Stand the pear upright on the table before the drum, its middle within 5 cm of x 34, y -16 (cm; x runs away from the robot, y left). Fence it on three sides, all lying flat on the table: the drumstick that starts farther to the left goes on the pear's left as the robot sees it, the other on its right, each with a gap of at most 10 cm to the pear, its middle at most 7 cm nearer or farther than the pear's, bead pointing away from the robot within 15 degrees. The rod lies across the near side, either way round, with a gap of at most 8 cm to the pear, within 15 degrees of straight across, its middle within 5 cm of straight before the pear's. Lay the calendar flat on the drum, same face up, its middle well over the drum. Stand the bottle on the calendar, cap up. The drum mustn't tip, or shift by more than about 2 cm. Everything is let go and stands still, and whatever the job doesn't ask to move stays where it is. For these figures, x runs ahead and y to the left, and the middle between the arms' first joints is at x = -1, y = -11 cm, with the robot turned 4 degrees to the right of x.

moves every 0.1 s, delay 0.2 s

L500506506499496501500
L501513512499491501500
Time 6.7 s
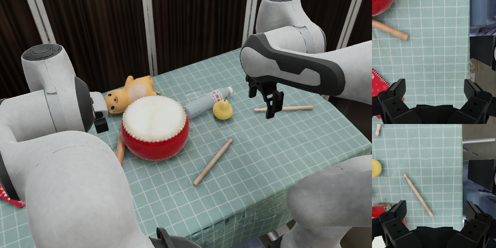C548 R553680429502600499540498408085e600595322 L437680379499600499539499408085e486594272

L501524523498485502500
L502533531496480502500
L501530526496484501500
L501532529496483500500
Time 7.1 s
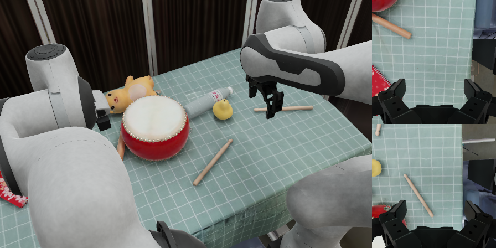C548 R553680429502600499540498408085e600595322 L437683382497600498549500413085e485593276

L501533533496480500500
L500525528497483500500
L501528531496482500500
L502531534496480500500
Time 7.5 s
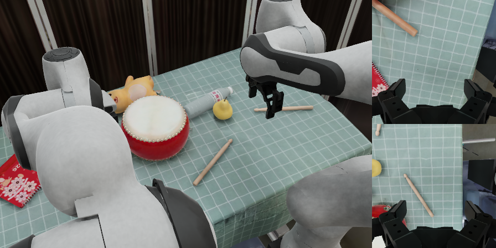C548 R553680429502600499540498408085e600595322 L437691389496600494563498422085e482589287

L501526529497484499500
L501530532497482499500
L501533534496480499500
L501527529497483499500
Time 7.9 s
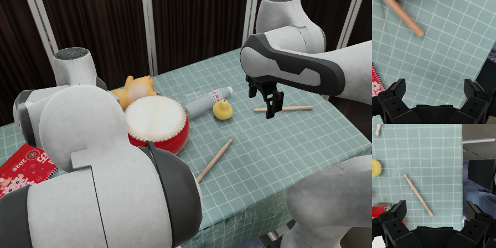C548 R553680429502600499540498408085e600595322 L438698396497599490575496434085e478587299

L501530532496482499500
L501533535496480499500
L500527529497484500500
L500531532496483500500
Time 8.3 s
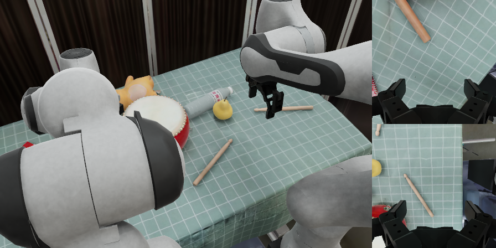C548 R553680429502600499540498408085e600595322 L439705403499599487586494449085e473587311

L499535534496481500500
L498528528497484500500
L498532531496483500500
L499532531496482500500
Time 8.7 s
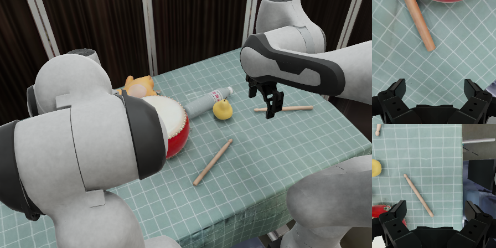C548 R553680429502600499540498408085e600595322 L439713410502599484593492465085e467589322

L499528529496485500500
L500528528497486500500
L500526526497487500500
L500523523497488500500
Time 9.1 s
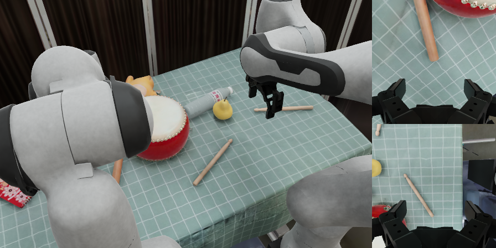C548 R553680429502600499540498408085e600595322 L439720417506598481598490480085e462592332

L501520521498490500500
L501517518498492500500
L502515516498493500500
L502514514499494500500
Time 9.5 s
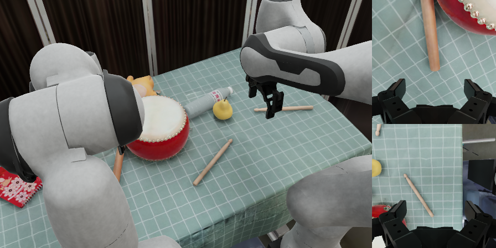C548 R553680429502600499540498408085e600595322 L439725421508598480599490491085e458595338

L502513513499494500500
L502513512499494500500
L502512512499494500500
L501510510499496500500
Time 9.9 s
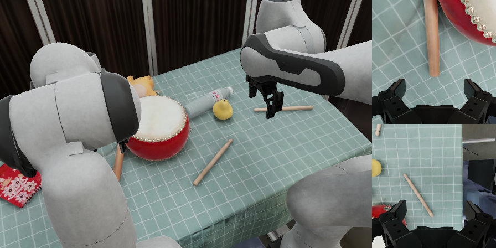C548 R553680429502600499540498408085e600595322 L439727424509597480599490496085e457597341

L501509508499497500500
L501507507
L501506505
L501506505
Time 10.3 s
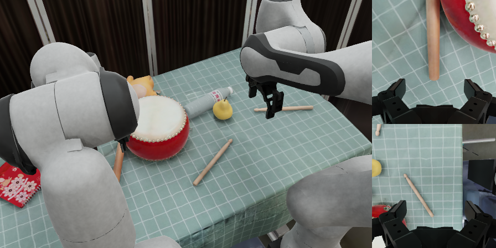C548 R553680429502600499540498408085e600595322 L439728425510597480599490498085e456598343

L501505504
L501505503
L500504502
L500502501
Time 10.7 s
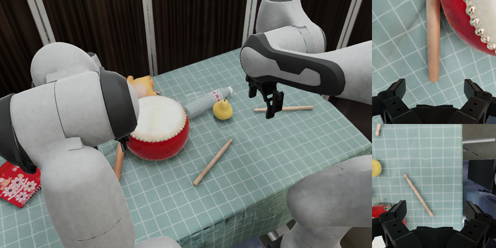C548 R553680429502600499540498408085e600595322 L440729426510597479599490499085e456598344

hold
hold
hold
hold
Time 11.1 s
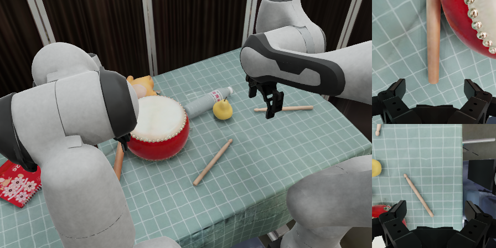C548 R553680429502600499540498408085e600595322 L440730427510597479599490500085e455599345

hold
L501513496500500500471
L503526493500500500471
L503538491500500500474
L504544490500500500483
L503541490501500500492
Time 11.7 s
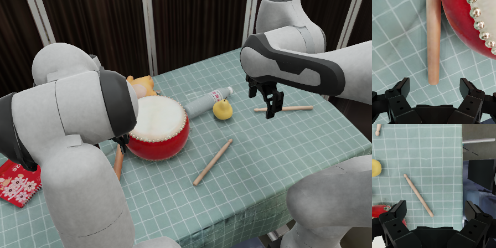C548 R553680429502600499540498408085e600595322 L440734426511597479599489500064e455600347

L502534491
L501526493
L500519494
L500515495
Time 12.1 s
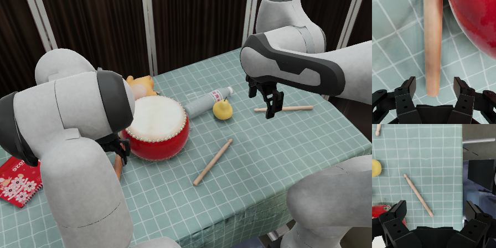C548 R553680429502600499540498408085e600595322 L441745424512597478599488501056e453604351

L500513495
L500512495
L500512495
L500513495
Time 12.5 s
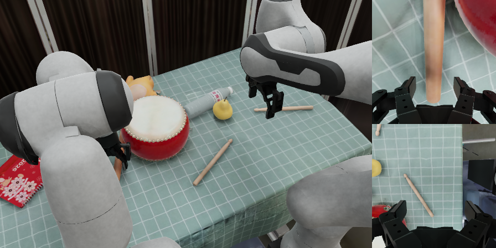C548 R553680429502600499540498408085e600595322 L441748423512597478599488501056e452605353

L500512495
L500509495
L500506496
L500504496
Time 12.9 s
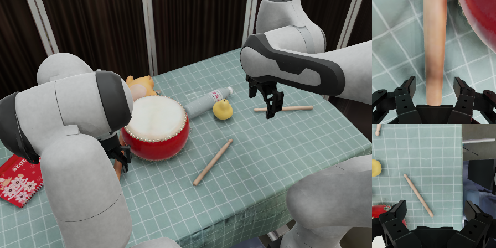C548 R553680429502600499540498408085e600595322 L441751423512597478599488501056e451606354

L500502497
L500502497
L500502497
L500502496
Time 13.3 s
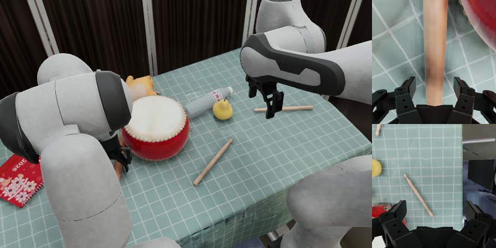C548 R553680429502600499540498408085e600595322 L441752423512597479599488500056e451607354

L500501497
L500499498
L500498499
L500497499
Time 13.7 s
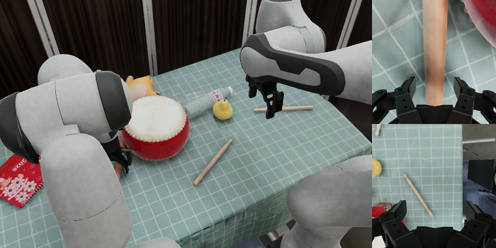C548 R553680429502600499540498408085e600595322 L441753422511597479599489500056e451607354

L500497499
L500497499
L500498499
hold
hold
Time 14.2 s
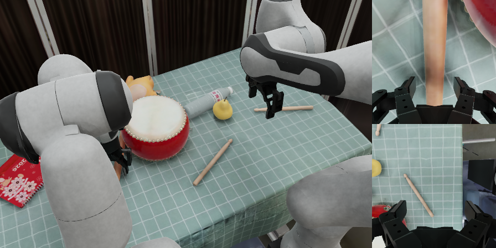C548 R553680429502600499540498408085e600595322 L441752422511597480599489500056e451606354

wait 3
L500488501
L500476501
L500456500
L501441498
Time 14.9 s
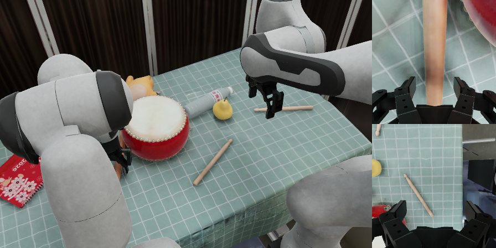C548 R553680429502600499540498408085e600595322 L441751422510598480599490500056e452605352

L502436487
L504438476
L506471471
L506504469499501497500
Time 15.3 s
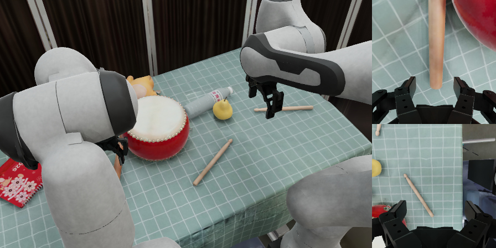C548 R553680429502600499540498408085e600595322 L439734422508598480600492500056e456599345

L506526472498501496500
L505539482499501496500
L503540491500501496500
L502537498500502497500
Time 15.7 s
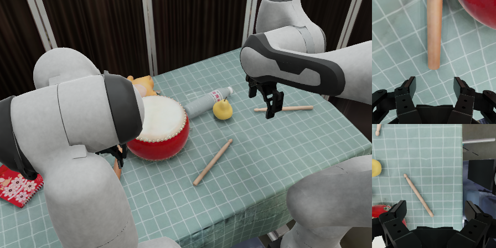C548 R553680429502600499540498408085e600595322 L441735413508597479600492501056e458596340

L500533502500502497500
L499527504501502498500
L499523504501502498500
L498519504
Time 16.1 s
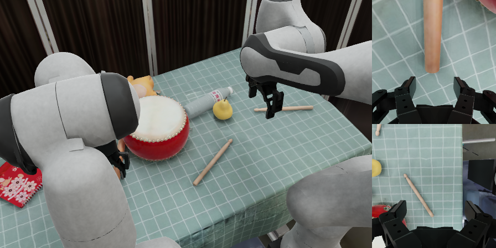C548 R553680429502600499540498408085e600595322 L442744411509597479600491502056e456598344

L499517503
L499516503500503499500
L499516503500503499500
L499517503
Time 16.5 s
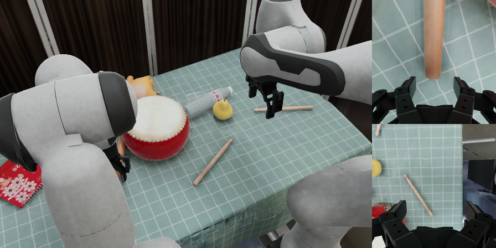C548 R553680429502600499540498408085e600595322 L442748411509597479600491502056e455600346

L499514504
L499512504
L499509504
L499507505
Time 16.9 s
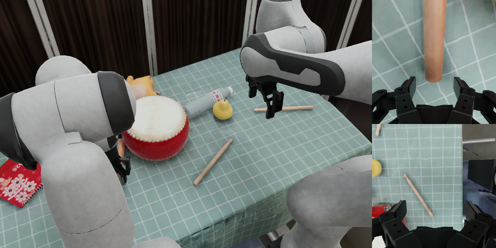C548 R553680429502600499540498408085e600595322 L442750411509597479600491501056e454601347

L499507505
L499506505
L499506505
L499505505
L499503505
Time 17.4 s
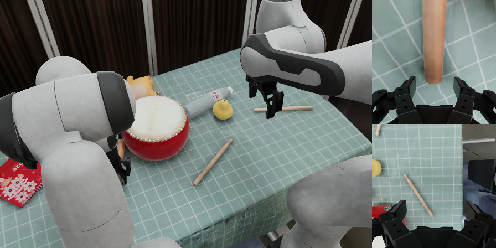C548 R553680429502600499540498408085e600595322 L442751411509597479600490500056e454602348

L499501504
hold
hold
hold
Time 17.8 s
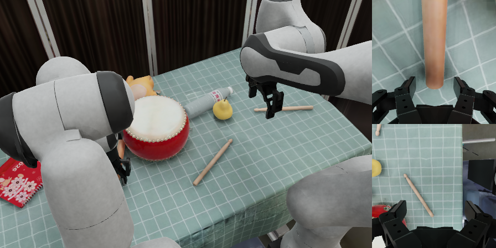C548 R553680429502600499540498408085e600595322 L441752412510597479599490499056e453602349

L501499498
L501499498
L501499498
L501499498
L501499498
L501499498
L501499498
L501499498
L501499498
L501499498
L501499498
L501499498
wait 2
L500499499500499500460
L500499499500499500460
L500499499500499500460
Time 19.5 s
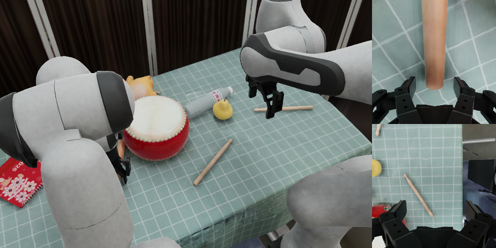C548 R553680429502600499540498408085e600595322 L441752412510597479599490499053e453603350

L500499500500499500460
L500498500500499500465
L500498500500500500474
L500499500500500500474
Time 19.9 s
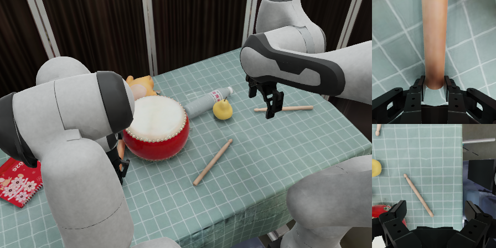C548 R553680429502600499540498408085e600595322 L441752412510597479599490500026e453603349

L500499500500500500474
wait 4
L490490497
L481481493
L471476485
L466474478
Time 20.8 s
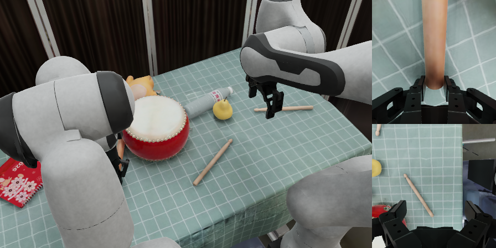C548 R553680429502600499540498408085e600595322 L440751411510597478599490500026e453601348

L464476471
L474483476
L482486471
L488487466501503499490
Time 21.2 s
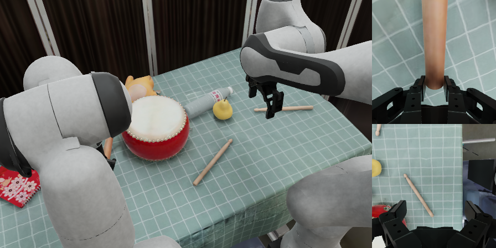C548 R553680429502600499540498408085e600595322 L429743405510597478600490501026e453598341

L489486460501504499490
L501488457501509500490
L513491457502513500490
L523493458502516501490
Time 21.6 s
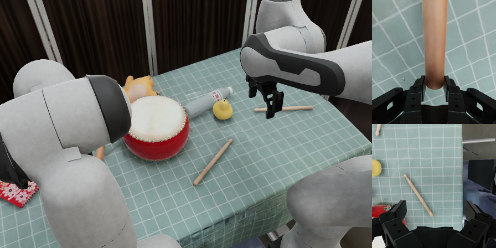C548 R553680429502600499540498408085e600595322 L426740395510597478599490499026e456594334

L519496470503514502490
L525498477504515503490
L530499482504517504490
L537500482504519504490
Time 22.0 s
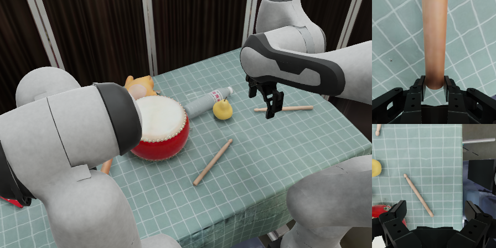C548 R553680429502600499540498408085e600595322 L433738383508597477599488488026e461590326

L529500487503515503490
L530499490503516503490
L533499493504519503490
L534500495504520503490
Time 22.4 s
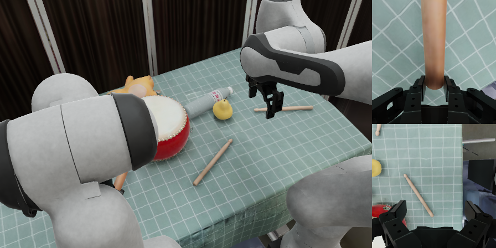C548 R553680429502600499540498408085e600595322 L444739378504597477596490475026e466588321

L540500497504521504490
L542500498504522504490
L539500500504521503490
L540500500504521503490
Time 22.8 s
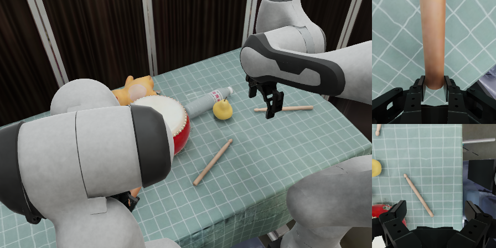C548 R553680429502600499540498408085e600595322 L456739375498597477590492458027e471587317

L541501501504521503490
L539501502504520502490
L542502502504520502490
L544502503504520502490
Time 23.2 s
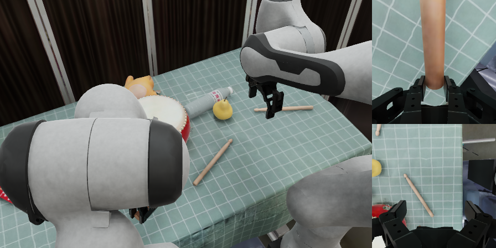C548 R553680429502600499540498408085e600595322 L469739374492598480580494441027e476587313

L541502503504519502490
L543507503504519502490
L541510503504518502490
L539513503503517501490
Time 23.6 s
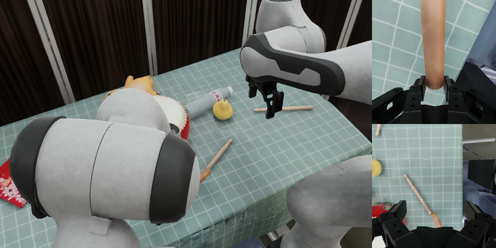C548 R553680429502600499540498408085e600595322 L481739374487598483568497427027e478587312

L529513503502512500490
L522519504502510500490
L516522506501508499490
L515524506501507499490
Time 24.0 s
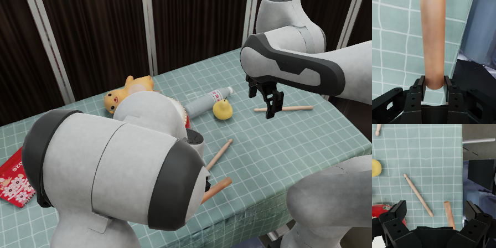C548 R553680429502600499540498408085e600595322 L489741373482598488557500418027e480587314

L514523506500506498490
L513521507500504497490
L513519509500502497490
L511517510500501497490
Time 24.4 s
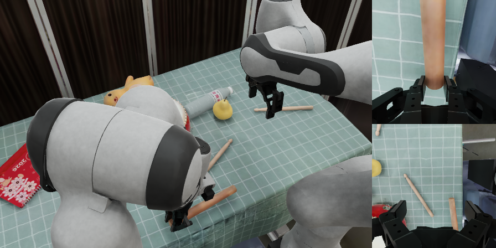C548 R553680429502600499540498408085e600595322 L490746372479597489551501414027e479588321

L510517510501500497490
L510517510501500496490
L509516509500500496490
L509513509500500496490
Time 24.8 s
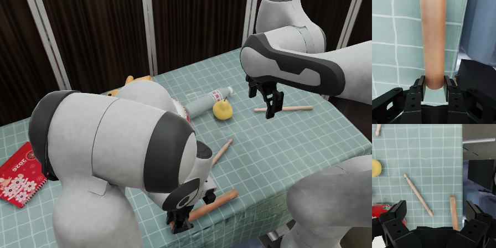C548 R553680429502600499540498408085e600595322 L490749372479597490551502414027e477589326

L509510509500500496490
L509508509501500497490
L509507509501501497490
L509506509501501497490
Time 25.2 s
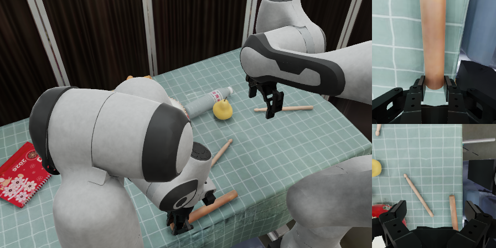C548 R553680429502600499540498408085e600595322 L490751372480597489551501414027e476590329

L509506509501501497490
L507506508
L505505505
L503503502
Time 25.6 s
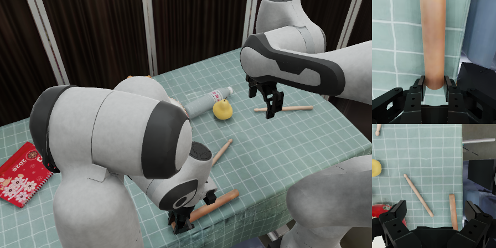C548 R553680429502600499540498408085e600595322 L492751374481598490550501413027e476591331

hold
hold
hold
L500500500500500500530
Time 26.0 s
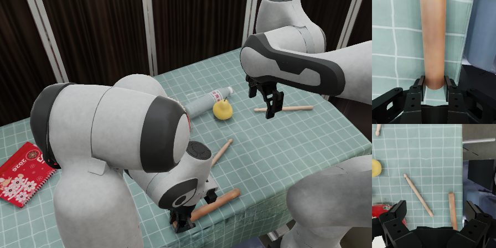C548 R553680429502600499540498408085e600595322 L492752375482598490550500414027e475592333

L500500500500500500530
L500500500500500500530
L500500499500500500522
L499499499500500500513
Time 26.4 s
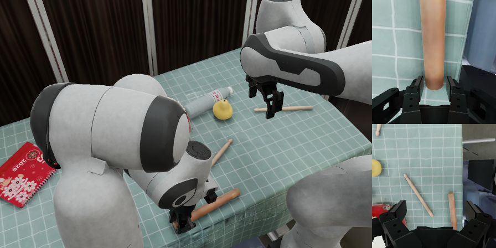C548 R553680429502600499540498408085e600595322 L493752375482598490550500414043e475592333

L499499499500500500505
hold
hold
hold
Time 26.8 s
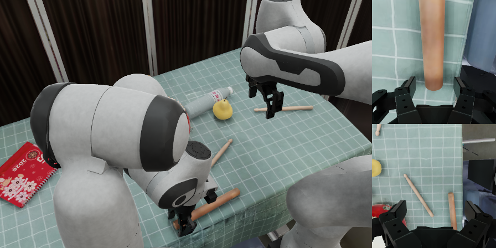C548 R553680429502600499540498408085e600595322 L493752375482598490551500414056e475591332

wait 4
L500484499
L499469499
L482454505501506500500
L463443510502511502500
L450450513503512502500
L446461513503511502500
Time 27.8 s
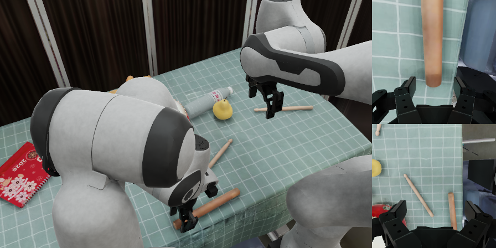C548 R553680429502600499540498408085e600595322 L492744377486598489548497413056e478589323

L448473511502510501500
L461484506500507500500
L463491506499507499500
L462494508499508499500
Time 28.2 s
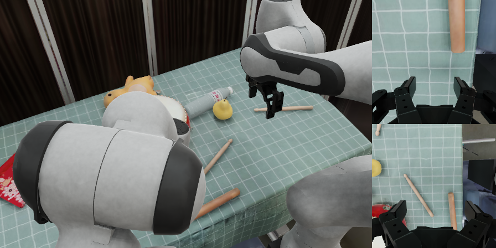C548 R553680429502600499540498408085e600595322 L477734383484599495540502408056e479587309

L457494512499509499500
L465495512500507500500
L464496516500507500500
L463498519500508499500
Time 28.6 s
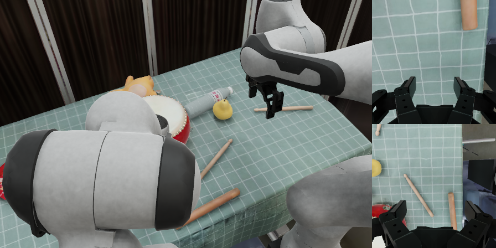C548 R553680429502600499540498408085e600595322 L465733385485599495534500406056e477587309

L459499522500509498500
L466501519499508498500
L465504519499508498500
L464505520499509498500
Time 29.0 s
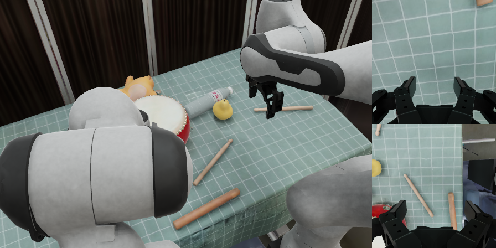C548 R553680429502600499540498408085e600595322 L454731389485599497528501404056e475587311

L459506523499509498500
L465506520499508498500
L463506521499508498500
L462507521499509498500
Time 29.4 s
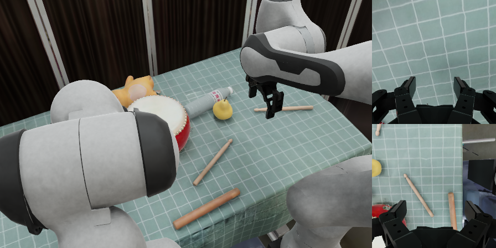C548 R553680429502600499540498408085e600595322 L443731393486599498521501402056e471587315

L457506523500509499500
L464506520500507499500
L463507520499508499500
L461507522499509499500
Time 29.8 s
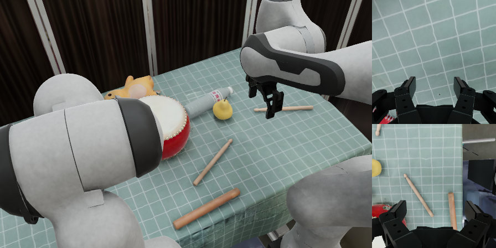C548 R553680429502600499540498408085e600595322 L432731397488599499514501401056e466588320

L457507524499509498500
L463507521499507498500
L462507521499507498500
L461507522499508498500
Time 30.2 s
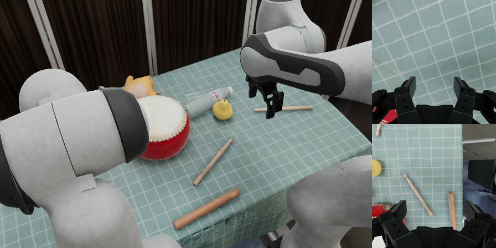C548 R553680429502600499540498408085e600595322 L421732402488599500506501400056e461590325

L458507524499509497500
L465506520499507497500
L463507520498507497500
L461507520497507497500
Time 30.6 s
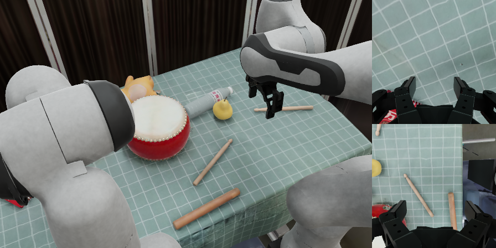C548 R553680429502600499540498408085e600595322 L410732407490599502499502400056e456592330

L457506522497508497500
L464506519498507498500
L463506520498507497500
L462507520498508497500
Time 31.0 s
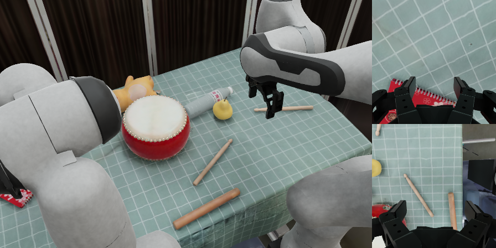C548 R553680429502600499540498408085e600595322 L398733411491600502492502400056e450595334

L458506522497508497500
L465505520498507497500
L464506521498507497500
L462506522498508496500
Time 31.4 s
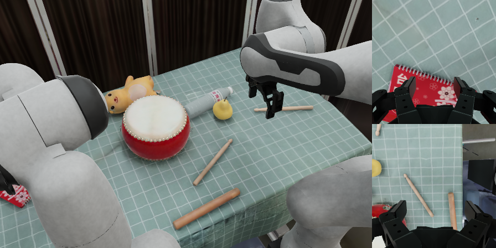C548 R553680429502600499540498408085e600595322 L387733415492600503485501401056e444599338

L459506524498508496500
L466506522498507497500
L465506523498507497500
L464506525498508496500
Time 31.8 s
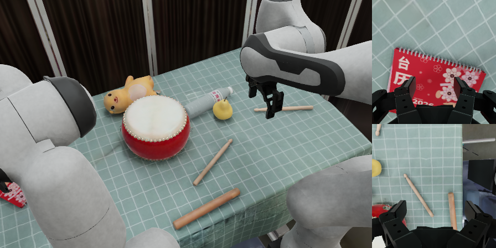C548 R553680429502600499540498408085e600595322 L376734419493600502479501402056e438604342

L459505527498509496500
L466505524499507496500
L464506524499507496500
L463506525499508496500
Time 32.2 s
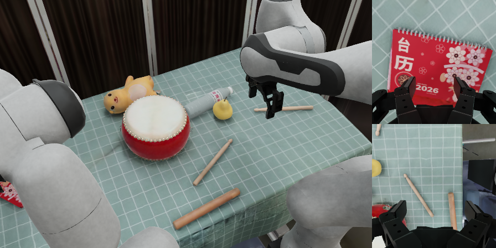C548 R553680429502600499540498408085e600595322 L365734424494600502472500404056e432609345

L458506527498509496500
L465505524499507496500
L465505525499507496500
L467505524499507496500
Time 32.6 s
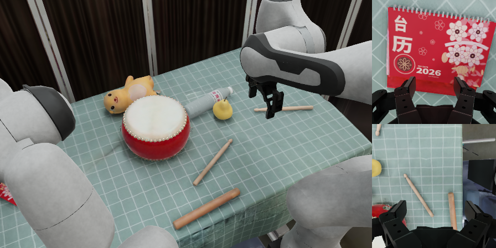C548 R553680429502600499540498408085e600595322 L354735428496600501465499406056e426617348

L468505524499507497500
L471504523499506497500
L476504520499505497500
L480504518500505497500
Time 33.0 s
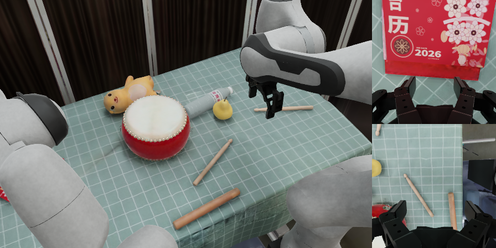C548 R553680429502600499540498408085e600595322 L344735431497600500460499408056e421624351

L484503517500504497500
L487502515500504497500
L489501514500503498500
L490501513500503498500
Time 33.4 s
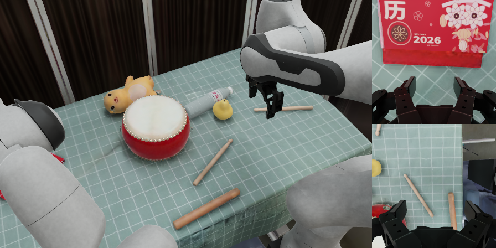C548 R553680429502600499540498408085e600595322 L339736434498600500457499410056e417631353

L491501512500503498500
L492501511499503498500
L494501510499503498500
L497501509500502498500
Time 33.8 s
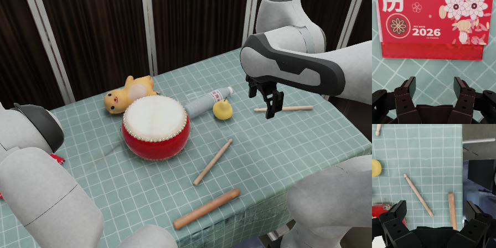C548 R553680429502600499540498408085e600595322 L336736435498600500456499410056e416635354

L499500508
L501500507
L501499507
L502499507
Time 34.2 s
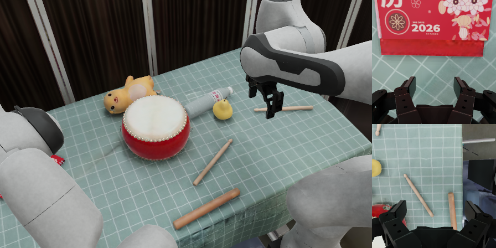C548 R553680429502600499540498408085e600595322 L334737436498600500456499410056e415637354

L501499506
L500500505
L500501503
hold
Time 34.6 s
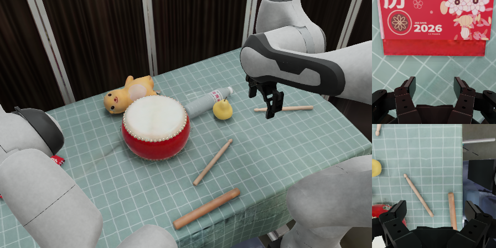C548 R553680429502600499540498408085e600595322 L335736437500600500455500411056e415638355

hold
hold
hold
hold
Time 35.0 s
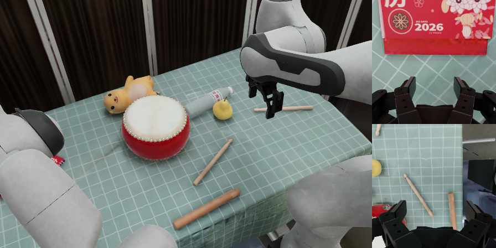C548 R553680429502600499540498408085e600595322 L335737438500600500454500411056e415639355

hold
L500499498
L500499498
L500499498
L500499498
L500499498
L500499498
L500499498
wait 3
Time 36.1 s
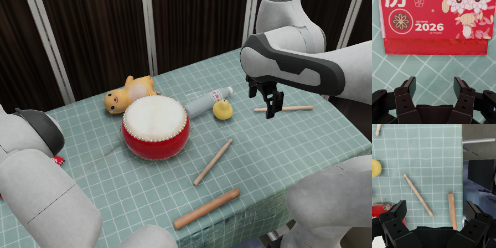C548 R553680429502600499540498408085e600595322 L335737438500600500454500411056e415639355

hold
L501511499499500500529
L501524499499500500529
L501539499500500500526
L500550500500500500518
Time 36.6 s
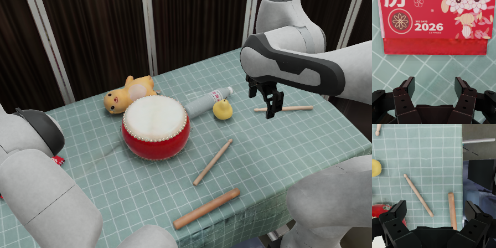C548 R553680429502600499540498408085e600595322 L335738438500600500454500411068e414640355

L498550502501500501509
L497544503
L496534505
L495527506
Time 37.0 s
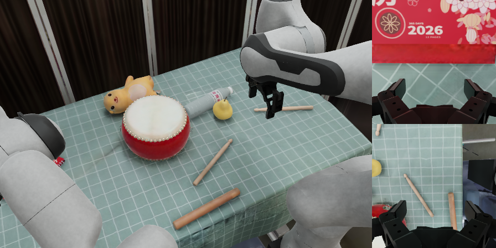C548 R553680429502600499540498408085e600595322 L336750436502600498454499411085e414644357

L495521505
L496520505
L499515503
L502512502
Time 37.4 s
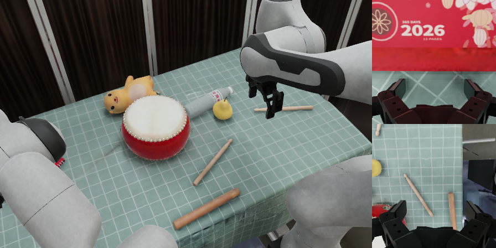C548 R553680429502600499540498408085e600595322 L337756436502600498454499411085e413647357

L506509500
L509507498
L519507494501503501500
L529507491501505501500
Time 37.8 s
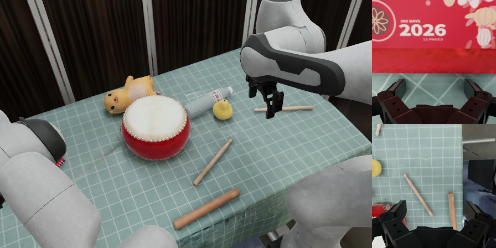C548 R553680429502600499540498408085e600595322 L337757436501600499454500411085e413646357

L540507487500508500500
L547506483499510500500
L551506480499511499500
L553506477499511499500
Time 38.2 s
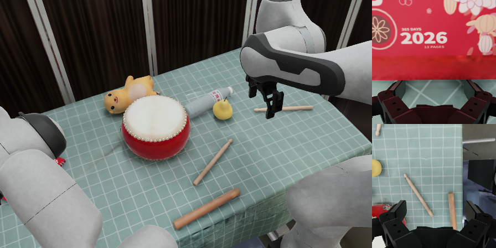C548 R553680429502600499540498408085e600595322 L343757435499600500450500414085e415640356

L554506475499512499500
L553506475499512499500
L553506473499512499500
L552506473500512499500
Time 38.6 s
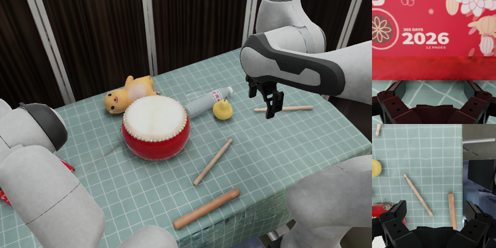C548 R553680429502600499540498408085e600595322 L354757430499600500442500418085e418632354

L500500500500500500500
L500500500
L497500503
L499500503
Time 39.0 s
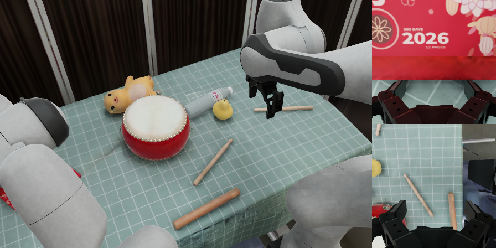C548 R553680429502600499540498408085e600595322 L358757427500600499440499420085e420628353

L501500504
L501500505
L501500505
L508500501500502499500
L515500497500504499500
L522500493501506499500
L527499489501508499500
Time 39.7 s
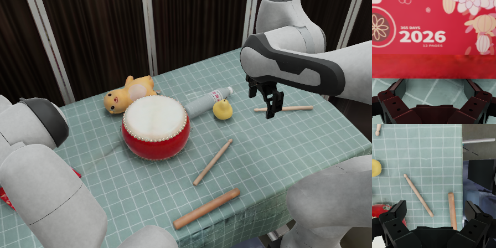C548 R553680429502600499540498408085e600595322 L358757427500600499440499420085e420627353

L530499485501509499500
L531499483501509500500
L531499482501509500500
L531499481501509500500
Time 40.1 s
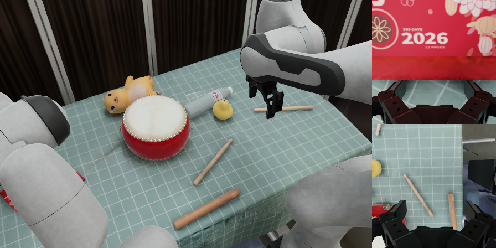C548 R553680429502600499540498408085e600595322 L364757425501600499436500423085e422624352

L530499480501509501500
L530499480501509501500
L529498479501509501500
L529499479501509501500
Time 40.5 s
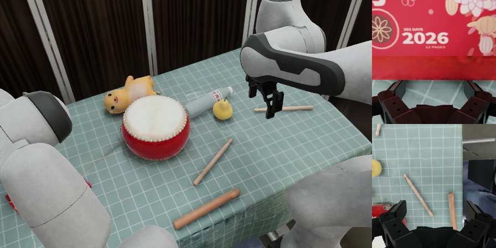C548 R553680429502600499540498408085e600595322 L371757421501600499432500427085e424620350

L522498483501508501500
L521498485501508501500
L519499486501508500500
L518499487501508501500
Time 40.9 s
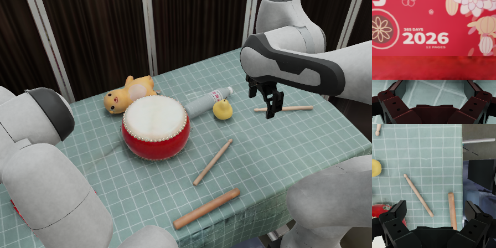C548 R553680429502600499540498408085e600595322 L377757417501600499429500430085e427616348

L514499489502507501500
L513499490502507501500
L512499491501506500500
L512499491501506500500
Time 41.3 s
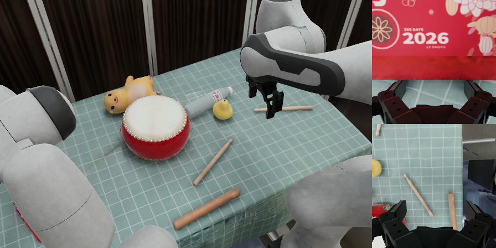C548 R553680429502600499540498408085e600595322 L380757414501600499426500433085e428614347

L513499491501507501500
L513499491502507501500
L511499492502506501500
L509499494502505500500
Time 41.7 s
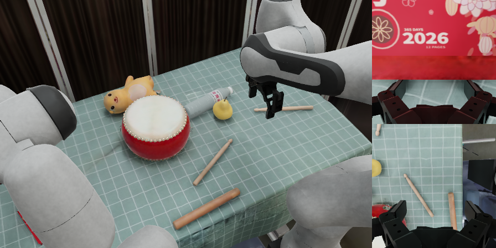C548 R553680429502600499540498408085e600595322 L382757413501600498424500435085e429613346

L506499495501504500500
L505500497501504501500
L504500497501504501500
L504500498501504501500
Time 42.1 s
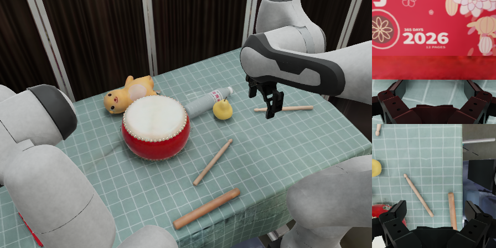C548 R553680429502600499540498408085e600595322 L384757412501600499424500435085e429612345

L504500498501503500500
L503500498
L501500499
hold
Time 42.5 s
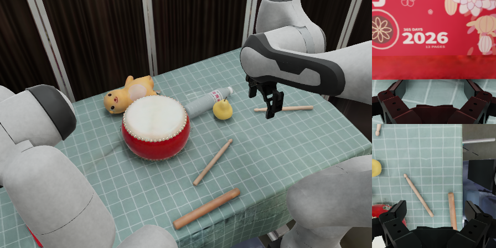C548 R553680429502600499540498408085e600595322 L385757411501600499422500437085e429611345

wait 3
R494512502500496500500 L498499505
R487524505500493500500 L496498510
R480536508500489500500 L495487511
R475544509500486501500 L494476511
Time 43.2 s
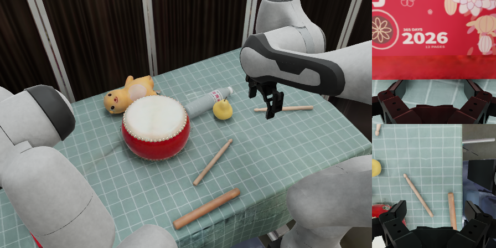C548 R552682429502600499542498409085e599594323 L385757411501600500422500438085e429611344

R473547510500485501500 L494467510
R473547511500485501500 L495464506
R472547511500485501500 L497464504
R472546512500485501500 L499467503499498498500
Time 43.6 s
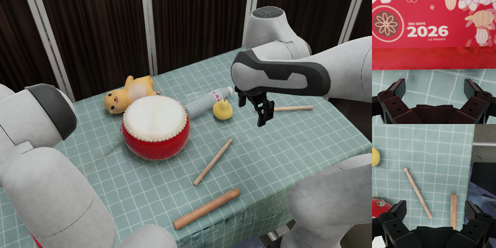C548 R546694431502600499553498415085e597591332 L383750414499600501421500439085e431608342

R479534509500489501500 L501477502499498498500
R479534509500489501500 L502484498499493498500
R477535510501488502500 L503488494499488497500
R474540511501486502500 L503489490499483497500
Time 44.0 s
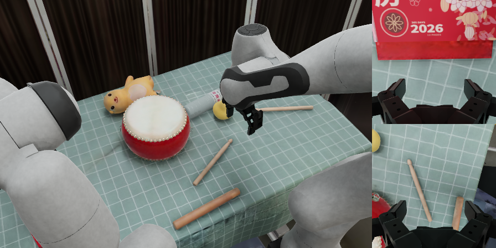C548 R540705433502600499562498422085e592587343 L382741414498600501421499438085e434605339

R479532508500489501500 L503491491499486497500
R478535508500489501500 L502492487499484498500
R476537510500488501500 L501492485499482498500
R473538513500487502500 L501493482499480498500
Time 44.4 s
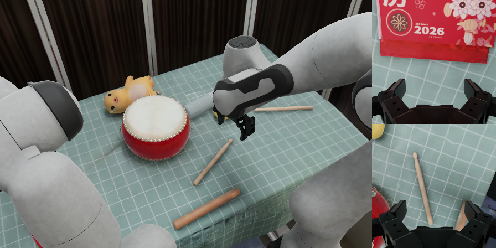C548 R535715435502600499570498429085e586586353 L382739412499600501429500430085e435603338

R473539513500487501500 L500493479499477498500
R474538513500488501500 L499492476499474498500
R480527511500491501500 L499493474500472499500
R486516509500494501500 L499493473500470499500
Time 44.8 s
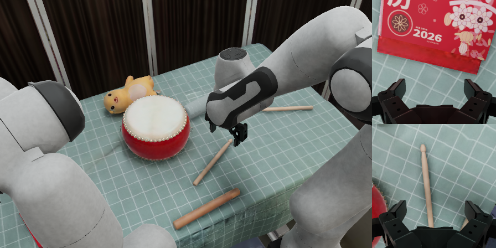C548 R530725436501600500578499438085e580587362 L381738406500600500443500418085e437601335

R490507508501496501500 L499494473500470499500
R492502507501497501500 L499495474501470500500
R493500506 L499496475501470500500
R494501505 L499497476501470500500
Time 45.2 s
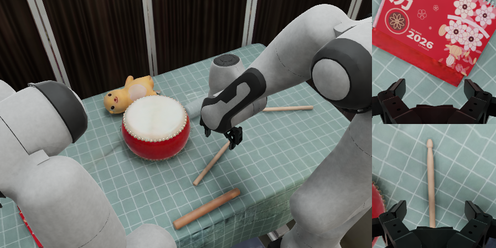C548 R528729438501600499580498440085e576588368 L379737397500600499467499405085e439598332

R495501504 L499497476501470500500
R497502502 L498497477501469500500
R498502501 L498497477501469500500
L498497477502470500500
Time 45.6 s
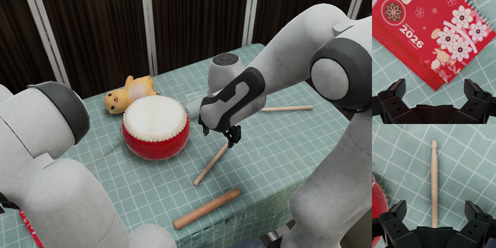C548 R526729439500600500581499442085e576588369 L378737389500600499494499400085e441596330

L498498477502470500500
L498498477502470500500
L498498478501470500500
L498498480501472500500
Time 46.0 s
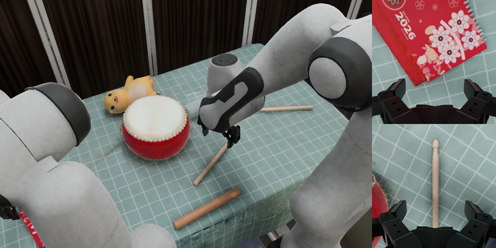C548 R526730439500600500582499442085e575588369 L377737381500600499522499402085e443595327

L499498486501478500500
L499498489502480500500
L499498492502482500500
L499498493501484500500
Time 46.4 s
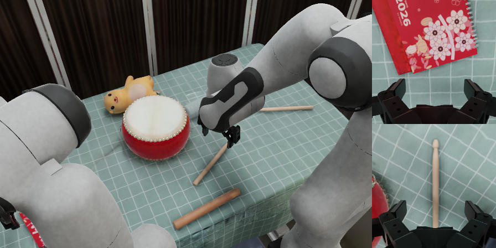C548 R526730439500600500582499442085e575588369 L376737374500600499543499410085e444594325

L499498494501485500500
L499498496501488500500
L499499496501488500500
L498499496501488500500
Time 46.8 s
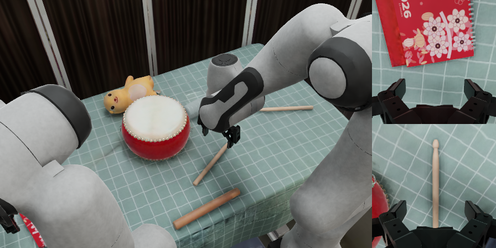C548 R526730439500600500582499442085e575588369 L376737371501600499553499415085e444593324

L498499496502488501500
L499499498502490501500
L500498501502493500500
L500498503501494500500
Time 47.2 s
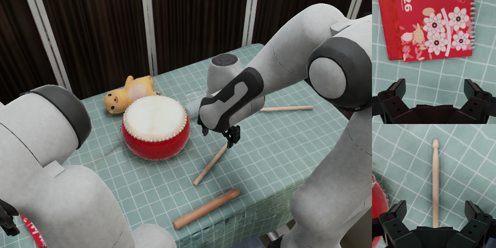C548 R526730439500600500582499442085e575588369 L375737369500600499559499419085e445593323

L499498504501495500500
L499498504501496500500
L499498504501496500500
L499498504501497500500
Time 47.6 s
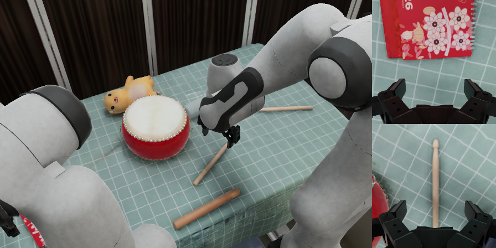C548 R526730439500600500582499442085e575588369 L376737368500600499561499421085e445593323

L500499503
L500499503
L499500502
hold
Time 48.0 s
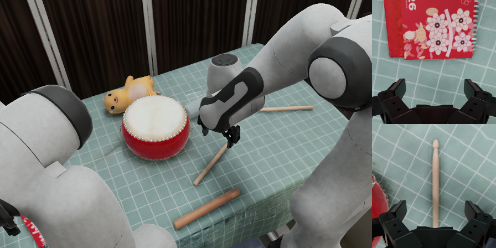C548 R526730439500600500582499442085e575588369 L376736369500600500563500422085e445593323

hold
hold
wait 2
R500514498500501500461
R499529497500500500461
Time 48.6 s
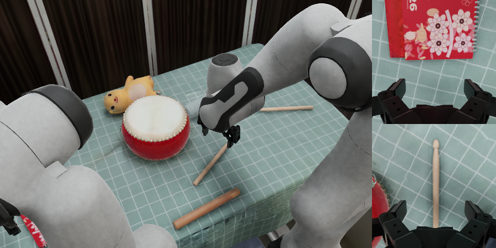C548 R526729439500600500582500442085e575588370 L376736369500600500563500422085e445593323

R498541496500500500464
R497548496500500500474
R495547497499500500483
R495541498499500499492
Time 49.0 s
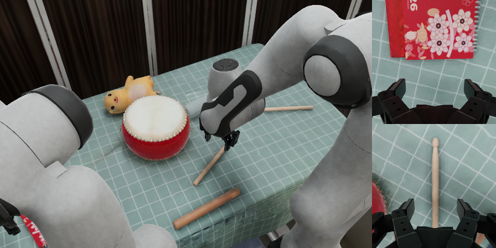C548 R526736438500600500582501442053e573590374 L375736369500600500563500422085e445593323

R494534499
R494527501
R493522503
R494519504
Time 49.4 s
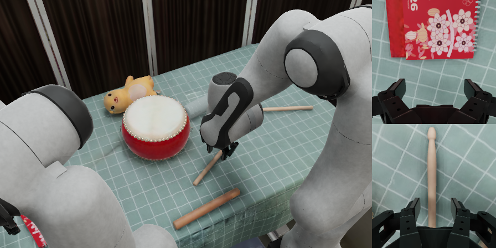C548 R526745436500600499582500443045e568593381 L375736369500600500563500422085e445593323

R494518504
R495518503
R495518503
R495518503
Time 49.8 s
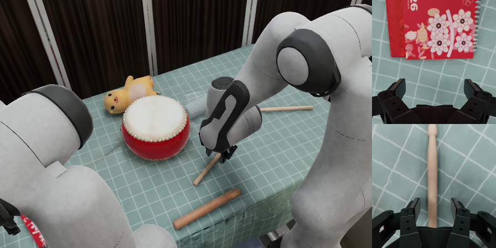C548 R526749436499600499582500443045e566594384 L375736369500600500563500422085e445593323

R496515503
R496512504
R496510504
R496508504
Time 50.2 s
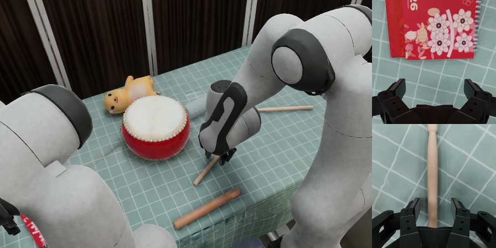C548 R525751436500600499582500443045e564596386 L375736369500600500563500422085e445593324

R497508504
R497508504
R498507503
R499506502
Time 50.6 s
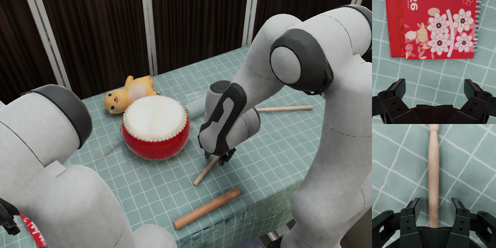C548 R525752436500600499582500442045e563596387 L375736369500600500563500422085e445593324

R500503502
hold
hold
R500498500
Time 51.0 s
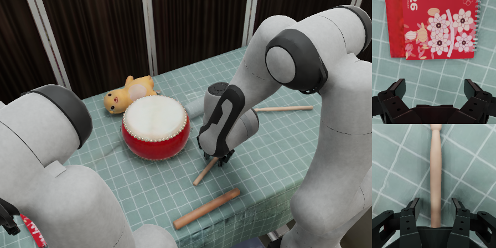C548 R524754437501600499582499442045e562597388 L375736369500600500563500422085e445593324

R500498499
R500498499
R501498499
R501498499
R501498499
R501498499
R501498499
R501498499
R501498499
R501498499
R501499499
R501499498
R501500498
R501500498
hold
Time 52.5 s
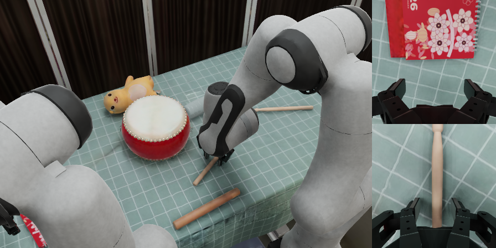C548 R524753437500600500582500442045e562597388 L375736369500600500563500422085e445593324

hold
hold
hold
R500500500500500500460
R500500500500500500460
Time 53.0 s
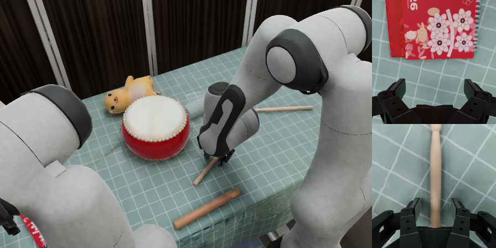C548 R525753437500600500582499442045e562597388 L375736369500600500563500422085e445593324

R500500500500500500460
R500500500500500500467
R500500500500500500477
R500500500500500500485
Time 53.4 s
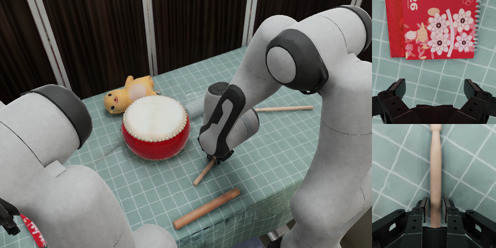C548 R525753437500600500582499442015e563597388 L375736369500600500563500422085e445593324

R500500500500500500485
R500500500500500500485
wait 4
R500486500
R500471500500498500490
R500449500500492500490
R501431498500486500490
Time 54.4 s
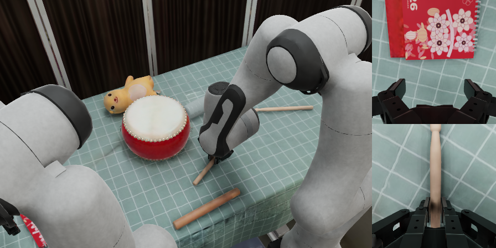C548 R524752437500600500582500442015e565595385 L375736369500600500563500422085e445593324

R496421494500481500490
R492417489499479501490
R477427479499478501490
R463437471498477501490
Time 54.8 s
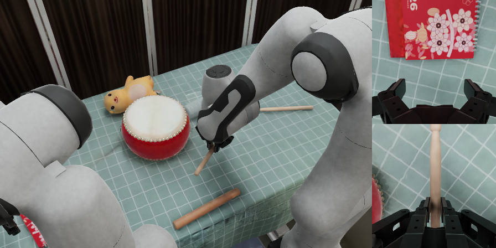C548 R522732438501600501589499455015e572590372 L375736369500600500563500422085e445593324

R454458468498479501490
R451473469497481501490
R453485472496483501490
R465493480496488501490
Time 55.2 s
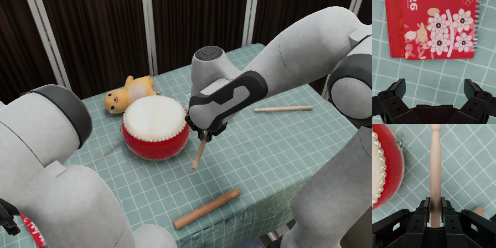C548 R512715430501600504596500473015e579587359 L375736369500600500563500422085e445593324

R465494482496488500490
R462494482495488500490
R455493479495486500490
R461496483495488500490
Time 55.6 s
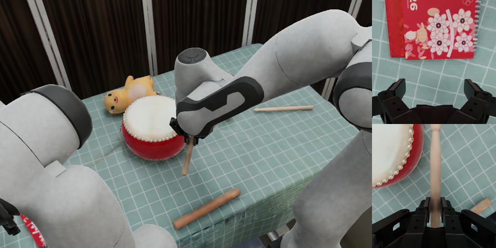C548 R503713424501600504599500484015e578587357 L375736369500600500563500422085e445593324

R459497481495488500490
R458497480495487500490
R454496478495486500490
R461497482495488500490
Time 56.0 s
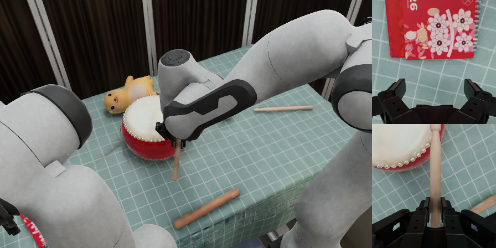C548 R492710419500600504600500495015e576587358 L375736369500600500563500422085e445593324

R459500481495487500490
R458504481495486499490
R453506479496485499490
R461507483496488499490
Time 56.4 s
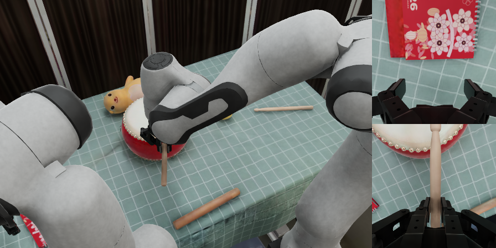C548 R482708413499600504600501506015e572588360 L375736369500600500563500422085e445593324

R467519487496487498490
R472531491497486498490
R472542492497484498490
R476535494497488499490
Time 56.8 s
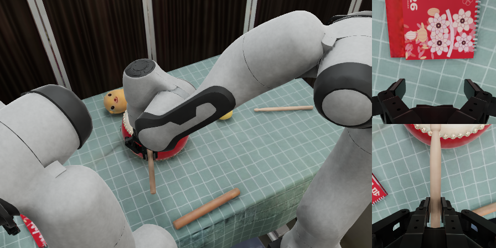C548 R474711407500600502599500517015e567589364 L375736369500600500563500422085e445593323

R479540497497487500490
R483543500498486501490
R486549502498485502490
R488541501498488501490
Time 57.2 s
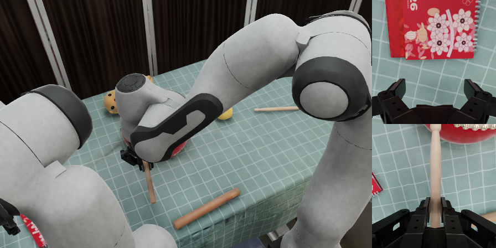C548 R470721405502600502596498527015e560592369 L375736369500600500563500422085e445593323

R490544502498487501490
R491546503499486501490
R491547504499486502490
R492540504498489501490
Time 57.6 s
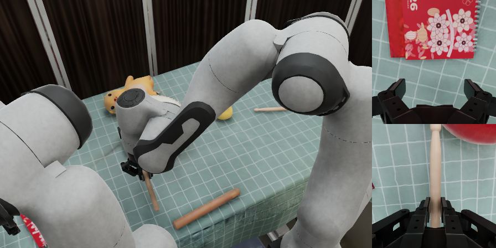C548 R469733405502600501593498538015e554596375 L375736369500600500563500422085e445593323

R492537503498490501490
R491531503499492501490
R489528504499493502490
R489524503499493502490
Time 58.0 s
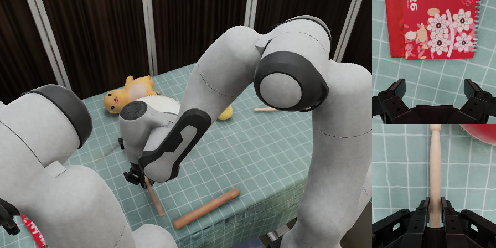C548 R470743405502600501589498545015e549600380 L375736369500600500563500422085e445593323

R490522504499495501490
R491520504499496501490
R491518504499497501490
R490518504499497502490
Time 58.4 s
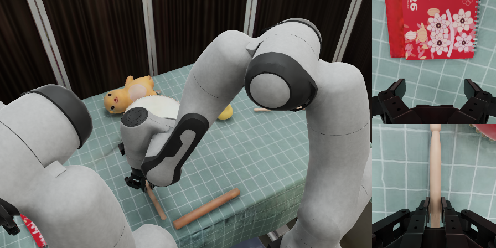C548 R470748405502600501588498548015e546602382 L375736369500600500563500422085e445593323

R491517504499497502490
R491517504
R492514504
R491511504
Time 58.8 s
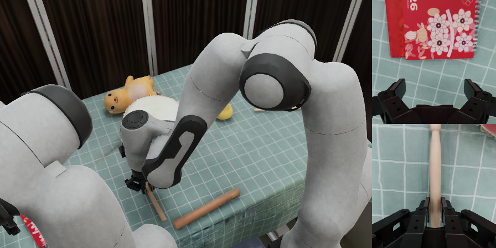C548 R470751405501600500587499549015e544604383 L375736369500600500563500422085e445593323

R491509503
R491508503
R492508503
R492508504
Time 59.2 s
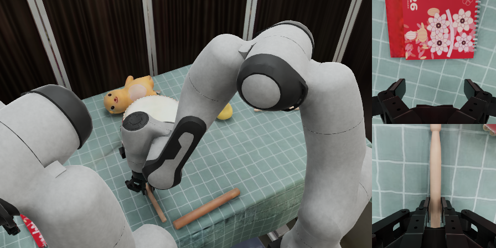C548 R469752405501600500587499549015e543604384 L375736369500600500563500422085e445593323

R494507503
R495506503
R497503501
R499502500
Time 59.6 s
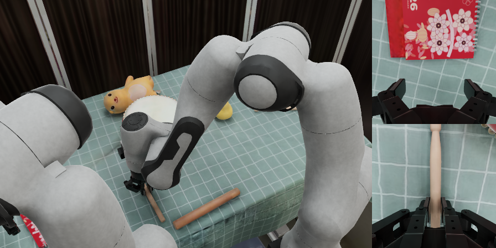C548 R468753405500600500587500550015e543605385 L375736369500600500563500422085e445593323

hold
hold
hold
R501502499500500499531
R501502499500500499531
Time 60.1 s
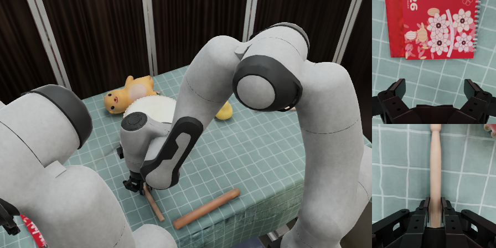C548 R467753406500600500586500551015e542606385 L375736369500600500563500422085e445593323

R501502499500500499531
R500500500500500500522
R500499500500501500513
hold
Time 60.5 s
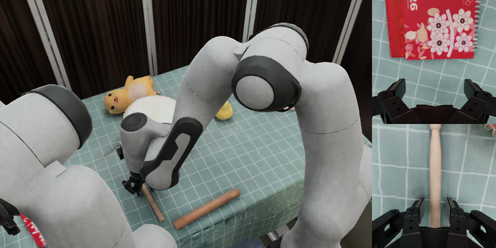C548 R467754406500600500586500551042e542606385 L375736369500600500563500422085e445593323

R500497500
R500497500
R500497500
R500497500
R500498500
R500498500
R500498500
R501483500
R501468499500500500500
R514451508500495500500
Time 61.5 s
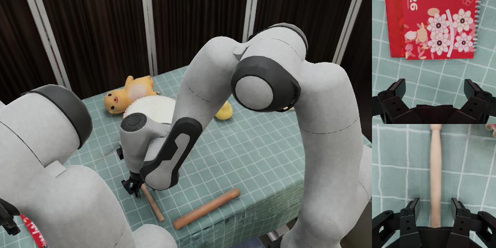C548 R467754406500600500586500551046e543605385 L375736369500600500563500422085e445593323

R529440515499490499500
R544447521499488498500
R553459524499488497500
R555472521499488497500
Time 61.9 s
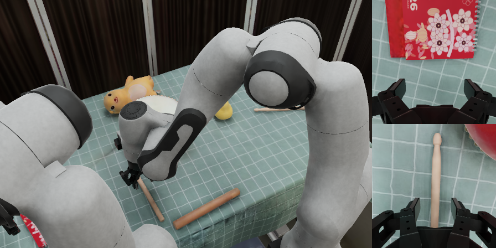C548 R468740411498600501583501555046e549600382 L375736369500600500563500422085e445593323

R545484511498490497500
R542489510498490498500
R542490511498489498500
R545490515498489498500
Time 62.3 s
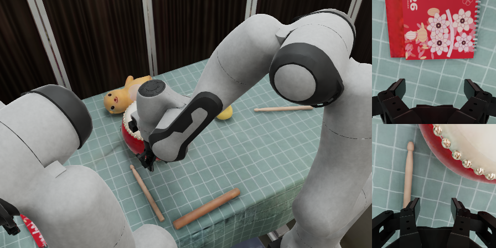C548 R480734420499600502578500563046e559595379 L375736369500600500563500422085e445593323

R539491512498491498500
R540492514498491499500
R541493515498490499500
R545493518498489499500
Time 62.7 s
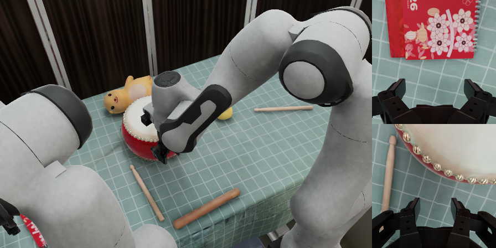C548 R490732426499600502572499569046e563593377 L375736369500600500563500422085e445593323

R539494514499491499500
R540495515499491499500
R540496515499490499500
R543496518498489499500
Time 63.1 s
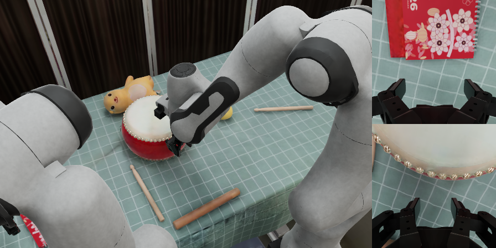C548 R500731434500600502566499575046e567592377 L375736369500600500563500422085e445593323

R536496514498491500500
R537497515498491500500
R538497516498490500500
R541497518498489500500
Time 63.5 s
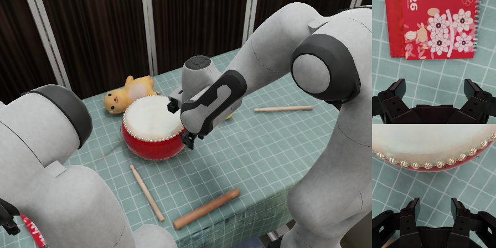C548 R510731441500600501560499580046e570591377 L375736369500600500563500422085e445593323

R535497514498491500500
R536497514498491500500
R536497515498490500500
R539497517498489500500
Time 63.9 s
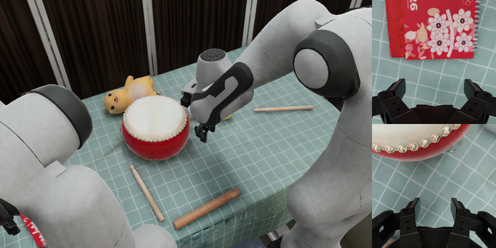C548 R521731449500600501553499585046e572591378 L375736369500600500563500422085e445593323

R533497513498491500500
R534497515498491500500
R534497517498490500500
R537497520498489501500
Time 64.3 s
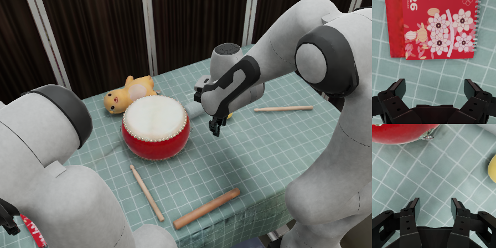C548 R531731455501600502546498589046e574591379 L375736369500600500563500422085e445593323

R530497517498490501500
R531498518498490501500
R531499519497490500500
R534501522497489500500
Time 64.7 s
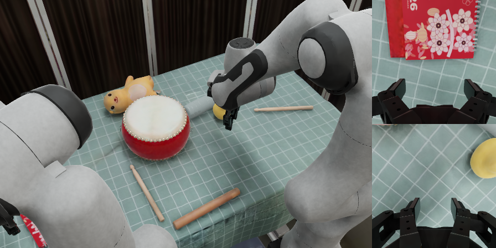C548 R541730462501600503538497592046e576591380 L375736369500600500563500422085e445593323

R528502518496491500500
R530503520496491500500
R531504521496490501500
R535504524496489501500
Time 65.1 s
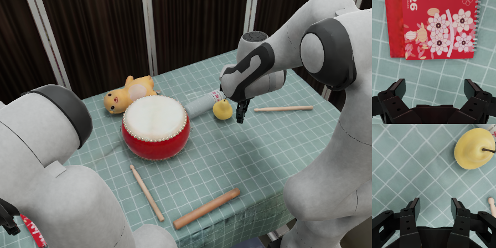C548 R551729469501600503531497595046e578591382 L375736369500600500563500422085e445593323

R529504519496491501500
R530504520496490501500
R529504521496490501500
R532503524496489501500
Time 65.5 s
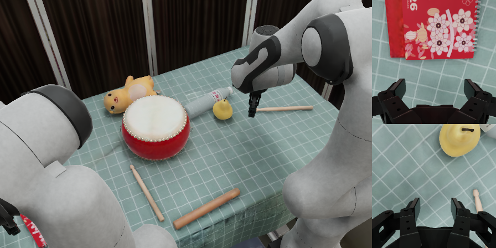C548 R561729476501600503522497597046e581593386 L375736369500600500563500422085e445593323

R527503519496491501500
R529504521496490501500
R530504522496490501500
R533504525496489501500
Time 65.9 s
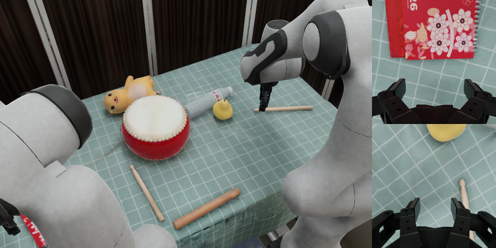C548 R571729483501600503514497599046e583594390 L375736369500600500563500422085e445593323

R527504520496491502500
R528504521496491502500
R526504520496491502500
R524504519496491502500
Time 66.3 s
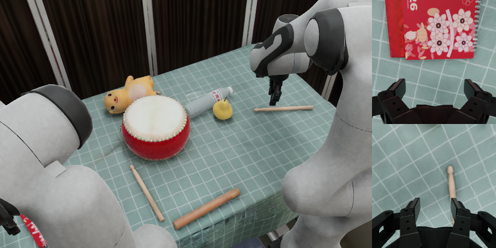C548 R581729490502600503506497600046e585596394 L375736369500600500563500422085e445593323

R521504517497492502500
R517504513497493502500
R513504510496494502500
R510504508496494502500
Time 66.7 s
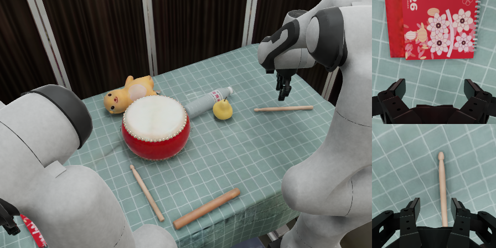C548 R589729496502600503500497600046e587599398 L375736369500600500563500422085e445593323

R508503506496495502500
R507503505497495502500
R507503504497496502500
R507503504497496502500
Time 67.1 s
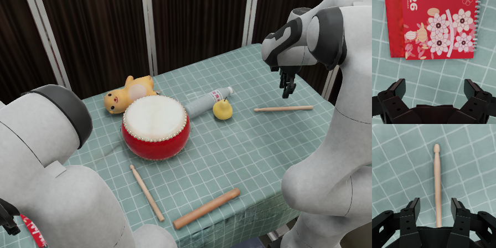C548 R592729499502600503496497600046e589600400 L375736369500600500563500422085e445593323

R507503503497496502500
R505503502497496502500
R503503500496497502500
R500503498496497502500
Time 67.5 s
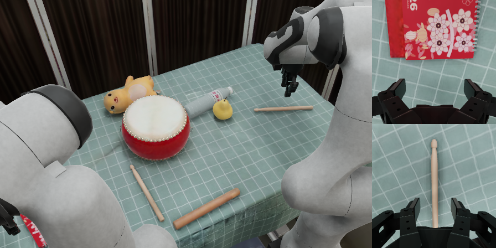C548 R594729501502600503494497600046e589601401 L375736369500600500563500422085e445593323

R499503498497498502500
R499503497497498502500
R499503497497498502500
R499502498497498502500
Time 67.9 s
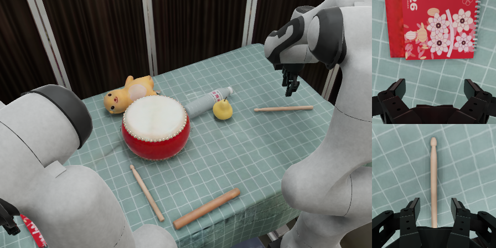C548 R594729501502600502493498600046e589601402 L375736369500600500563500422085e445593323

hold
hold
hold
hold
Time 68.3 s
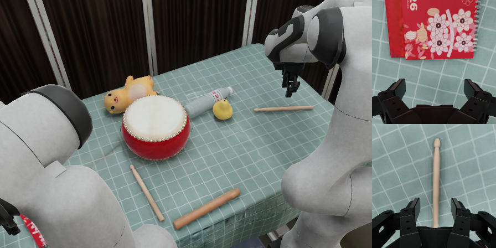C548 R594730501501600500492500600046e590602402 L375736369500600500563500422085e445593323

hold
hold
R500514500
R502528500501501500500
R503540501
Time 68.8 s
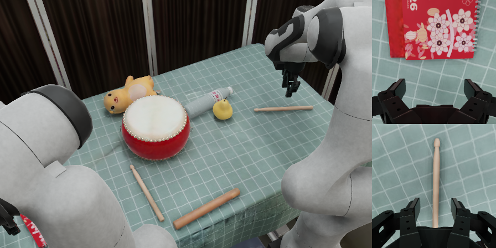C548 R594730501500600499491501600046e590603404 L375736369500600500563500422085e445593323

R504545503
R504542504
R503534505
R503525506503501500500
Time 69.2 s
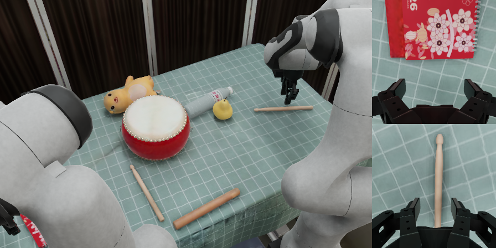C548 R595742499500600497492502600046e591606408 L375736369500600500563500422085e445593323

R503518507503501499500
R503514507503501499500
R502512507503500499500
R502511506503500499500
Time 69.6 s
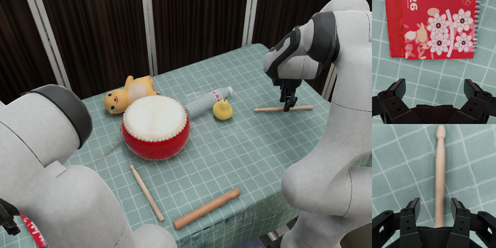C548 R596748499499600497493503600046e591610412 L375736369500600500563500422085e445593323

R502511506503500499500
R502511506503500499500
R503511506503500499500
R502508506504500499500
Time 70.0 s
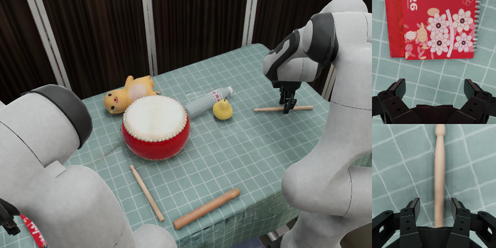C548 R596751499499600497493503600046e592612414 L375736369500600500563500422085e445593323

R502506506504500499500
R502503505503500499500
R501501505503500499500
R501501505503500499500
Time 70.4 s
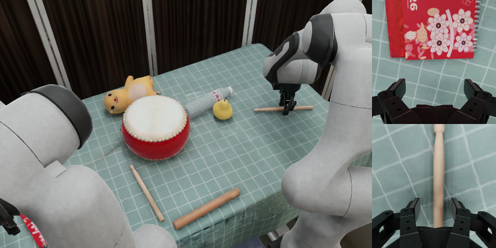C548 R596753500499600497493503600046e592613415 L375736369500600500563500422085e445593323

R501501504503500499500
R501501503
hold
hold
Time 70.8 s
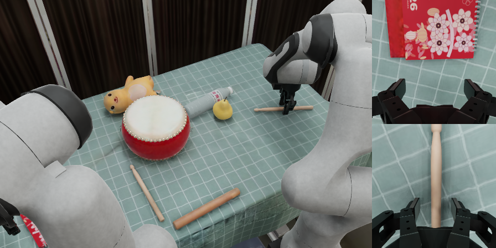C548 R596753501499600499493501600046e592613415 L375736369500600500563500422085e445593323

hold
R500500498
R500500498
R500500498
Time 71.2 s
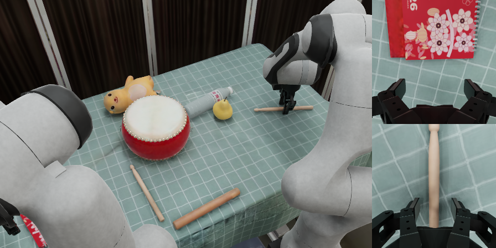C548 R596754501500600500493500600046e592613415 L375736369500600500563500422085e445593323

R500499498
hold
hold
hold
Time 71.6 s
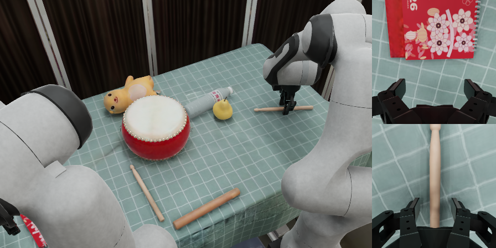C548 R597754501500600500493500600046e592613415 L375736369500600500563500422085e445593323

hold
hold
hold
hold
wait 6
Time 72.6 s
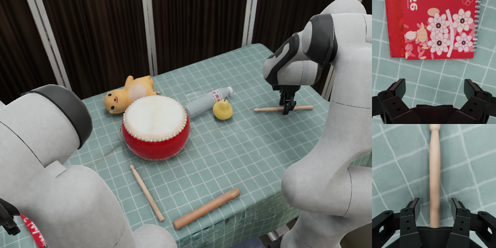C548 R596753501500600500493500600046e592613415 L375736369500600500563500422085e445593323

hold
hold
R500500500500500500460
R500500500500500500460
R500500500500500500460
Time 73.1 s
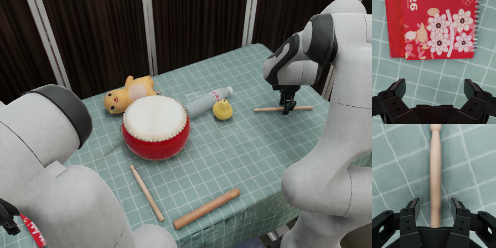C548 R596753501500600500493500600042e592613415 L375736369500600500563500422085e445593323

R500500500500500500467
R500500500500500500476
R500501500500500500485
R500501500500500500485
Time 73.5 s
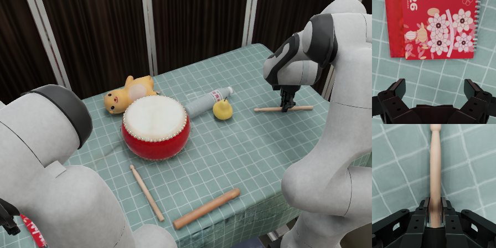C548 R596753501500600500493500600015e592612414 L375736369500600500563500422085e445593323

R500501500500500500485
R500501500
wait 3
R500487500
R499473499500502500490
R491461483500510500490
R483453465499517500490
R477461451498519500490
R473471444498519500490
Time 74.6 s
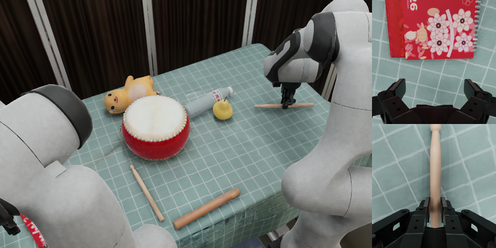C548 R596747500500600502501498600015e591608410 L375736369500600500563500422085e445593323

R473480443498518501490
R481488458498513501490
R482492462500514501490
R482494463501515501490
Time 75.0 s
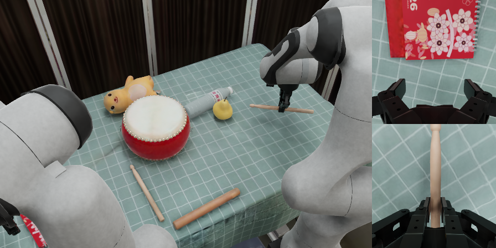C548 R588740485501600499518500598015e588600400 L375736369500600500563500422085e445593323

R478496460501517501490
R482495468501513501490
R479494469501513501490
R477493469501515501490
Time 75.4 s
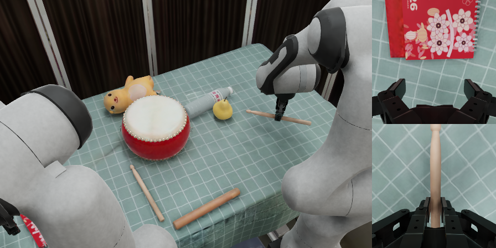C548 R583740474501600499531501595015e586596393 L375736369500600500563500422085e445593323

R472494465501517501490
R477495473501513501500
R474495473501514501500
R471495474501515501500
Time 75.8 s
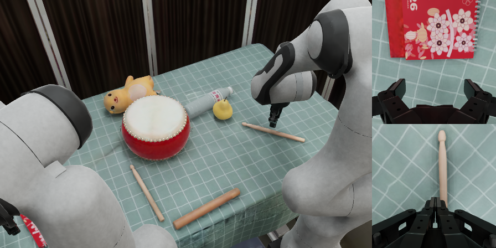C548 R576740464501600499543501590001e584593388 L375736369500600500563500422085e445593323

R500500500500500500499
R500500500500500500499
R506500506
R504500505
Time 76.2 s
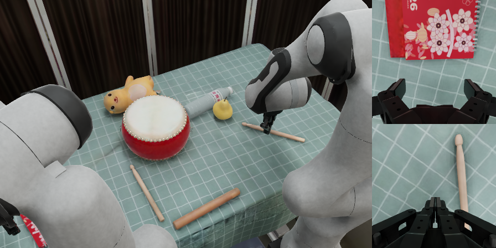C548 R572740459502600499549501587001e582592384 L375736369500600500563500422085e445593323

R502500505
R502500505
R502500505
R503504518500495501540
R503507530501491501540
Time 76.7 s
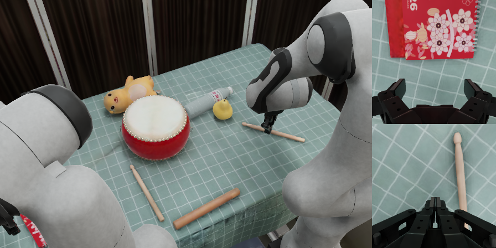C548 R573740459502600499550500587001e583592385 L375736369500600500563500422085e445593323

R503516537501489501540
R503523537500490501533
R503528533500491501524
R503528529499492501515
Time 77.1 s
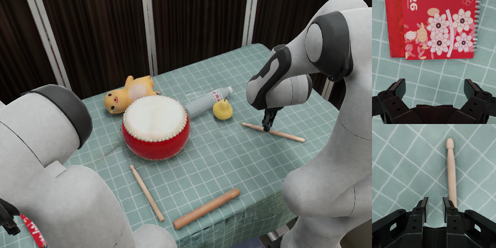C548 R573741466501600500543499590030e583594389 L375736369500600500563500422085e445593323

R502523524499493501507
R502520518500495501500
R501518513500496501500
R500516509
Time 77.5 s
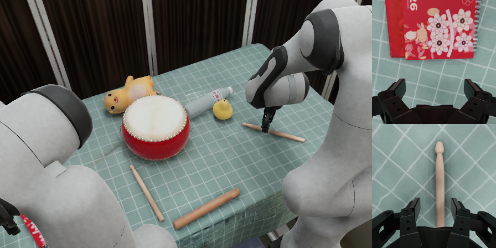C548 R574747472501600500538500593046e583598396 L375736369500600500563500422085e445593323

R500515508
R500514508
R500514508
R500513507
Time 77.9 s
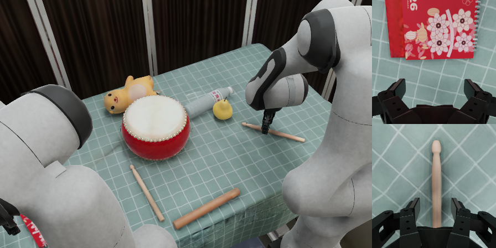C548 R575750472500600500537500593046e583600400 L375736369500600500563500422085e445593323

R500510507
R500508507
R500506507
R500505507
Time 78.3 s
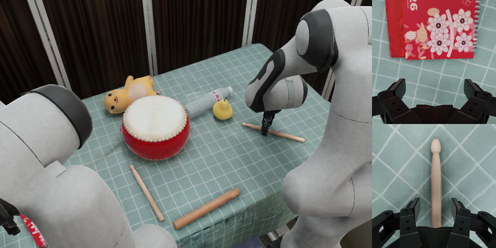C548 R575752472500600500537500593046e583601401 L375736369500600500563500422085e445593323

R500504507
R500504506
R500504505
R500504504
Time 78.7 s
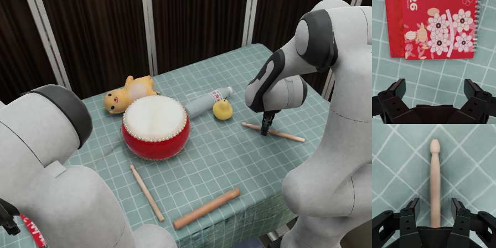C548 R575752473500600500536500593046e583601402 L375736369500600500563500422085e445593323

R499502502
hold
hold
hold
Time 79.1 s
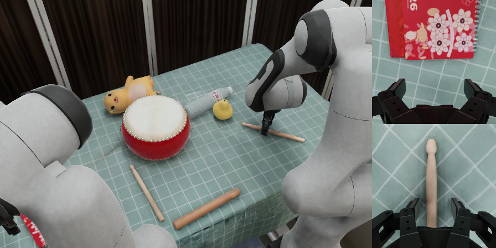C548 R575754474500600500535500594046e583602403 L375736369500600500563500422085e445593323

hold
hold
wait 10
R500499499500501500460
R500499499500501500460
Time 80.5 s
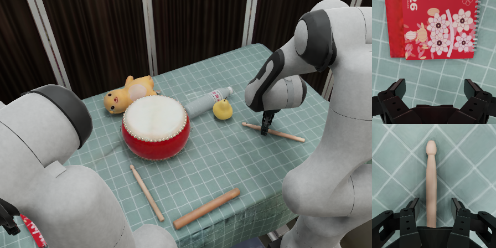C548 R575753474500600500535500594046e583602403 L375736369500600500563500422085e445593323

R500500498500501500460
R500500498500501500467
R500500498500501500476
R500500499500501500485
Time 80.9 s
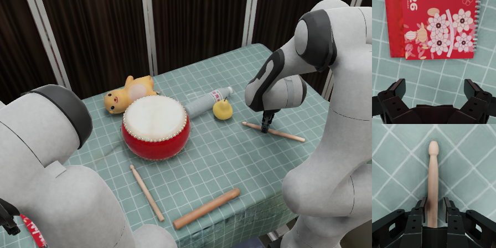C548 R575753474500600500535500594015e583602403 L375736369500600500563500422085e445593323

R500500499500501500485
R500500500500501500485
hold
hold
hold
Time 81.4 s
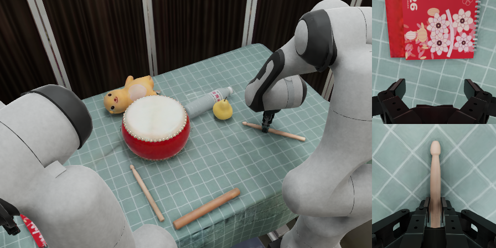C548 R575753474500600500536500593014e583602403 L375736369500600500563500422085e445593323

hold
R499487500
R499474500500502500490
R487468493500507500490
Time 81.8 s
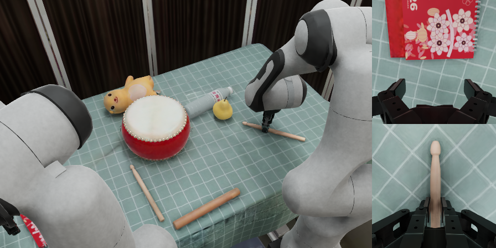C548 R575753474500600500536500593014e583601402 L375736369500600500563500422085e445593323

R475467484499513500490
R469472478498514500490
R461479473497515500490
R458486471497516500490
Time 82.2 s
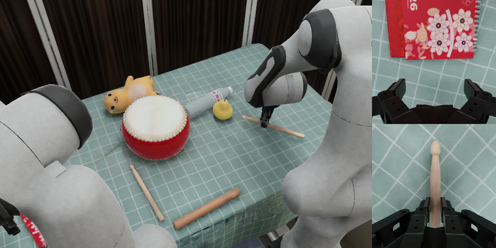C548 R570745473500600502545498589014e582598396 L375736369500600500563500422085e445593323

R460490472497516500490
R459493472497517500490
R459494473497518500490
R461495474498517500490
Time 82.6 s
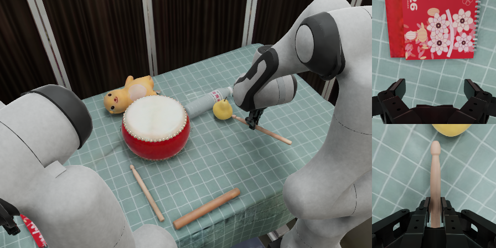C548 R558742466500600502559498581014e578595390 L375736369500600500563500422085e445593323

R460496474498517500490
R459497474498518500490
R460497475498517500490
R460499476498517500490
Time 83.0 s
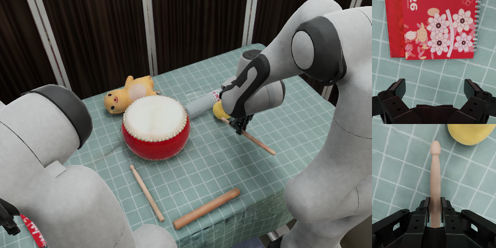C548 R546741459500600501573499569014e575594387 L375736369500600500563500422085e445593323

R459500476499517500490
R461501477499517500490
R460506477499517500490
R463510479499516500490
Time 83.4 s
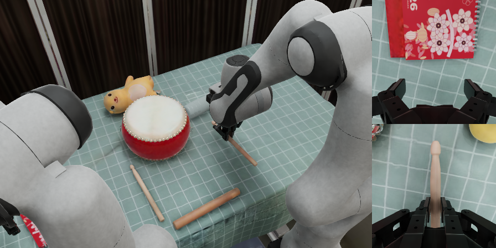C548 R534741452500600501584500555014e572593385 L375736369500600500563500422085e445593323

R466512483499514500490
R476512490500510500490
R484518495500507500490
R490522499500506499490
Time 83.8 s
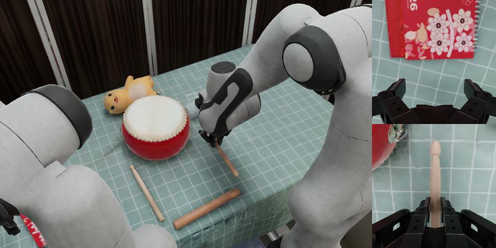C548 R524742445500600500591500541014e568594384 L375736369500600500563500422085e445593323

R493524501500505499490
R494522503500503499490
R495520505
R496518506
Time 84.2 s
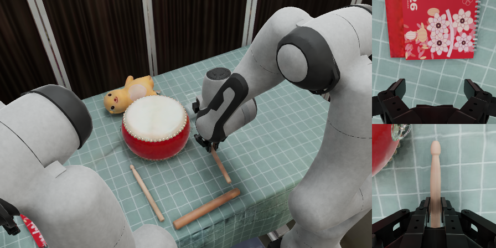C548 R522746443499600500594501535014e566595386 L375736369500600500563500422085e445593323

R496517507
R495517508
R495517508
R495515508
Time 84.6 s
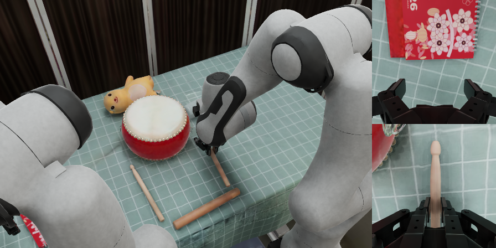C548 R522750443499600500594501534014e565597389 L375736369500600500563500422085e445593323

R495513508
R496510508
R496508508
R496507507
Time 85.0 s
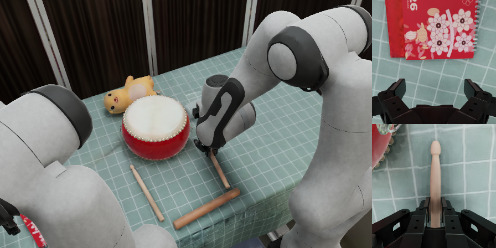C548 R522752443499600500594501534014e564598390 L375736369500600500563500422085e445593323

R496507507
R496507506
R497506504
R499504502
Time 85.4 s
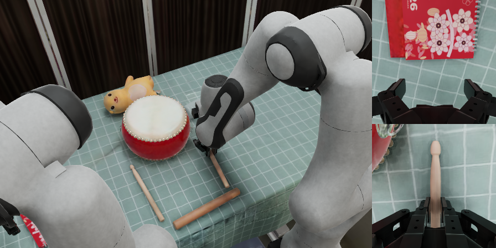C548 R521752444500600500594500535014e563598391 L375736369500600500563500422085e445593323

hold
hold
hold
R501501500500500500531
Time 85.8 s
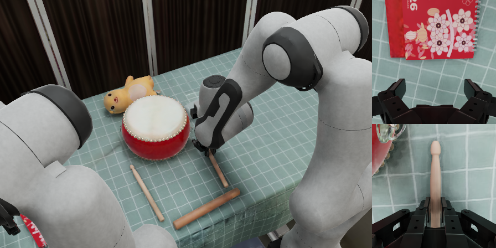C548 R521753445500600500594500535015e562599392 L375736369500600500563500422085e445593323

R501501500500500500531
R501501500500500500531
R500500500500500500522
R499498499500500500513
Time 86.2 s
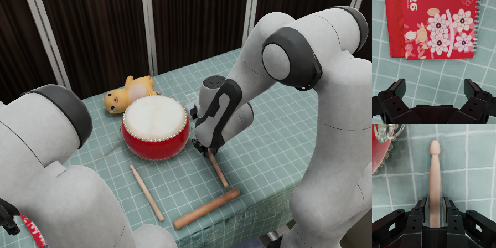C548 R521754445500600500594500535033e562600393 L375736369500600500563500422085e445593323

R498497499
R498496499
R499497499
R499497499
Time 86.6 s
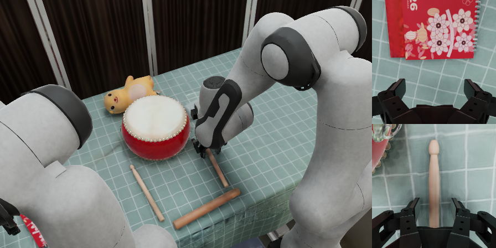C548 R521754445500600500594500535045e562600393 L375736369500600500563500422085e445593323

R500497499
R500497499
R500497499
R500497499
R500485499
R501473498
R505458509499499500500
R511448518498498500500
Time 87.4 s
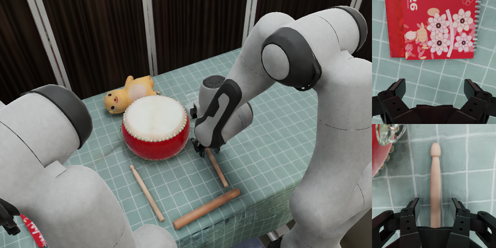C548 R520752446500600501593500535045e563598391 L375736369500600500563500422085e445593323

R516451529498497500500
R518459535498496500500
R517470534497495500500
R515479535496495500500
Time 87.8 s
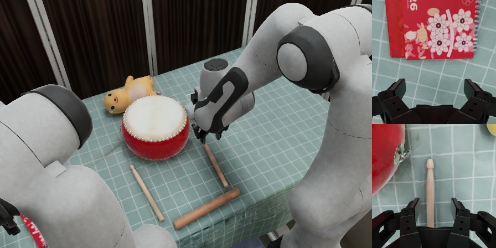C548 R523738454501600503593498536045e568594385 L375736369500600500563500422085e445593323

R514484536496495501500
R513486537496495501500
R513488540496495501500
R513490542496495501500
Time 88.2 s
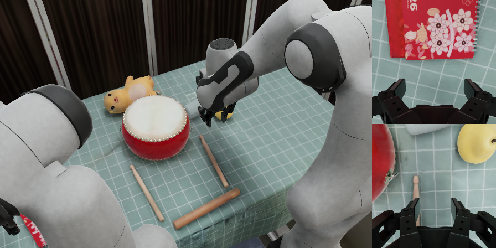C548 R527730465501600503592498539045e571593385 L375736369500600500563500422085e445593323

R512492542496495501500
R511495540495496501500
R510498536495496502500
R507500531495496502500
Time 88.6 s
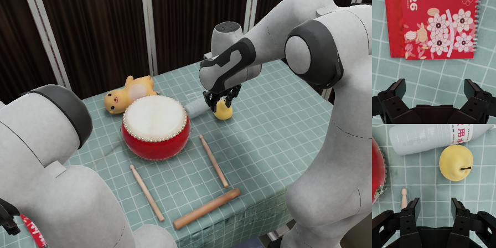C548 R532724477502600504591497542045e572595388 L375736369500600500563500422085e445593323

R506502526495496502500
R504503520496496502500
R503503516496497502500
R502503513496497502500
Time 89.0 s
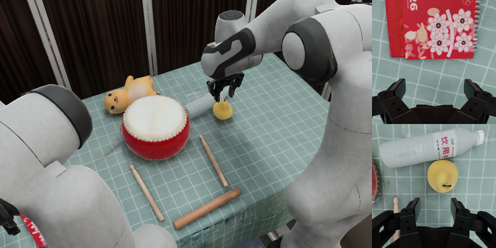C548 R534722486502600503590497544045e572596392 L375736369500600500563500422085e445593323

R502503511496497502500
R502503510496497502500
R503504510496497502500
R503504510496497502500
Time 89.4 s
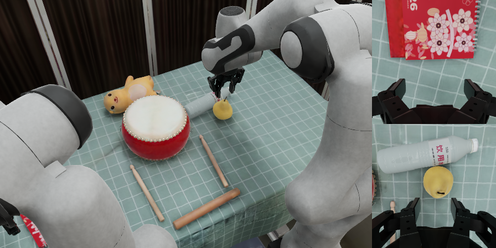C548 R535722490502600504590497544045e572597394 L375736369500600500563500422085e445593323

R503505508495497502500
R502505505495498502500
R501506502496498502500
R500506501496498502500
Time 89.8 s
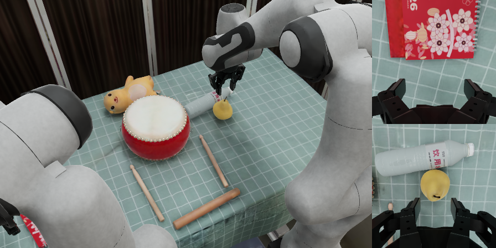C548 R536721492502600503589497545045e572598395 L375736369500600500563500422085e445593323

R500506500496498502500
R500506500496498502500
R500505501497498502500
R500504501498498501500
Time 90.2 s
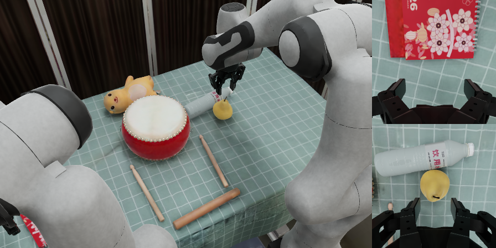C548 R536722492501600501589498545045e572599396 L375736369500600500563500422085e445593323

R500502501
hold
hold
hold
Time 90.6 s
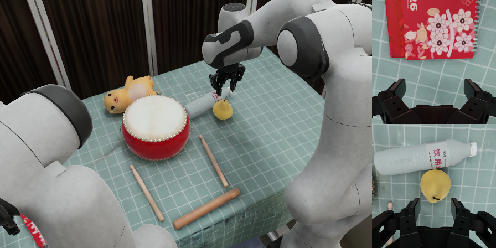C548 R536723492500600500588500547045e572599397 L375736369500600500563500422085e445593323

hold
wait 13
R499510500500500500539
R498520501500500500539
R498534502500500500536
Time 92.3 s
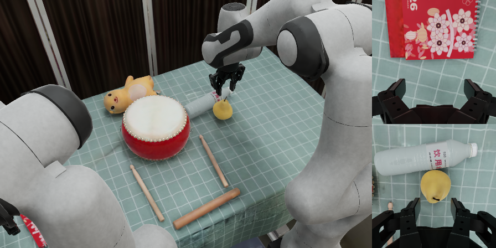C548 R536723492500600500588500547048e571600398 L375736369500600500563500422085e445593323

R497546505501500501527
R497546507502500501518
R497545508502501501510
R498539508
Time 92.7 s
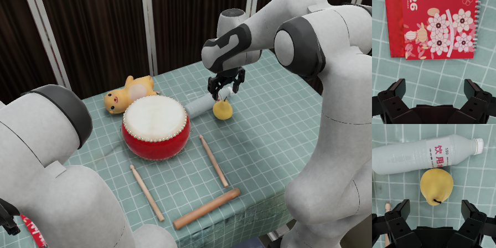C548 R536731491501600498588500547084e570602401 L375736369500600500563500422085e445593323

R498533508
R498528509
R498524509
R498520510
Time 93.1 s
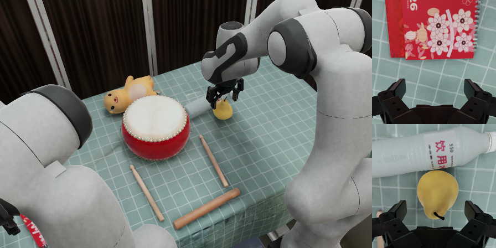C548 R535740491500600497588501547085e569606405 L375736369500600500563500422085e445593323

R498518510
R498517510
R499517510
R499517510
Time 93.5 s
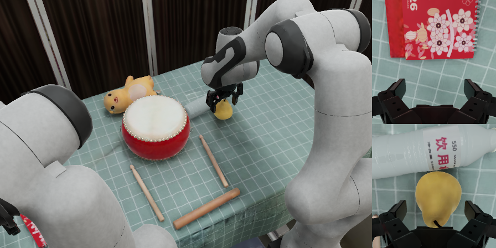C548 R535744491500600497588501547085e568608407 L375736369500600500563500422085e445593323

R499515511
R499513511
R499510511
R499508511503500500500
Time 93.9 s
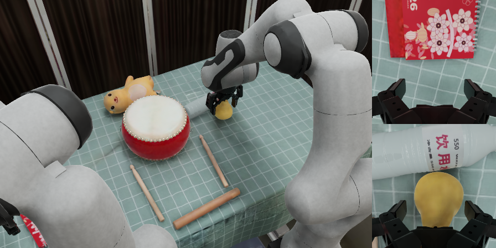C548 R535747490500600497588501547085e568609408 L375736369500600500563500422085e445593323

R499507511503500500500
R499507511503500500500
R500507509
R501506506
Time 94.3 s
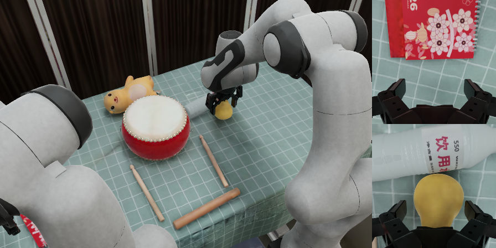C548 R535747492500600498588501547085e568610409 L375736369500600500563500422085e445593323

R501504504
R501501502
hold
R501498500
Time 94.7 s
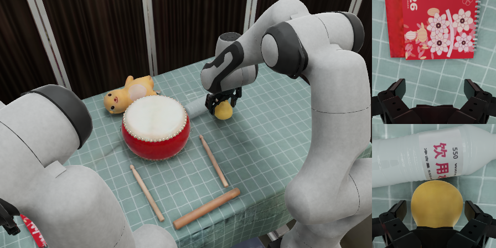C548 R535749493500600500588500547085e567611410 L375736369500600500563500422085e445593323

R501498499
R501499499
R501499498
R501499498
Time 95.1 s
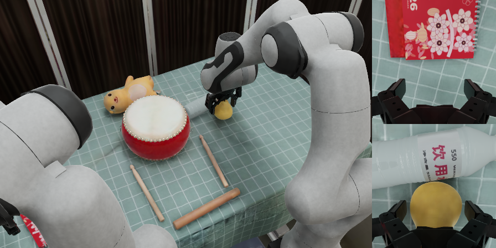C548 R535749494500600500588500547085e567611411 L375736369500600500563500422085e445593323

R500499498
R500499498
R500499498
R500499498
R500499498
R500499498
R500499498
R500499498
R500499498
R500499498
R500499498500500500460
R500498499500500500460
R500498499500500500460
R500499499500500500460
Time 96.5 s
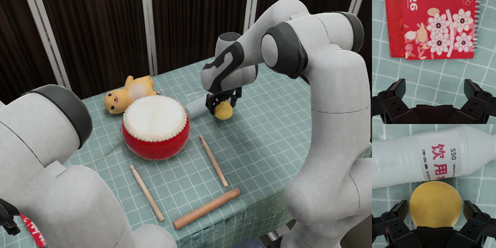C548 R535749493500600500588500547072e568611410 L375736369500600500563500422085e445593323

R500500499500500500460
R500500499500500500460
R500500500500500500460
hold
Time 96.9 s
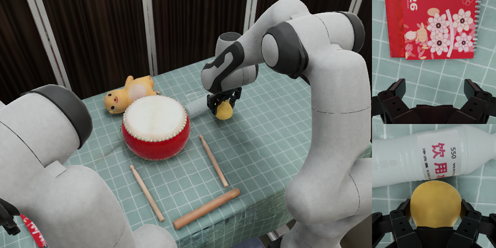C548 R535749493500600500588500547066e568610410 L375736369500600500563500422085e445593323

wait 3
R499486500
R499472500
R496459482
R494452463
R493461448
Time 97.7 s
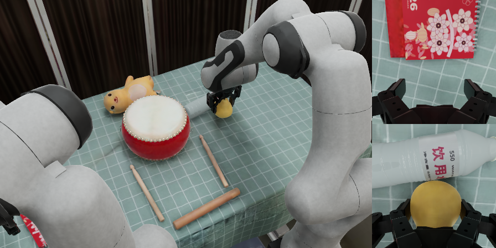C548 R534744494500600501588500547066e568608407 L375736369500600500563500422085e445593323

R493473441
R494484440
R497492455
R496495459
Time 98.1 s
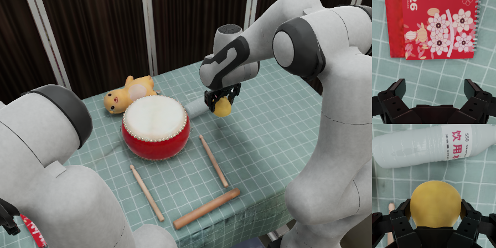C548 R531734480500600500588500547066e570600397 L375736369500600500563500422085e445593323

R494497461
R491498457
R491498466
R489497465
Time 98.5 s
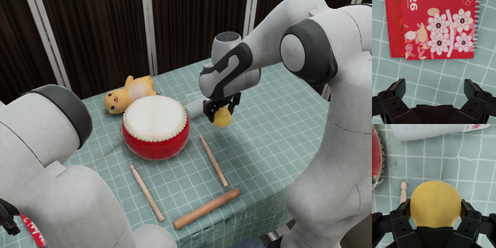C548 R530734467501600499588500547066e571595389 L375736369500600500563500422085e445593323

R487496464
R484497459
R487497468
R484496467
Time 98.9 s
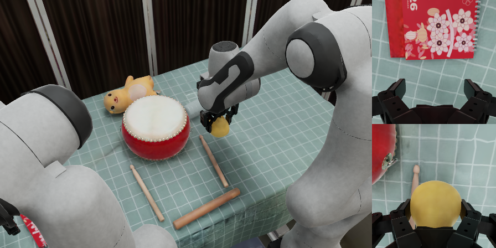C548 R527734455501600499588500547066e571593383 L375736369500600500563500422085e445593323

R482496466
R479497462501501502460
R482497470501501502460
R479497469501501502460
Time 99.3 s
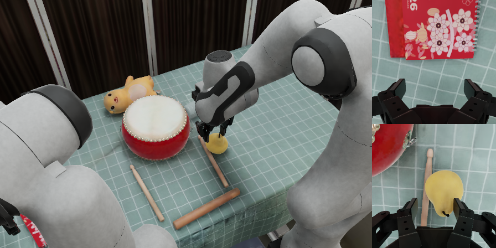C548 R523734444502600499588499547043e571591378 L375736369500600500563500422085e445593323

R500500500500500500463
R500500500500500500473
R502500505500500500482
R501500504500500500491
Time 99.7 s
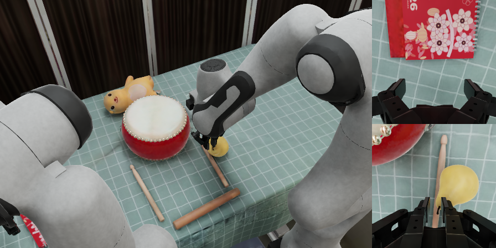C548 R520734438502600499588498548009e571590374 L375736369500600500563500422085e445593323

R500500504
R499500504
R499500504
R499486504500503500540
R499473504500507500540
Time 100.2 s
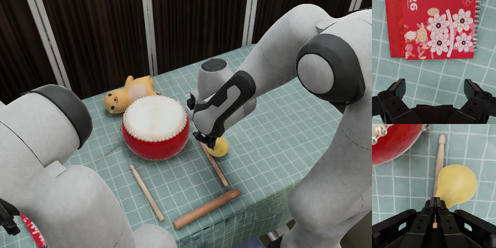C548 R521734438502600499588498548001e572590374 L375736369500600500563500422085e445593323

R500471504502514500540
R500475502505519501540
R500483500507522501540
R502491497508523500540
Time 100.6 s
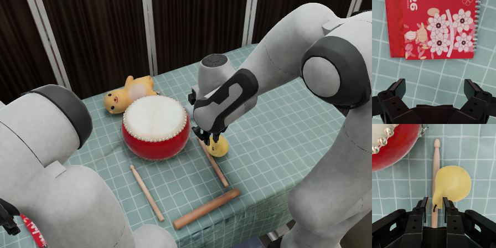C548 R521728440502600502593497538031e574589371 L375736369500600500563500422085e445593323

R502495497509524500540
R500497498509524501536
R499497499510524501527
R500496500510524501519
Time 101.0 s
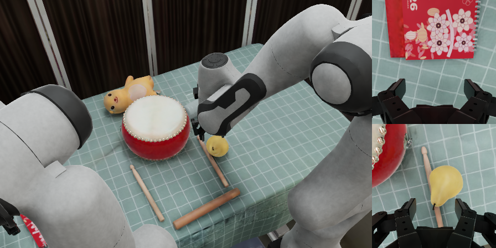C548 R522726440504599510599494514066e575588367 L375736369500600500563500422085e445593323

R500496501511524501510
R501495501511524501500
R501496502511525502500
R501496502510525502500
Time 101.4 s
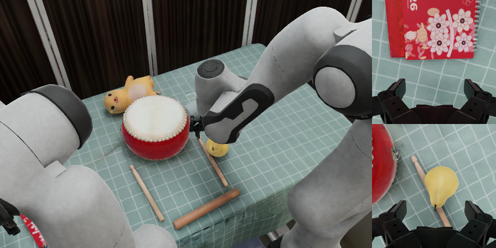C548 R523725440509598519599493489085e576587365 L375736369500600500563500422085e445593323

R501496502510524502500
R501496502510523501500
R501496501508520501500
R502496501506517500500
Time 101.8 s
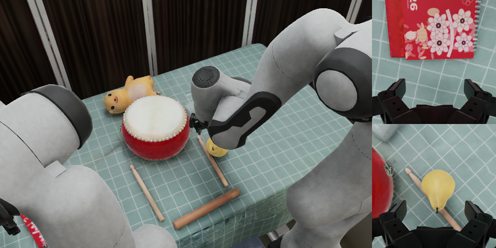C548 R523724441513596527593498464085e575587364 L375736369500600500563500422085e445593323

R502496502504511499500
R502496502503506499500
R501496503502503498500
R501496503
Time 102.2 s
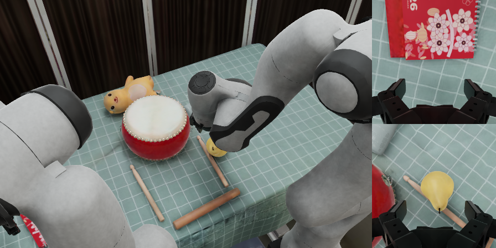C548 R523724440515594529588501453085e575587363 L375736369500600500563500422085e445593323

R501497502
R501497502
R500497503
R499497503
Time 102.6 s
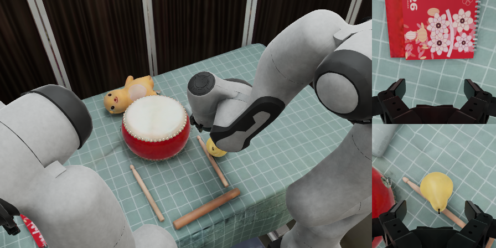C548 R523724440516594530588500452085e575587363 L375736369500600500563500422085e445593323

R499498502
hold
hold
hold
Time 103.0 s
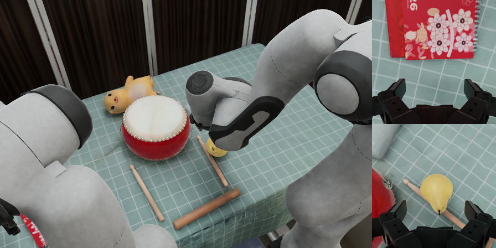C548 R523723441517594530587500451085e575587363 L375736369500600500563500422085e445593323

hold
R502513502499501501500
R503525504
R505539507
R503549509497501502500
R499548509496501503500
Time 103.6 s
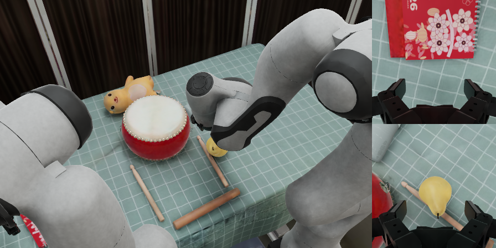C548 R526726442519593532587499451085e574588366 L375736369500600500563500422085e445593323

R497546510496500504500
R496541510497500504500
R495531508497500504500
R495527506497500504500
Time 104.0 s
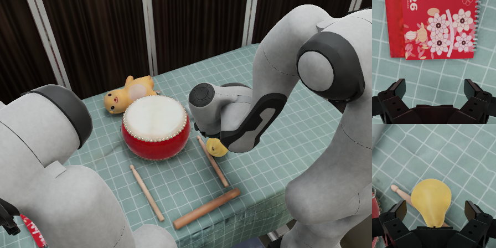C548 R528737445520593531587498450085e572591378 L375736369500600500563500422085e445593323

R495523505497500504500
R495518503498500504500
R496518503498500504500
R496517502498499503500
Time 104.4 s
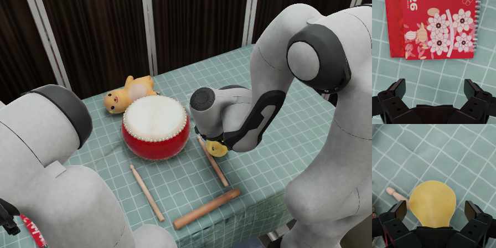C548 R528742447520593530586498450085e570593385 L375736369500600500563500422085e445593323

R497518502498499503500
R497518502498499503500
R497518502498500503500
R496518501497500503500
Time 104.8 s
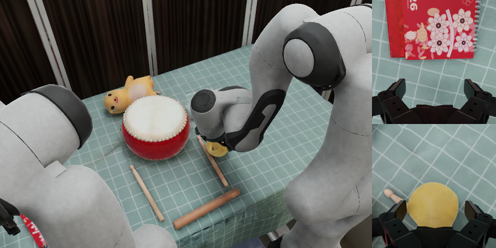C548 R529745448519593531587499450085e570595388 L375736369500600500563500422085e445593323

R496517501497499503500
R495514500498499503500
R495511499498499503500
R495509498498500503500
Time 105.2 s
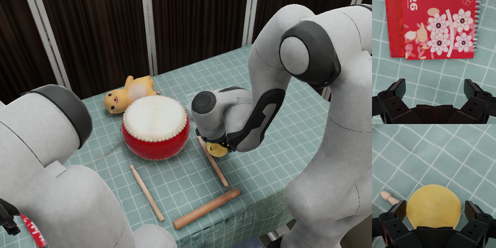C548 R529748449519593530586498450085e569596390 L375736369500600500563500422085e445593323

R495508498498500503500
R495508498498499503500
R496507498
R498505498
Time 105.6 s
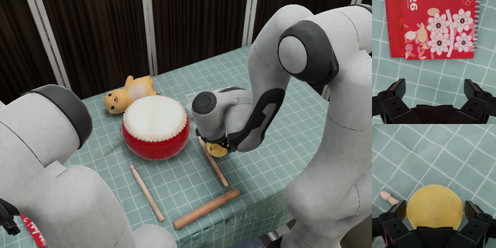C548 R528749449518594530586499450085e569597392 L375736369500600500563500422085e445593323

R498503499
hold
hold
hold
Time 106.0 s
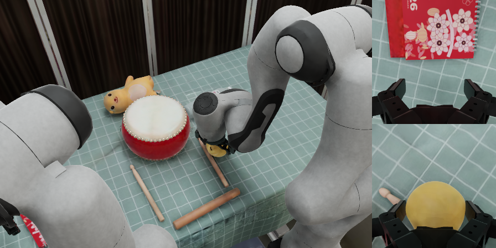C548 R528750448517594529587500450085e568598393 L375736369500600500563500422085e445593323

hold
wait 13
R501499500500500500460
R501499500500500500460
R501499500500500500460
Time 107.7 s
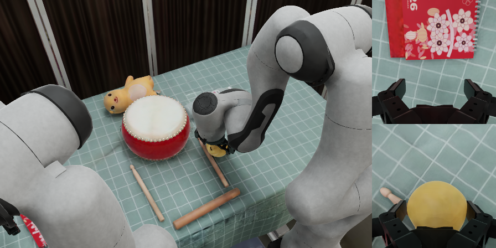C548 R527750448516594529587500450081e568598393 L375736369500600500563500422085e445593323

R502500499500500500460
R502501499500500500460
R502501499500500500460
R501500498500501500460
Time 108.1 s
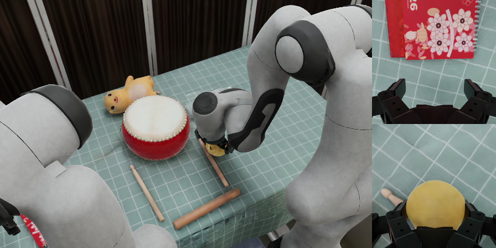C548 R527750449516594529587500451073e568598393 L375736369500600500563500422085e445593323

hold
hold
hold
hold
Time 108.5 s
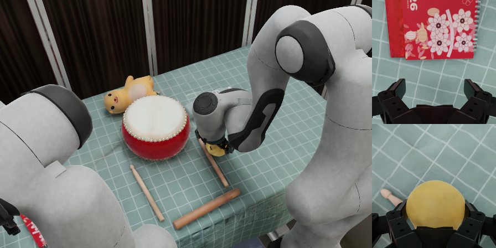C548 R528750449516594529587500450073e568598392 L375736369500600500563500422085e445593323

R500487498498501500490
R500474498497501501490
R491466488491504504490
R484463481487506507490
R486470481488504506490
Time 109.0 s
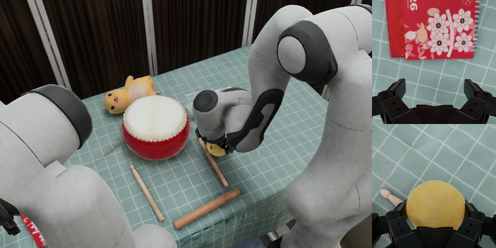C548 R527747447516595525585500447073e569596389 L375736369500600500563500422085e445593323

R483478475487505507490
R482486468485506507490
R485491472487504506490
R481493470486505507490
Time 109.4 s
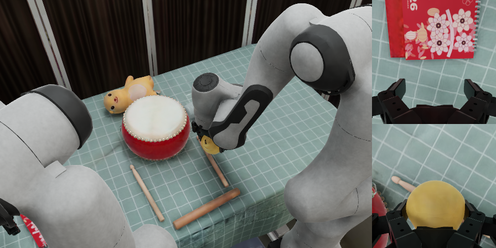C548 R521739441508599511579500439073e571592382 L375736369500600500563500422085e445593323

R477494467484506509490
R481495473487504507490
R478496470486504509490
R475497466485506511490
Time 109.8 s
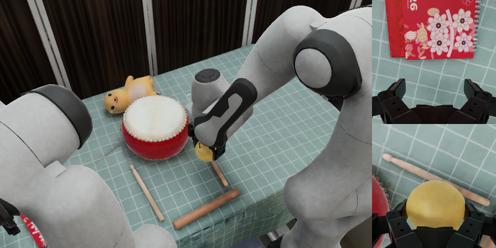C548 R515738432500600497574498433073e571591378 L375736369500600500563500422085e445593323

R478497472487504509490
R476499470486505511490
R472500466485506513490
R476501472487504512490
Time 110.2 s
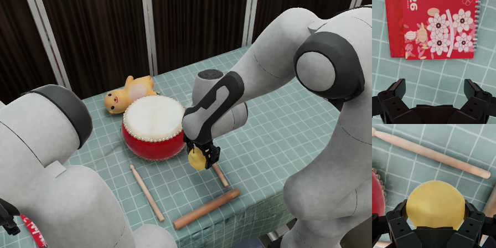C548 R510738424491598485568495427073e570591378 L375736369500600500563500422085e445593323

R474506471487504513490
R473511472487504513490
R474512474488504513490
R477517481490503512490
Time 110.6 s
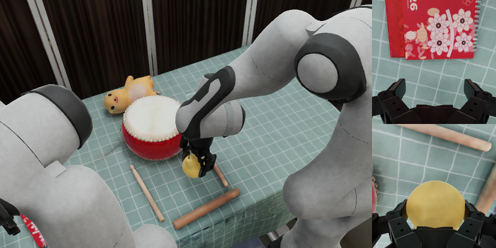C548 R504739415479595476562494422073e569591379 L375736369500600500563500422085e445593323

R481519489492502510490
R483519494494501509490
R483515498496500508490
R482512500497500507490
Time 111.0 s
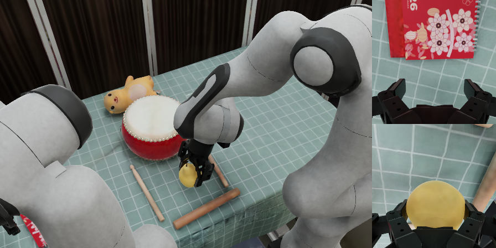C548 R503744410472591469559490420073e569594384 L375736369500600500563500422085e445593323

R482510501498499507490
R482509501499499506490
R483510501499499506490
R483510501499499505490
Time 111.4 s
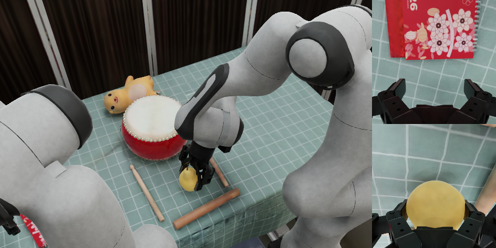C548 R503747410471590467559490420073e569596389 L375736369500600500563500422085e445593323

R484510501500499505490
R484508502500499505490
R485505502500499505490
R485504501499499505490
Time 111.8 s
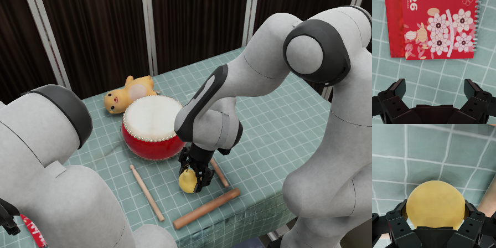C548 R502750410470590467558490419073e568597392 L375736369500600500563500422085e445593323

R485504501499499505490
R485504501499499505490
R485504501499499505490
R486504501500498504490
R500500500500500500490
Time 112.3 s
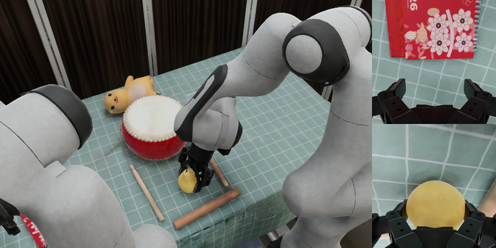C548 R501750410469589467558491419073e568598393 L375736369500600500563500422085e445593323

hold
hold
hold
R501500499500500500514
R501500499500500500512
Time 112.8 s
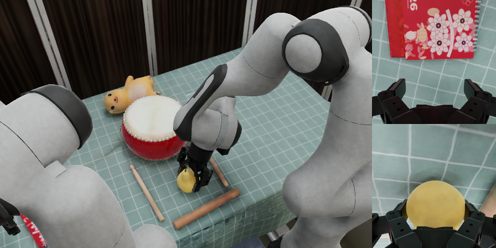C548 R501750410469589467559491419073e568598393 L375736369500600500563500422085e445593323

R501500499500500500512
R501500500500500500506
hold
hold
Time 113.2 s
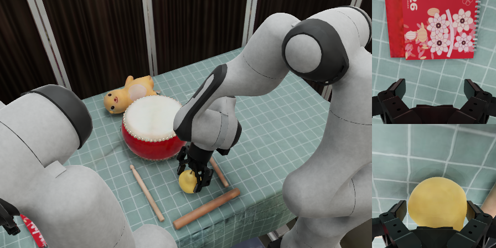C548 R501750410469589467559491419085e568598393 L375736369500600500563500422085e445593323

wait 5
R505487504
R509475509
R516455515
R521439518
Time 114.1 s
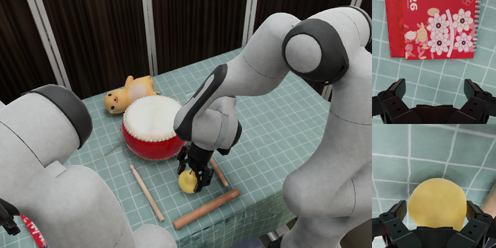C548 R502749411468589468558491419085e569597390 L375736369500600500563500422085e445593323

R504435509503498497500
R485437497506497494500
R468455484507497492500
R458472477506497490500
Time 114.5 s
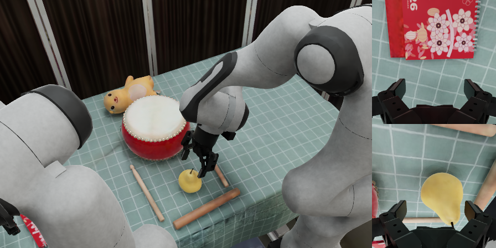C548 R503734418467589469558493419085e571591378 L375736369500600500563500422085e445593323

R456485475505498490500
R469494484503499493500
R468500490504500494500
R464504494504500494500
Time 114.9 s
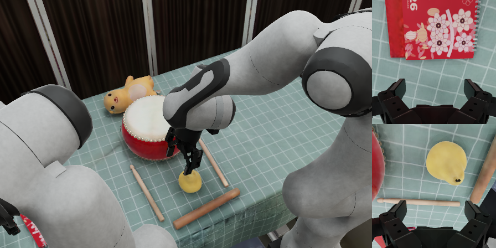C548 R491726410475593474560494420085e569589369 L375736369500600500563500422085e445593323

R455506492504500494500
R461506492502500496500
R458507494502501496500
R457508498503501495500
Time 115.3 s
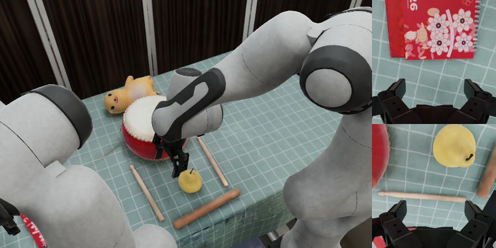C548 R481727408480596479561496421085e567591373 L375736369500600500563500422085e445593323

R451509500504501494500
R460508500503501496500
R458510501503501496500
R457511504504501495500
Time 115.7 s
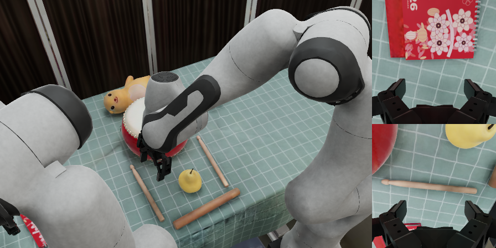C548 R470728407484597483562496421085e562594380 L375736369500600500563500422085e445593323

R452511506505501494500
R462510504504501495500
R462510505504501494500
R461511508504500492500
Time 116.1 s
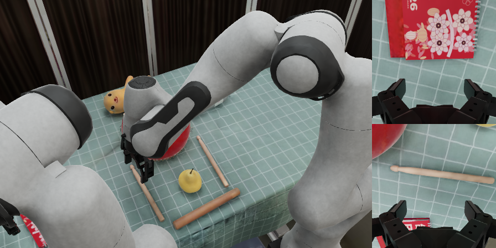C548 R458730406486598487562499422085e555598385 L375736369500600500563500422085e445593323

R456511511506500491500
R464509510505501493500
R464510511505501493500
R468510512505501493500
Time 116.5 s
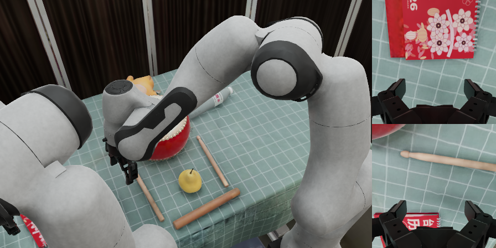C548 R447732407490599491563499422085e548604388 L375736369500600500563500422085e445593323

R469509513505502493500
R471508513505502493500
R475507512505502494500
R480506512505502494500
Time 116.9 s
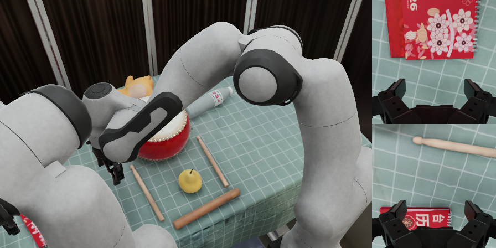C548 R438734408494600493564499423085e541610390 L375736369500600500563500422085e445593323

R484505511505502495500
R487504511505502495500
R489504510505502495500
R490503510505502495500
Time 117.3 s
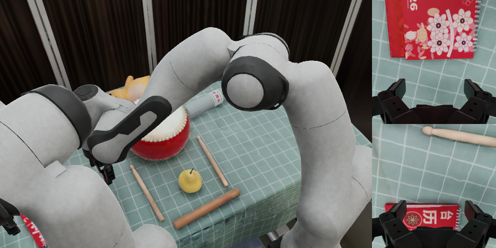C548 R433735409496600495564499423085e536614390 L375736369500600500563500422085e445593323

R490503510505502495500
R491502510505502496500
R494502510505502496500
R497501509504502496500
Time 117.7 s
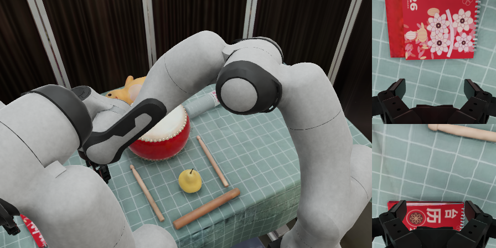C548 R430736409497600496564499423085e534616390 L375736369500600500563500422085e445593323

R500500509504502496500
R501500509504502496500
R501500508504502496500
R501500508504502496500
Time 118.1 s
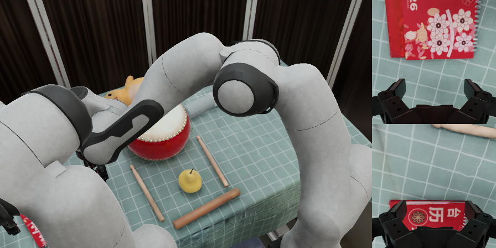C548 R429737409497600496564499423085e533617391 L375736369500600500563500422085e445593323

R500500506503502497500
R500500504
R500500502
hold
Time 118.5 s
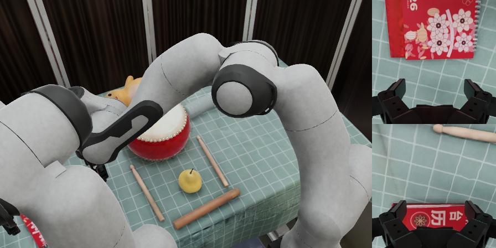C548 R429736411500600499563499422085e532618390 L375736369500600500563500422085e445593323

hold
hold
hold
R500508499 L500509500
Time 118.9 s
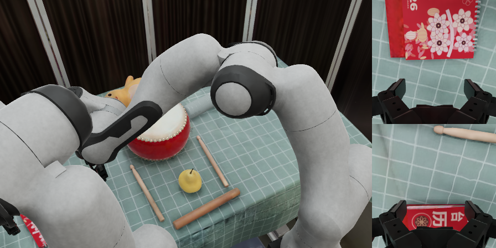C548 R429737412501600500563499422085e531619391 L375736369500600500563500422085e444593324

R498517499 L500518500
R497527499 L500529500
R494535498 L499538500
R491537499 L499542501
R489537499500499503500 L498543502500499499500
R489535500500499504500 L498540503
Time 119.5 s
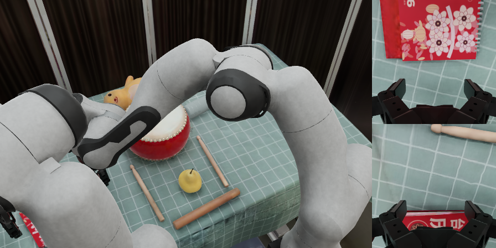C548 R430745411504600500563497422085e529623391 L376743368500600500563500422085e441596327

R490534500500500504500 L497537506
R490528500500500504500 L496531507
R490522500500500503500 L496527508
R488514499500500503500 L498520509
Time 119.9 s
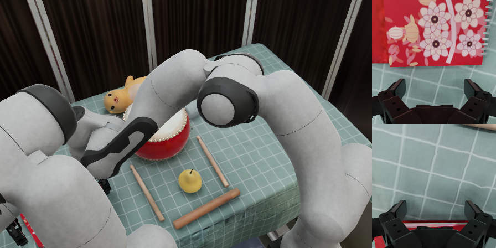C548 R429756410503600499563497423085e525628392 L377753368500600499564499423085e436600331

R500500500500500500500 L500500500500500500500
L500500500
hold
hold
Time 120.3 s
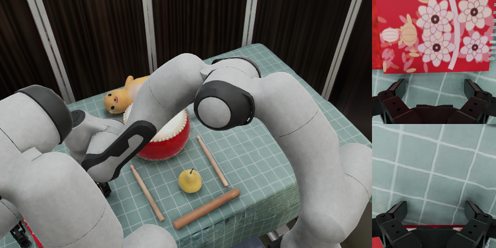C548 R429757411503600500563498423085e524630393 L377755368500600499563499423085e433602333

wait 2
R496500499500500502500 L498503500
R491500499500499504500 L496506502501500500500
R489501497500499504500 L499507503
R487502496500499504500 L501508505
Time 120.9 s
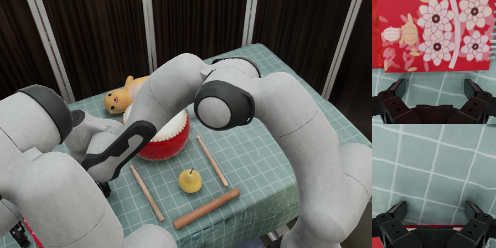C548 R428757411503600500563498423085e524630392 L377755368500600499564499423085e434602333

R486503494500499503500 L502508506
R486504494500500503500 L504508508
R487504494500500503500 L504507508
R488504495 L504507508
R487504493499500503500 L505507508
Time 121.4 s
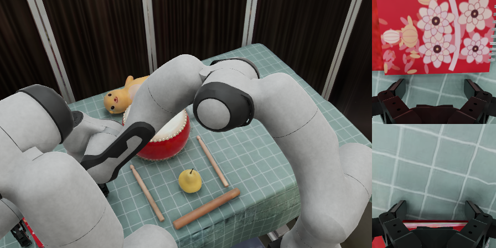C548 R426756409503600500564498423085e524630392 L378756369501600498563498422085e434602334

R486504492499500504500 L506507508
R485504491499500504500 L507506508501500499500
R486504491499500504500 L507506507
R486503491499500504500 L507506507
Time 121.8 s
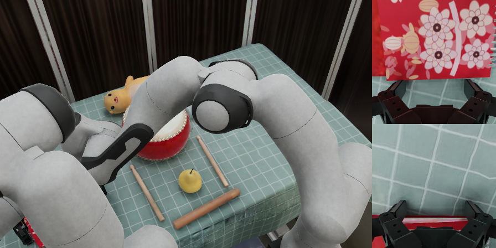C548 R425756408502600500564499423085e523631391 L379756371501600498563498422085e434602334

R485502490498499505500 L508506507
R483502488498499505500 L510506508501501499500
R483502487498499505500 L510506509
R483502487498499505500 L510506509
R483502487498499505500 L510506509
R483502487498499505500 L510506509
R483502487498499505500 L510506509
R483502487498499505500 L510506508
R483502487498499505500 L510506508
R483502487498499505500 L510506508
R483502487498499505500 L510506508
R491503495499500504500 L504507504
R498503501499501503500 L499508501501500500500
R501504504499501502500 L497509499
R502503505 L495508498
R504503506 L494508497
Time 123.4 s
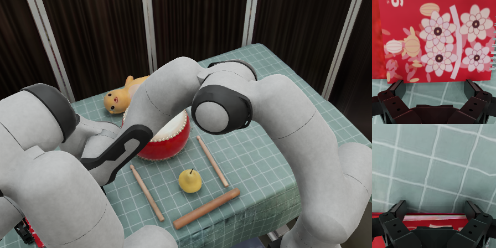C548 R425757408502600500564499423085e523631391 L379756371500600499563499422085e434602335

R504503506 L494507497
R504503505 L494507497
R503503504 L495506499
R502503503 L495505500
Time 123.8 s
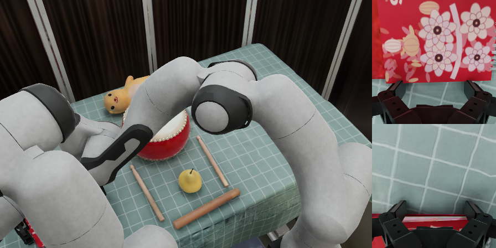C548 R425757408502600500563499423085e523631391 L379757371501600499563498423085e434602335

R501503501 L496505501
R499503500 L498504502
R496503497 L501504504
R494503494499500503500 L503503506
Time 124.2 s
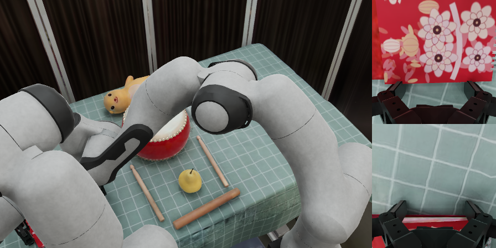C548 R425757408502600500563499423085e523631391 L379757371501600499563499423085e433603335

R491503492499500504500 L505503507501502500500
R491503491499500504500 L506504506
R489503489498500504500 L507503506
R488502487498500504500 L508503506500502499500
R486502485498500505500 L510503508
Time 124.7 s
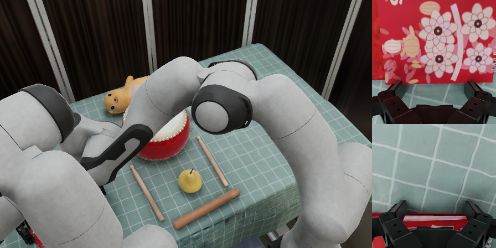C548 R425757408502600501563499423085e523631391 L379757372500600500563500422085e433603335

R485501484498499505500 L511503508500502498500
R485501484498499505500 L511503508
R486501484498499505500 L511503508500502498500
R486501484498499505500 L511503508500503498500
R486501484498499505500 L511503508500503498500
R486501484498499505500 L511503508500503498500
R486501484498499505500 L511503508500502498500
R486501484498499505500 L511503508500502498500
R486501484498499505500 L511503508500502498500
R483497481498499506500 L513502510500503498500
R480493478498499506500 L516501512500504498500
R480489478498499506500 L515497512500503498500
R479485478498499506500 L515493512500503498500
R480471478498499506500 L515478513500504498500
R481456478498499506500 L515464513500504498500
R486435480497500506500 L518442516500505498500
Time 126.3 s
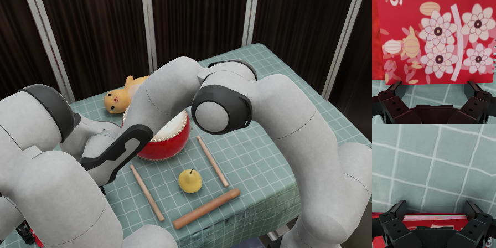C548 R424756408501600501563500422085e523630391 L379757372500600500563500422085e435601334

R493419481497502506500 L523425519499506497500
R494432479496501505500 L525438516499506497500
R504432484496501505500 L535437521498507498500
R513434489496501505500 L544439526498506498500
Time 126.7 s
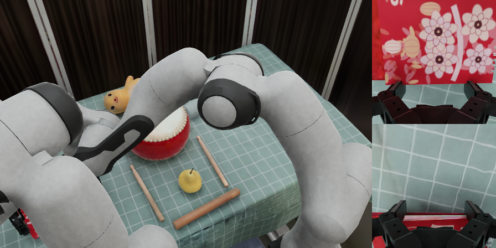C548 R424740411500600502560502420085e527623389 L378741376500600502561502421085e442596329

R525438499495502504500 L556442536497506497500
R518452495495500504500 L551457529498505498500
R522454500496500505500 L555459535498505498500
R520464499496500505500 L554468533497505498500
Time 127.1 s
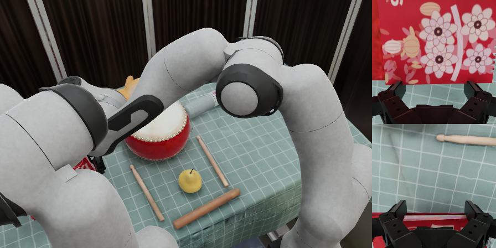C548 R432725417500600503557502418085e536612388 L384726384500600503557502418085e452591322

R521469501496500505500 L555473534497504498500
R520472502496500505500 L555476535497504498500
R512476497496499505500 L547481528497504499500
R511479497496499506500 L547483529497504499500
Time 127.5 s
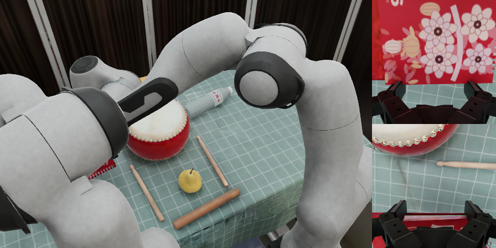C548 R443718425501600503554502416084e544605387 L394718394500600503555502417085e458589319

R511481498496499506500 L548485530497504499500
R513482502496499506500 L550485533497504499500
R515484506497500506500 L552486537498504499500
R515486507497500506500 L553487539498504499500
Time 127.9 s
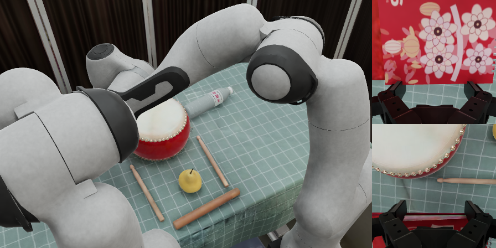C548 R452715432501600502552501415084e550602386 L403715402501600503553502415085e461588320

R515487508497500506500 L553489539498504499500
R514488508498500506500 L553491539497504499500
R513489509498500507500 L553494540497504499500
R512489509498500507500 L552496540497504499500
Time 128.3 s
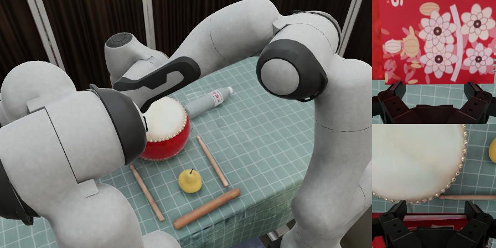C548 R464713441502600501550500413084e555599386 L413713412500600504550503414085e462589322

R510490510499500507500 L552498540497505499500
R510491511499500508500 L551498541497505499500
R508492512499500508500 L551498541497504499500
R508493513499500508500 L552499541497504499500
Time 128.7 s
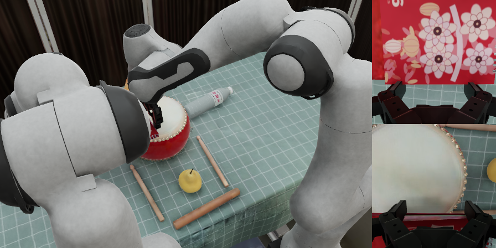C548 R475713450504600500547498412084e559597386 L424712422501600504548503412085e462590325

R508493514500499508500 L552499542498504499500
R507494514500500508500 L552499542498504499500
R506496514500500508500 L552501541498505499500
R506498514500500508500 L552503541497505500500
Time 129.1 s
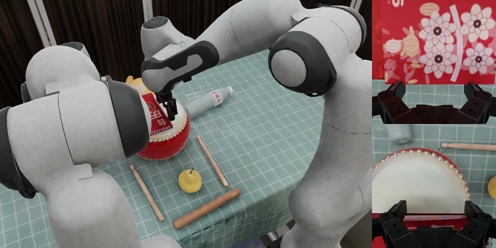C548 R486713459504600500544498410084e562597387 L434712433502600504545503411085e462591331

R503499513500499508500 L549504539497504500500
R499502511500499508500 L547507536497504500500
R495504508501499508500 L543509533498504500500
R490506505501499508500 L538509529498503500500
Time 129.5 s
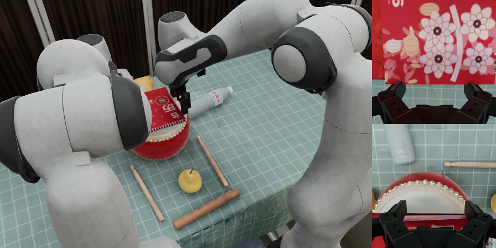C548 R497715467504600499542498409084e565596388 L444714442502600504542503409085e461594337

R482504500500498507500 L531506522498502500500
R476507496500497507500 L526508517
R472510494500497507500 L522508514
R470512493500496507500 L520508512
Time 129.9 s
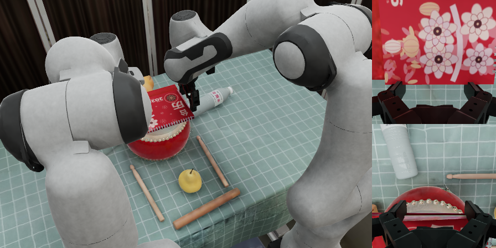C548 R502717470504600499540498408084e566597390 L449718447502600503540502409085e460597343

R470510492501496507500 L520506512
R470509492501496507500 L520505512
R470508493501497507500 L520505513
R470507493501497507500 L519505513
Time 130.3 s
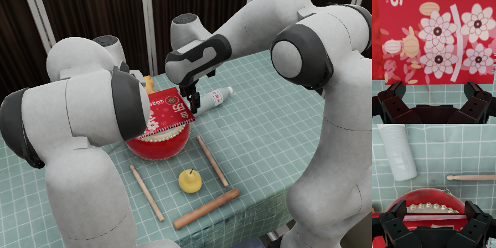C548 R502720470503600499540498408084e565598391 L449721447502600501541500409085e460598345

R470508493501496507500 L519506513
R470507492501496507500 L519505512
R470504492501496506500 L519502512
R470502492501497506500 L519500512
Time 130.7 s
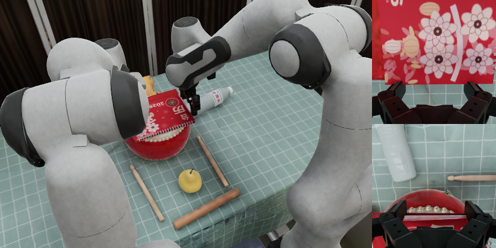C548 R502723471503600499540498408084e565598392 L449723447502600501541500409085e459599346

R470501492501496506500 L519501512
R470501492501496506500 L519501512
R470501492501496506500 L519501512
R470501492501496506500 L519501512
R470501492501496506500 L519501512
R470501492501496506500 L519501512
R479501494501497505500 L513500508
R488500497501498504500 L507500504500501501500
R497500499501498504500 L501500500499500502500
R506500502501499503500 L495500497
R511498504501498503500 L489498494
R515495505501498503500 L483496492
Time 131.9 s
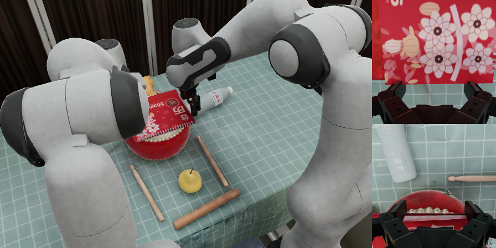C548 R503723471502600499539498408084e565599393 L449723447502600501541500409085e459599346

R515485505501498503500 L479487490
R515476504501498503500 L477478488
R515479509499496506500 L484477484499505502500
R517487514497495508500 L493478479498509502500
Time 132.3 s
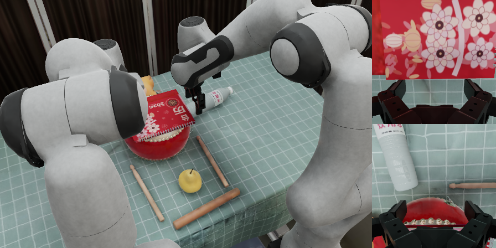C548 R508722475502600500539499408084e566598393 L446722447502600501541500409085e459598345

R521496522495493510500 L503482473498513501500
R524503529494492511500 L509486468498516501500
R520505531494492511500 L510488468498516501500
R517508535494492512500 L509489467498517501500
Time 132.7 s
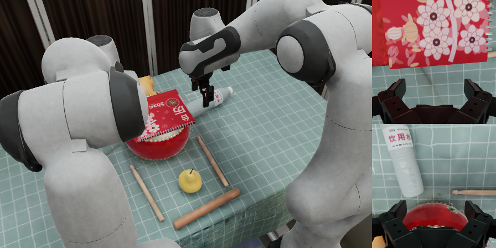C548 R515719481495600498542500409084e570598394 L446718444501600501530501405085e460596342

R513509537493492513500 L508488467499517501500
R511509536493492513500 L507488468499517501500
R511509538493492513500 L507488468499517501500
R511509540492491514500 L508488469499517501500
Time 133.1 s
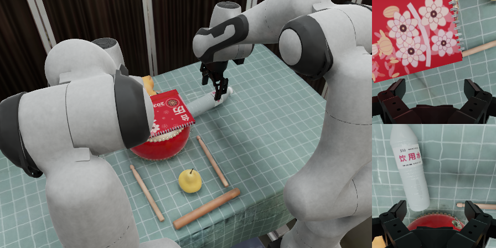C548 R524722491486599492547499412084e573602401 L450717438501600500513500401085e463594337

R509508539493491514500 L508489470500517501500
R508508541493491514500 L508489468500518501500
R508508542493492515500 L508489467500519501500
R504506537493492514500 L507489470500516502500
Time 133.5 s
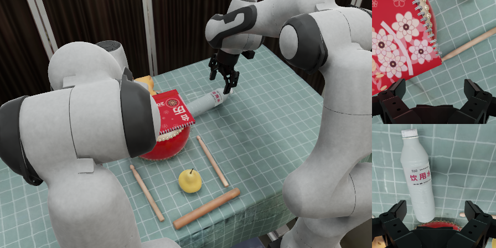C548 R531725501479596485552498415084e577609410 L453715432501600500495500400085e465591331

R502505535494493513500 L508490468500518502500
R501504532495493513500 L511491465500521501500
R495502523497495511500 L513494462501524501500
R491499516498496509500 L514496461501525501500
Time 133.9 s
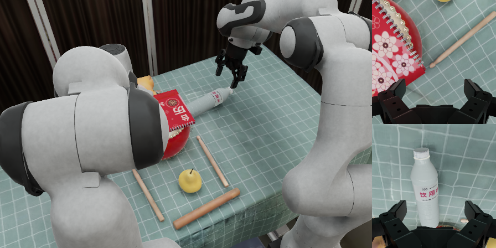C548 R537727511472593477556497418084e580617418 L457714426501600499476499403085e469589325

R488497509499497507500 L515501461501525502500
R486495504499497506500 L515505462501525502500
R487494502500497506500 L514510464501526501500
R489494502500497506500 L512514466501526501500
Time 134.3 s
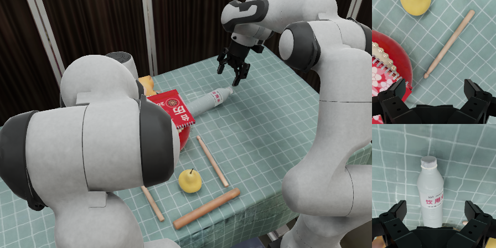C548 R538729514470592476557497418084e581622422 L462714417501600499452499412085e472588319

R492495501500498505500 L510518470501526501500
R496498501500499503500 L508519474501524501500
L505515480501518501500
L503513484501515501500
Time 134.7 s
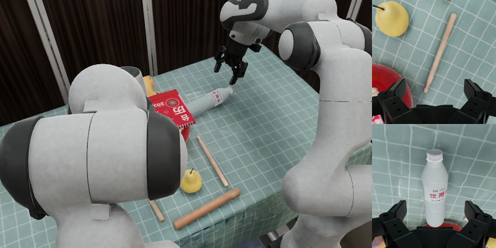C548 R535727515467591475559500420084e581622423 L466720409501600499431499428085e474587316

L502512487501513500500
L502511489501512500500
L501511491501510500500
L501510492501509500500
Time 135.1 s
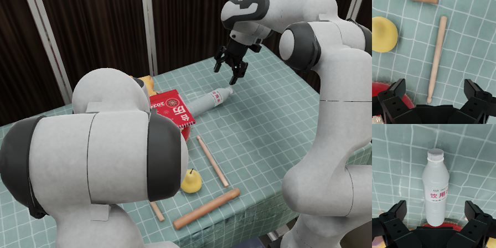C548 R535727515466591475560500420084e582623423 L468724406500600499421500438085e474587316

L501510493500508500500
L501510493500508500500
L501511493500508500500
L500509494500506500500
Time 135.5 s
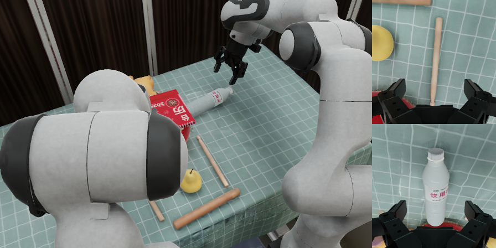C548 R535727515466591475560500420084e582623423 L469726404500600500417500445085e474587317

L499507495500504500500
L499504496
L498503497
L498502497
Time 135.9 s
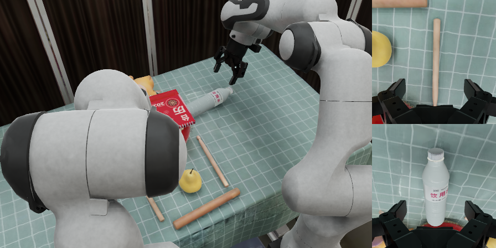C548 R535727515466591475560500420084e582623423 L469728404501600500414500449085e474587318

L498502497
L498502497
L499501498
hold
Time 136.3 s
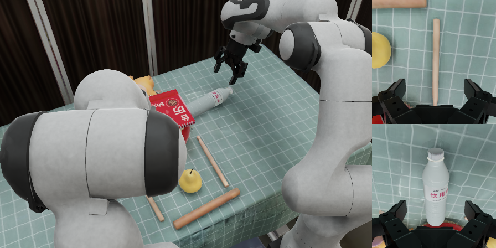C548 R535727515466591475560500420084e582623423 L469729403501600500414500449085e474587318

hold
hold
hold
L498514501500500501461
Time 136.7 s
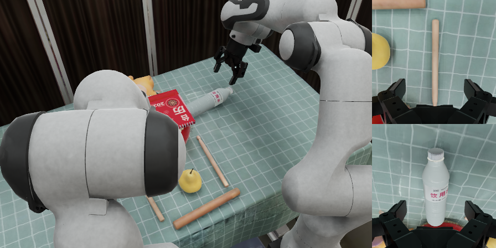C548 R535727515466591475560500420084e582623423 L469729403501600500414501449085e473587318

L497528503500500501461
L497541503499499500464
L498546504499498500473
L498544505498498499482
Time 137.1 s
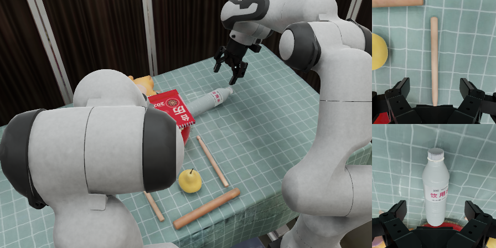C548 R535727515466591475560500420084e582623423 L468733403499600501413500451064e472589323

L498537506499497499491
L498528508499497499500
L498521511500497499500
L499517511500497500500
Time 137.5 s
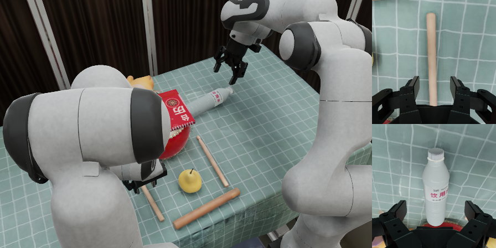C548 R535727515466591475560500420084e582623423 L468745402500600500412500452046e467592333

L500514511
L501512510
L501512509
L501511509
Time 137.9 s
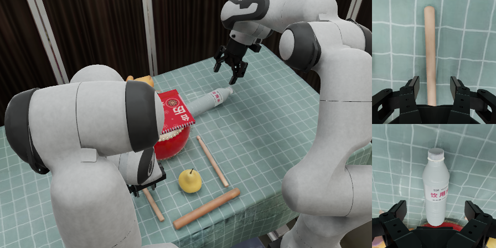C548 R535727515466591475560500420084e582623423 L467749403500600500413500451046e465594339

L500511509
L500509509
L501506509
L501504508
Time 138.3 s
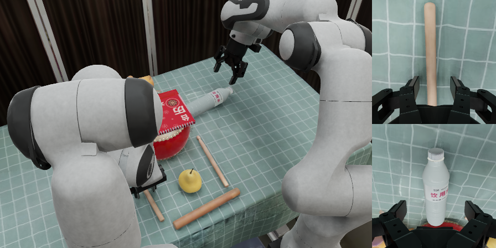C548 R535727515466591475559500420084e582623423 L467752403500600500413500451046e465595341

L501502508
L501501508
L500501508
L500501506
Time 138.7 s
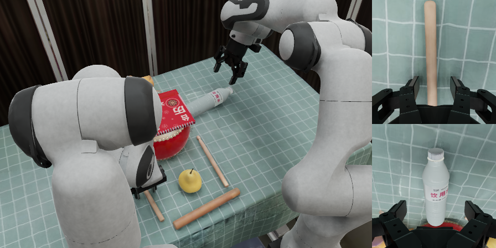C548 R535727515466591475559500420084e582623423 L467753404500600500413500451046e464596343

L500502504
hold
hold
hold
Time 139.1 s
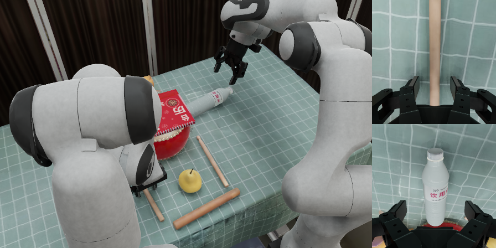C548 R535727514466591475559500420084e582623423 L467753405500600500414500449046e464597343

hold
L499498499
L500498499
L500498499
L500498499
L500498499
L500498499
L500498499
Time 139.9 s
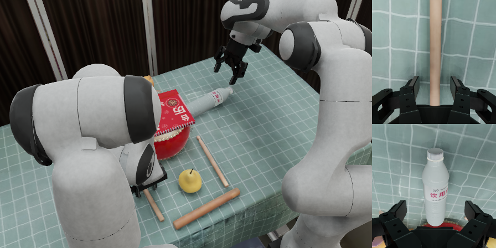C548 R535727514466591475559500420084e582623423 L467753405500600500414500449046e464597344

L500498499
L500498499
hold
hold
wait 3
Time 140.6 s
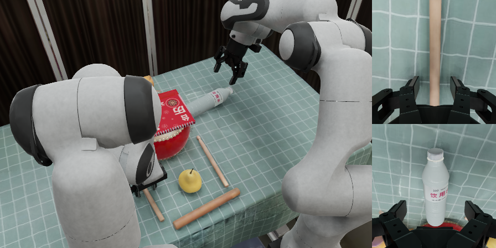C548 R535727514466591475559500419084e582623423 L467753406500600500414500449046e464597344

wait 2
L500500498500500500460
L500500498500500500460
L500500499500500500460
L500500499500500500466
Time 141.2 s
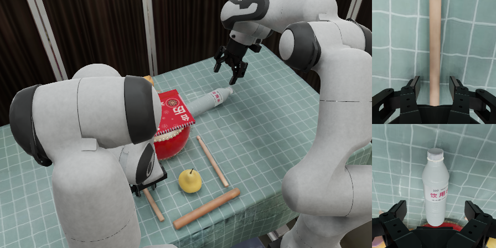C548 R535727514466591475559500419084e582623423 L467753405500600500414500449034e464597344

L500500500500500500475
L500500500500500500484
L500500500500500500485
L500500500500500500485
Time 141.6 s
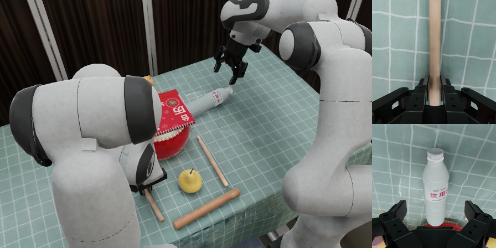C548 R535727514466591475559500419084e582623423 L467753405500600500414499449015e464596343

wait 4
L504494502500498500490
L507488504500497500490
L510490505500496500490
L511494506500495499490
L511499506500495499490
L509502505499496499490
L506506504499497499490
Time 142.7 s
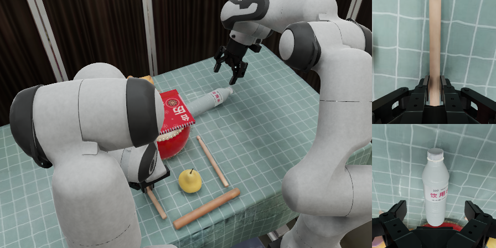C548 R535727514466591475559500419084e582623423 L470750406499600500415499447015e465596342

L504509505
L503510505
L502510505
L502510506
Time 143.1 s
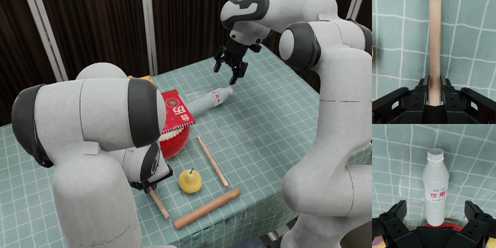C548 R535727514466591475559500419084e582623423 L471751406499600500415499447015e466596342

L501508506
L500508507
L500507507
L500507507
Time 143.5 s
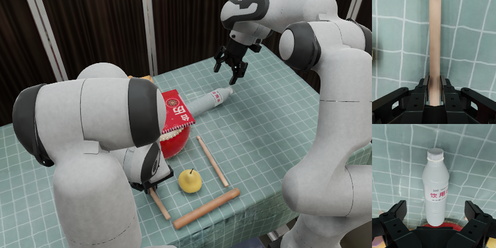C548 R535727514466591475559500419084e582623423 L471751405499600499416499446015e466596343

L500507507
L501506506
L501504504
L501501503
hold
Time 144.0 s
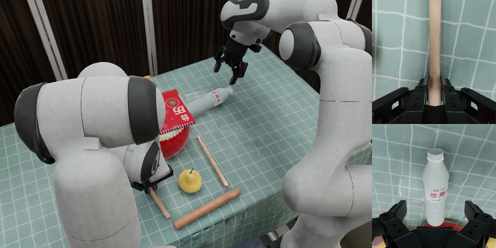C548 R535727514466591475559500420084e582623423 L471753407500600499416499445015e465597344

hold
hold
hold
L500500499501500500531
L500500499500500500531
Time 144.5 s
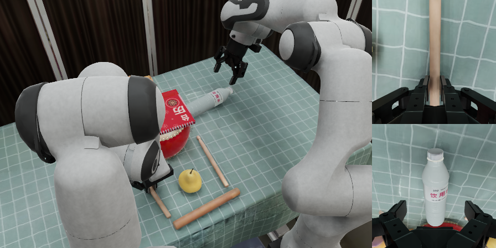C548 R535727514466591475559500420084e582623423 L471753408500600499416499445015e465597345

L500500498500500500531
L500500498500500500522
L500499498500500500514
L500499498500500500505
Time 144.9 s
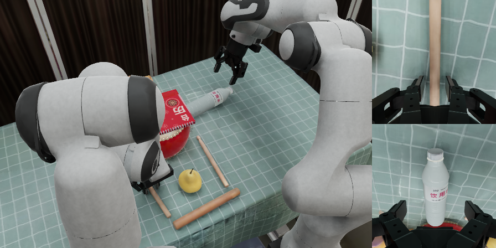C548 R535727514466591475559500420084e582623423 L471753408500600500416500445041e465598345

L500499498
L500499498
L500499498
L500499498
L500499498
L500498499
L500498499
L500485500
L500472500
L493460496500499500500
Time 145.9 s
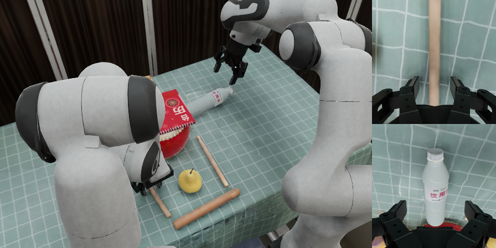C548 R535727514466591475559500420084e582623423 L471753407500600500417500445046e466597344

L485452490499499501500
L478451486499498501500
L470456480499498501500
L465462476499498501500
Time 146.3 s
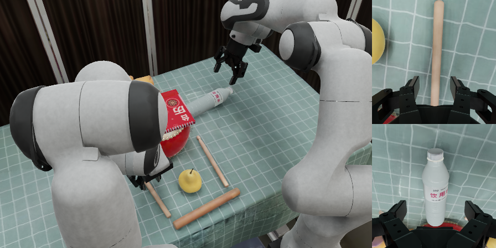C548 R535727514466591475559500420084e582623423 L470743408501600501419501441046e467593335

L462467473499498501500
L460472472498498501500
L459475472498498501500
L458477472498498501500
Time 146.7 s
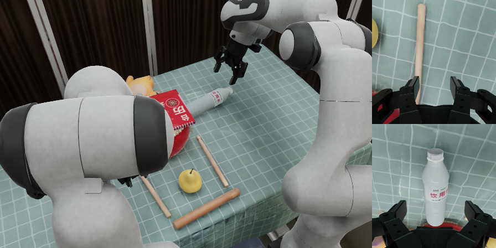C548 R535727514466591475559500420084e582623423 L459733403501600501422501438046e470588323

L458480472499498500500
L458482472499498500500
L458483472498498500500
R498506498 L458484472498497500500
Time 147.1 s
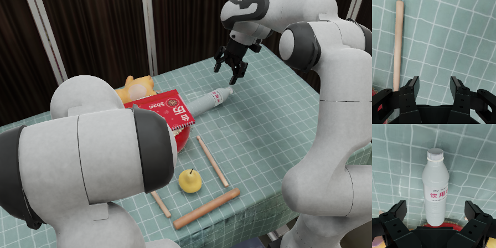C548 R535727514466591475559500420084e581623423 L447728396500600501425501434046e471587314

R495512496 L457485472
R492517495 L457485472498498500500
R488525492 L456486472498498500500
R486531491 L456487472498498501500
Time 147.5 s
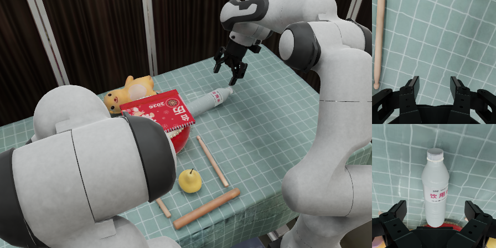C548 R534729514466591475559500420084e581623423 L434724389501600501428501430046e472586308

R484535490 L456488472498498501500
R484536490 L456488471
R484535490 L456488471497499500500
R484533491 L455488472497499500500
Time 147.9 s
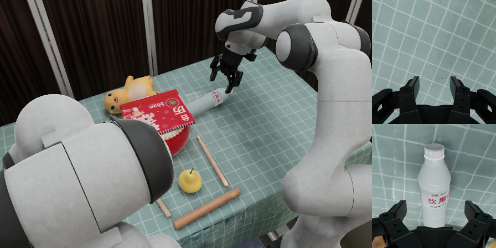C548 R530738510467591475560499420084e579625424 L421721383500600502432502426046e471586305

R486527493 L454487474497498500500
R488522495 L453486475497498501500
R489517496 L452486476497498500500
R492511499 L454487477497499500500
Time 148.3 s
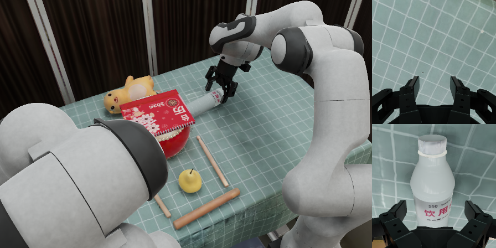C548 R527747507468591475560499420084e578627425 L409719375500600503436502423046e471586302

R494506500 L458489479497499500500
R495503501 L464491481496500500500
R496501502 L469494484496501500500
R496501501 L474496487495501499500
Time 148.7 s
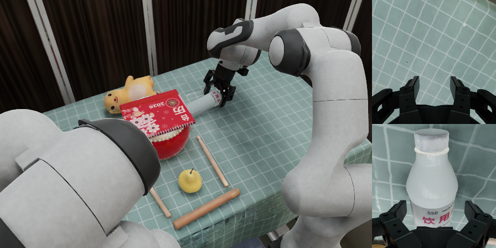C548 R526750507468591475560499420084e577629426 L398716369499600504440503420046e470586302

R496501501 L477497489495501499500
R496501501 L479498490495502499500
R496501501 L481498490496502499500
R497500501 L482498490496502499500
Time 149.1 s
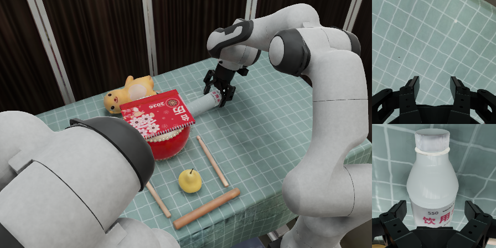C548 R525750507468591475560499420084e577629426 L393714367499600503441502419046e469586302

R498500502 L483498490496502499500
R499499502 L483498490496502499500
R500499502 L484498491496502499500
L487499492496502499500
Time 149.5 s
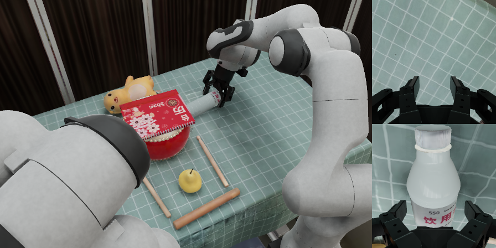C548 R525750507467591475559500420084e577629426 L390714365499600503442502419046e468586302

L489499494496502499500
L491499494496503499500
L492499495496503499500
L492499495496503499500
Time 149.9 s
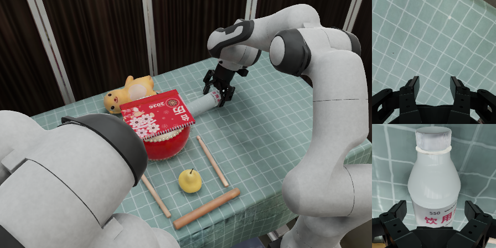C548 R525750507466591475559500419084e577629426 L389714365499600503442502419046e467586303

L492499495496502499500
L492500495496502500500
L494500497
L497501499
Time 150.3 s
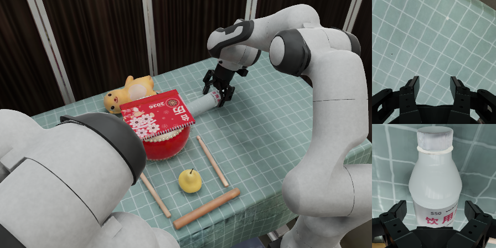C548 R524750507466591475559500419084e577629426 L387713364500600501441501419046e466586303

hold
hold
L502499500
L502499501
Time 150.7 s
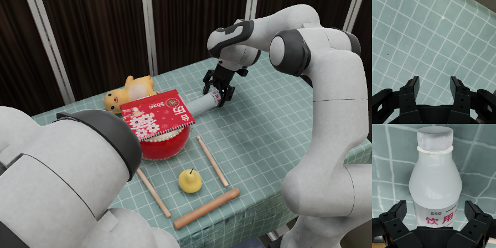C548 R524750507466591475559500419084e577629426 L386714363500600499440499420046e465586304

L502499500
L502499500
hold
hold
hold
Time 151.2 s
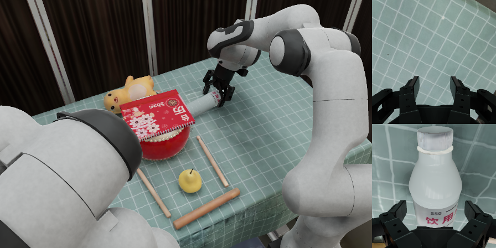C548 R524750507466591475559500419084e577629426 L386714364500600499440499420046e466586304

hold
hold
hold
hold
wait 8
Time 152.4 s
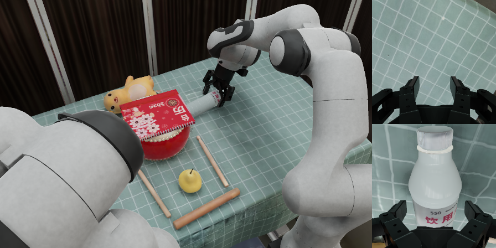C548 R524750507466591475559500420084e577629426 L387714363500600499440499420046e466586304

hold
R500500500500500500460
R500500500500500500460
R500500500500500500460
R500500500500500500460
R500500500500500500460
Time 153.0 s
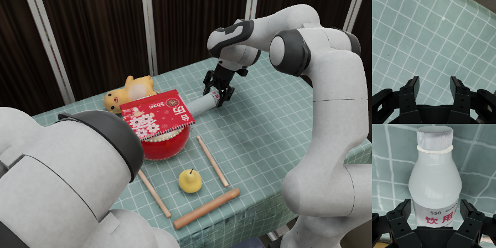C548 R524750507466591475559500420062e577629426 L387714363500600499440499420046e466586304

R500501500500500500460
R500501499500500500460
R500502499500500500460
R500502499500500500460
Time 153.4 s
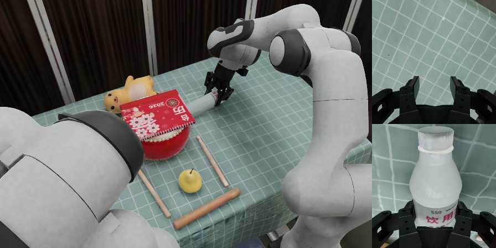C548 R524750507466591475559500420050e577629426 L387714363500600499440499420046e466586304

R500502499500500500460
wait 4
R500488499501499499490
R500474500501499498490
R501455500506495492490
R502436500510492487490
R503420499514489482490
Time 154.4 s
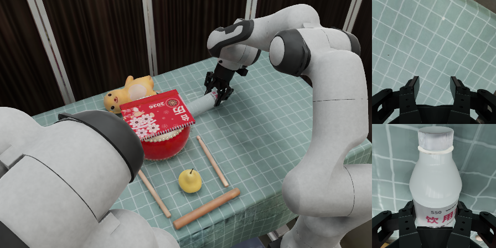C548 R524749507467591475560500420049e576627425 L387714363500600499440499420046e466586304

R504411497516490480490
R506429493512494484490
R510432492512495484490
R514434492513494483490
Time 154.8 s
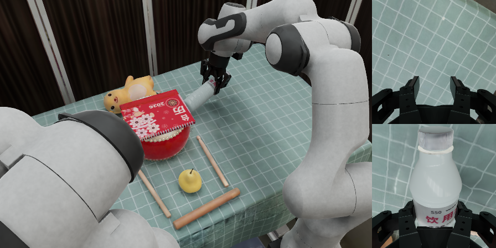C548 R522731509483598486571502429049e572618418 L387714363500600499440499420046e466586304

R514430493516493482490
R510423493518492482490
R501420486520492483490
R495420481522492483490
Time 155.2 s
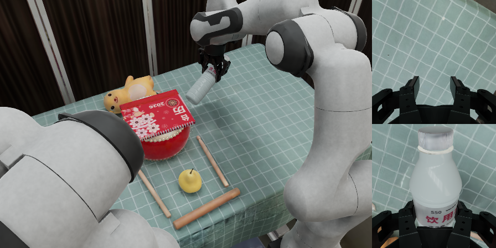C548 R523716509498600498578500437049e569609408 L387714363500600499440499420046e466586304

R485428472523492484490
R478437466524491485490
R475450464524492488490
R475459465523492490490
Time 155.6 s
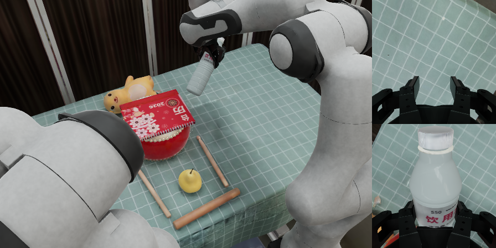C548 R517698503514598517585497447049e567600396 L387714363500600499440499420046e466586304

R480467470520494493490
R481469473520494494490
R480468474521494494490
R480468477520494495490
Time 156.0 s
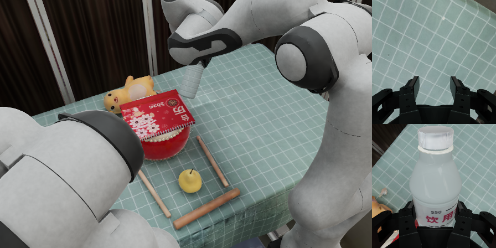C548 R508691493521591534589496455049e566595385 L387714363500600499440499420046e466586304

R476466474521493496490
R473464473522493496490
R476465475521493497490
R475464474521493497490
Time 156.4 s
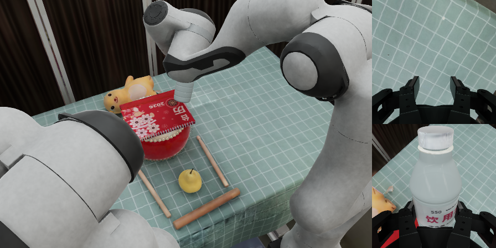C548 R500688485525583550593495462049e566592379 L387714363500600499440499420046e466586304

R475463473522493497490
R479463476521494497490
R478462475522494497490
R476461474523494497490
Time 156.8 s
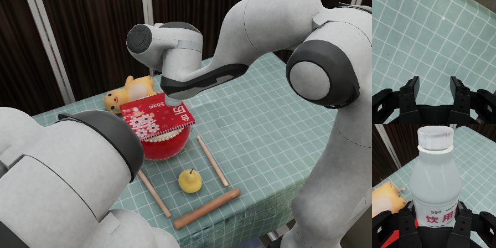C548 R490684476522573564596496471049e566591374 L387714363500600499440499420046e466586304

R478461477522495498490
R476466475523494499490
R474470474524493499490
R479474479521494500490
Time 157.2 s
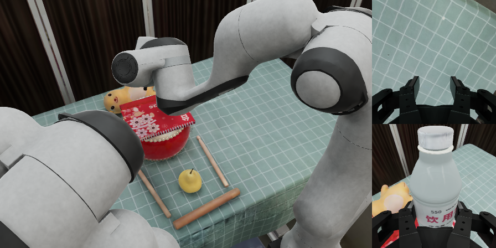C548 R481681468519562576598496479049e565591370 L387714363500600499440499420046e466586304

R486483486519496501490
R491490494517497502490
R496495502514498502490
R497497505511500503490
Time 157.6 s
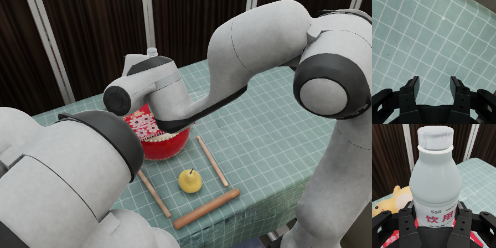C548 R476681461515550585599496485049e563591369 L387714363500600499440499420046e466586304

R497496506509500503490
R496494506509501504490
R496492505509500504490
R496490505509500504490
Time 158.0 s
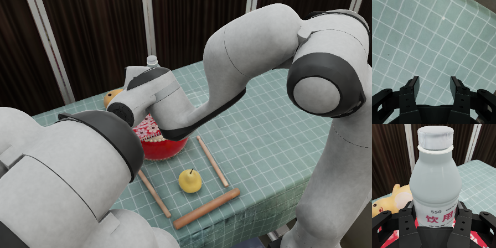C548 R476687461515548586599495486049e561592371 L387714363500600499440499420046e466586304

R496491505508500504490
R496491505507501504490
R496493505507501504490
R496496505507501504490
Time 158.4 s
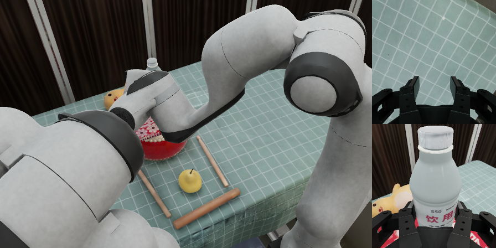C548 R476688461514547587599496486049e560592371 L387714363500600499440499420046e466586304

R496499505507501503490
R496500505506500503490
R496500505505500504490
R497500506505500504490
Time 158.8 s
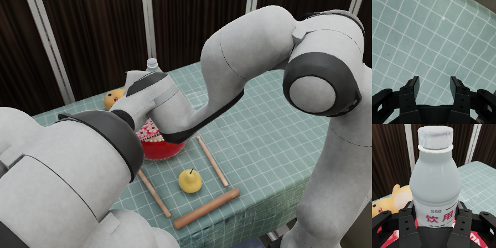C548 R476688460515546588599496486049e560592371 L387714363500600499440499420046e466586304

R497500506505501504490
R497500505505501504490
R497500505505501504490
R496500505505501504490
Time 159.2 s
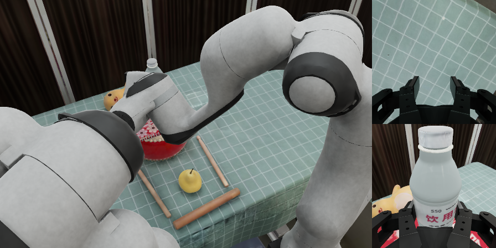C548 R476688460515545588599496486049e559592372 L387714363500600499440499420046e466586304

R496500505504500504490
R496500504503500504490
R496500504503500504490
R496500504503500504490
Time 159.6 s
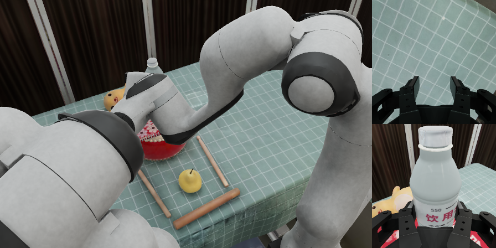C548 R476688461515544589599496486049e559593372 L387714363500600499440499420046e466586304

R499500502501500502536
R501500499500500500536
R501500499500500500536
R501499499500500500528
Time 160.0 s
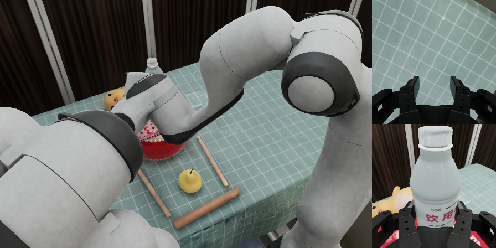C548 R476689461515544589599496486057e559593372 L387714363500600499440499420046e466586304

R501496500500500501519
R500494500500500501510
R500493500
R500493500
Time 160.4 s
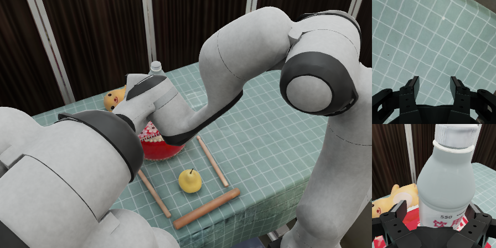C548 R476690461515544588599495486085e559593372 L387714363500600499440499420046e466586304

R498487487
R495480473
R494476462
R497474458
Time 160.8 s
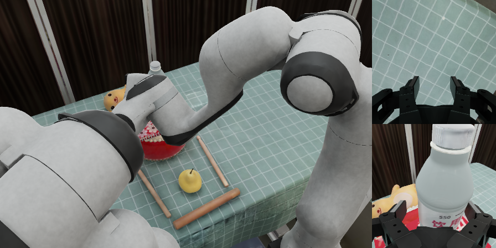C548 R475689459514545588599496486085e559592371 L387714363500600499440499420046e466586304

R500476460
R503480466
R505485474
R506488480
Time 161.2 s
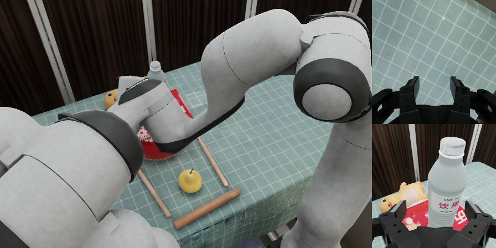C548 R472682448513545588599497487085e562591366 L387714363500600499440499420046e466586304

R506490483
R506491485
R506492486
R505492486
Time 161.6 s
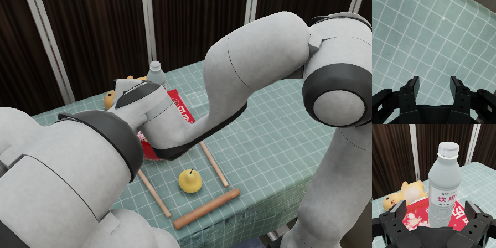C548 R472680443513545588599497487085e563590364 L387714363500600499440499420046e466586304

R505492486
R505492486
R505493488
R506494491
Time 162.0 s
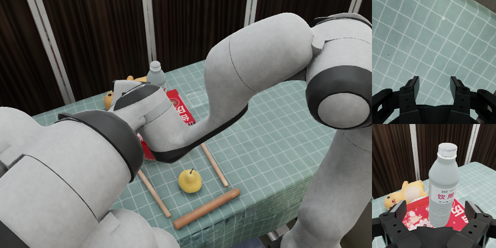C548 R471679441513545588599497487085e564590363 L387714363500600499440499420046e466586304

R506495494
R507496495
R507496495
R507496495
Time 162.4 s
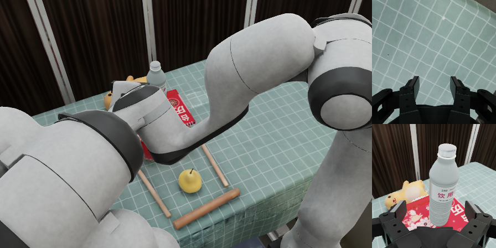C548 R471678440513545588599497487085e564589362 L387714363500600499440499420046e466586304

R505496495
R503497496
R502499498
hold
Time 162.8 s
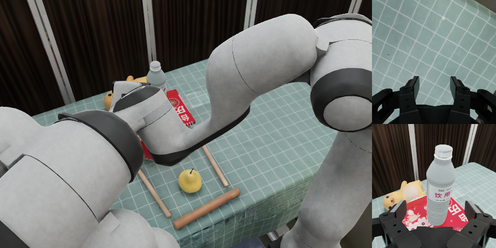C548 R473677439514544588599496486085e565589361 L387714363500600499440499420046e466586304

hold
R500501502
R499501502
R499501502
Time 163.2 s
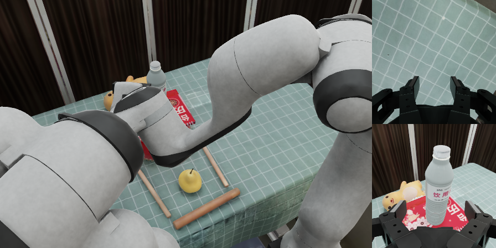C548 R473677438515544588599496486085e565589361 L387714363500600499440499420046e466586304

hold
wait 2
R498501500
R498501500
R498501500
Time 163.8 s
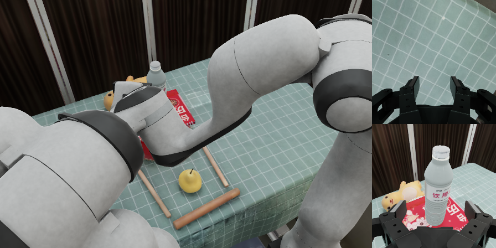C548 R473677439515544588599496486085e565589361 L387714363500600499440499420046e466586304

R498501500
R498501500
R498501500
R498501500
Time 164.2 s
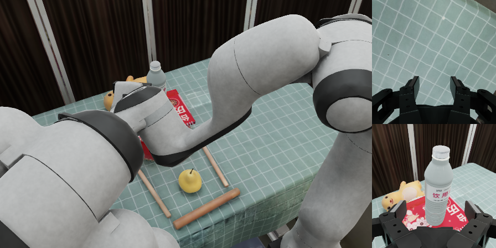C548 R473677439515544588599496486085e565589361 L387714363500600499440499420046e466586304

hold
hold
hold
hold
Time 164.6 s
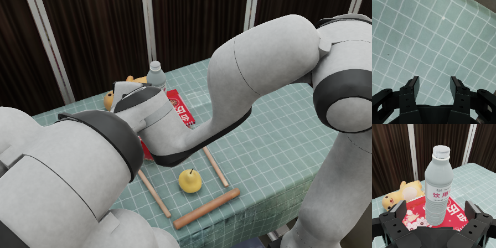C548 R473677438515544588599496486085e565589361 L387714363500600499440499420046e466586304

done
